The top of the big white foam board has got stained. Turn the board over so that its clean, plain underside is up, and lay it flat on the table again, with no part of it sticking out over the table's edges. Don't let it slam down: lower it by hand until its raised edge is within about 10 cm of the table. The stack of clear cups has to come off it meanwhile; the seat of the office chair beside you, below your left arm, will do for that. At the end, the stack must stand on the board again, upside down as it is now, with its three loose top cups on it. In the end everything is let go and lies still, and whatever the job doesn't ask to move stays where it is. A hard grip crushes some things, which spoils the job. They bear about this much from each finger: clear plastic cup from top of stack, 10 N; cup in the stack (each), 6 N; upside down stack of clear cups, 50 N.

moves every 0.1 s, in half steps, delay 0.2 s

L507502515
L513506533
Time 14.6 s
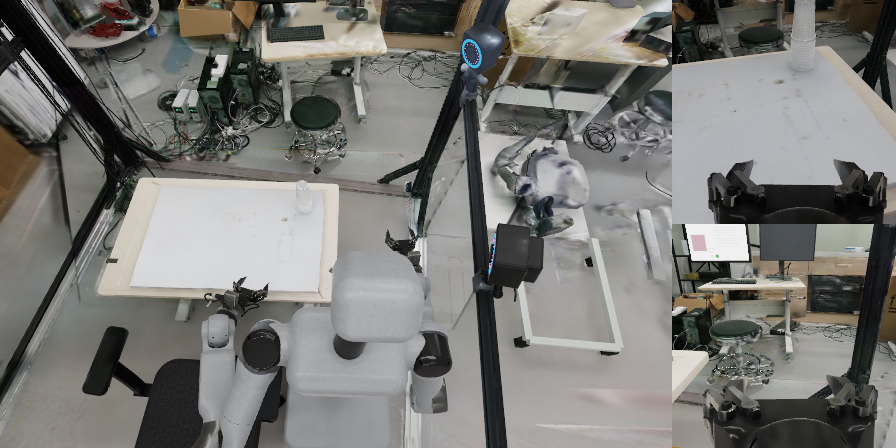C562 R575821414490529595599497511088e582812253 L435824356521561576596499474089e433772210

L523506551503500499500
L527510559e453530546
L529510564503498499500e444528554
L533512561
L534512562503500499500
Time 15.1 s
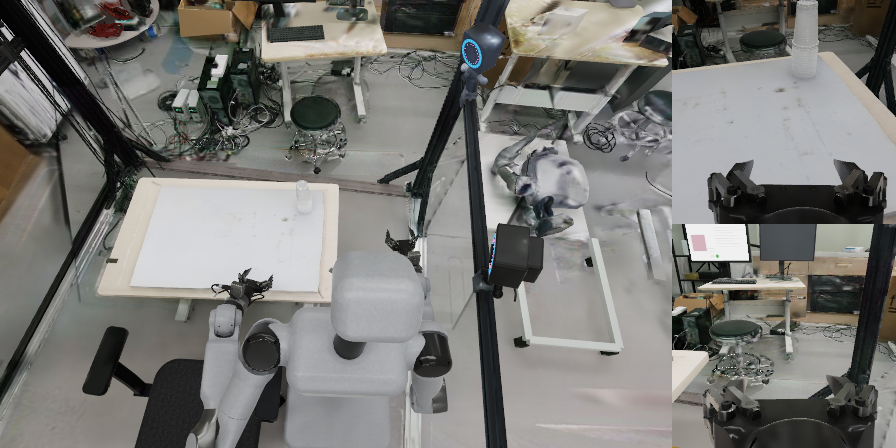C562 R575821414490529595599497511088e582812253 L438825367520560578597500475089e427779218

L531510565
L529512564503498499500e458528567
L529508566e451520569
L531512561
L530512562503500499500
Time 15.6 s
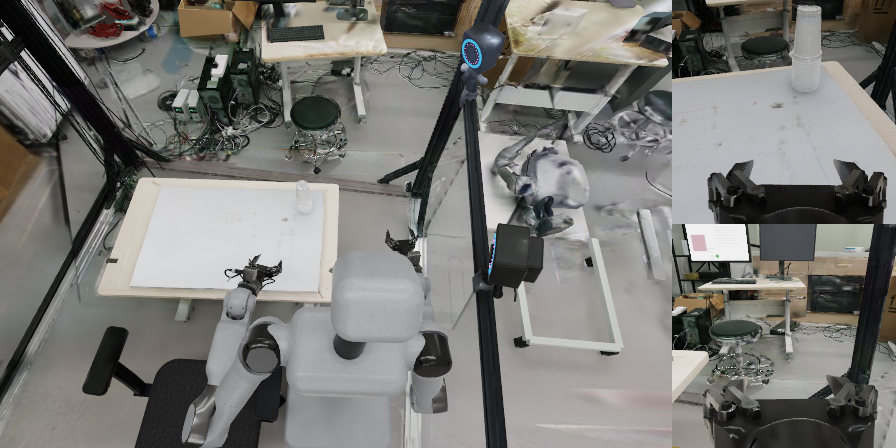C562 R575821414490529595599497511088e582812253 L445828383519558579597500477089e419789234

L529510564e478524571
L529512564e472516575
L529510564502500501500
L529512564
L530514562503498499500e491516571
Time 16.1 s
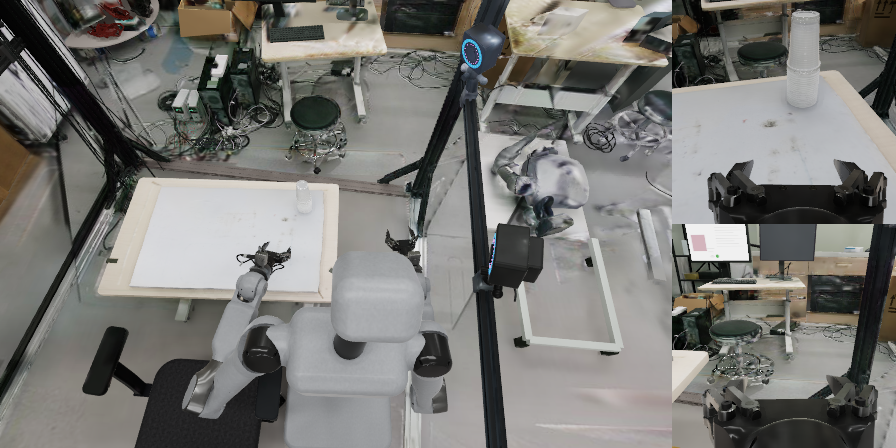C562 R575821414490529595599497511088e582812253 L453830399518557580598500478089e414795252

L527512564
L528514562503500499500
L527512564e499512572
L527512564501498498500e494504574
L527510566502498501500
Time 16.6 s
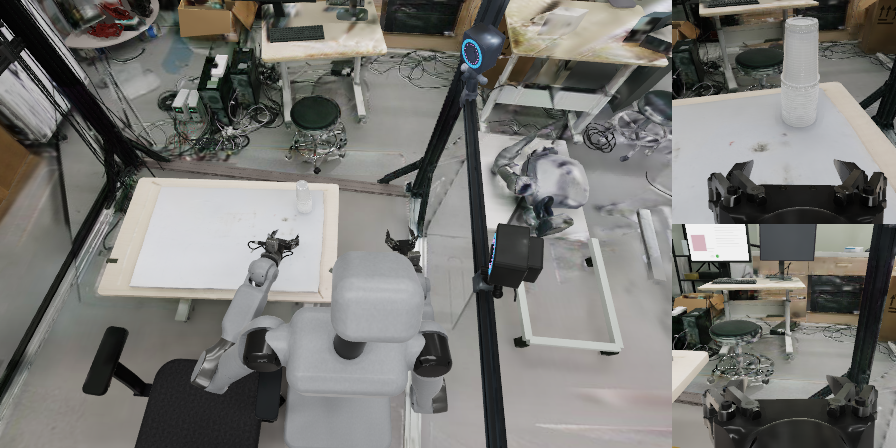C562 R575821414490529595599497511088e582812253 L460833414518555582598499479089e414801269

L526510561
L525510552e499498559
L516508542502498501500e485488552
L511506534
L512508526
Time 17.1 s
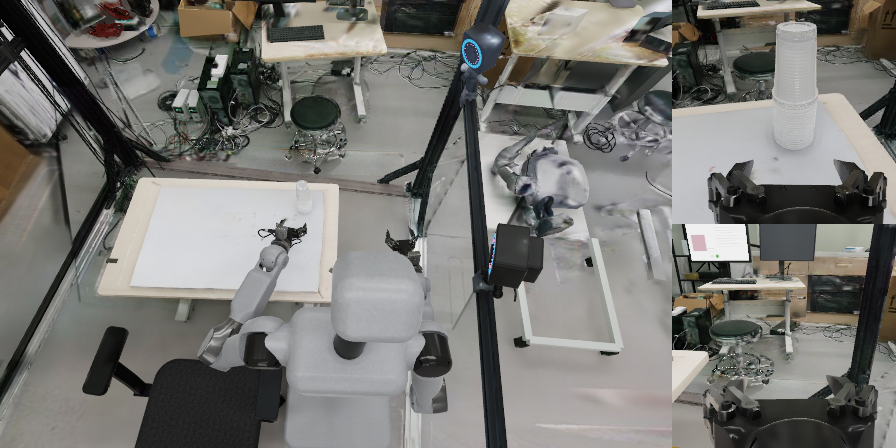C562 R575821414490529595599497511088e582812253 L466835429517553583598499481089e415802285

L509506522e488488532
L508504518e480482531
L503504514
L503502510
L503504510501498498500
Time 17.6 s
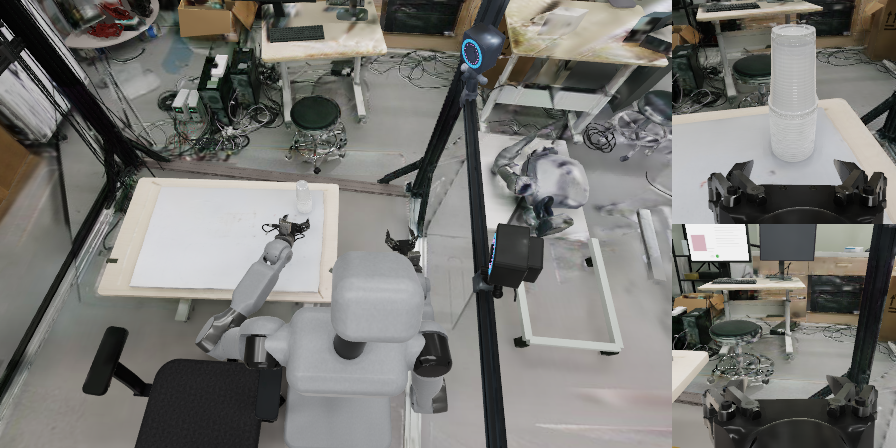C562 R575821414490529595599497511088e582812253 L468836435516553583598500481089e413800293

L506502513e481480523
L506504513e474474529
L500502511
L502504505
hold
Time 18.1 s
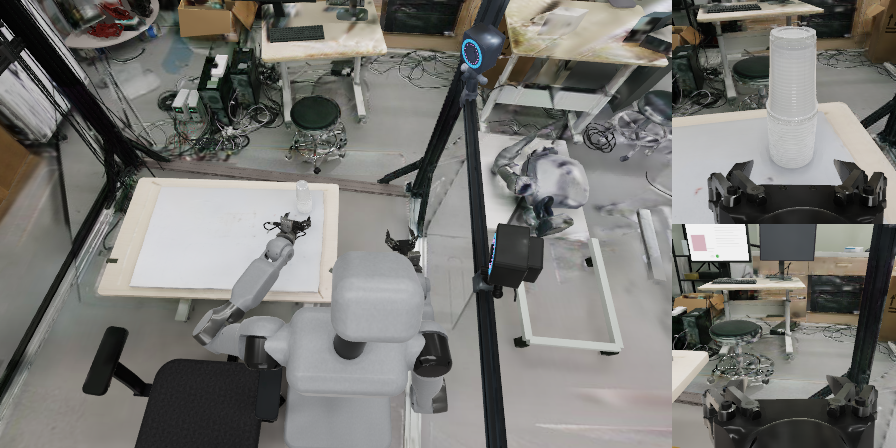C562 R575821414490529595599497511088e582812253 L470836437516553583598499482089e410797297

hold
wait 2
L503506520
L508510541
L509514555
L509514555e512490554
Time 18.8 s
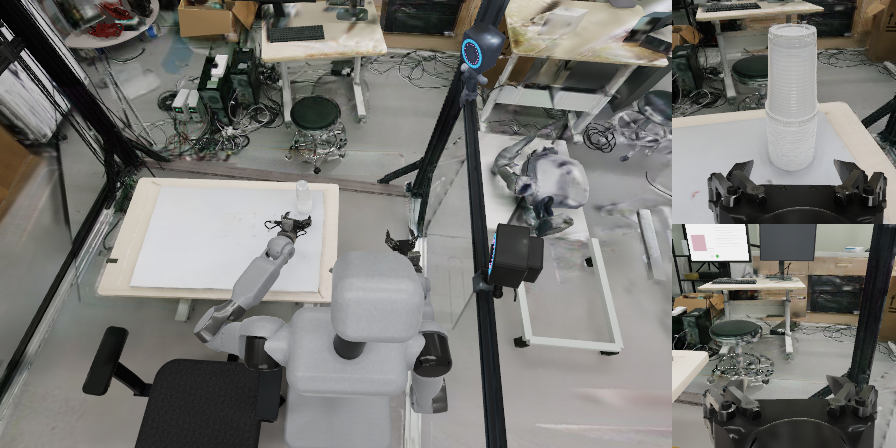C562 R575821414490529595599497511088e582812253 L470838440516553583598499482089e411797300

L506510536e500484540
L503508531
L501510530
L504510529
L504508525
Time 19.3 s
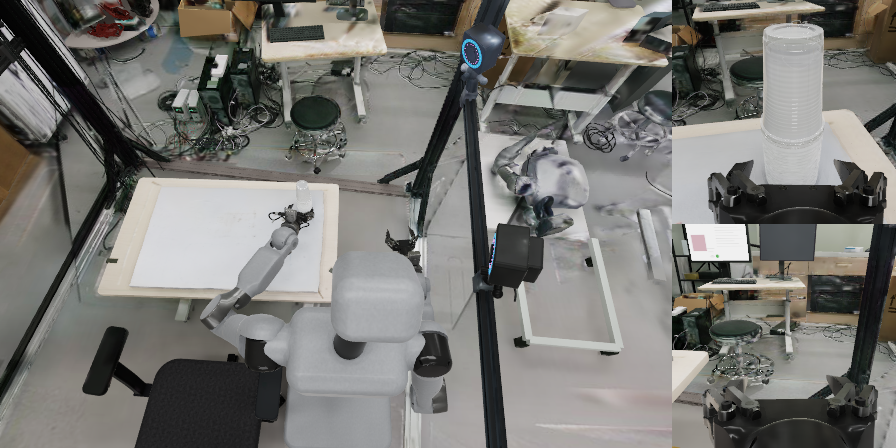C562 R575821414490529595599497511088e582812253 L472840451516553583598499482089e414796310

L503504516e496486522
L501502513e492482521
L500504513
L500506513
L501504513
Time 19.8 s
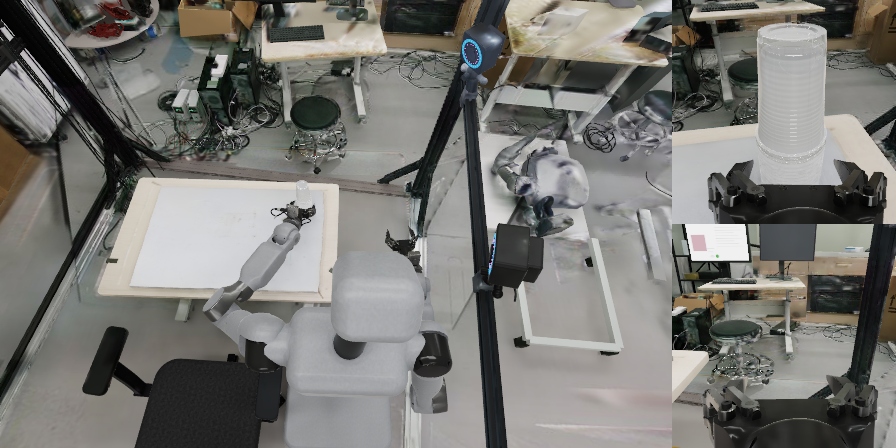C562 R575821414490529595599497511088e582812253 L474841456516553583598499482089e416794315

L503504514
L502502511e496488516
L502502505e493488512
L497500503
L496502500
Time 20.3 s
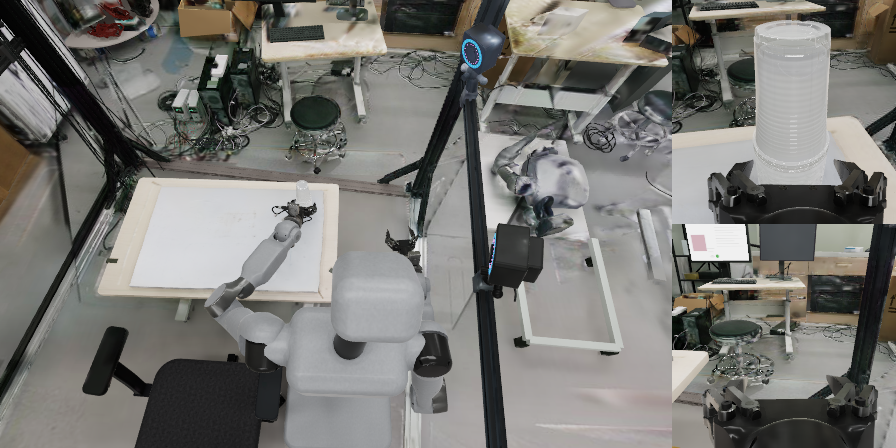C562 R575821414490529595599497511088e582812253 L475842459516553583598499482089e417793318

L496502499
L496500499
hold
hold
hold
hold
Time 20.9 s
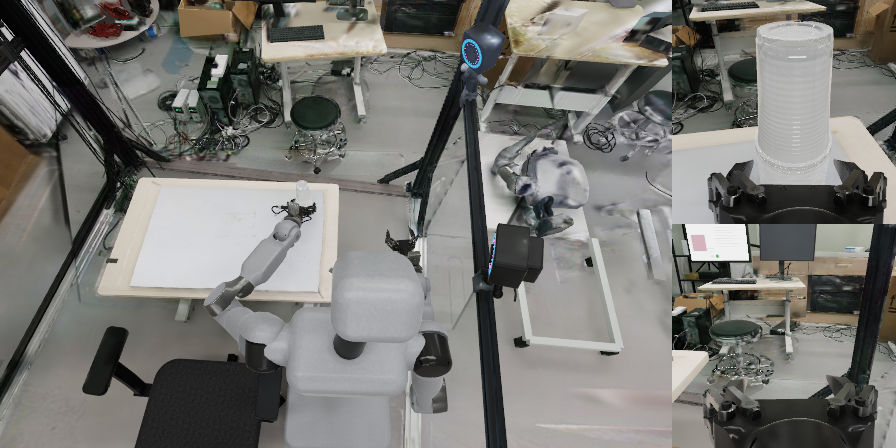C562 R575821414490529595599497511088e582812253 L474842459516553583598499482089e416793318

L500500500500500500466
L500500500500500500467
L500500500500500500476
L500500500500500500489
L500500500500500500488
L500500500500500500488
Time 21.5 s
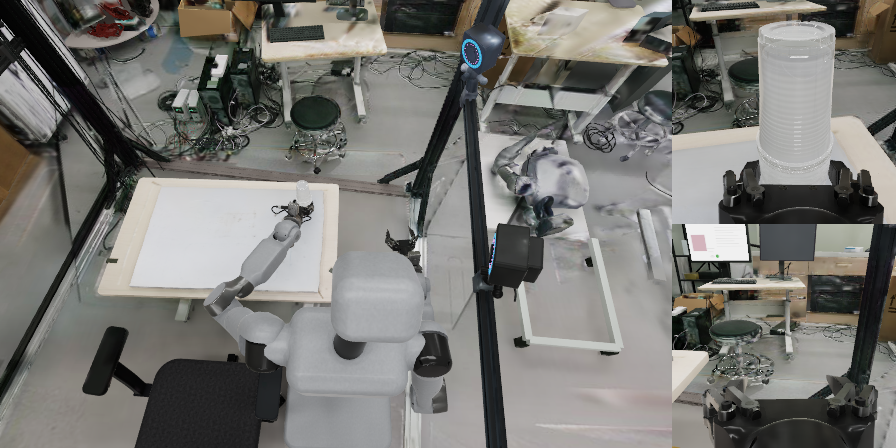C562 R575821414490529595599497511088e582812253 L474842459516553583598499482068e415792318

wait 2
L493472491
L485446482
L465422463502496501490
L449418442503492499490
L448448438503492499490e440468450
L455476443502490501490e448470455
L459494444501490503490
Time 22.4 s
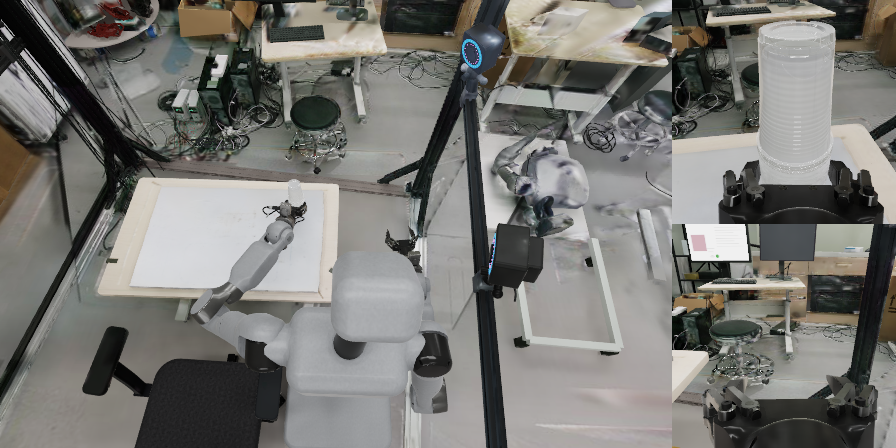C562 R575821414490529595599497511088e582812253 L465829450512553584599499486068e407789311

L462498443500492500490
L455496445501490498490
L452496446503488499490
L455498445500488500490
L455498443500490500490e467468456
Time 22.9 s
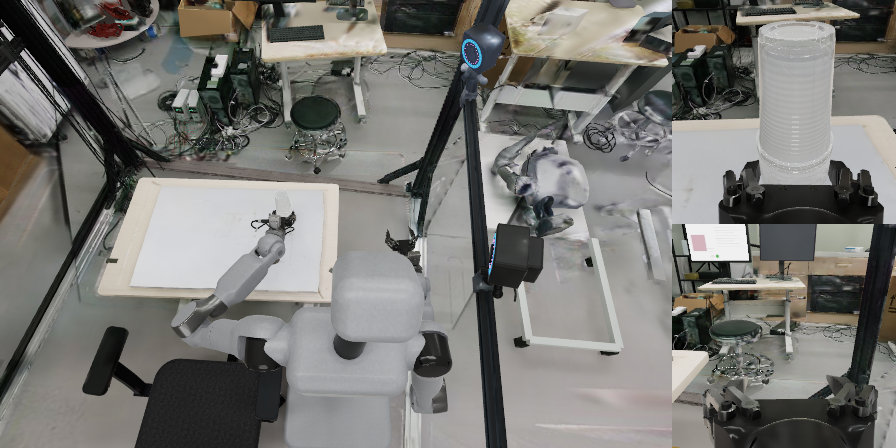C562 R575821414490529595599497511088e582812253 L453828436504553585600499496068e397783299

L456494445502490501490e469464457
L455498445500488500490
L455498445500488500490
L452496446500490500490
L455498445500490500490
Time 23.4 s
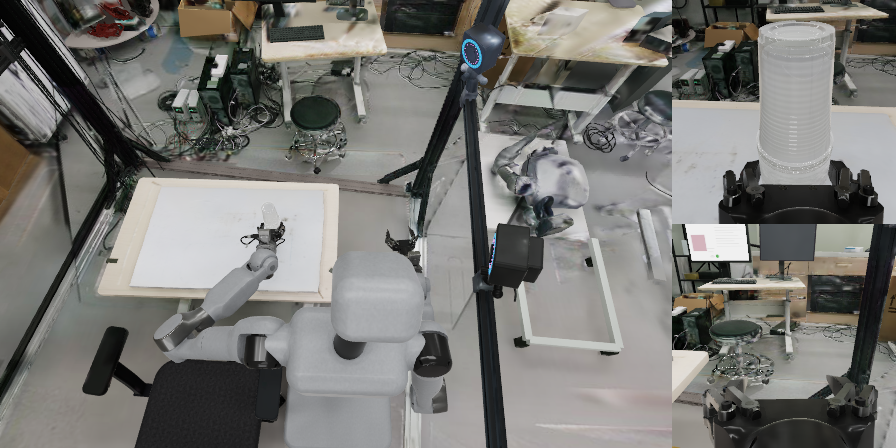C562 R575821414490529595599497511088e582812253 L441828421494553585600499507068e389775287

L453498444500488500490
L456500445500488500490
L455498445500490500490e481450465
L455500445500490500490e481442470
L453500444499488502490
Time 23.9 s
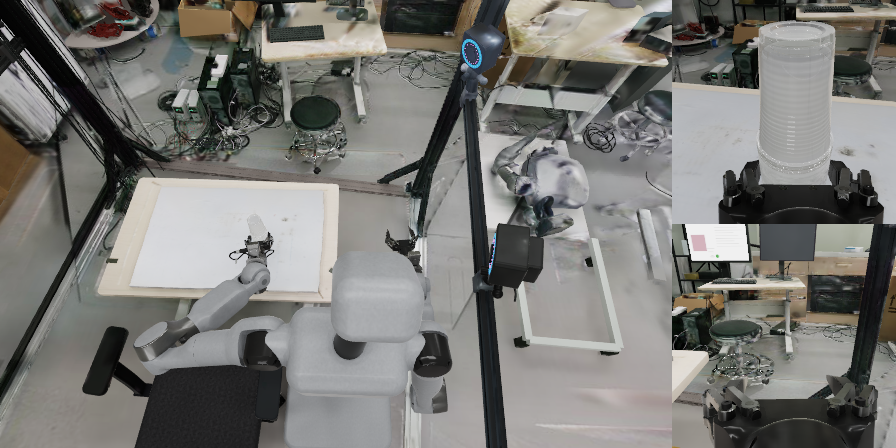C562 R575821414490529595599497511088e582812253 L428828407486553584598499517068e383761279

L453500444499490502490
L455498445500490500490
L455500445499490502490
L455502443499490502490
L455502443497490501490
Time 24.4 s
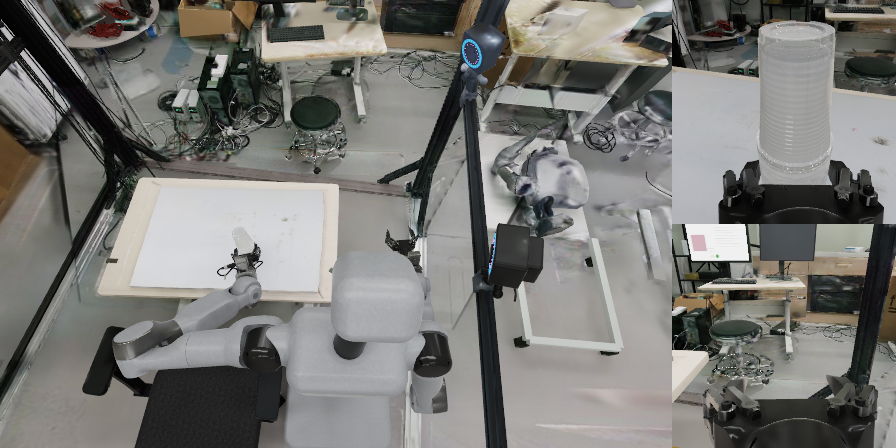C562 R575821414490529595599497511088e582812253 L416827393477552582596499528068e378742277

L455502443497490501490
L455504443497490501490
L454506440497490501490
L453504442499490502490
L454504440497490501490
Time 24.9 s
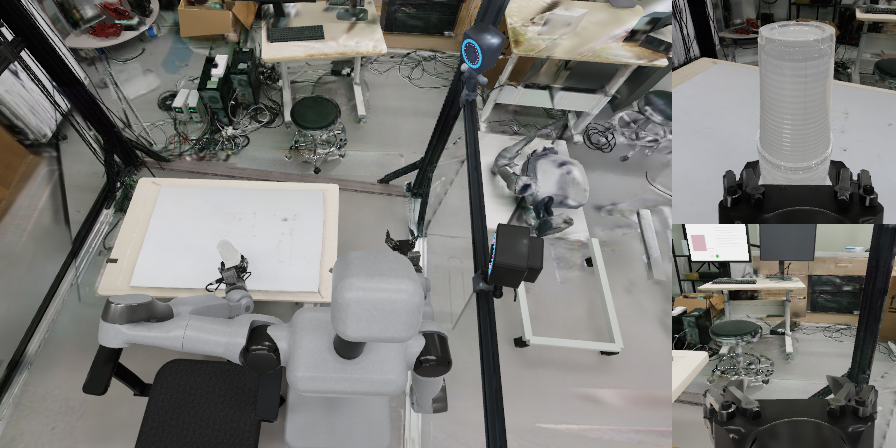C562 R575821414490529595599497511088e582812253 L403827379468552579592499538068e378717289

L453502442497490501490
L452498446500490500490e495492440
L452500446503488499490
L453502444500486500490
L455502445500488500490
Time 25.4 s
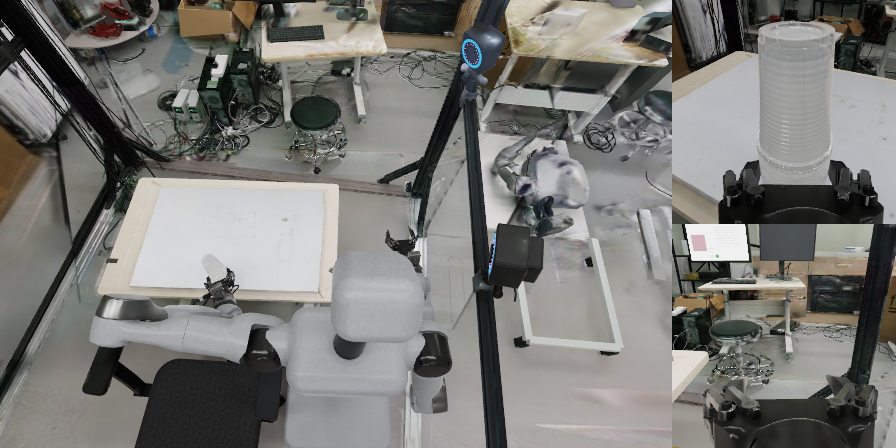C562 R575821414490529595599497511088e582812253 L391828364461553575589500546068e380709286

L456500447502488501490
L453502444502486501490
L453504444502488501490
L453506444502488501490
L453510442502486501490
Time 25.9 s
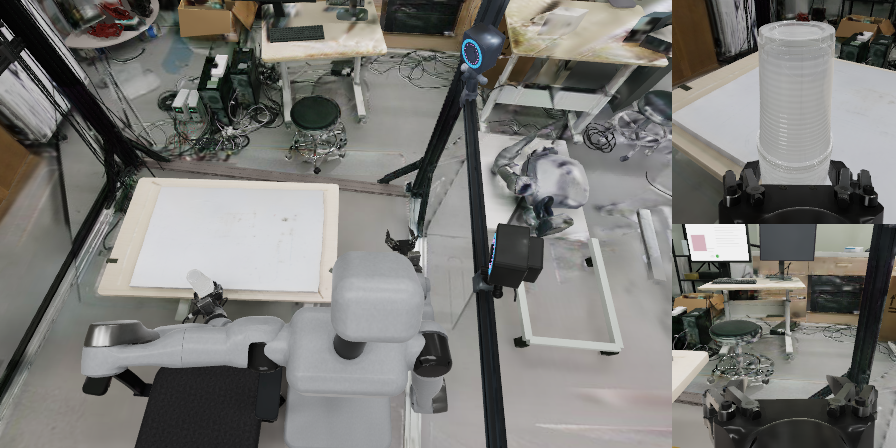C562 R575821414490529595599497511088e582812253 L380829350453553570583500556068e380709271

L456512441502488501490
L458514440500488500490
L458516440500486500490
L460518440502488501490e517518436
L461520438502488501490e521522433
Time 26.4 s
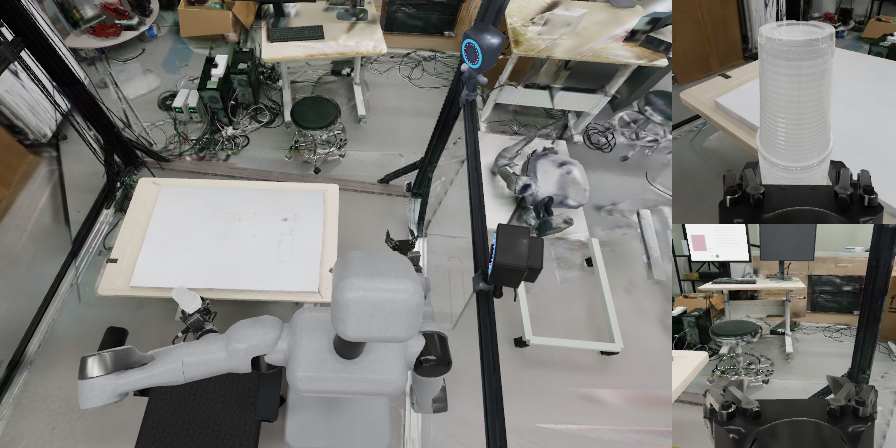C562 R575821414490529595599497511088e582812253 L370832334446553565577499564068e383711255

L464524437499486502490
L467524439499488502490
L469526439500488500490e524524443
L466528436500488500490e528526438
L469528439502488501490
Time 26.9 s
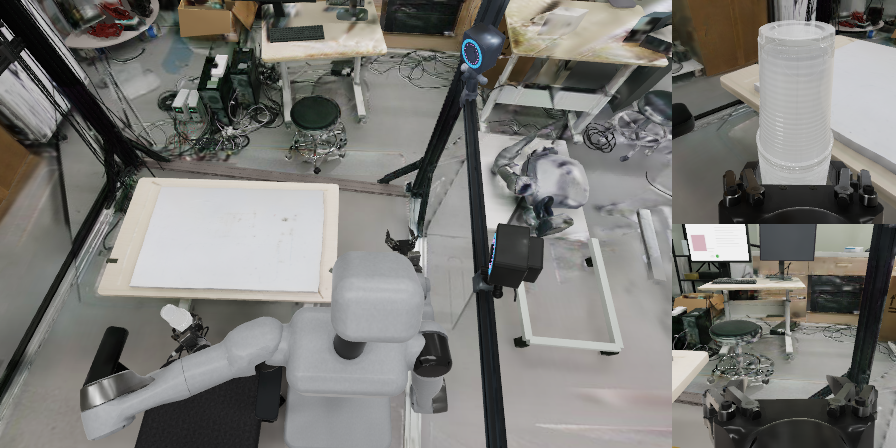C562 R575821414490529595599497511088e582812253 L363837321440553560570500571068e387714244

L472530438501488503490
L476534438499488502490e530532447
L476534438500490500490e538534439
L476534438500490500490
L475534435499488502490
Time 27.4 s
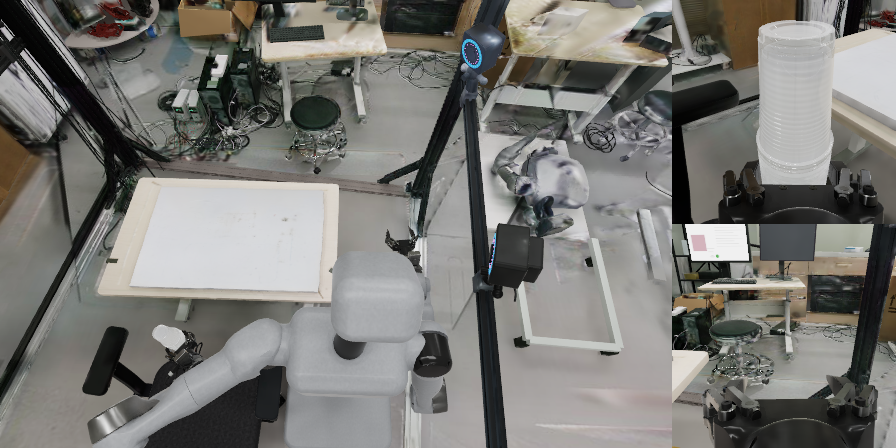C562 R575821414490529595599497511088e582812253 L356845303433553552562499579068e394722229

L476534438500488500490e549540444
L476536438500488500490e562544431
L473532436501486503490
L476534440501488503490
L477534436500488500490e558542453
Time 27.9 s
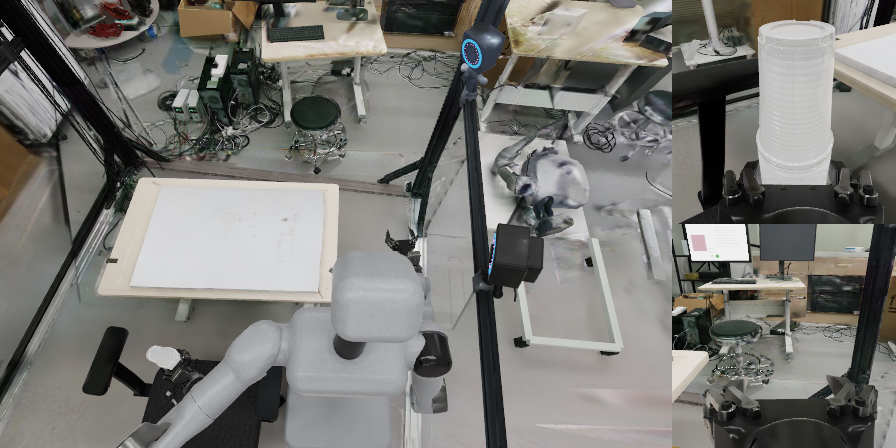C562 R575821414490529595599497511088e582812253 L350854287429553545553499585068e405730216

L477536436500488500490e571548447
L473532436501488503490
L473532441501490503490
L475534435499488502490e560546471
L476534433499488502490e572552467
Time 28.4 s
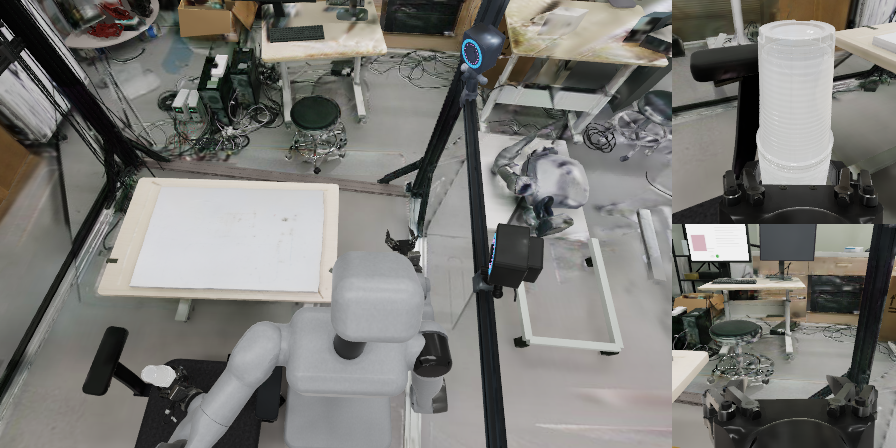C562 R575821414490529595599497511088e582812253 L346863272425553539545499589068e417740208

L473532434501486503490
L473532436499488502490
L474534437500488500490e547544490
L478534434500488500490e553548490
L475530435499488502490
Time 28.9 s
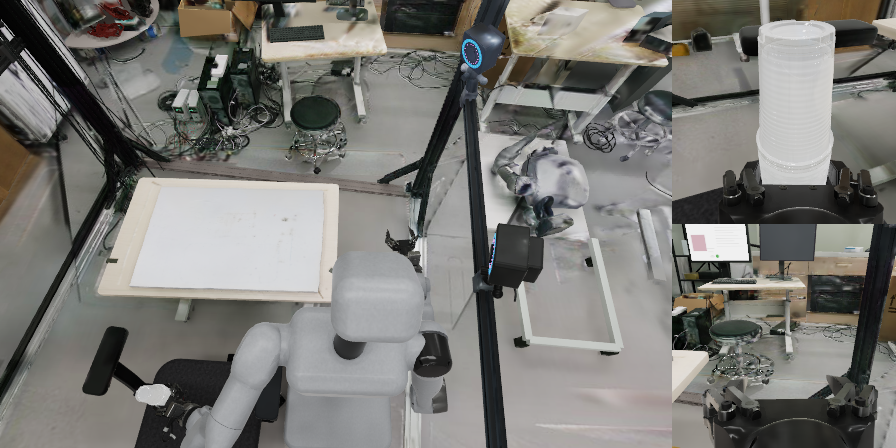C562 R575821414490529595599497511088e582812253 L341872256421553531536499593068e427750204

L476528444499490502490
L483520460499492502490
L487516465499494502490e519526501
L487514472500494500490e519524501
L488514470500494500490
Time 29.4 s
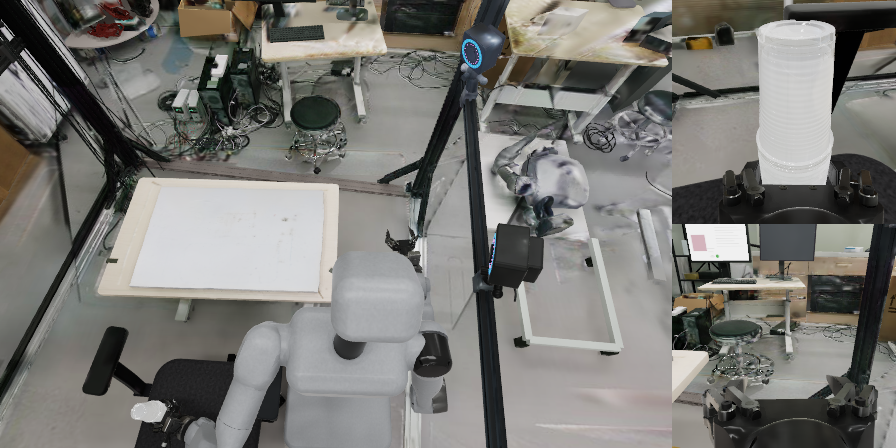C562 R575821414490529595599497511088e582812253 L337879244419553524528499596068e434758203

L489508479
L490508481499496502490
L491506484
L493504489
L492504486
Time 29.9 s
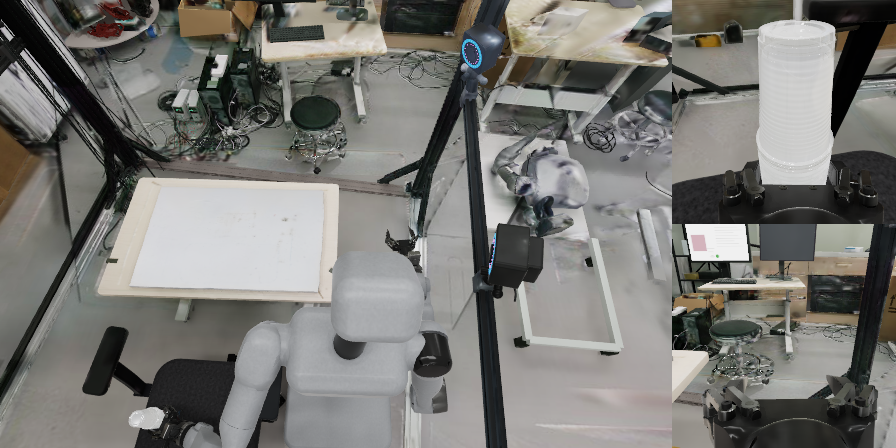C562 R575821414490529595599497511088e582812253 L335882238418553522525500597068e437762204

L492504486500496500490
L492504486
L496502494
L498502495
hold
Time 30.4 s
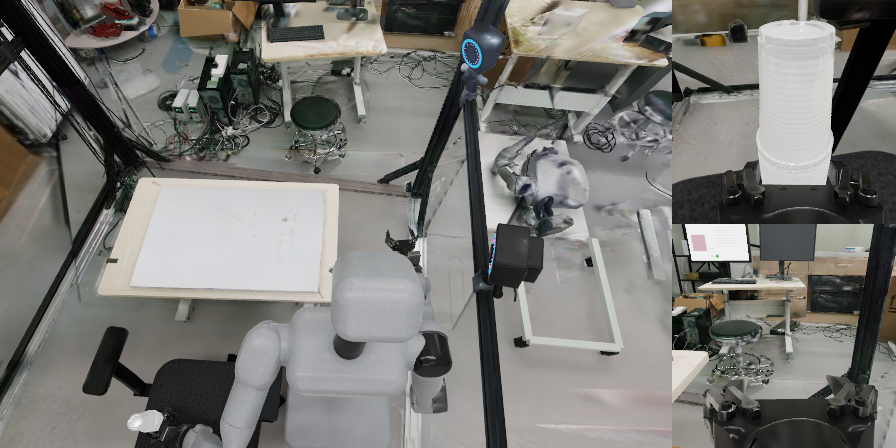C562 R575821414490529595599497511088e582812253 L334884235418553520523499597068e437764204

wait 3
L498514499
L498528499
L500522500
L500520500
L497520501
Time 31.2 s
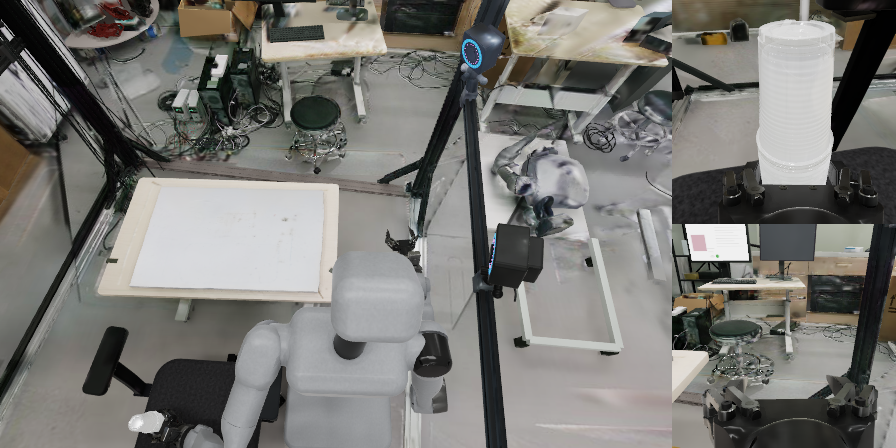C562 R575821414490529595599497511088e582812253 L334887235418553520523499597068e437767205

L499520502
L499514504
L499508502
L499508504e507514505
L497510503e508516507
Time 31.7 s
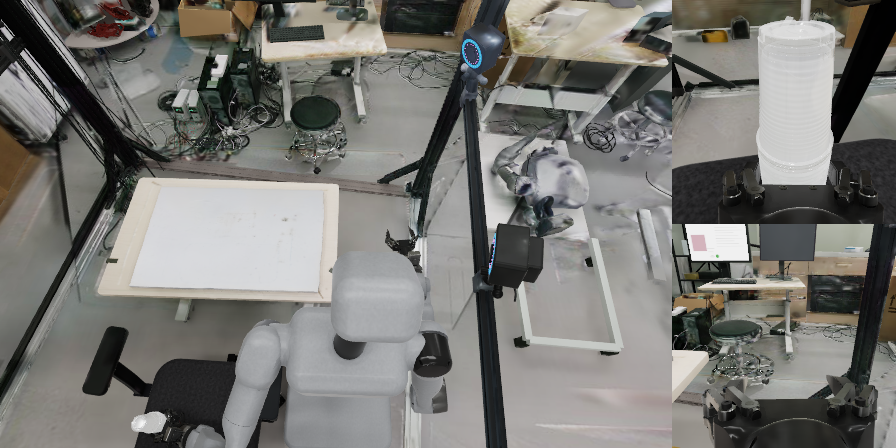C562 R575821414490529595599497511088e582812253 L334891234418553519522499597068e437771208

L498514499
L500512500
L500508500
hold
hold
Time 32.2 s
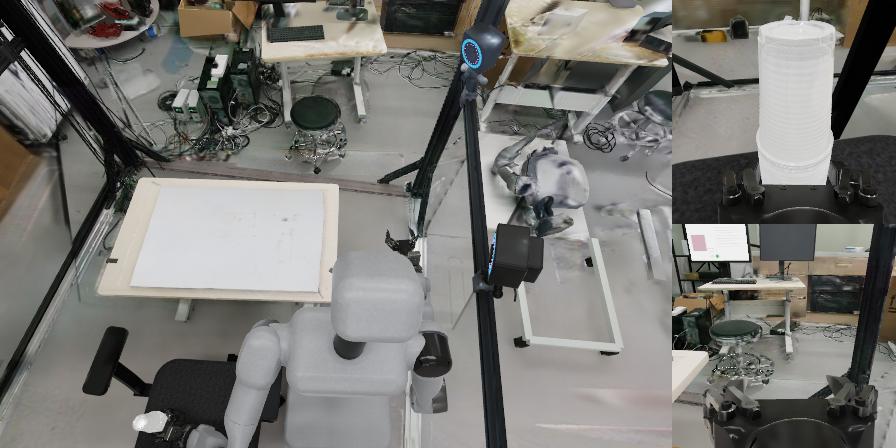C562 R575821414490529595599497511088e582812253 L333894235417553520523499597068e438774209

hold
hold
L502500501500500500521
L502500501500500500521
L502500501500500500517
L500500500500500500505
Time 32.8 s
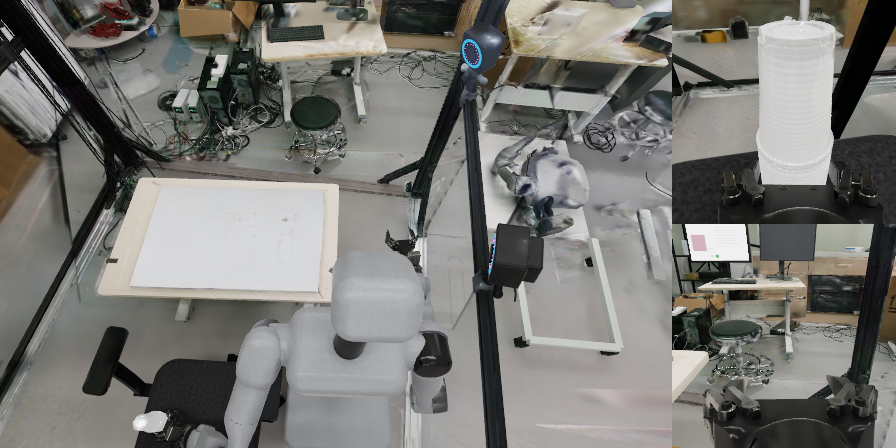C562 R575821414490529595599497511088e582812253 L333894235417553520523499597077e438774209

hold
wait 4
L521486495
L542472490
L572454484
L590438487
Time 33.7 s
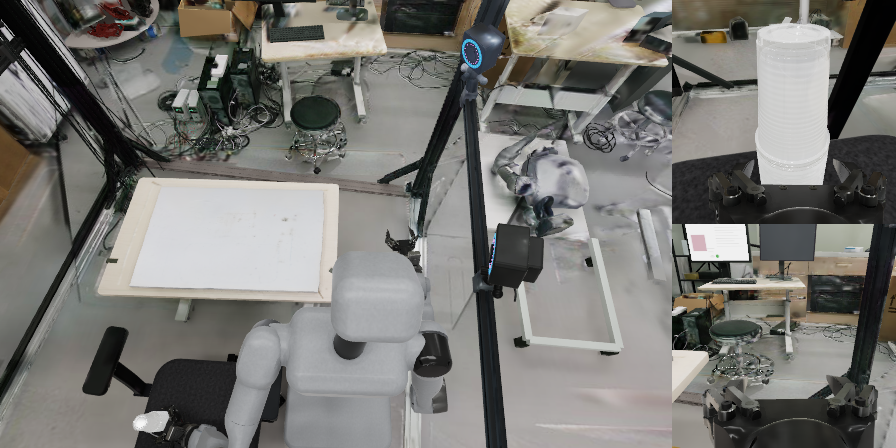C562 R575821414490529595599497511088e582812253 L336892234417553520523499597088e440771207

L583428524498506493500
L565422561496510488500
L545416591497512486500
L538422599496512483500
L531420606495514485500e440402501
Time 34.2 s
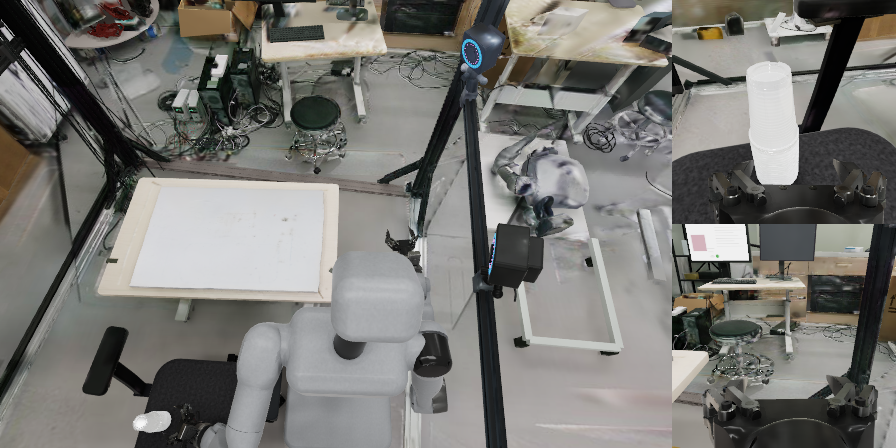C562 R575821414490529595599497511088e582812253 L354876238421558520526501597088e445752198

L532418604497514486500e432402511
L539424602496514483500
L536424599493512485500
L532420604495512485500
L534420602497514486500
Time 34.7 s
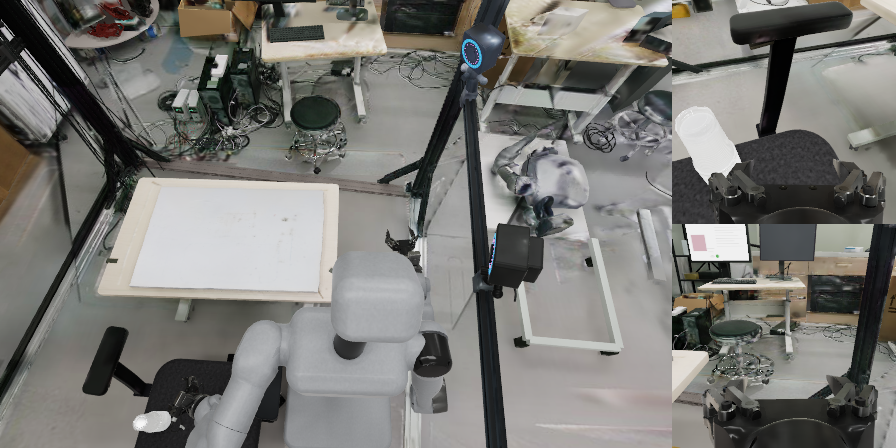C562 R575821414490529595599497511088e582812253 L363858262432570524535502594088e434729198

L533420600495514485500
L533422600495512485500
L532424608496514488500
L534430609498516489500e453466534
L528444596500514494500e454478532
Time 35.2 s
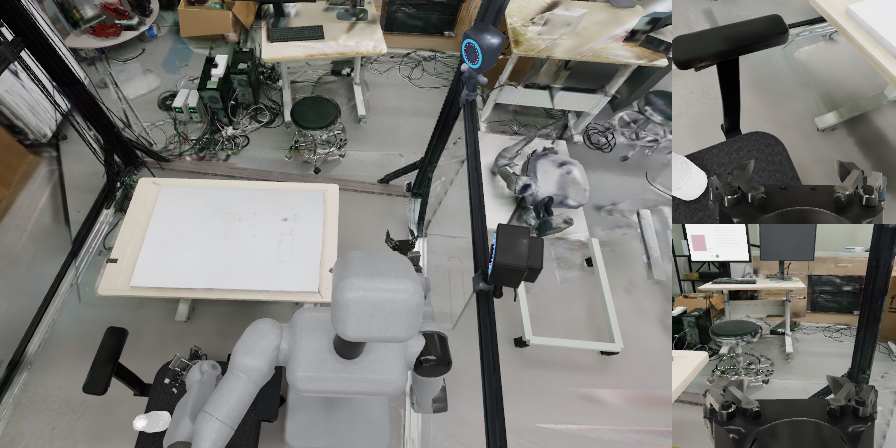C562 R575821414490529595599497511088e582812253 L371839285445580525543502590088e425715204

L524460577499512497500
L525470569500510496500
L524474573501510496500
L523476575501510498500
L525478576503512499500e447512540
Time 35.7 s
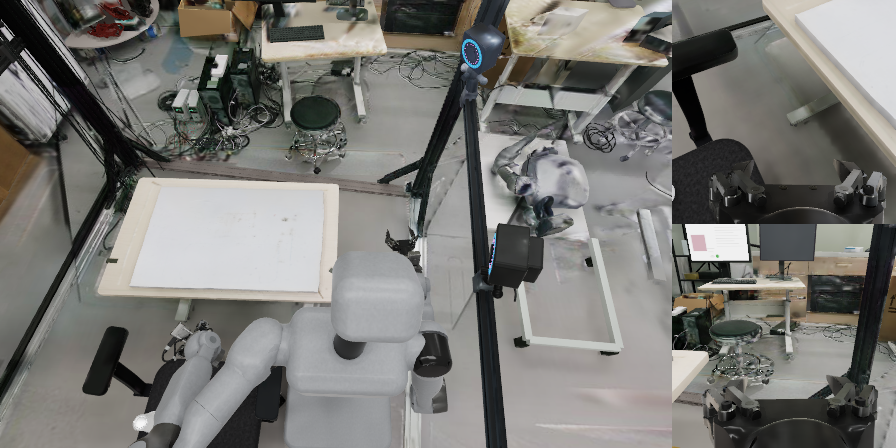C562 R575821414490529595599497511088e582812253 L378828305452583528551500586088e415713211

L526484578504512500500e442510547
L524490573502510501500
L526492574502510501500
L524494577506512502500
L525498576505512504500
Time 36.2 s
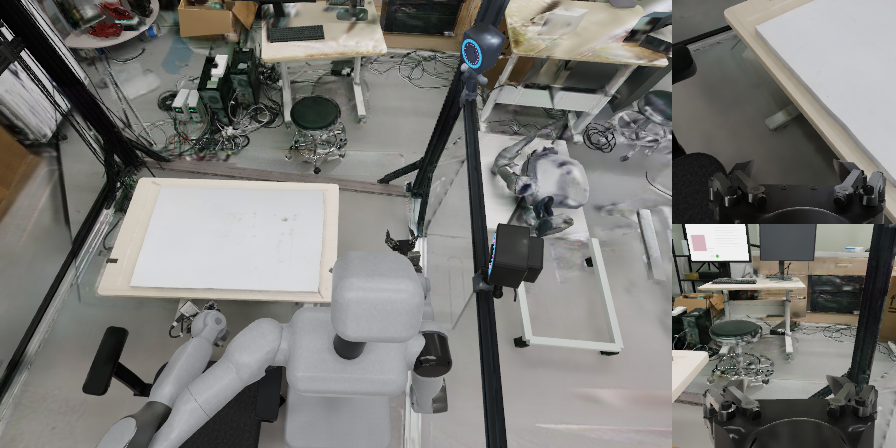C562 R575821414490529595599497511088e582812253 L383825323455583533558499582088e402717221

L525502571505510504500e443512577
L524504573505510504500e446508582
L521506570503510503500
L521506570505510504500
L521506570505510504500
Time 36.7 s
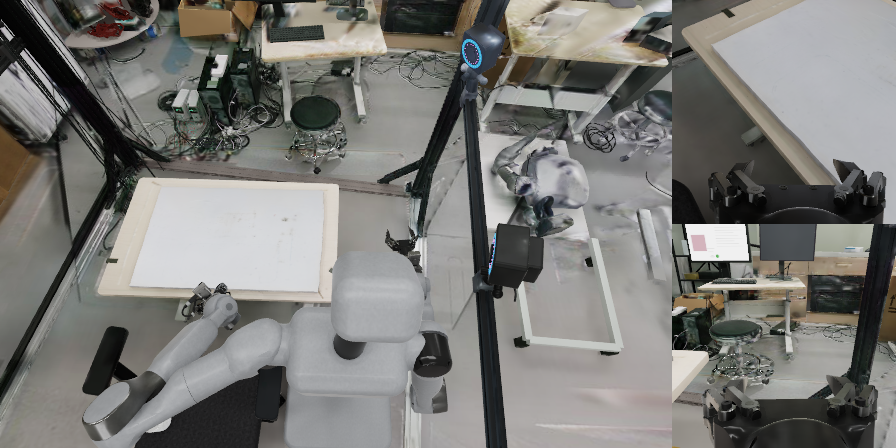C562 R575821414490529595599497511088e582812253 L390825341456580541565497576088e388722238

L523506570505510504500
L520504572504510506500e470506591
L520506572504510506500e474504593
L520506572505510504500
L521506570505510504500
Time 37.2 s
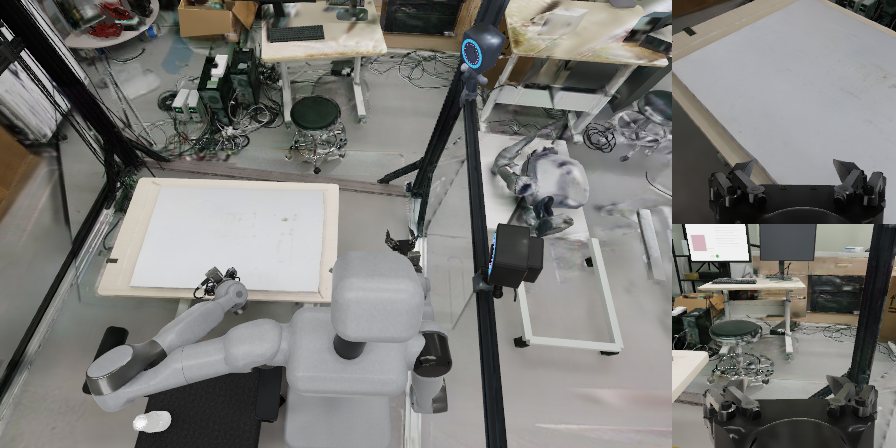C562 R575821414490529595599497511088e582812253 L395825357456577547571497571088e380726257

L521506570504510506500
L520504572504510506500
L520506572505508504500
L520506572505508504500
L520506572503510503500
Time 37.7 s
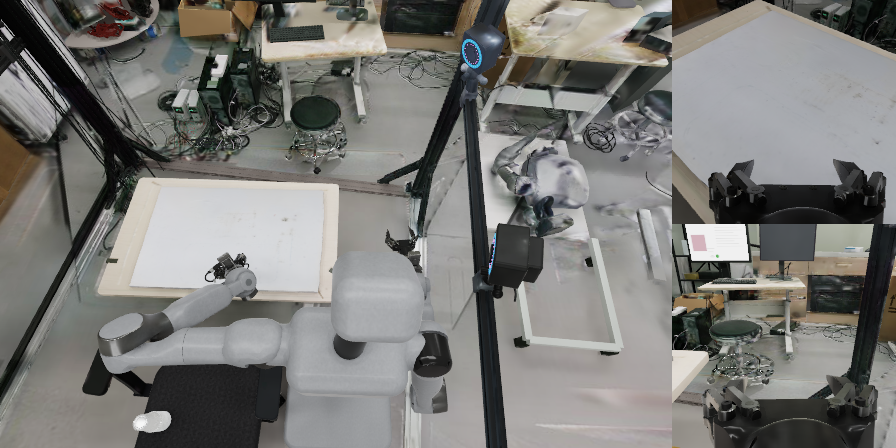C562 R575821414490529595599497511088e582812253 L401827377458572555578497563088e377729279

L520504572503510503500
L522504572505510504500
L524506573503510503500
L525506571503510503500e512526554
L525506571503510503500e512530549
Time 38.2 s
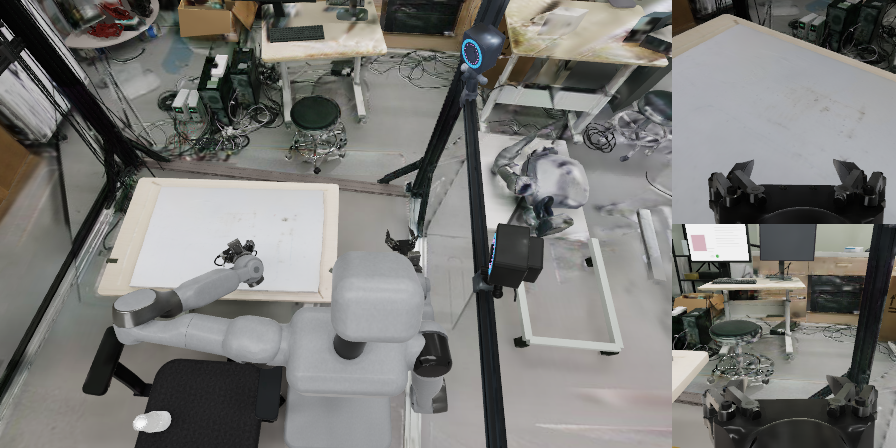C562 R575821414490529595599497511088e582812253 L407829394461569561583497556088e378731295

L526512567501510503500
L525510569501510503500
L525510569501510503500
L525510569501510503500
L525508569501510503500
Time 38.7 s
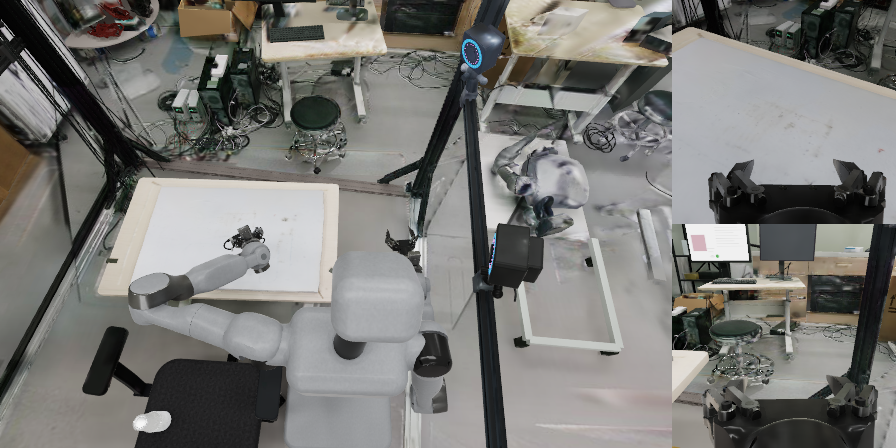C562 R575821414490529595599497511088e582812253 L414831412465567565588498548088e382736308

L527508570501510503500
L527510570500510500500e522528538
L527510570500510500500e521530536
L526512567500508500500
L529514566497510501500
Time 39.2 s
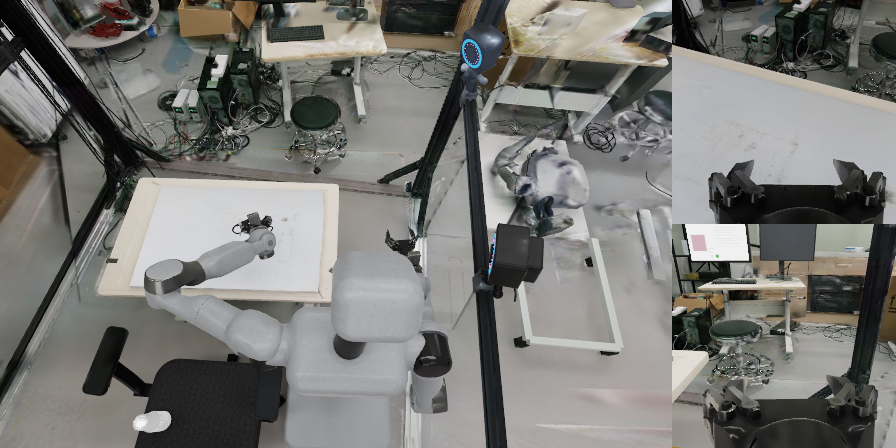C562 R575821414490529595599497511088e582812253 L421833427471567569592499540088e387740319

L529512566497510501500
L528510568500510500500
L531512567498510499500e531526537
L529512566497510501500e532528535
L531514567498510499500
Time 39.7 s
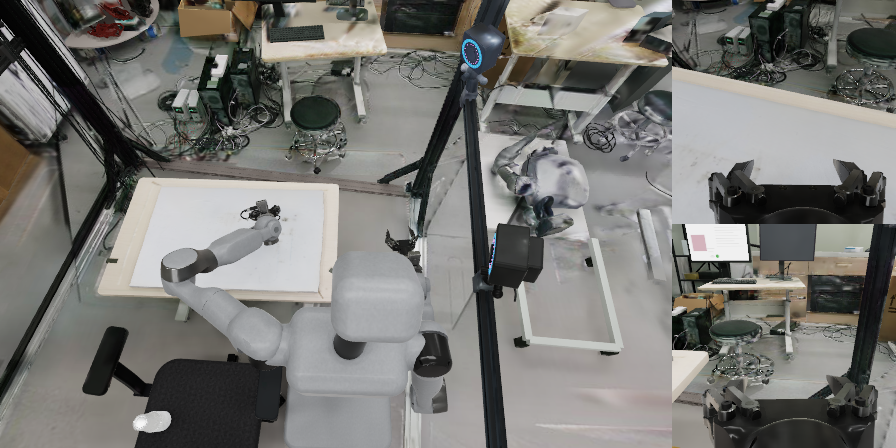C562 R575821414490529595599497511088e582812253 L429837445478567570595500530088e394745330

L531516565496510499500
L527514564496510499500
L529512566496510499500
L527512564496510500500
L525510558497508501500e544522531
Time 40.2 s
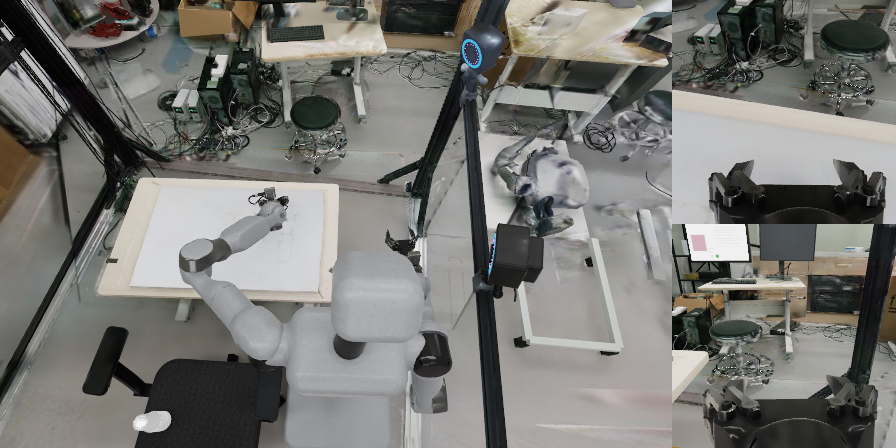C562 R575821414490529595599497511088e582812253 L438841461486570570598500520088e403749340

L514506542498506499500e531520520
L514510531
L511510528498504499500
L516510525498506499500
L508506520
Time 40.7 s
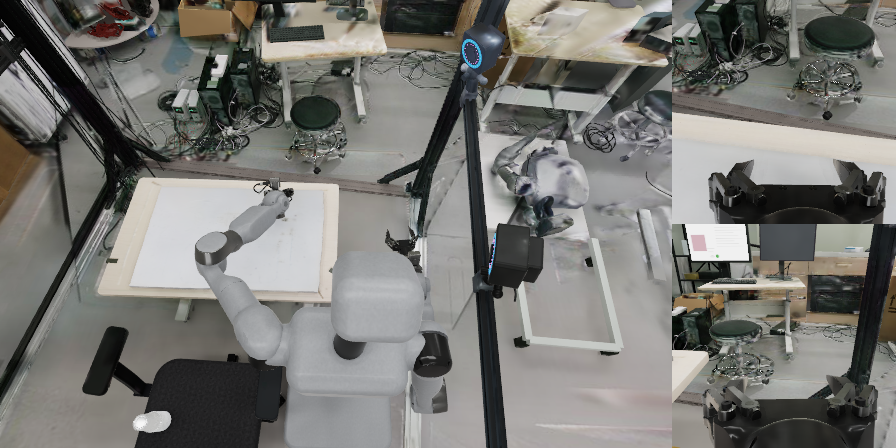C562 R575821414490529595599497511088e582812253 L444843473491571569599499513088e412752347

L506504517497502501500
L510504514
L503500510
L504502508
L505504508500504500500
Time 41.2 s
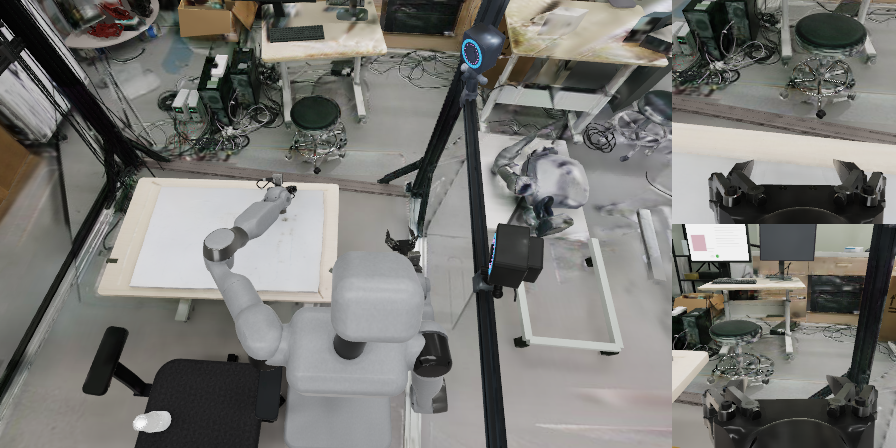C562 R575821414490529595599497511088e582812253 L446844477493572569599500511088e417753350

L508504512
L505504510
L504502506
hold
hold
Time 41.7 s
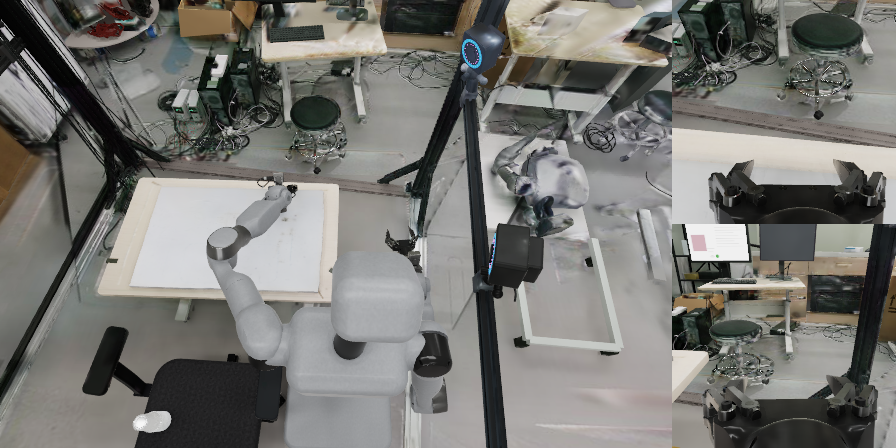C562 R575821414490529595599497511088e582812253 L448845479494572569600499509088e420754352

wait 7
L497510520494500500500
L491522541490500498500
L480528552492496499500
L470536546493494502500
L476544525495494502500
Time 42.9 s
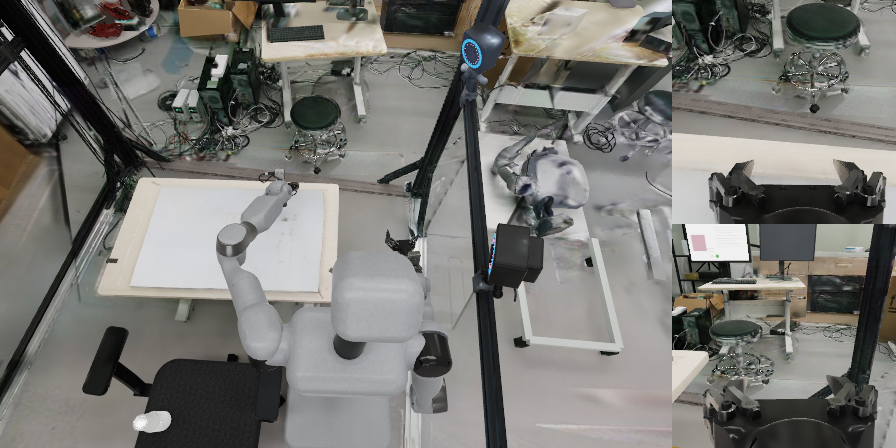C562 R575821414490529595599497511088e582812253 L449848485496576565600499508088e427755355

L481550506
L485538488493498502500
L489522479489498500500
L491506478490498498500
L496506475488500498500
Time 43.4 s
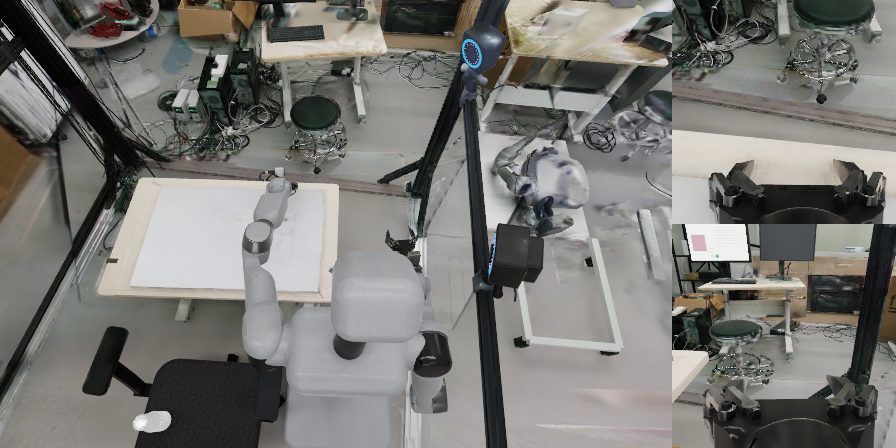C562 R575821414490529595599497511088e582812253 L446857488494579561600500509088e443760360

L497508469485500499500
L498508465484500498500
L499508461482500497500
L499510461482500497500
L498510459482500497500
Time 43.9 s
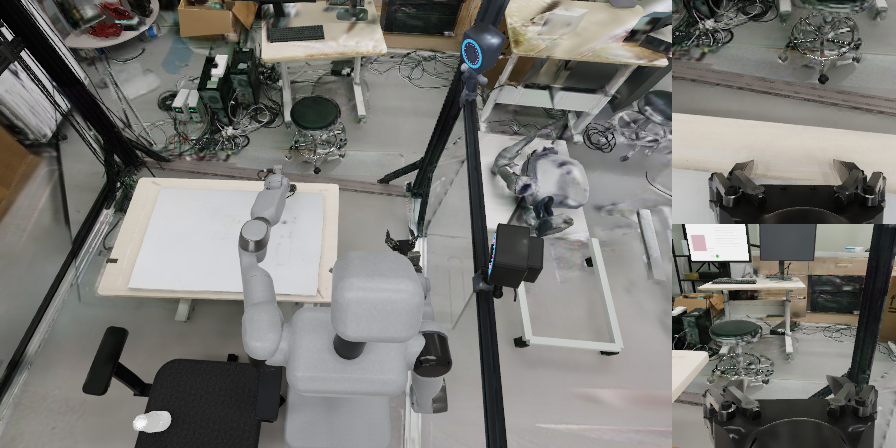C562 R575821414490529595599497511088e582812253 L445857482495586552600500510088e441757360

L498508454482498497500
L493508450482500502500
L487508448482504504500
L486508446483504504500
L480508444486504508500
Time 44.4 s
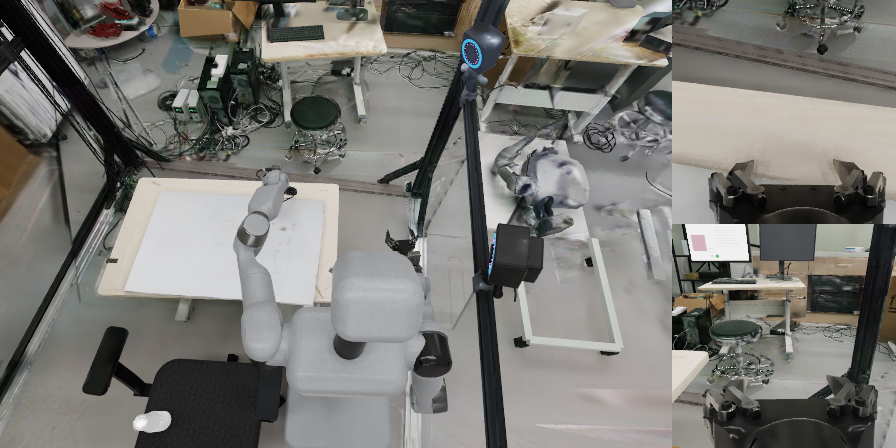C562 R575821414490529595599497511088e582812253 L447857473498592539599497511088e439749362

L495510440491500501500
L498508442494500500500
L505508457494502498500
L510508463494502498500
L505506463
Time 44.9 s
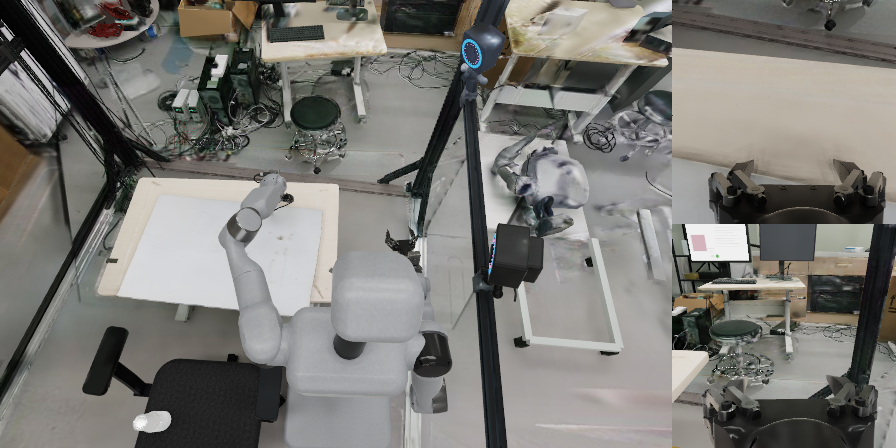C562 R575821414490529595599497511088e582812253 L444857461496595532599501510088e433739361

L503508463494500498500
L503508469
L503506474e494482498
L503506475e496482499
L498508476
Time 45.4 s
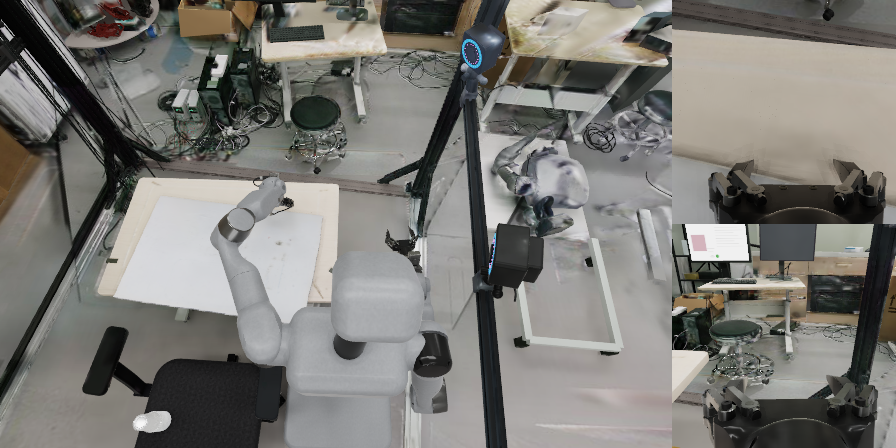C562 R575821414490529595599497511088e582812253 L444857455497595530599500510088e428735360

L500508477
L500508477
L500508477496500499500
L499508480
L499510485
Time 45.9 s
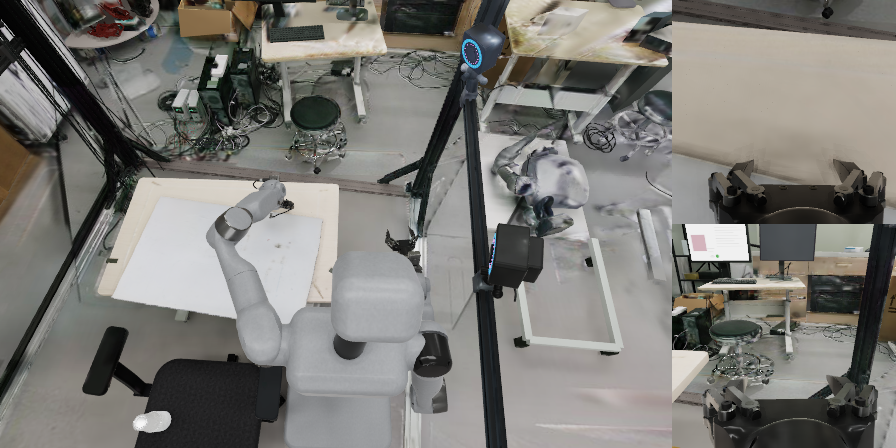C562 R575821414490529595599497511088e582812253 L444857452497595530600500510088e426732359

L499510487
L498510489
L500510489
L498510489
L500508489
L499506491
L500504496
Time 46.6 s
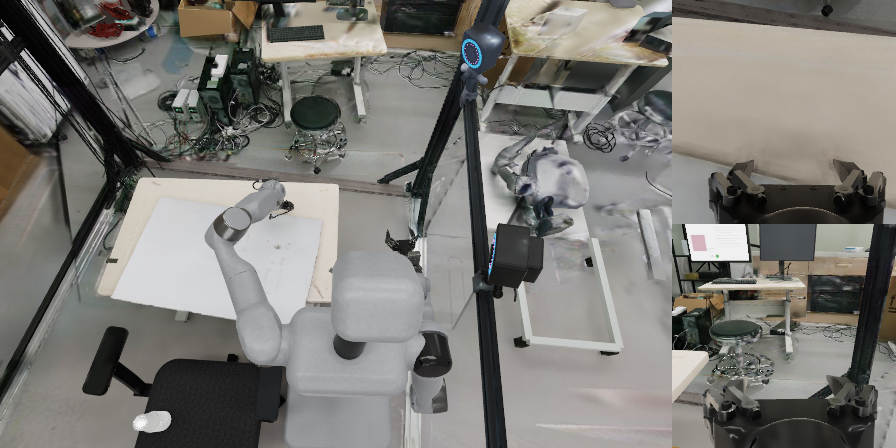C562 R575821414490529595599497511088e582812253 L444857451498596529600500510088e426732359

hold
hold
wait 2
L500474511
L500446522
L494430528509498499500
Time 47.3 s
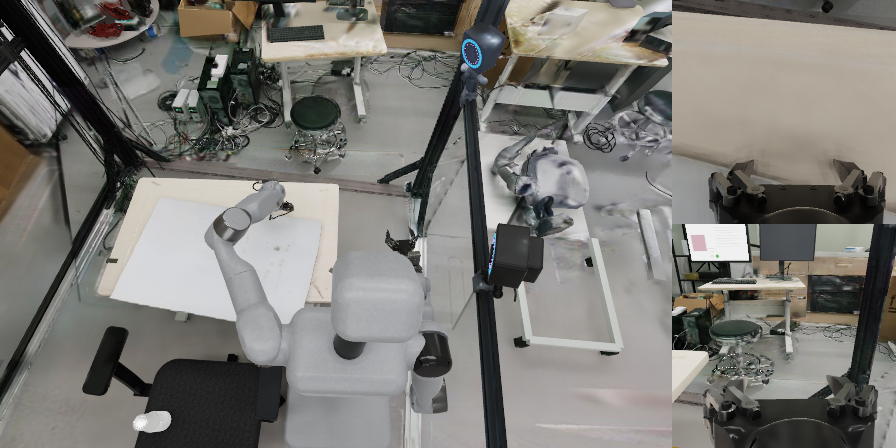C562 R575821414490529595599497511088e582812253 L444858449498596528600500510088e425731358

L490426528520494499500
L483444506529494496500
L484458492534494494500
L477470475536494494500
L479476471538494495500
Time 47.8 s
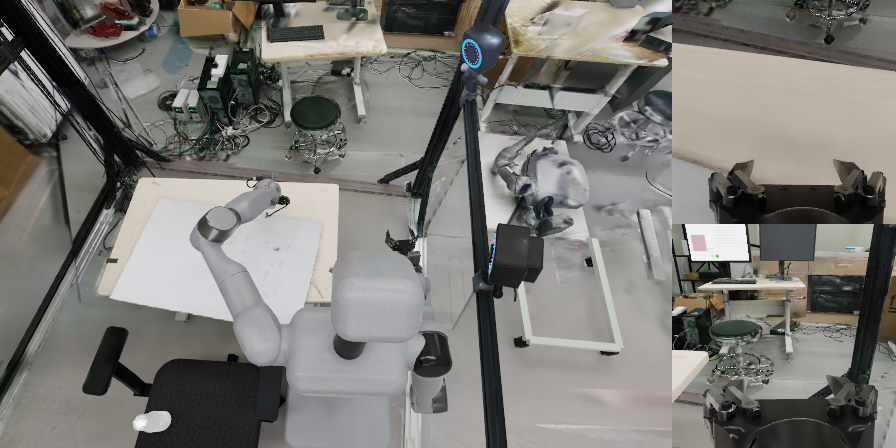C562 R575821414490529595599497511088e582812253 L440845453497591541599497514088e416724353

L480480469536492494500e426516434
L479480471536492494500e435526435
L480480473540492491500
L479480471539492493500
L475484469538492495500
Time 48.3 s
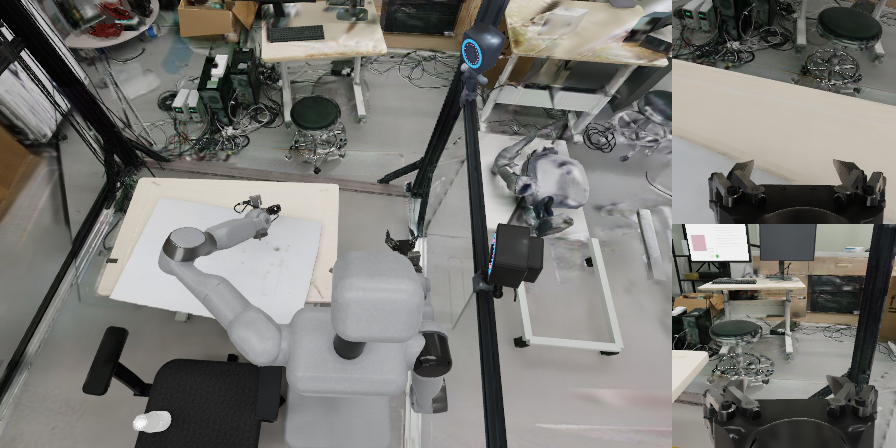C562 R575821414490529595599497511088e582812253 L431840446495571570597488519088e398726337

L475484469538492495500
L473484464537494497500
L472484462537494497500e476550457
L470484455537494499500e475564448
L467484451539492499500
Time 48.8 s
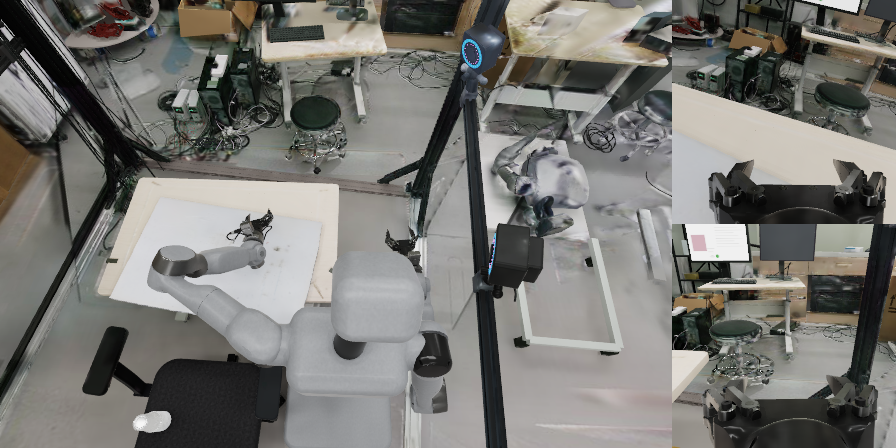C562 R575821414490529595599497511088e582812253 L424835439492542590596478519088e390734326

L472484445537494503500
L458480435537492505500e480634341
L449476425536492511500e495622331
L443474413535494515500e509614322
L442480404529494519500e516590327
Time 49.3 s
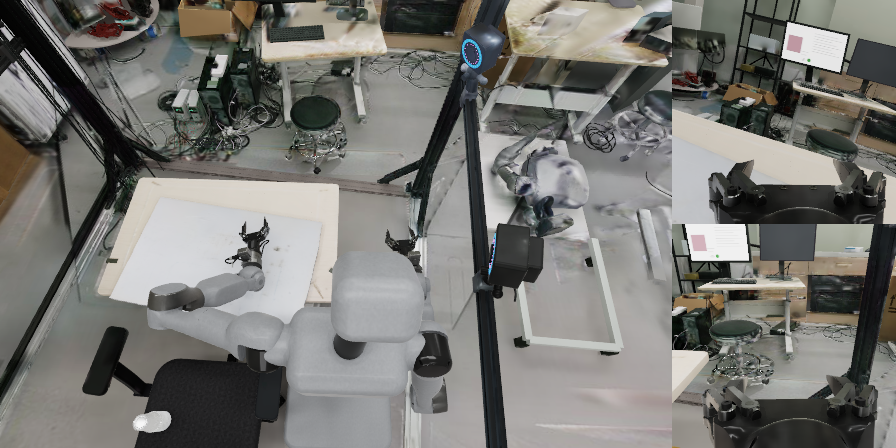C562 R575821414490529595599497511088e582812253 L421832428490516598596474514088e385756304

L443482395523494524500e523570336
L449488398516496525500e519536362
L463494409509498522500
L486496424503500520500
L496502426499502521500
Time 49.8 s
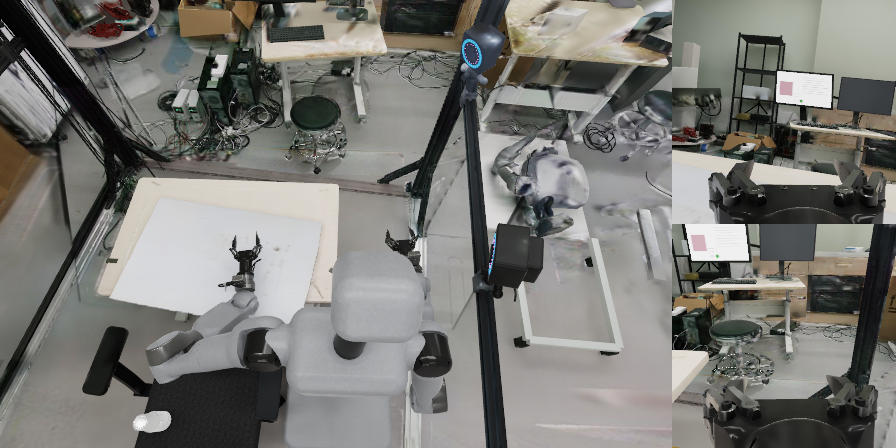C562 R575821414490529595599497511088e582812253 L414827407490495599599489510088e388771273

L498504425496504522500e502478439
L498502427498504523500e504478437
L497496428498502523500
L498494431498502523500
L502490432500504522500e508474445
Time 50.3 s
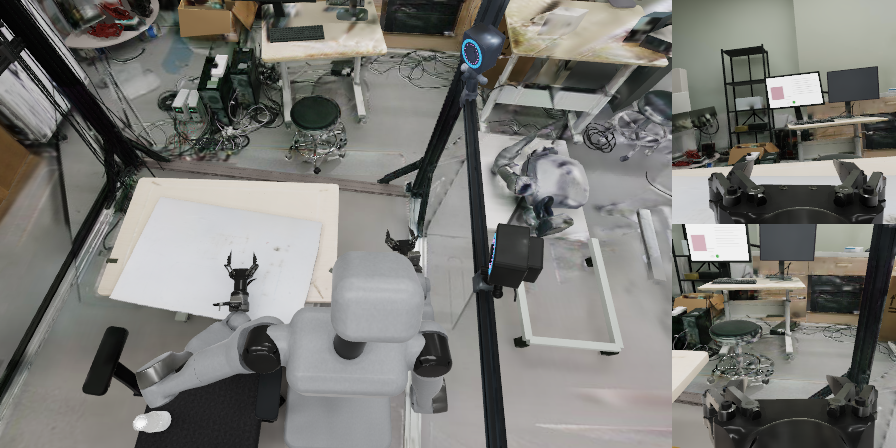C562 R575821414490529595599497511088e582812253 L414827388494494600599509507088e388766258

L502492432500506522500e516478435
L496492430500504523500
L496492430500502523500
L498494431498504523500
L498494431498504523500
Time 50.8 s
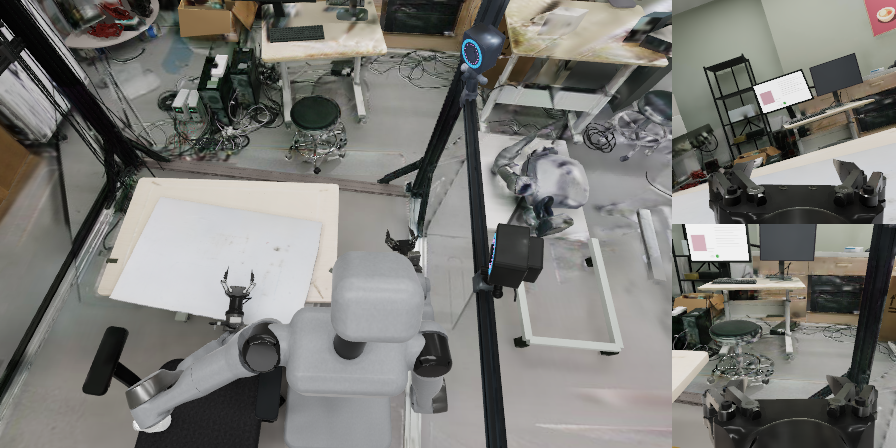C562 R575821414490529595599497511088e582812253 L415826371499495600596528503088e389759247

L495494432497504525500e520466448
L492498431497504526500e522466446
L483500432494504532500
L477502436493504536500
L471506440490504537500
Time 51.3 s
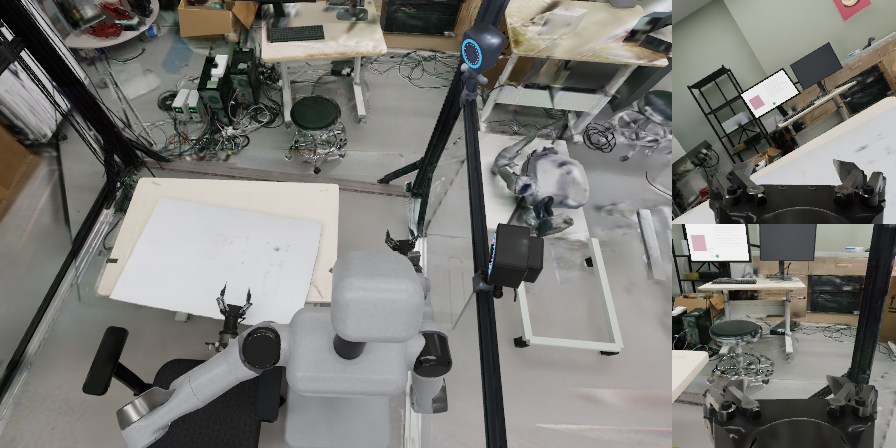C562 R575821414490529595599497511088e582812253 L414826351504499600586552497088e391748236

L467510445490504539500
L464512453490504539500
L460514457488504538500
L460514464486502537500e495458502
L459514468486502537500
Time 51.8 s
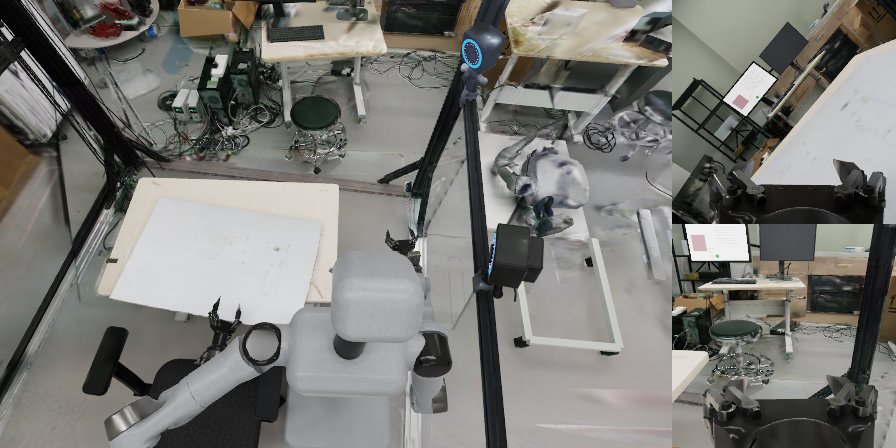C562 R575821414490529595599497511088e582812253 L408829337507510599563577487088e392736231

L462514475488504538500
L459514478488504538500
L456516481487504536500
L457516484486502533500
L471508491492502522500e514492480
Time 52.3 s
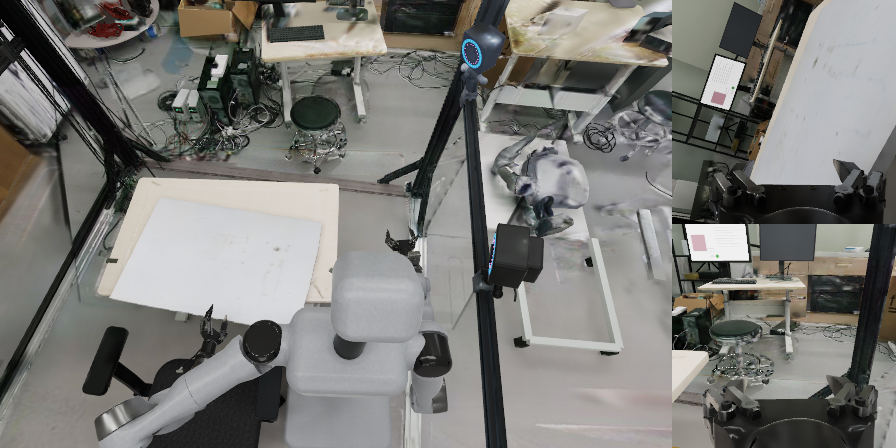C562 R575821414490529595599497511088e582812253 L398834328503525597533591475088e392728231

L480504497496502518500e518498475
L475504499496500518500
L476504502496502516500
L483504500495502513500
L483504500496500511500e516502480
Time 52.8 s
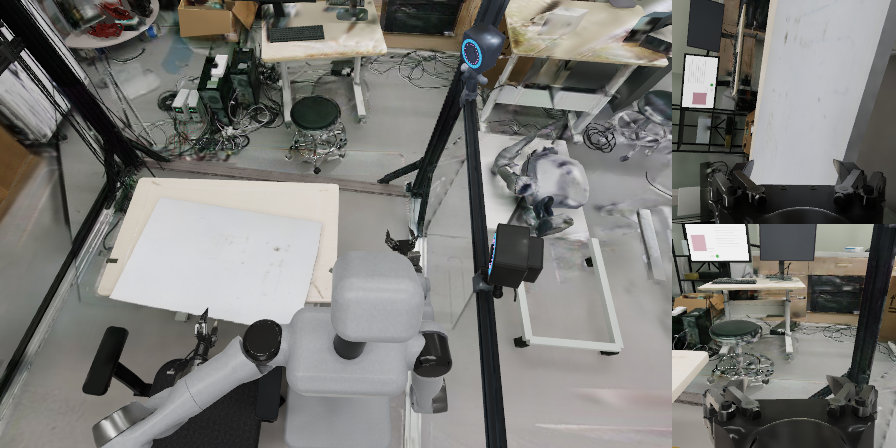C562 R575821414490529595599497511088e582812253 L391837325498533594515593467088e394725228

L486502503497502509500e518506475
L485498505499500508500
L485498505498500510500
L489500502499500508500
L494498504
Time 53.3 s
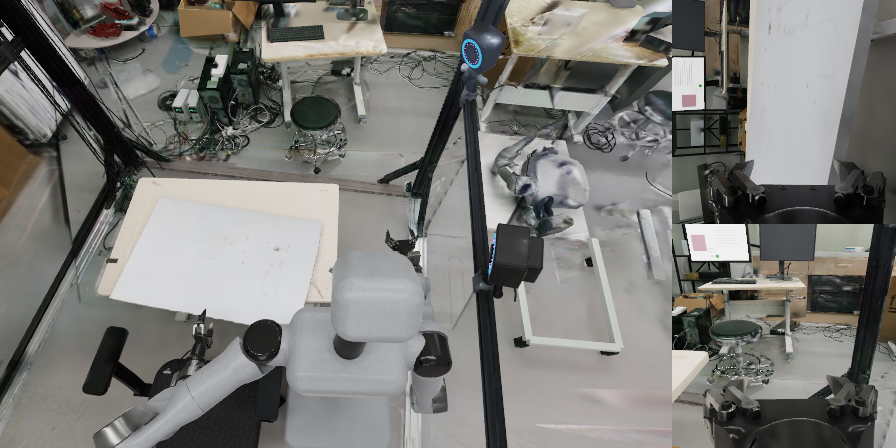C562 R575821414490529595599497511088e582812253 L387839324496537593507593463088e396724226

L496498505e509508488
L498498506e509508488
L496496505
L498496506
L498496506
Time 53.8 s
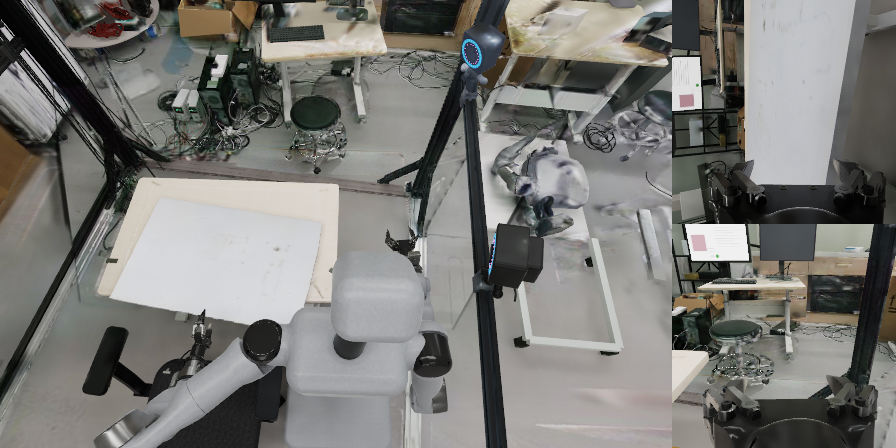C562 R575821414490529595599497511088e582812253 L386839324495538592503592462088e397725224

L499498504
hold
hold
hold
L499520497506502502500
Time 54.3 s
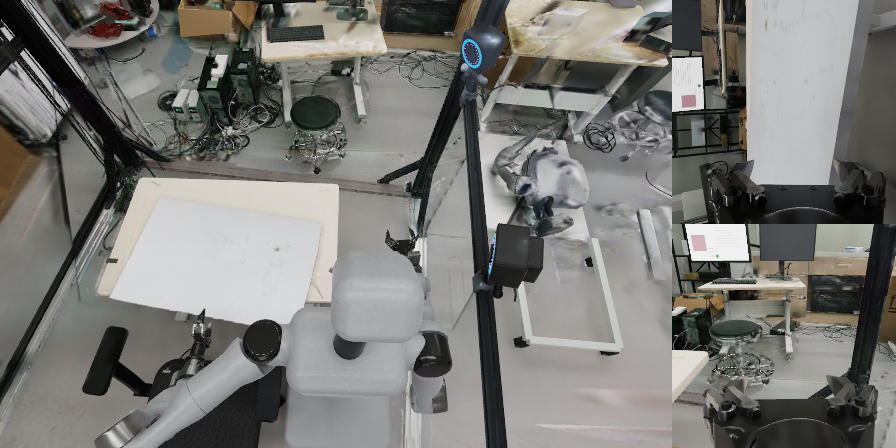C562 R575821414490529595599497511088e582812253 L386839325495537593503593463088e398727224

L498542495510502502500
L498558493513500500500
L500560496515502499500
L500552513517502500500
L496544528521502501500
L500526547523502500500
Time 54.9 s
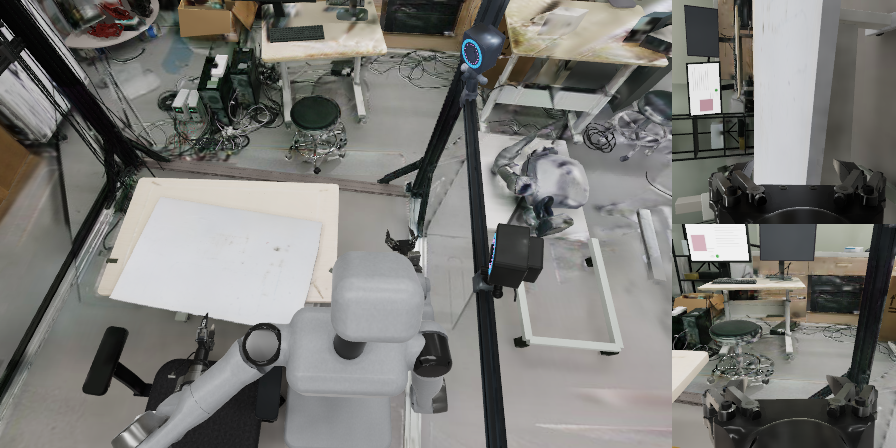C562 R575821414490529595599497511088e582812253 L386849324497527596502596473088e399743224

L499518553522502500500
L499508536515502501500
L500508530512500502500
L501508530513500500500
L503506533511502498500
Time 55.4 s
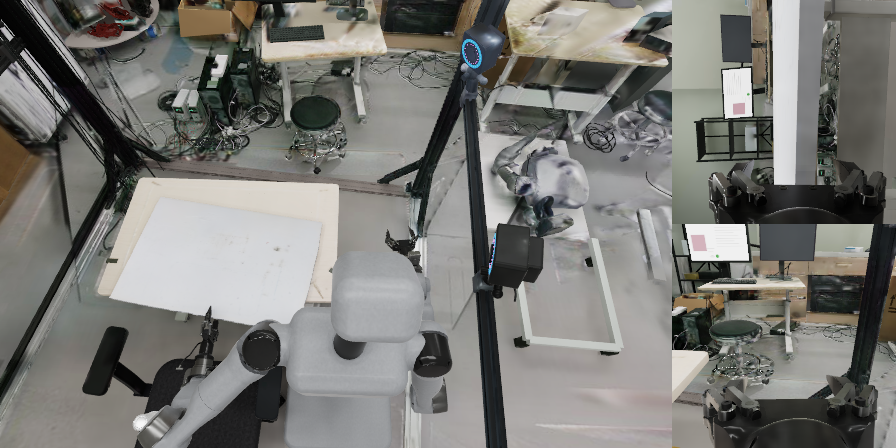C562 R575821414490529595599497511088e582812253 L386853334499510600501600490088e403763227

L499506525509502499500
L499504519
L501504515504500501500
L501502513e510516502
L501502513
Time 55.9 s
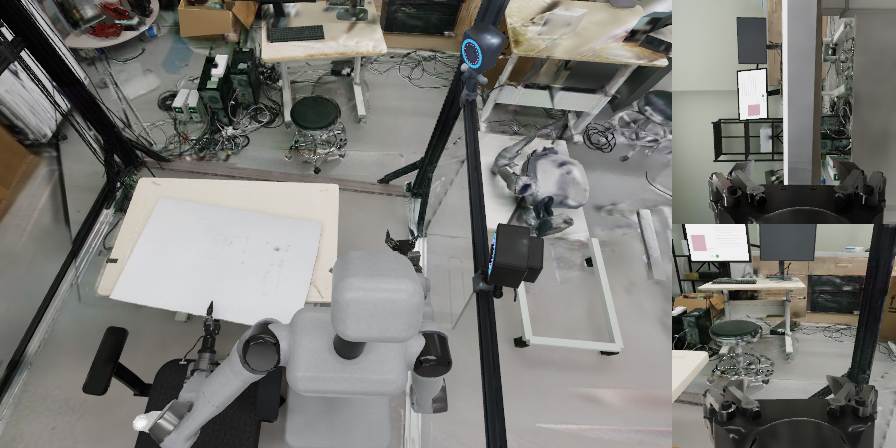C562 R575821414490529595599497511088e582812253 L386854340499502600501600498088e404771231

L500500513
L499498515503500499500
L500498511
L500500504
hold
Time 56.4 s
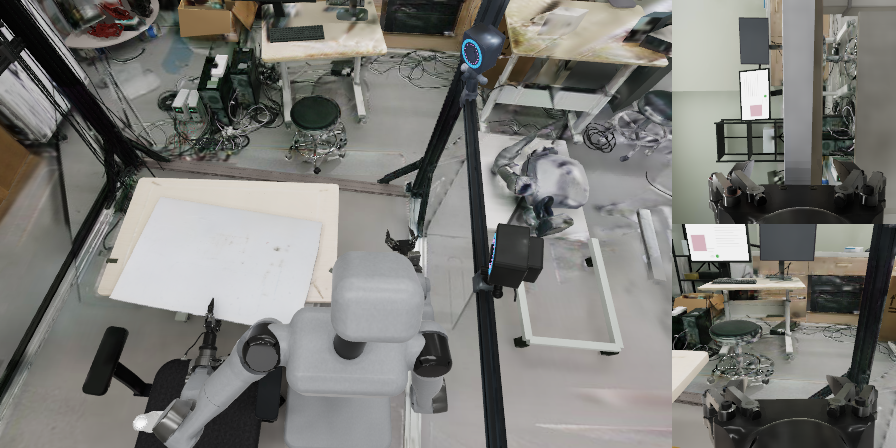C562 R575821414490529595599497511088e582812253 L386855344500501600501600499088e406774232

hold
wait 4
L500500500502500501460
L500500500500500500460
L500502500500500500460
L500498500500500500460
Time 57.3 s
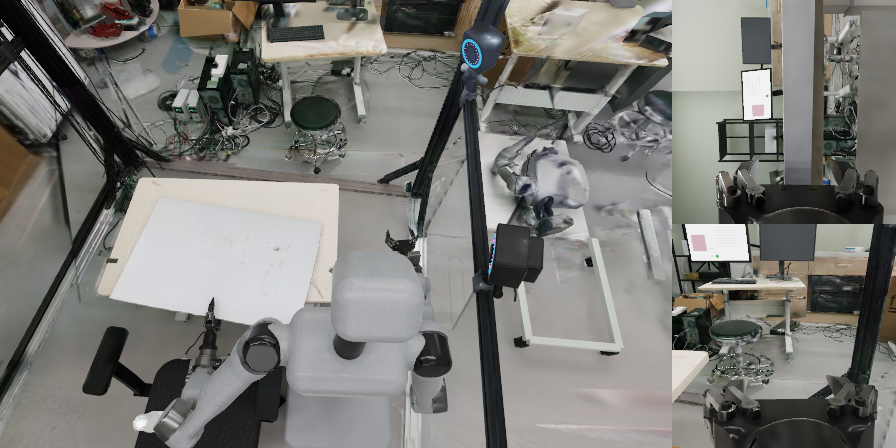C562 R575821414490529595599497511088e582812253 L386855344500500600501600500078e406774232

L500498500500500500460
L500500500500500500467
L499500502500500500481
L499500502500500500481
L500500500500500500481
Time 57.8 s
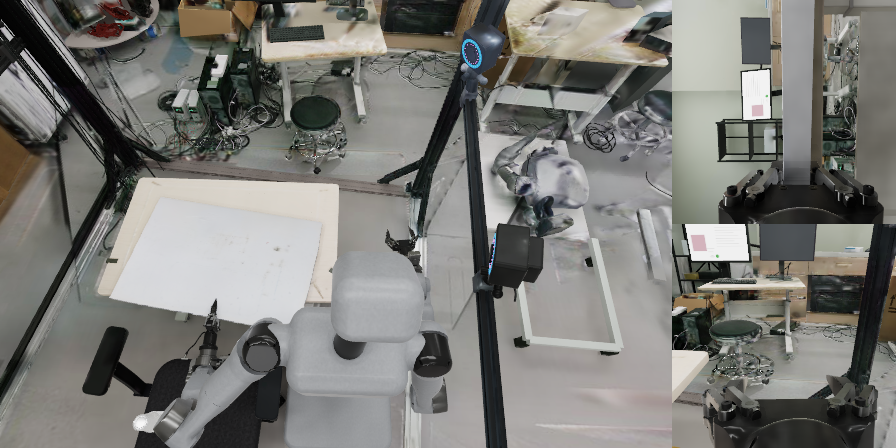C562 R575821414490529595599497511088e582812253 L387855344500500600501600500020e406774232

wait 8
L500490500
L500482500
L500472500
L500466500
L499464504
L500462506
L500470506
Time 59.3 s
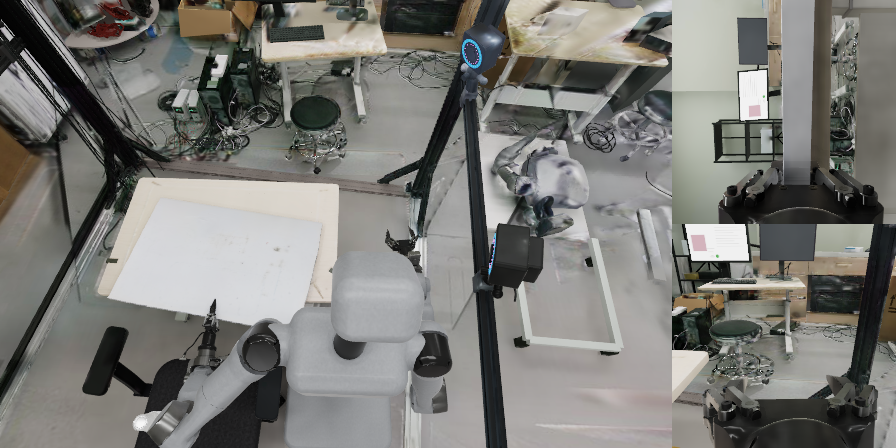C562 R575821414490529595599497511088e582812253 L387852343500502600501600498020e404770230

L499476508506500502490
L497480507
L499482508
L499482508
L498482510506500500490
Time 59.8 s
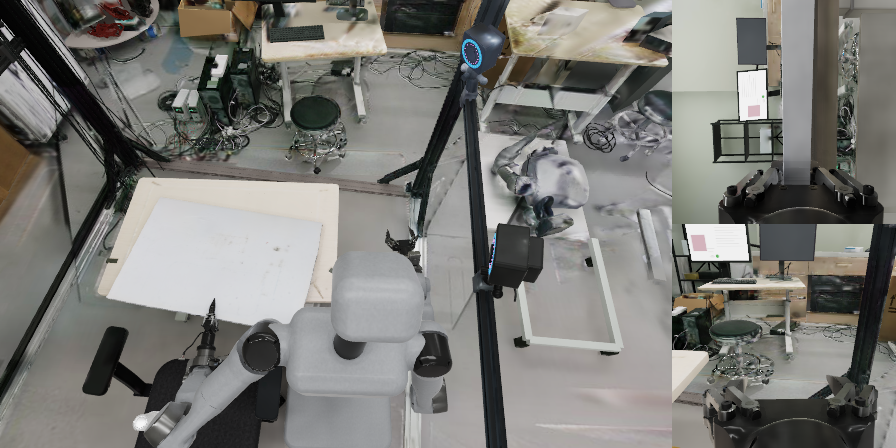C562 R575821414490529595599497511088e582812253 L387850343500503600501600497020e404767229

L499484508
L500490506
L499496502
hold
L502474505498500493490
L503450510497500486490
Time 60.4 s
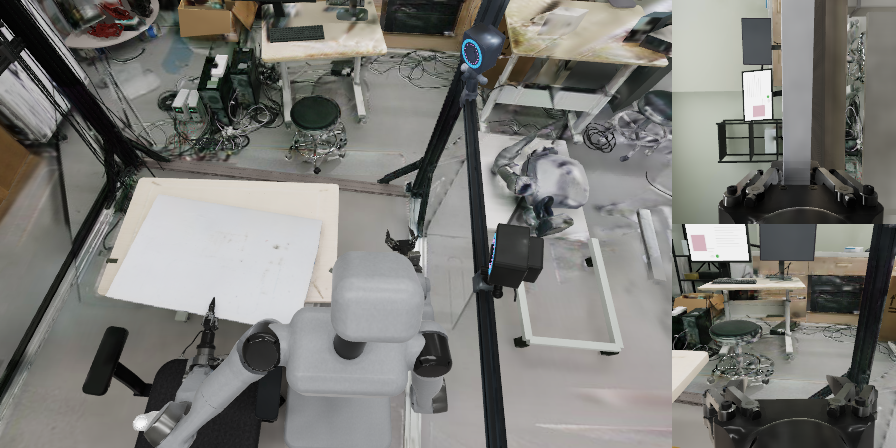C562 R575821414490529595599497511088e582812253 L387848344500501600501600499020e403766229

L517414517495500479490
L532394523495500474490
L548384525496500471490
L557386525494500470490
L559388526494500470490
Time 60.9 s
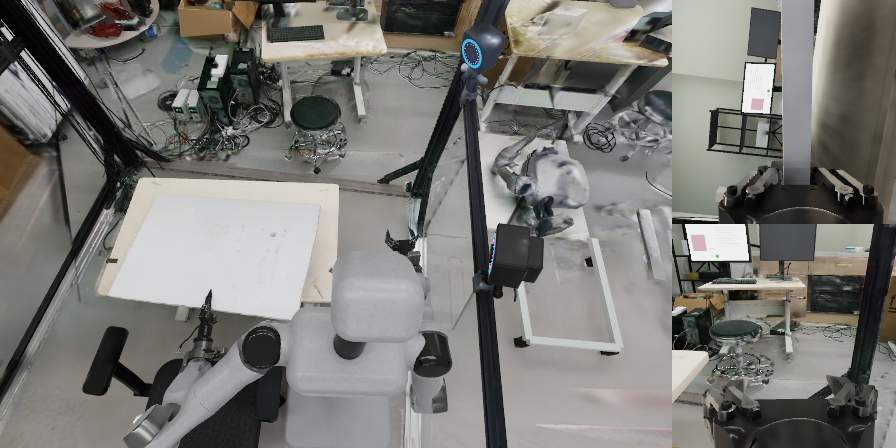C562 R575821414490529595599497511088e582812253 L389830348498505600516599496020e399750226

L560388529494498470490
L552384532497496469490
L543382533497496469490e545438455
L525380537496494466490e556454448
L508376541496492464490
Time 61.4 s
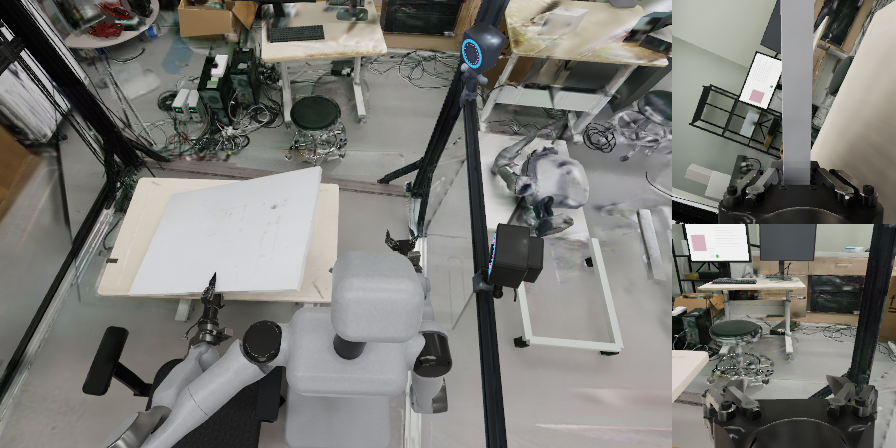C562 R575821414490529595599497511088e582812253 L400803356496511599543590492020e401728220

L497386548498490465490
L493400553497490467490e529524473
L477408551497488467490e528554472
L459406547501486464490
L440408540503486465490
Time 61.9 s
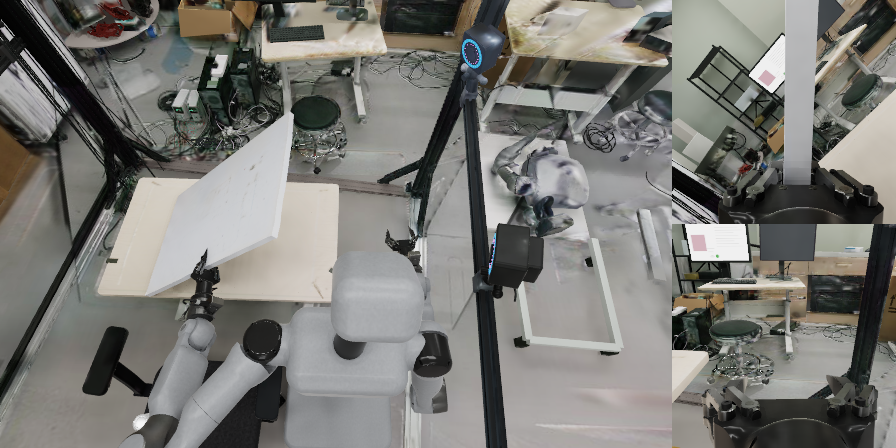C562 R575821414490529595599497511088e582812253 L399776368489518598571570495021e410723213

L435414536502486467490
L427424530502486467490e475542521
L420432526504486467490e474544524
L421448517506486468490
L426462509504488472490
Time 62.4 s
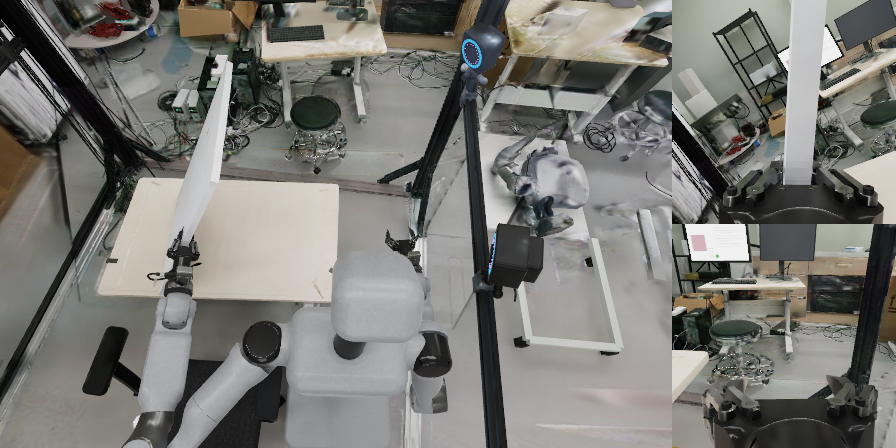C562 R575821414490529595599497511088e582812253 L386756377482521596589546506021e407732214

L438472505502492477490
L436480500503490475490
L429484497506488472490
L436490495505490476490
L435496491505490476490
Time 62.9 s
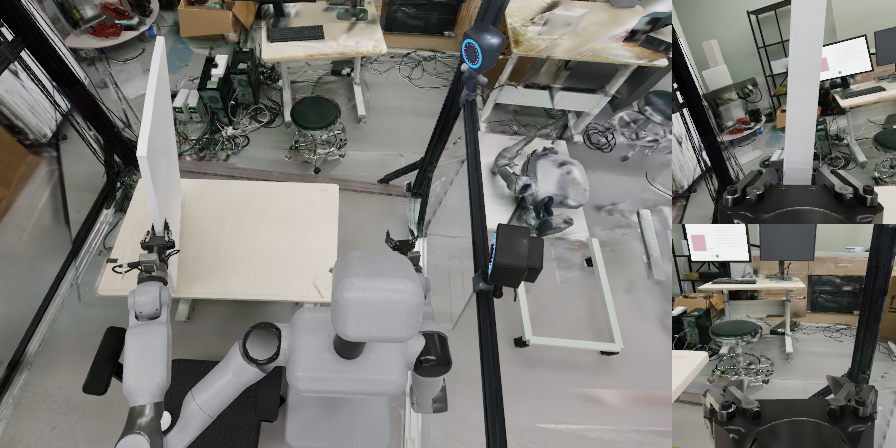C562 R575821414490529595599497511088e582812253 L367745379477523595596520519021e402737219

L430500487506490472490
L437502485505490476490
L441508482505490476490e500490500
L438512477508490473490e501488496
L443514476507492477490
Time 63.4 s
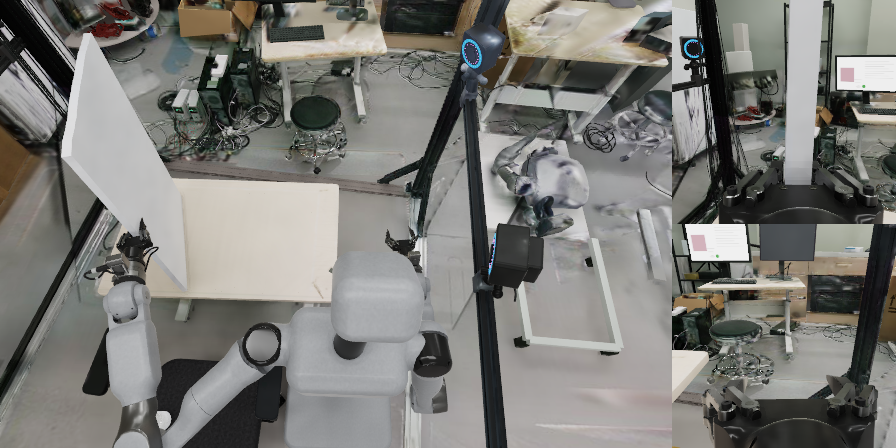C562 R575821414490529595599497511088e582812253 L351743377472523593595498530021e401740221

L445520471508490478490
L442526466510490474490
L448526468509490476490
L451532465508490478490e511498489
L455536462511492476490e513498488
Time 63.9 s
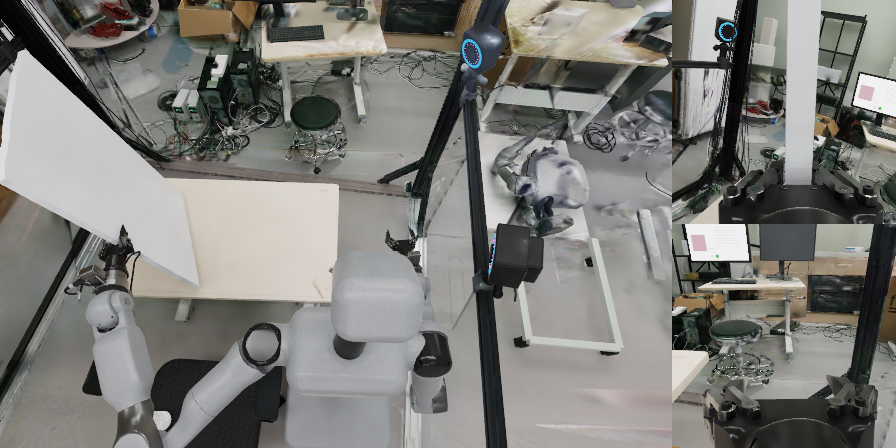C562 R575821414490529595599497511088e582812253 L337746370468523592589476538021e402741220

L453536461510490478490
L454542457511490476490
L459546455513490477490
L461550451513488477490
L468552454512490479490
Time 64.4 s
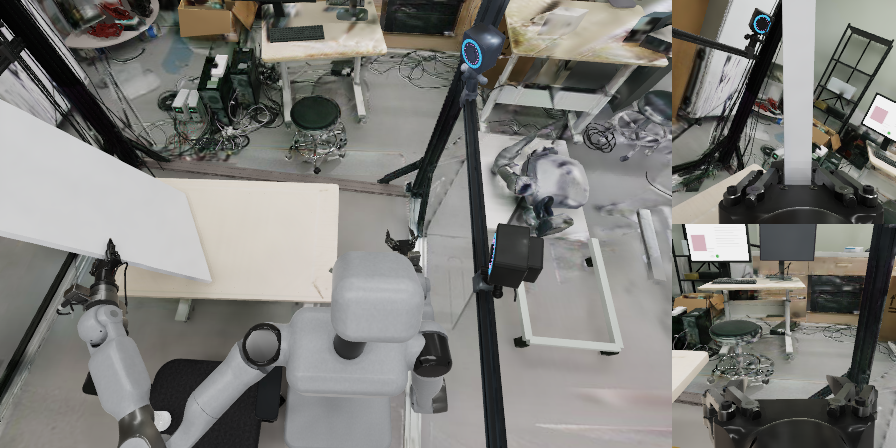C562 R575821414490529595599497511088e582812253 L327753363465522591580457542020e404742218

L473556453514490480490
L473560452514490480490
L478558451515490478490
L483556449515490478490
L486550452516490480490
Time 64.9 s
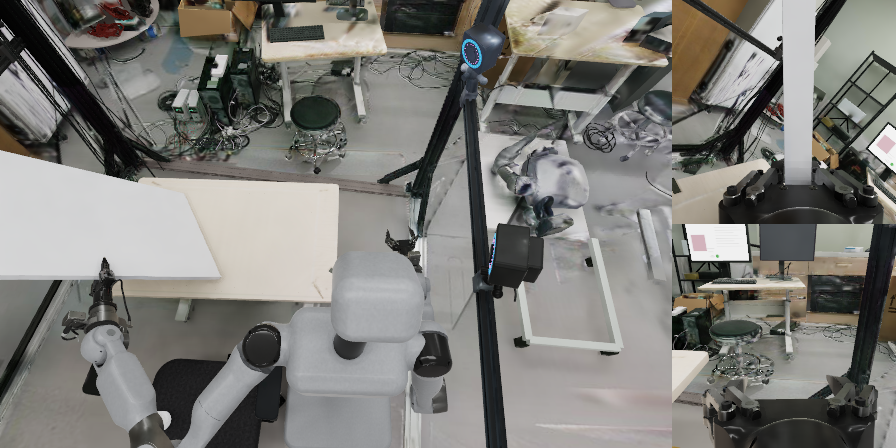C562 R575821414490529595599497511088e582812253 L319767350459519589564436543020e410750215

L503550456516494480490
L520550458518498481490
L527546463517500483490
L536542473516506485490
L547538481516512485490
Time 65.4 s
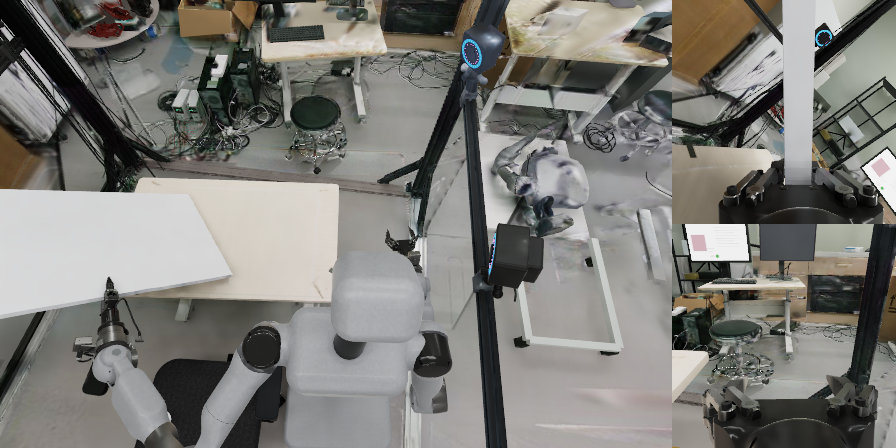C562 R575821414490529595599497511088e582812253 L320782339457517589548421539020e418757211

L552538485516516485490
L550538491514516486490
L549540495511516487490
L553540496511516489490e493486497
L554538499511516489490e487478500
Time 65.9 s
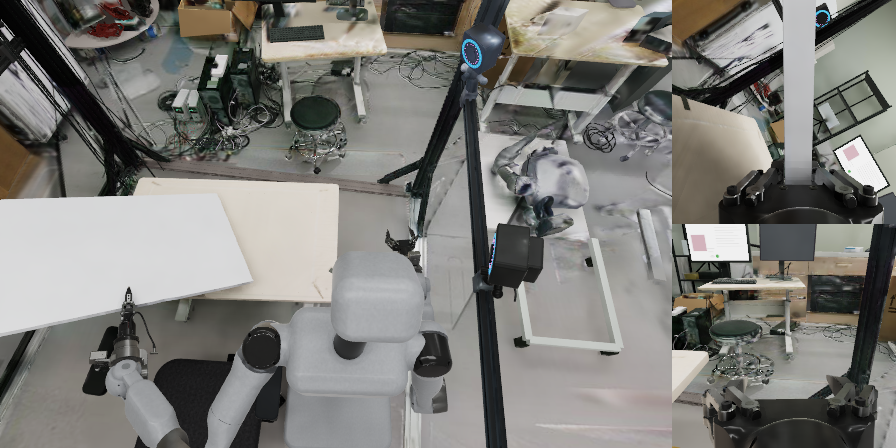C562 R575821414490529595599497511088e582812253 L332794336470514594540412526020e423761209

L554538503509516488490
L556538504509516488490
L557536506511516489490
L556534510511516489490e472484511
L556534510509516488490e465478515
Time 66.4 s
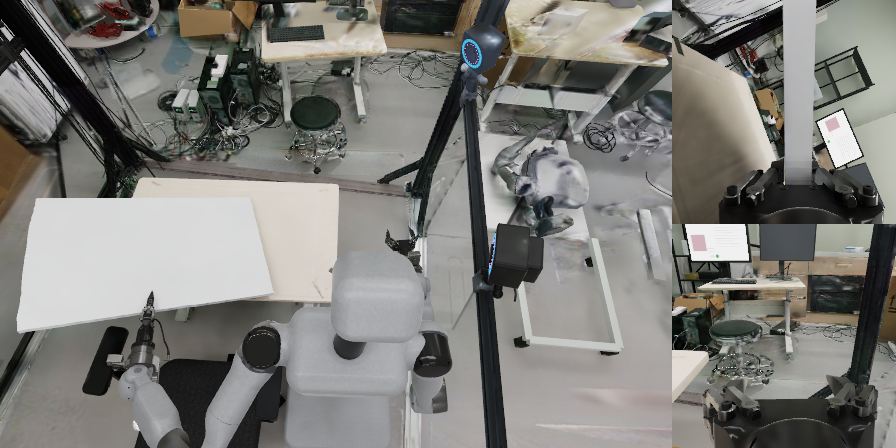C562 R575821414490529595599497511088e582812253 L347806336486512598534407516020e421759210

L557538508507516488490
L555542506507516488490
L553536511507516488490e470502523
L550534514507514486490e464498527
L549540512507514486490
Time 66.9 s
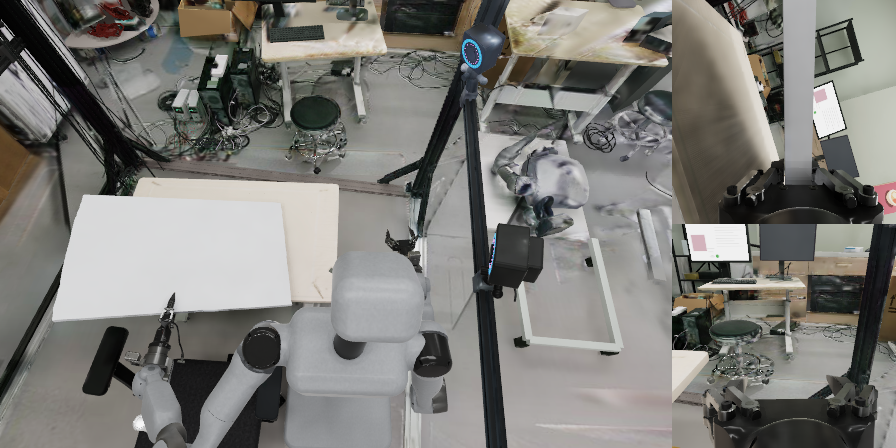C562 R575821414490529595599497511088e582812253 L362818339501509600526404509020e415760214

L548544509507512486490
L543546510507512486490
L537550510507510486490e467522543
L531552509506508485490e465520547
L522558504504506484490
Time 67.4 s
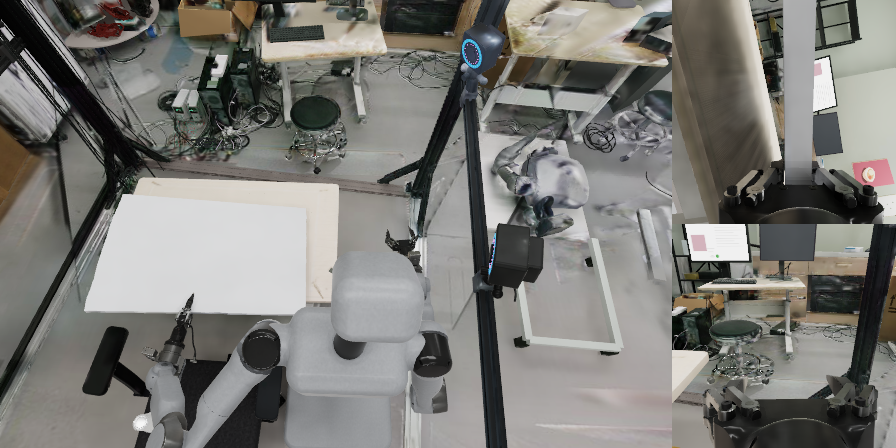C562 R575821414490529595599497511088e582812253 L374831343514506599516401504020e409765222

L513556500506504485490
L504546501507502488490
L502536501504500489490e489526536
L501516498505498493490e485504524
L499512497
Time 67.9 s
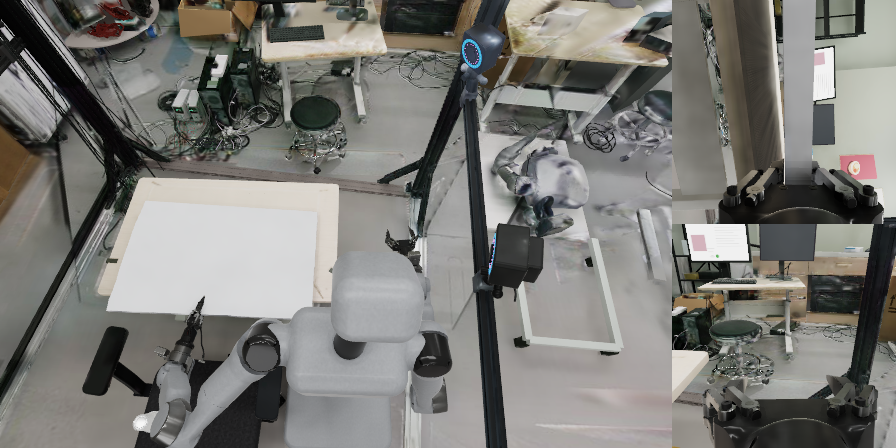C562 R575821414490529595599497511088e582812253 L378846344519503598505400502020e405773232

L497514497503500497490
L498516495
L498514493503498497490
L500514494503498497490
L500512494501500496490e489502517
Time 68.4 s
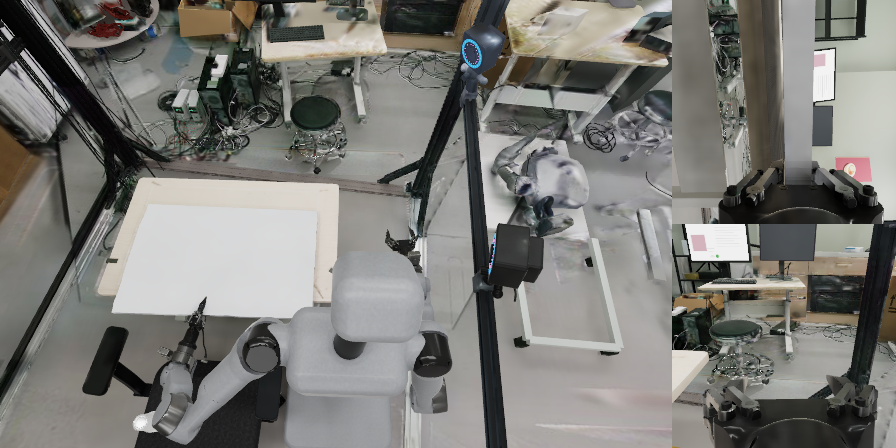C562 R575821414490529595599497511088e582812253 L378850345520502598502400502020e404776237

L498506493e486496516
L498506493
L500510494
L500510494
L501506492
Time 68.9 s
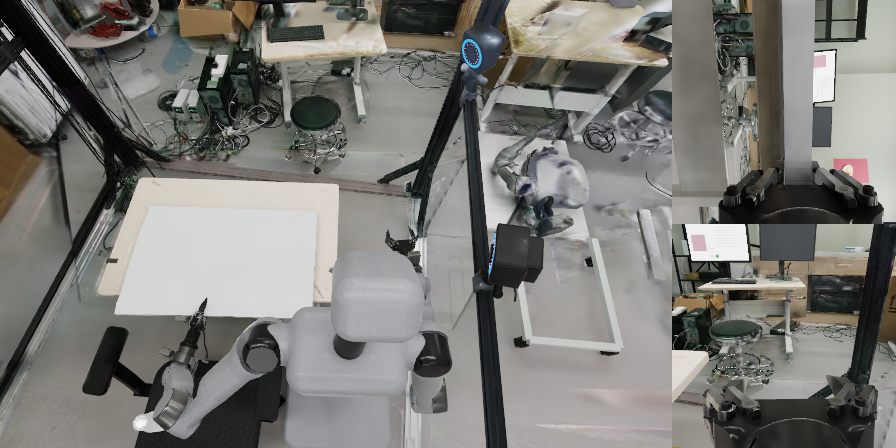C562 R575821414490529595599497511088e582812253 L378853345519501598500400501020e403778240

L500504489
L500504489
L500504489
L500502489
L501502492
L500502494
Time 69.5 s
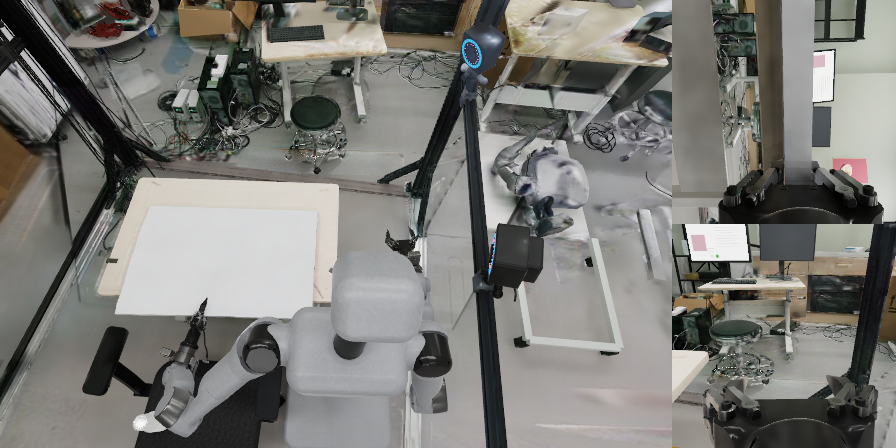C562 R575821414490529595599497511088e582812253 L378854345519500598500400501020e403779241

L501502496
hold
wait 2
L501500498500500500540
L500500500500500500540
L500500500500500500540
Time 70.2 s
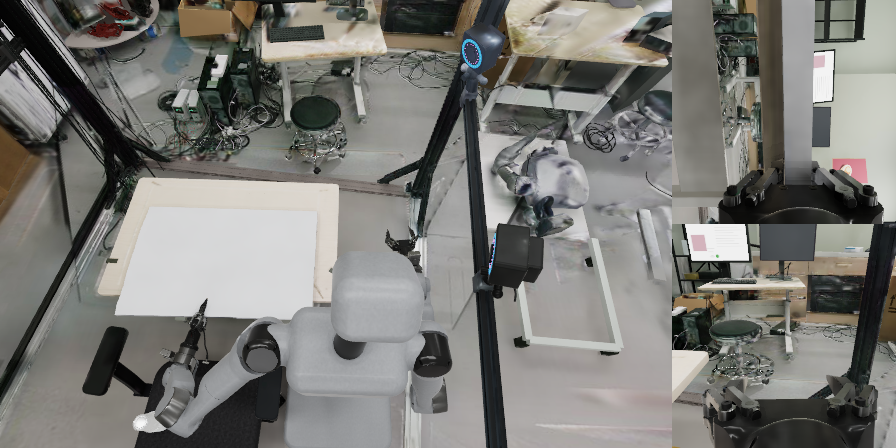C562 R575821414490529595599497511088e582812253 L378854344519500598500400500022e403779241

L500500500500500500540
L500500500500500500530
L500500500500500500518
L500500500500500500506
L500500500
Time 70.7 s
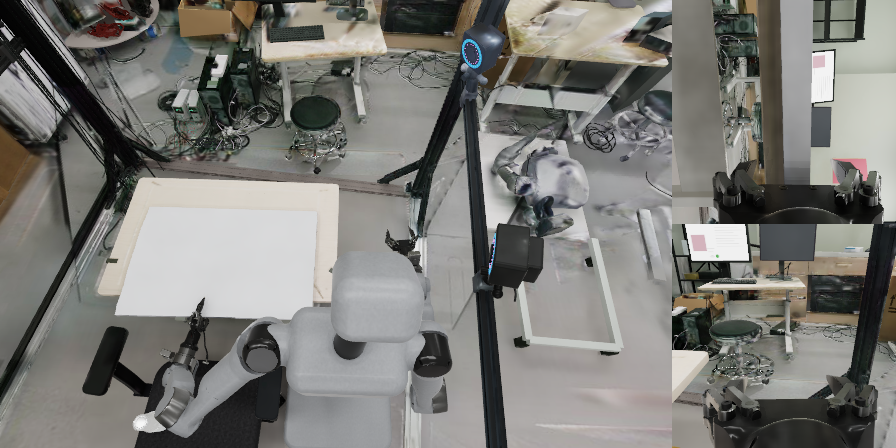C562 R575821414490529595599497511088e582812253 L378854344519500598500400501085e403778240

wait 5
L506498483494494500500
L513496466489486500500
L525492445485482501500
L529490438481482499500
L531486435479480499500
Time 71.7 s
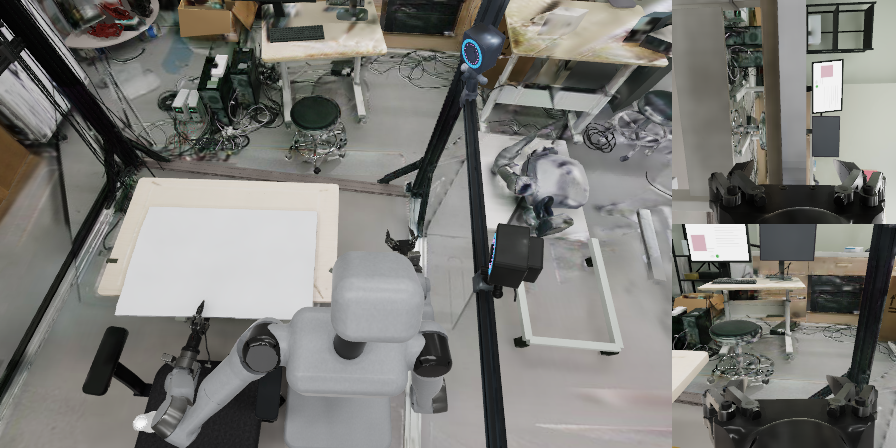C562 R575821414490529595599497511088e582812253 L379854341514505599500400505088e404775235

L530484437479480499500
L526472454475484499500
L518460470470488500500
L514448497470496500500
L512450513471502498500
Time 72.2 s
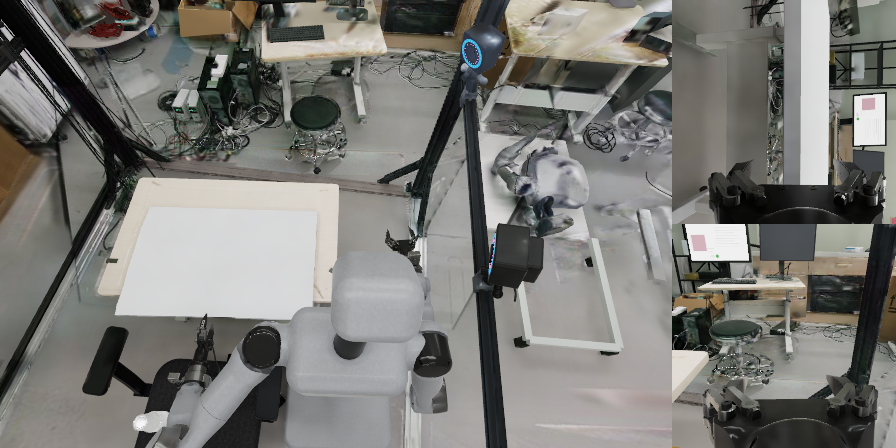C562 R575821414490529595599497511088e582812253 L384852325494529595498404529088e410752216

L507458533482504497500
L507470539490502498500
L507486539
L507492539
L504498540
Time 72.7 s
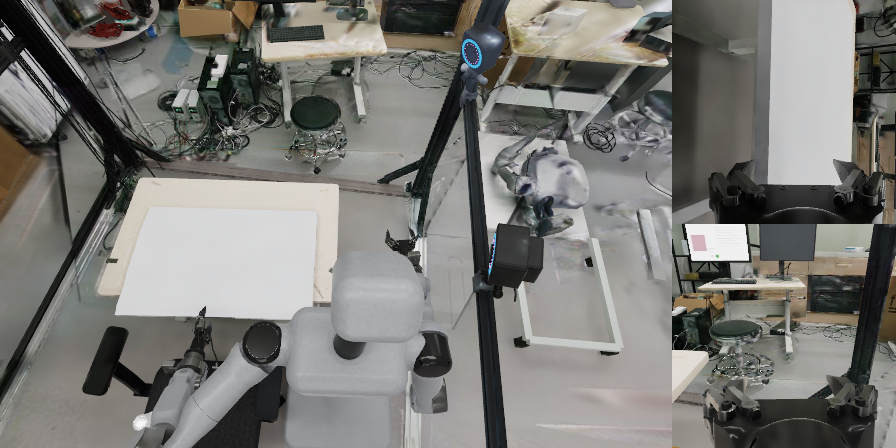C562 R575821414490529595599497511088e582812253 L385844329494547588496412547088e406734215

L504496546
L506494553
L505494555
L504494557
L505494555
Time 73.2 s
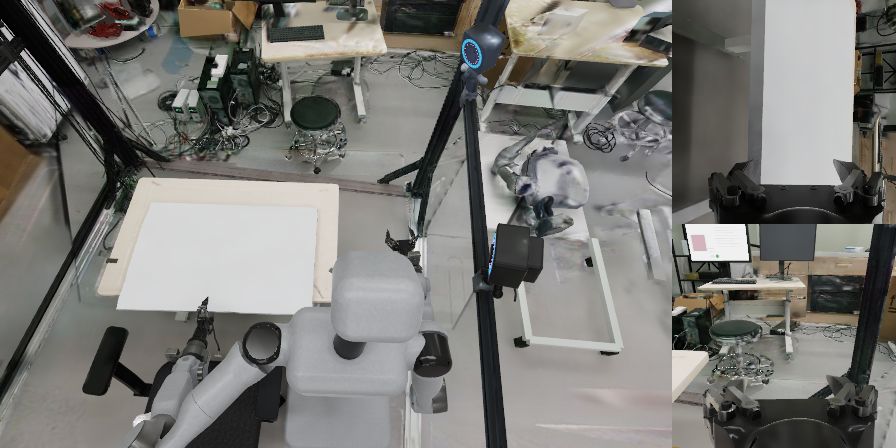C562 R575821414490529595599497511088e582812253 L385845338494548588496412547088e403737218

L508494554e494530511
L508496554e497532509
L505492555
L504494553
L504494534
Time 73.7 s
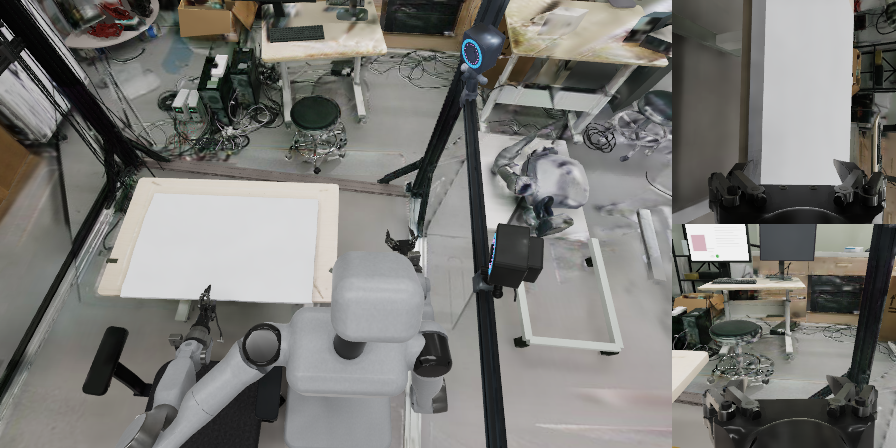C562 R575821414490529595599497511088e582812253 L385844351494548588496412547088e400743222

L505496527
L502498529e503524503
L503498531e503528503
L502496524
L502498518
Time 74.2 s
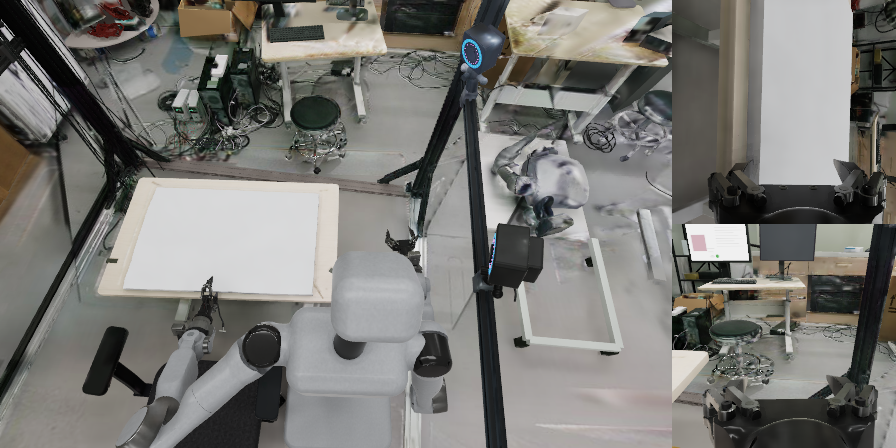C562 R575821414490529595599497511088e582812253 L386844359494547588496412547088e399747225

L502498518
L500500517
L500500517e504518501
L501500515e507520498
L500498511
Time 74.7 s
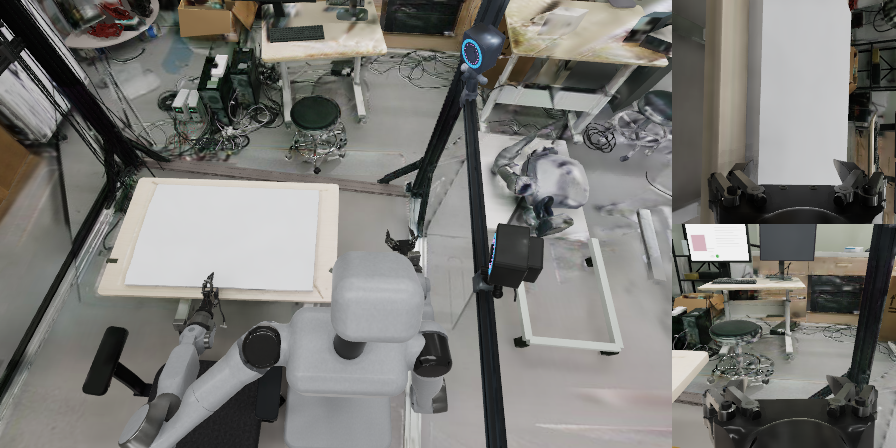C562 R575821414490529595599497511088e582812253 L386844363494547588496412547088e398750227

L502498507
L501498503
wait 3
L501490479
L500482455
L497484435496500505500
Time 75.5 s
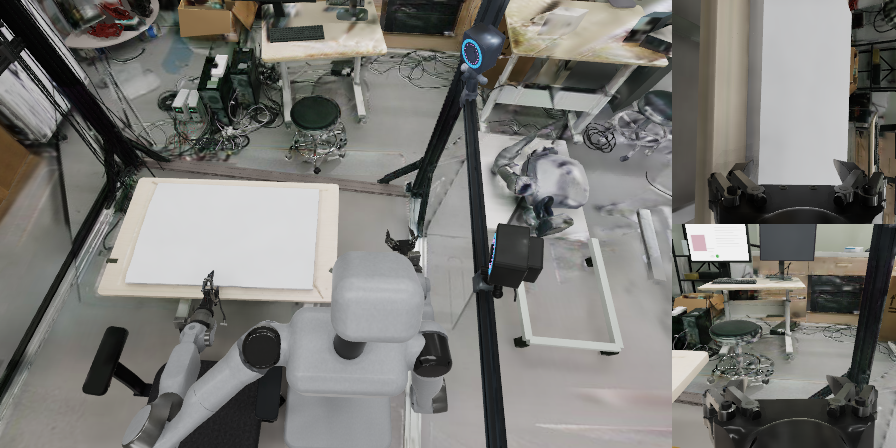C562 R575821414490529595599497511088e582812253 L386844364494547588496412547089e399752227

L494486430495498509500
L494494430493498512500e538466456
L491502428490496515500e539470459
L488508429489496519500
L490512430488496521500
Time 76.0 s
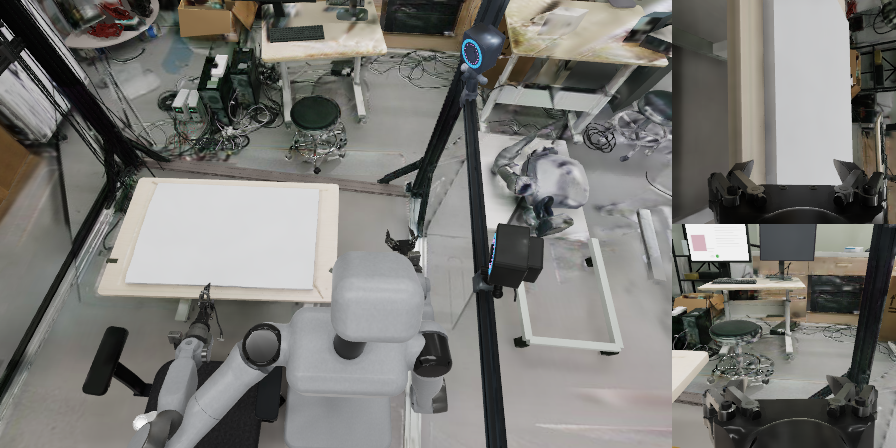C562 R575821414490529595599497511088e582812253 L385841348490549586502413550089e406743216

L492516431488496521500
L494518430487496523500
L492520431487496523500
L494520430486496520500
L492522429487494519500e532488478
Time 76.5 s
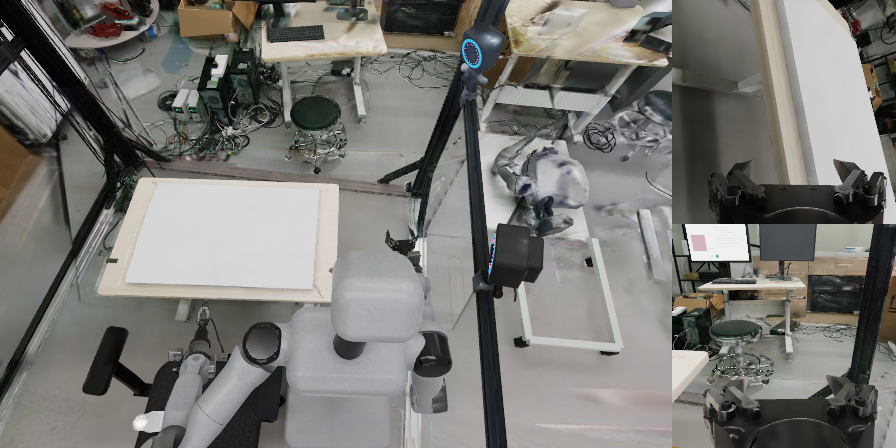C562 R575821414490529595599497511088e582812253 L381844331476555580518421559088e413736210

L490522430487494519500e534492478
L489522432487494519500
L489522432487496519500
L490526430487494517500
L484530428486494514500
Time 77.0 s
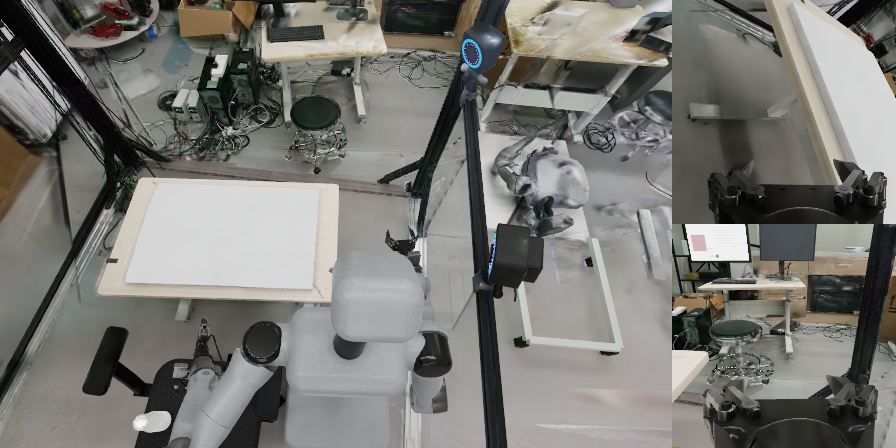C562 R575821414490529595599497511088e582812253 L378849314463558573530433568088e420733205

L484530428486494514500
L482528427486494516500e526506486
L486530429486492514500e529510485
L483530432489492513500
L484530434487494512500
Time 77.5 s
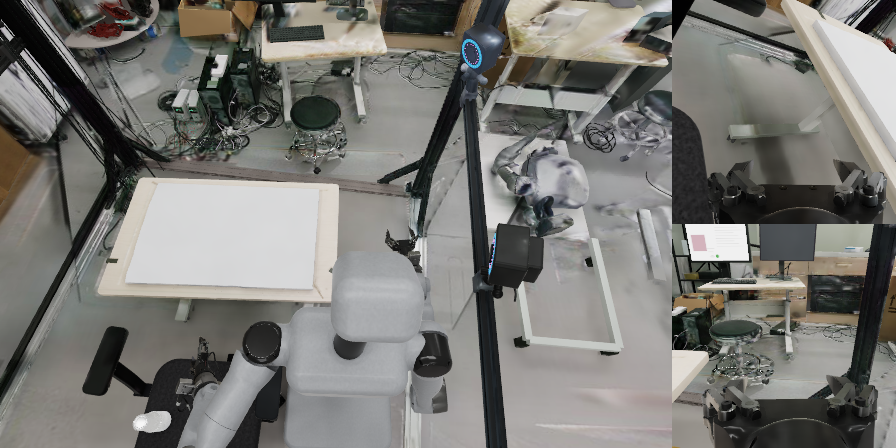C562 R575821414490529595599497511088e582812253 L374856297451560564535447577088e425733202

L483532432487492512500
L484530434488492510500e542524484
L483532432488492510500e547528481
L478530432488492510500
L480530435488492510500
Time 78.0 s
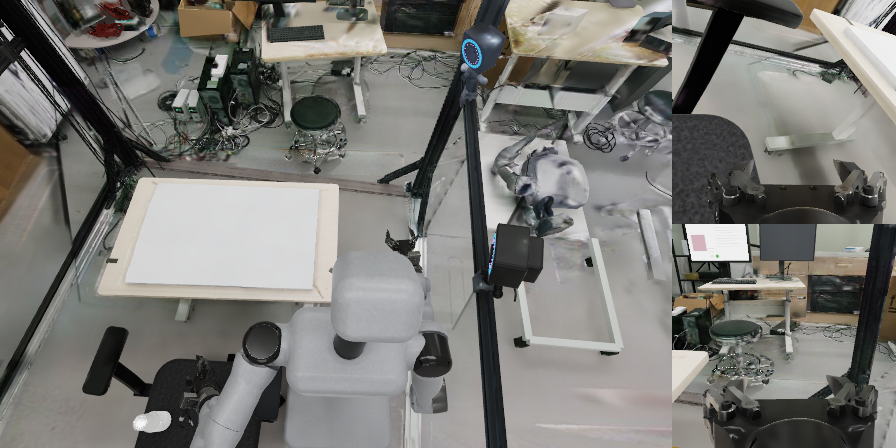C562 R575821414490529595599497511088e582812253 L370863281441560554536459584088e431737200

L482532434488492510500e531528492
L484534434488492510500e535532492
L480532433488492508500
L479530437488492508500
L480532433488492510500
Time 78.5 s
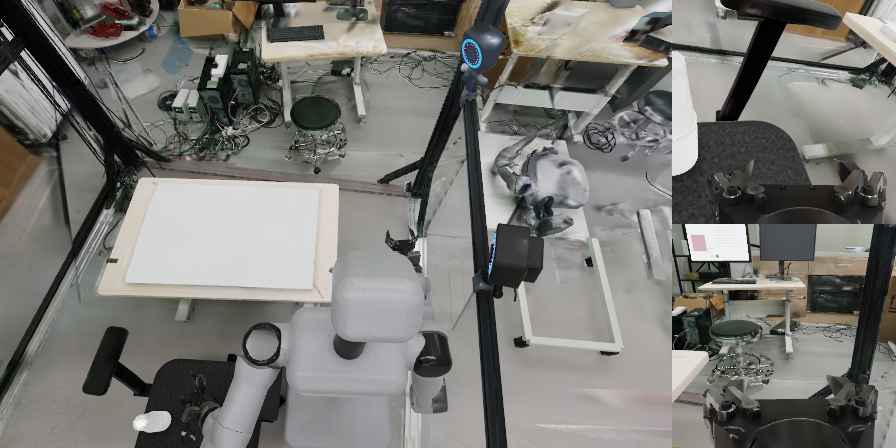C562 R575821414490529595599497511088e582812253 L366870266434560545534471590088e438743198

L484532434488492510500e528536500
L485534432488492510500e530536500
L482532434488492510500
L480530435488492510500
L484530439488492508500
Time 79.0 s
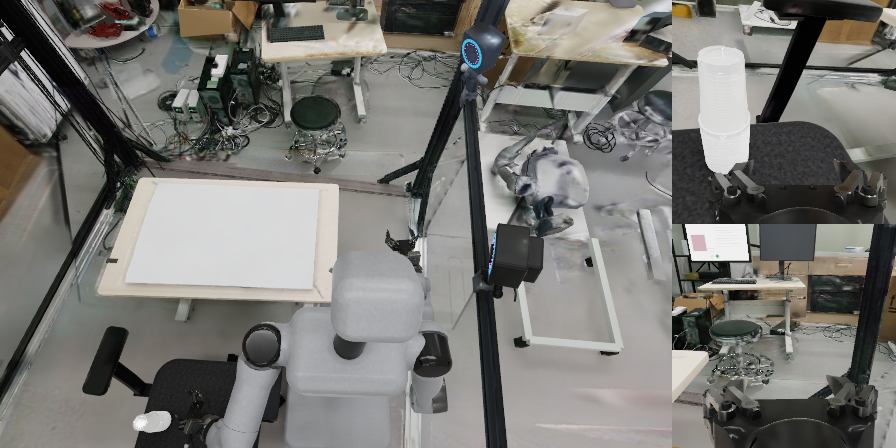C562 R575821414490529595599497511088e582812253 L361878249425558533530485594088e443751198

L491520460493496506500
L493516467494496504500e520524503
L491516467494496504500e523524502
L491514467496496505500
L492510476496496505500
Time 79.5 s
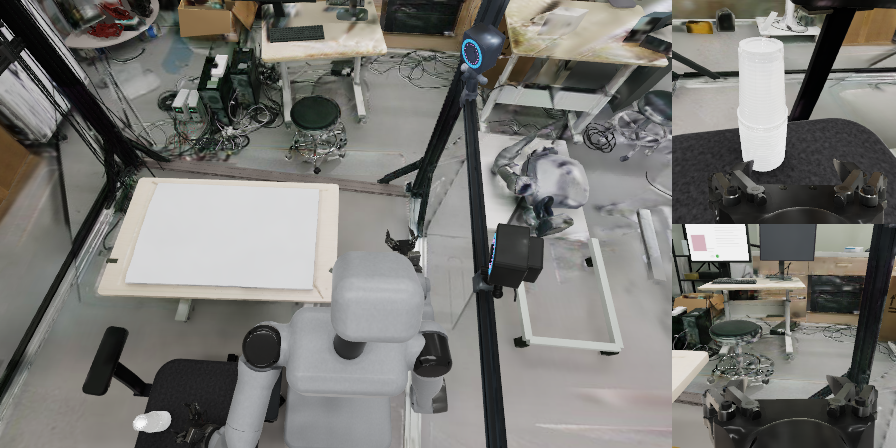C562 R575821414490529595599497511088e582812253 L358884238420555525526494596088e445757199

L493508478497496503500
L497504490
L498502489497500501500
L496504488497500503500
L495506485
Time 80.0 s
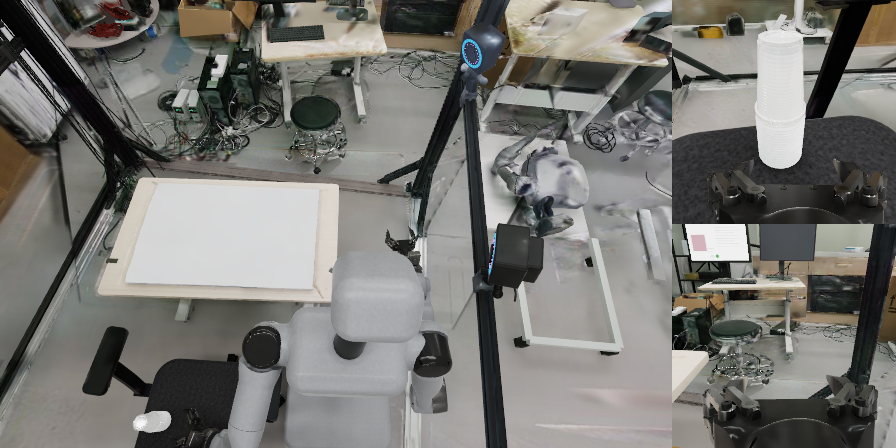C562 R575821414490529595599497511088e582812253 L356886233419554522524497597088e447760200

L497506486497498501500
L497504486
L499504491499498502500e512510502
L500502496e513510500
hold
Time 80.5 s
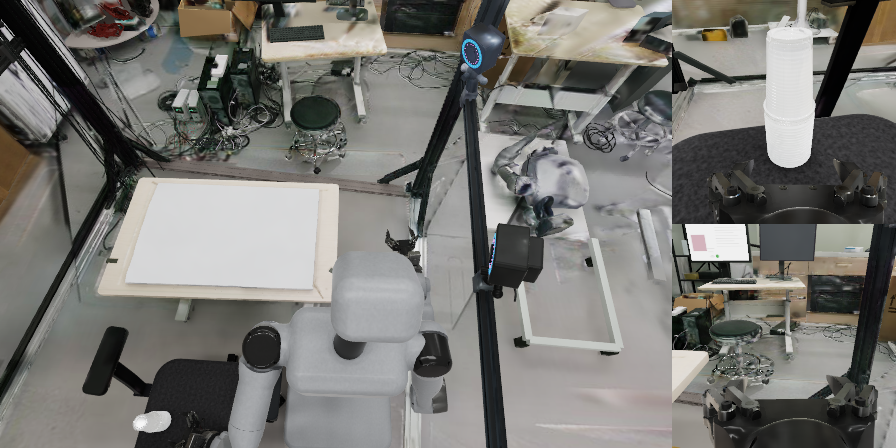C562 R575821414490529595599497511088e582812253 L355887230418553520524499597088e447762200

hold
hold
hold
L479506505
L460512511
L441512516
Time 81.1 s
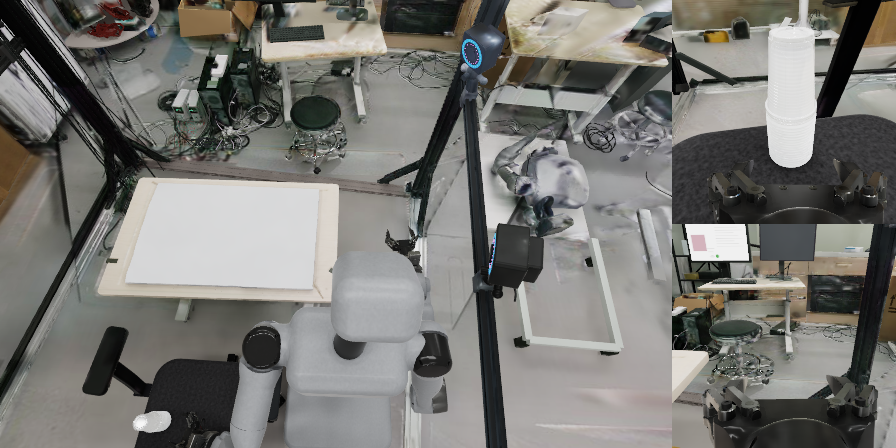C562 R575821414490529595599497511088e582812253 L355888230418553520523499597088e448763201

L441514514
L460508509
L467506507
L467508507
L465506508
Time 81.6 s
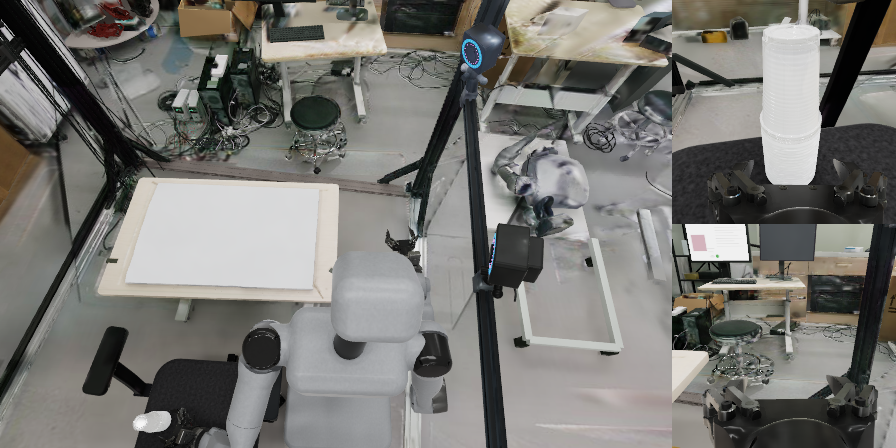C562 R575821414490529595599497511088e582812253 L344891233417553520523499597088e442768204

L472506507e496518511
L482504504e502514507
L484502503
L489504502
L486502503
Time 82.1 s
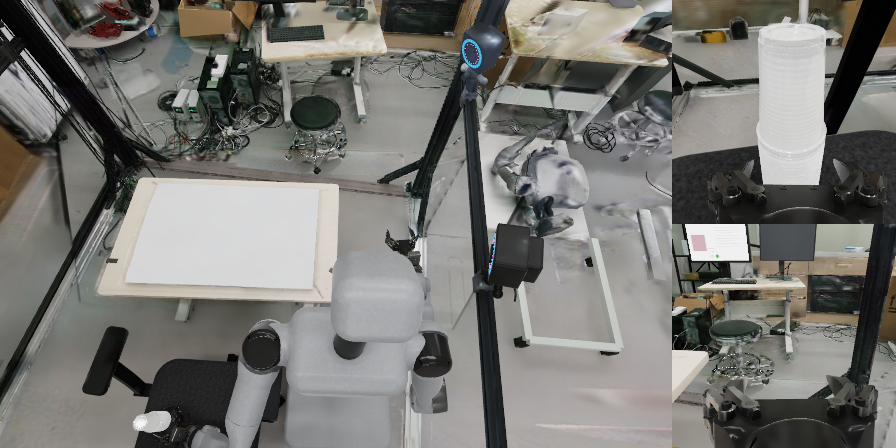C562 R575821414490529595599497511088e582812253 L338893234417553520523499597088e440772207

L483502504
L483502504
L486502503
L490500503
L496498500
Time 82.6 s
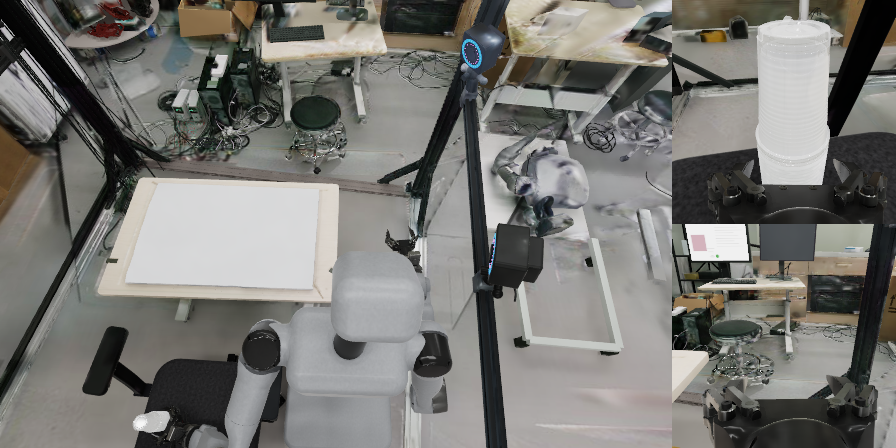C562 R575821414490529595599497511088e582812253 L335894235417553520523499597088e439773208

hold
hold
L497498501500500500467
L497500501500500500467
L500500500500500500477
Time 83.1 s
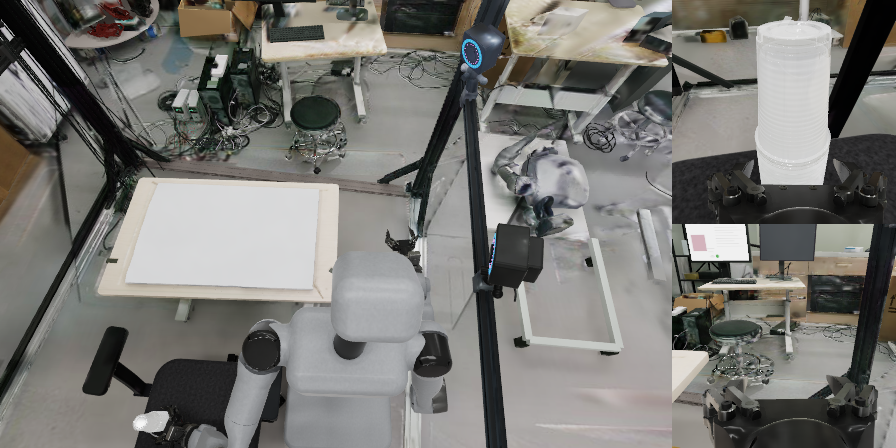C562 R575821414490529595599497511088e582812253 L334894235417553520523499597084e438773209

L500500500500500500488
L500500500500500500488
L500500500500500500488
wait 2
L504474512
L507446522
L514420548500504500490
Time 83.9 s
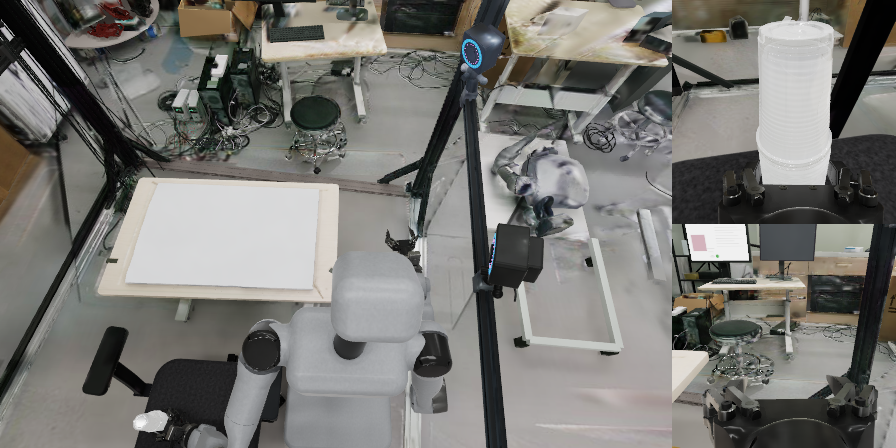C562 R575821414490529595599497511088e582812253 L334893235417553519523499597068e438772208

L520408565500508500490
L522422579502510501490
L520440578502512501490
L521456574502512501490
L520462567502512501490
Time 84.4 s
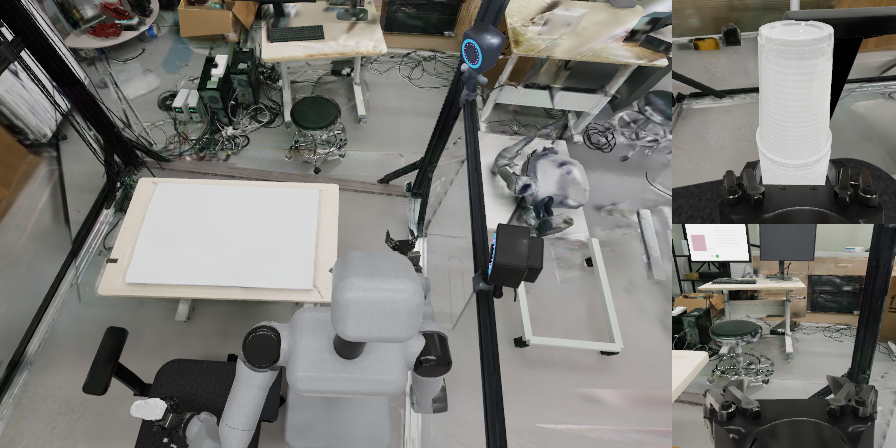C562 R575821414490529595599497511088e582812253 L337877245418553521525500597068e438758202

L520464565500510500490
L520464565500510500490
L521462570502512501490
L518462566502512501490
L519464565500510500490
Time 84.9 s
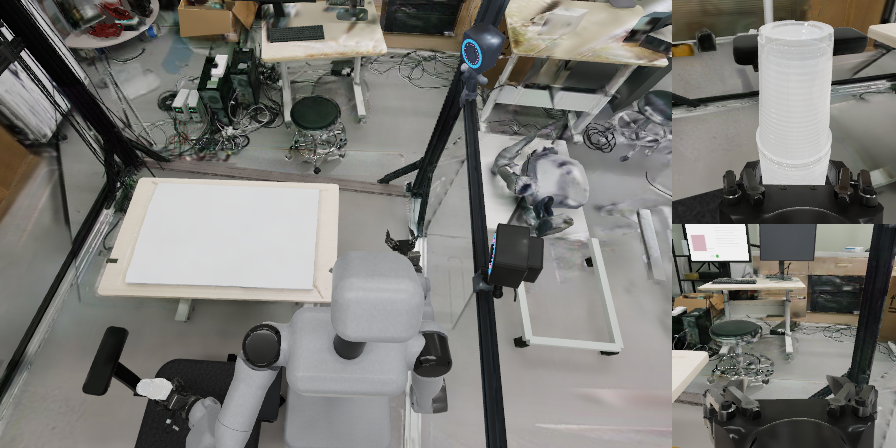C562 R575821414490529595599497511088e582812253 L343866264421553530535500594068e435751201

L519462565500510500490
L520462567502512501490
L518462566501512503490
L520464565500510500490
L520462567500510500490
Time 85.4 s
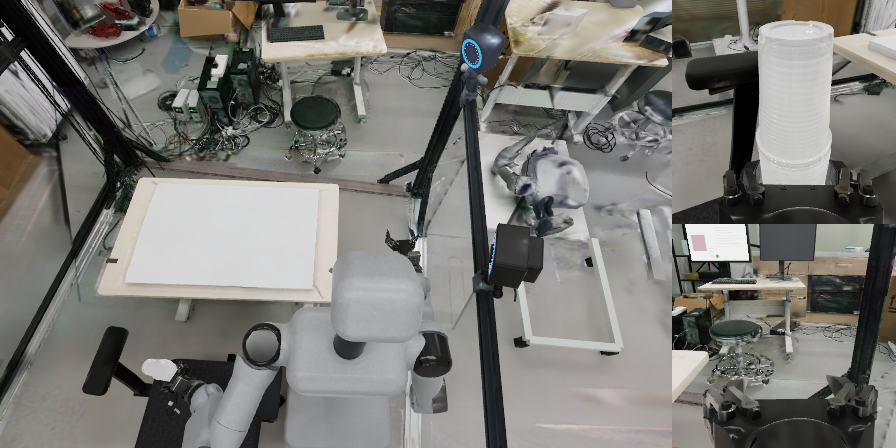C562 R575821414490529595599497511088e582812253 L348858279424553537543500590068e432747201

L520460567502510501490
L520462567502512501490
L520462567502512501490
L519462565500510500490
L520462565500510500490e490502505
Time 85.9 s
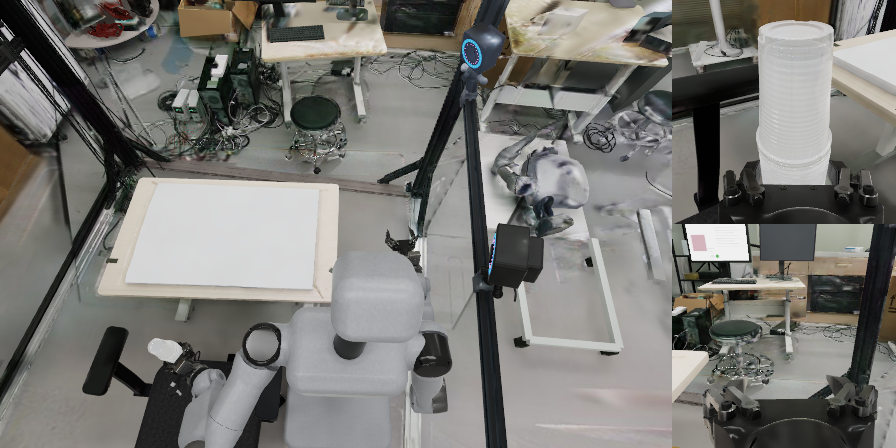C562 R575821414490529595599497511088e582812253 L353850293427553543550499586068e428744202

L520462567501512503490e492504505
L519462569503510503490
L521466570502510501490
L524466573502512501490
L523468570502510501490
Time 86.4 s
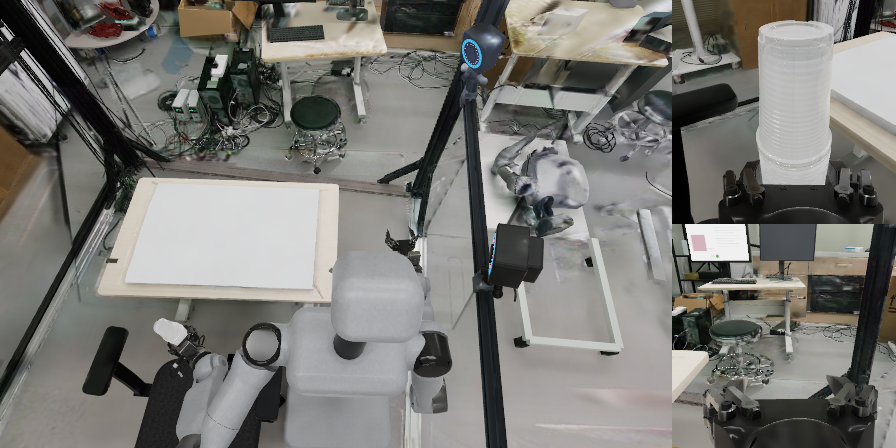C562 R575821414490529595599497511088e582812253 L357842308431553549557500582068e424743204

L523472570502510501490
L524474573503512499490
L524476573503510499490
L524476573502510501490e479532522
L528478574502510501490e481536523
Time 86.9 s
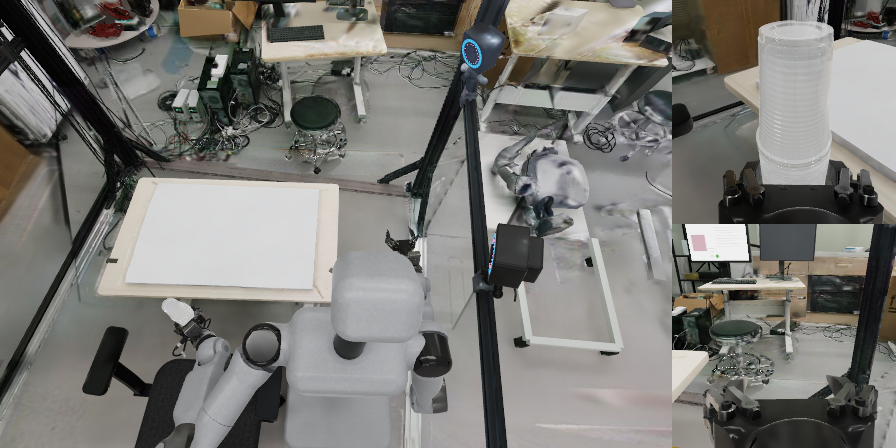C562 R575821414490529595599497511088e582812253 L364835327436553555565500576068e417746209

L525478571502510501490
L528482574502512501490
L528488573502510501490
L531490571502510501490
L531492571503510499490
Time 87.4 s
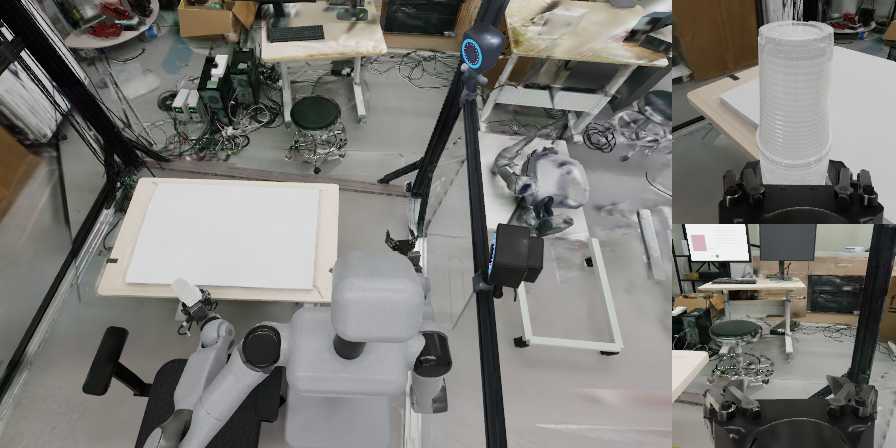C562 R575821414490529595599497511088e582812253 L370831344441553561572500570068e409753216

L531494571503510499490
L527498570500510500490
L527502570500510500490e477540549
L527500570502508501490e481542551
L527502570502508501490
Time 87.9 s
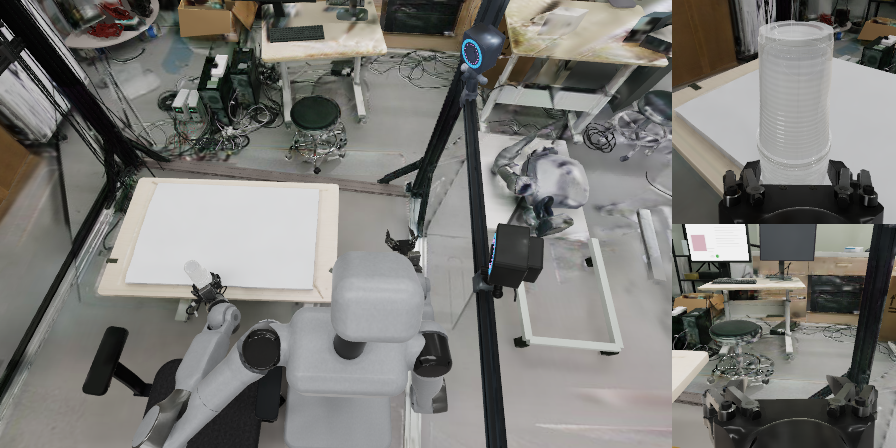C562 R575821414490529595599497511088e582812253 L377830362447553566578500563068e401760228

L529504571500510500490
L528504568500510500490
L525502565502508501490
L514502542
L513502533500504500490
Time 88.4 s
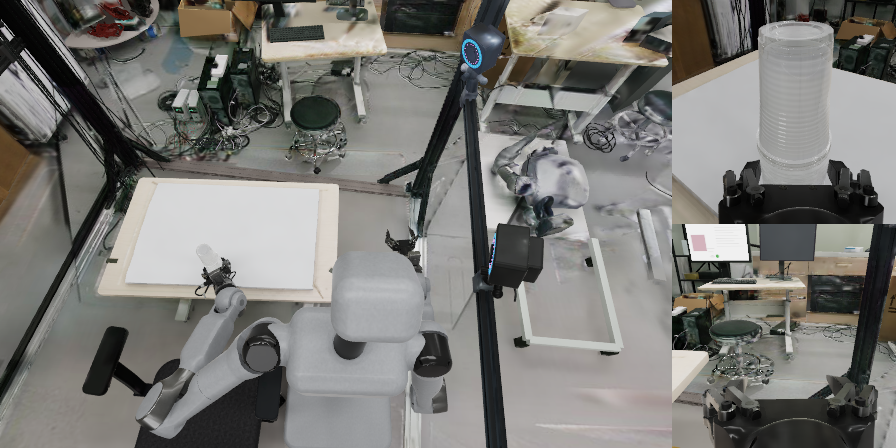C562 R575821414490529595599497511088e582812253 L385831378452553570582499557068e396768241

L513504533500504500490
L513500535500504500490e501524526
L510502529499504502490e503522520
L506500519
L503502514
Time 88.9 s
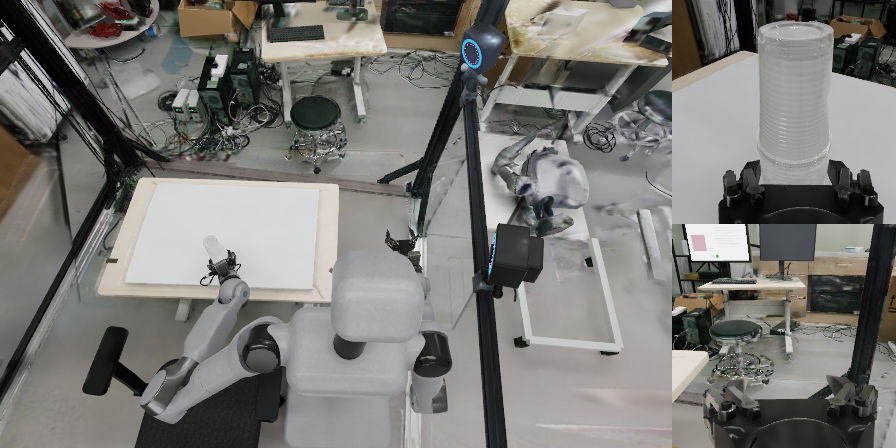C562 R575821414490529595599497511088e582812253 L389832387455553572585499553068e394772249

L503500514
L503500514500502500490
L505500515
L503500514
L503500514502502501490
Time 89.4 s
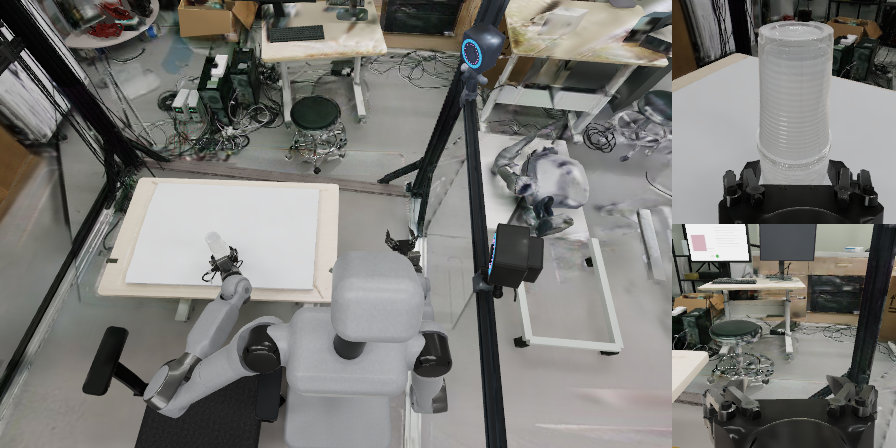C562 R575821414490529595599497511088e582812253 L390832391456553572585500552068e394774252

L503500510
L500500504
L499496504
L497498503
L497498503
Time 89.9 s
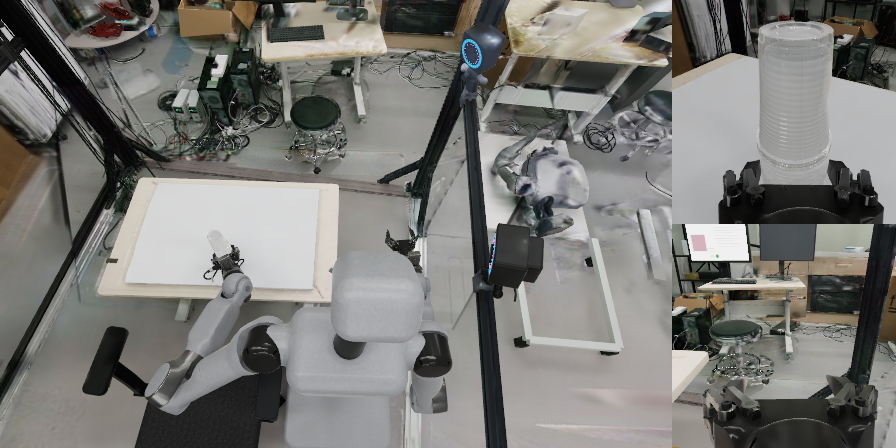C562 R575821414490529595599497511088e582812253 L391833393457553573586499551068e394775254

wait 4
L500514500
L500528500
L501526498
L501522498
L500518500
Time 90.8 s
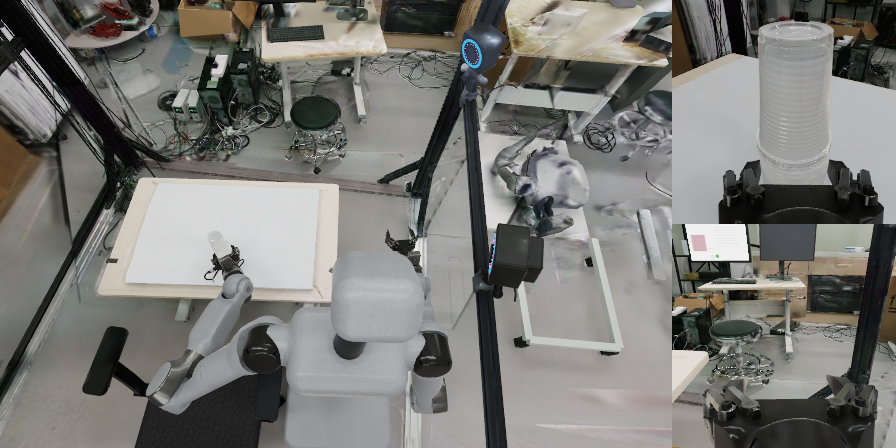C562 R575821414490529595599497511088e582812253 L391835393457552573586500551068e395776254

L501522498
L501518498
L503512499
L503510499
L502512501
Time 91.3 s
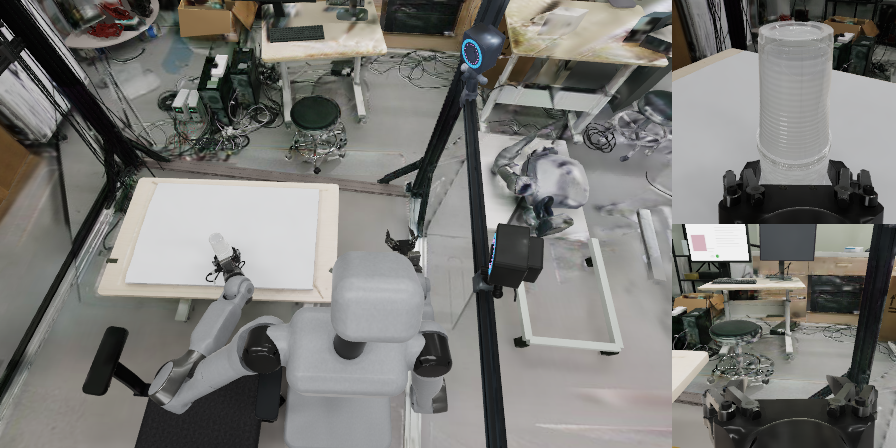C562 R575821414490529595599497511088e582812253 L391840393456552573586500551068e396778254

L500516500
L501514498
L501508498
L502504501
hold
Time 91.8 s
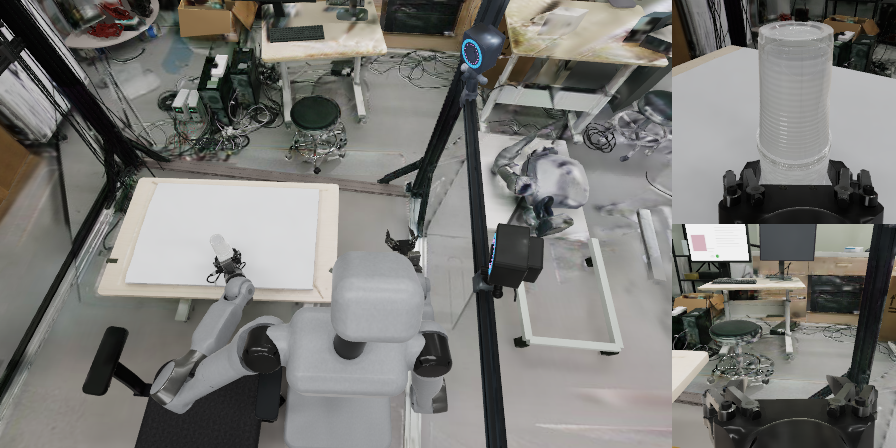C562 R575821414490529595599497511088e582812253 L391842393456552573586500551068e396779255

hold
hold
L501502498498500499521
L501502498498500499521
L503500499500500500517
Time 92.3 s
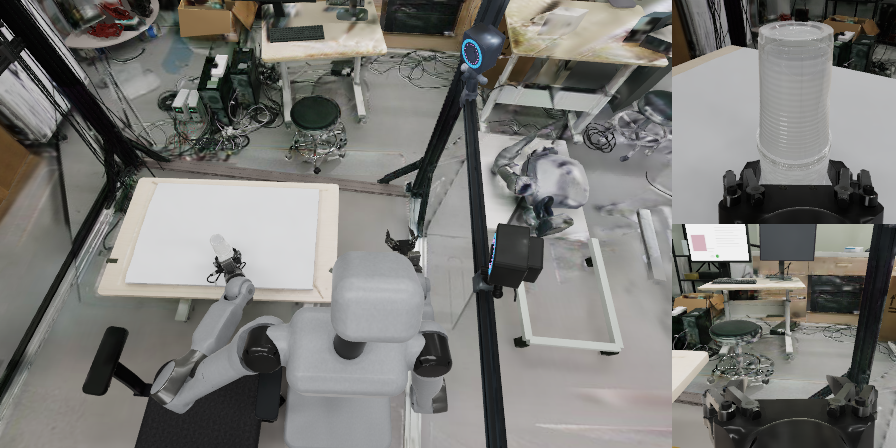C562 R575821414490529595599497511088e582812253 L391842393456552573586500551069e396779255

L500500500500500500505
hold
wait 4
L511486483
L521474465
L531466452
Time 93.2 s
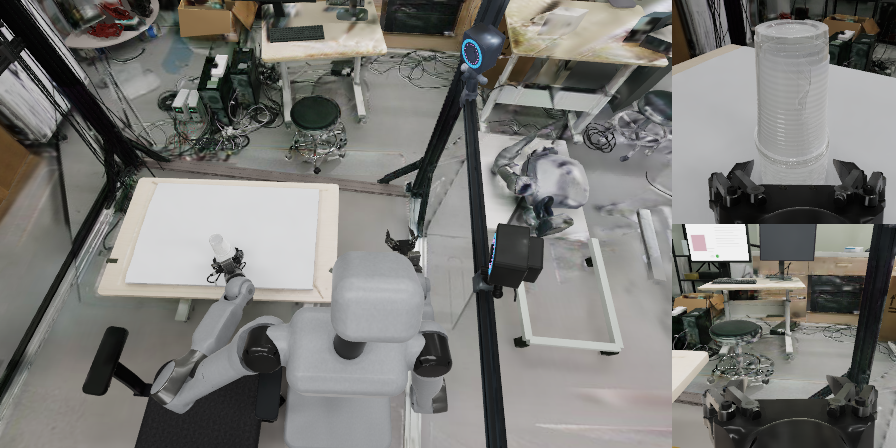C562 R575821414490529595599497511088e582812253 L391842392456553573586500551088e396778254

L532464448
L534462449
L534460449
L529464455
L525472462e513484460
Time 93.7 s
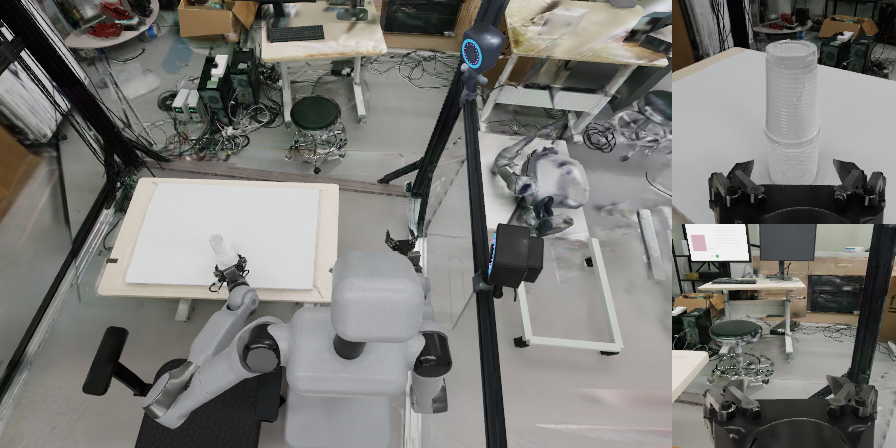C562 R575821414490529595599497511088e582812253 L398834381456553573586500551088e396772245

L512484479e512496474
L505496493
hold
hold
hold
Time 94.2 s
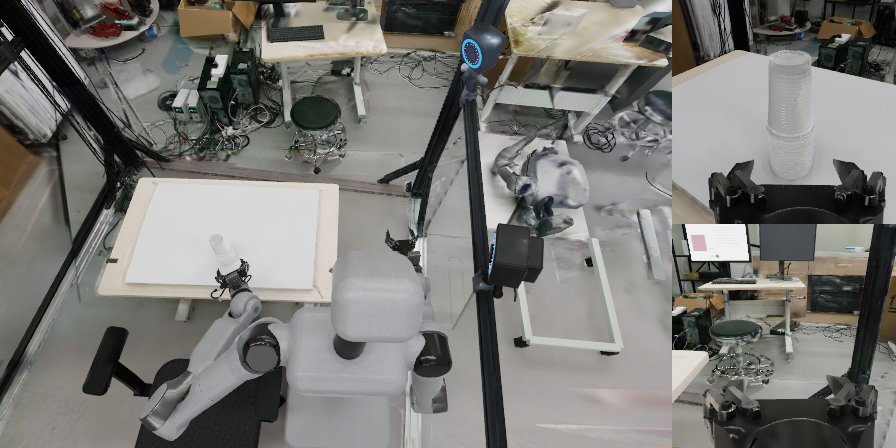C562 R575821414490529595599497511088e582812253 L401829375457553573586500551088e398769239

hold
hold
hold
hold
hold
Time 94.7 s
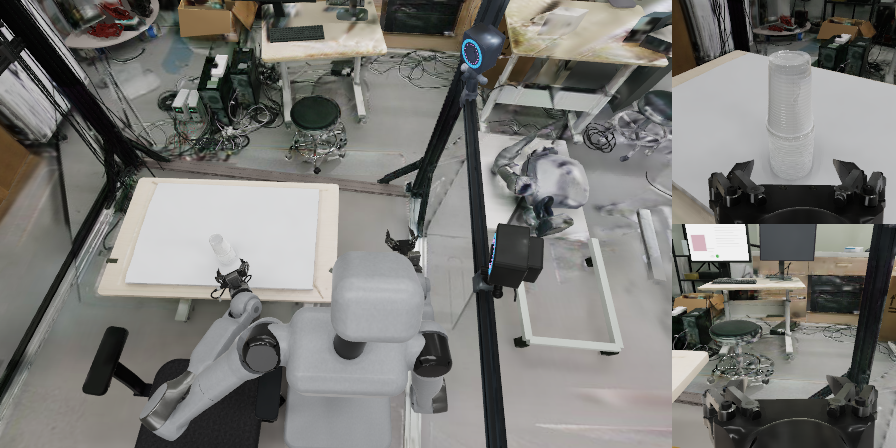C562 R575821414490529595599497511088e582812253 L402829375457553573586500551088e398769239

hold
hold
hold
hold
hold
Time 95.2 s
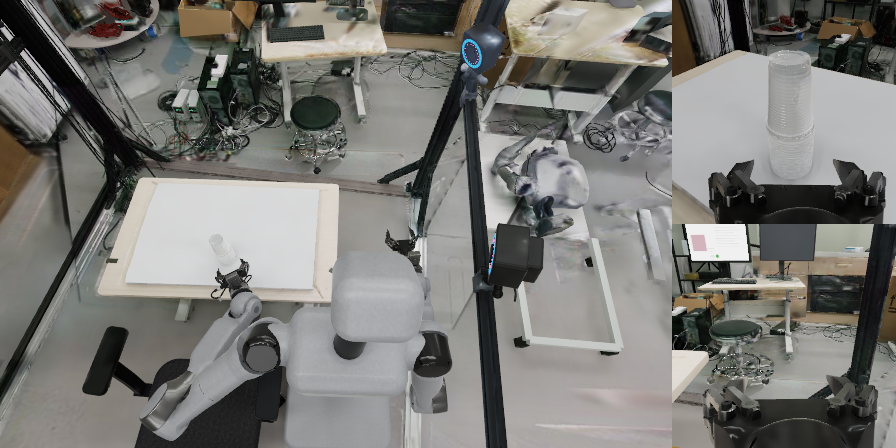C562 R575821414490529595599497511088e582812253 L402829375457553573586500551088e398769239

done
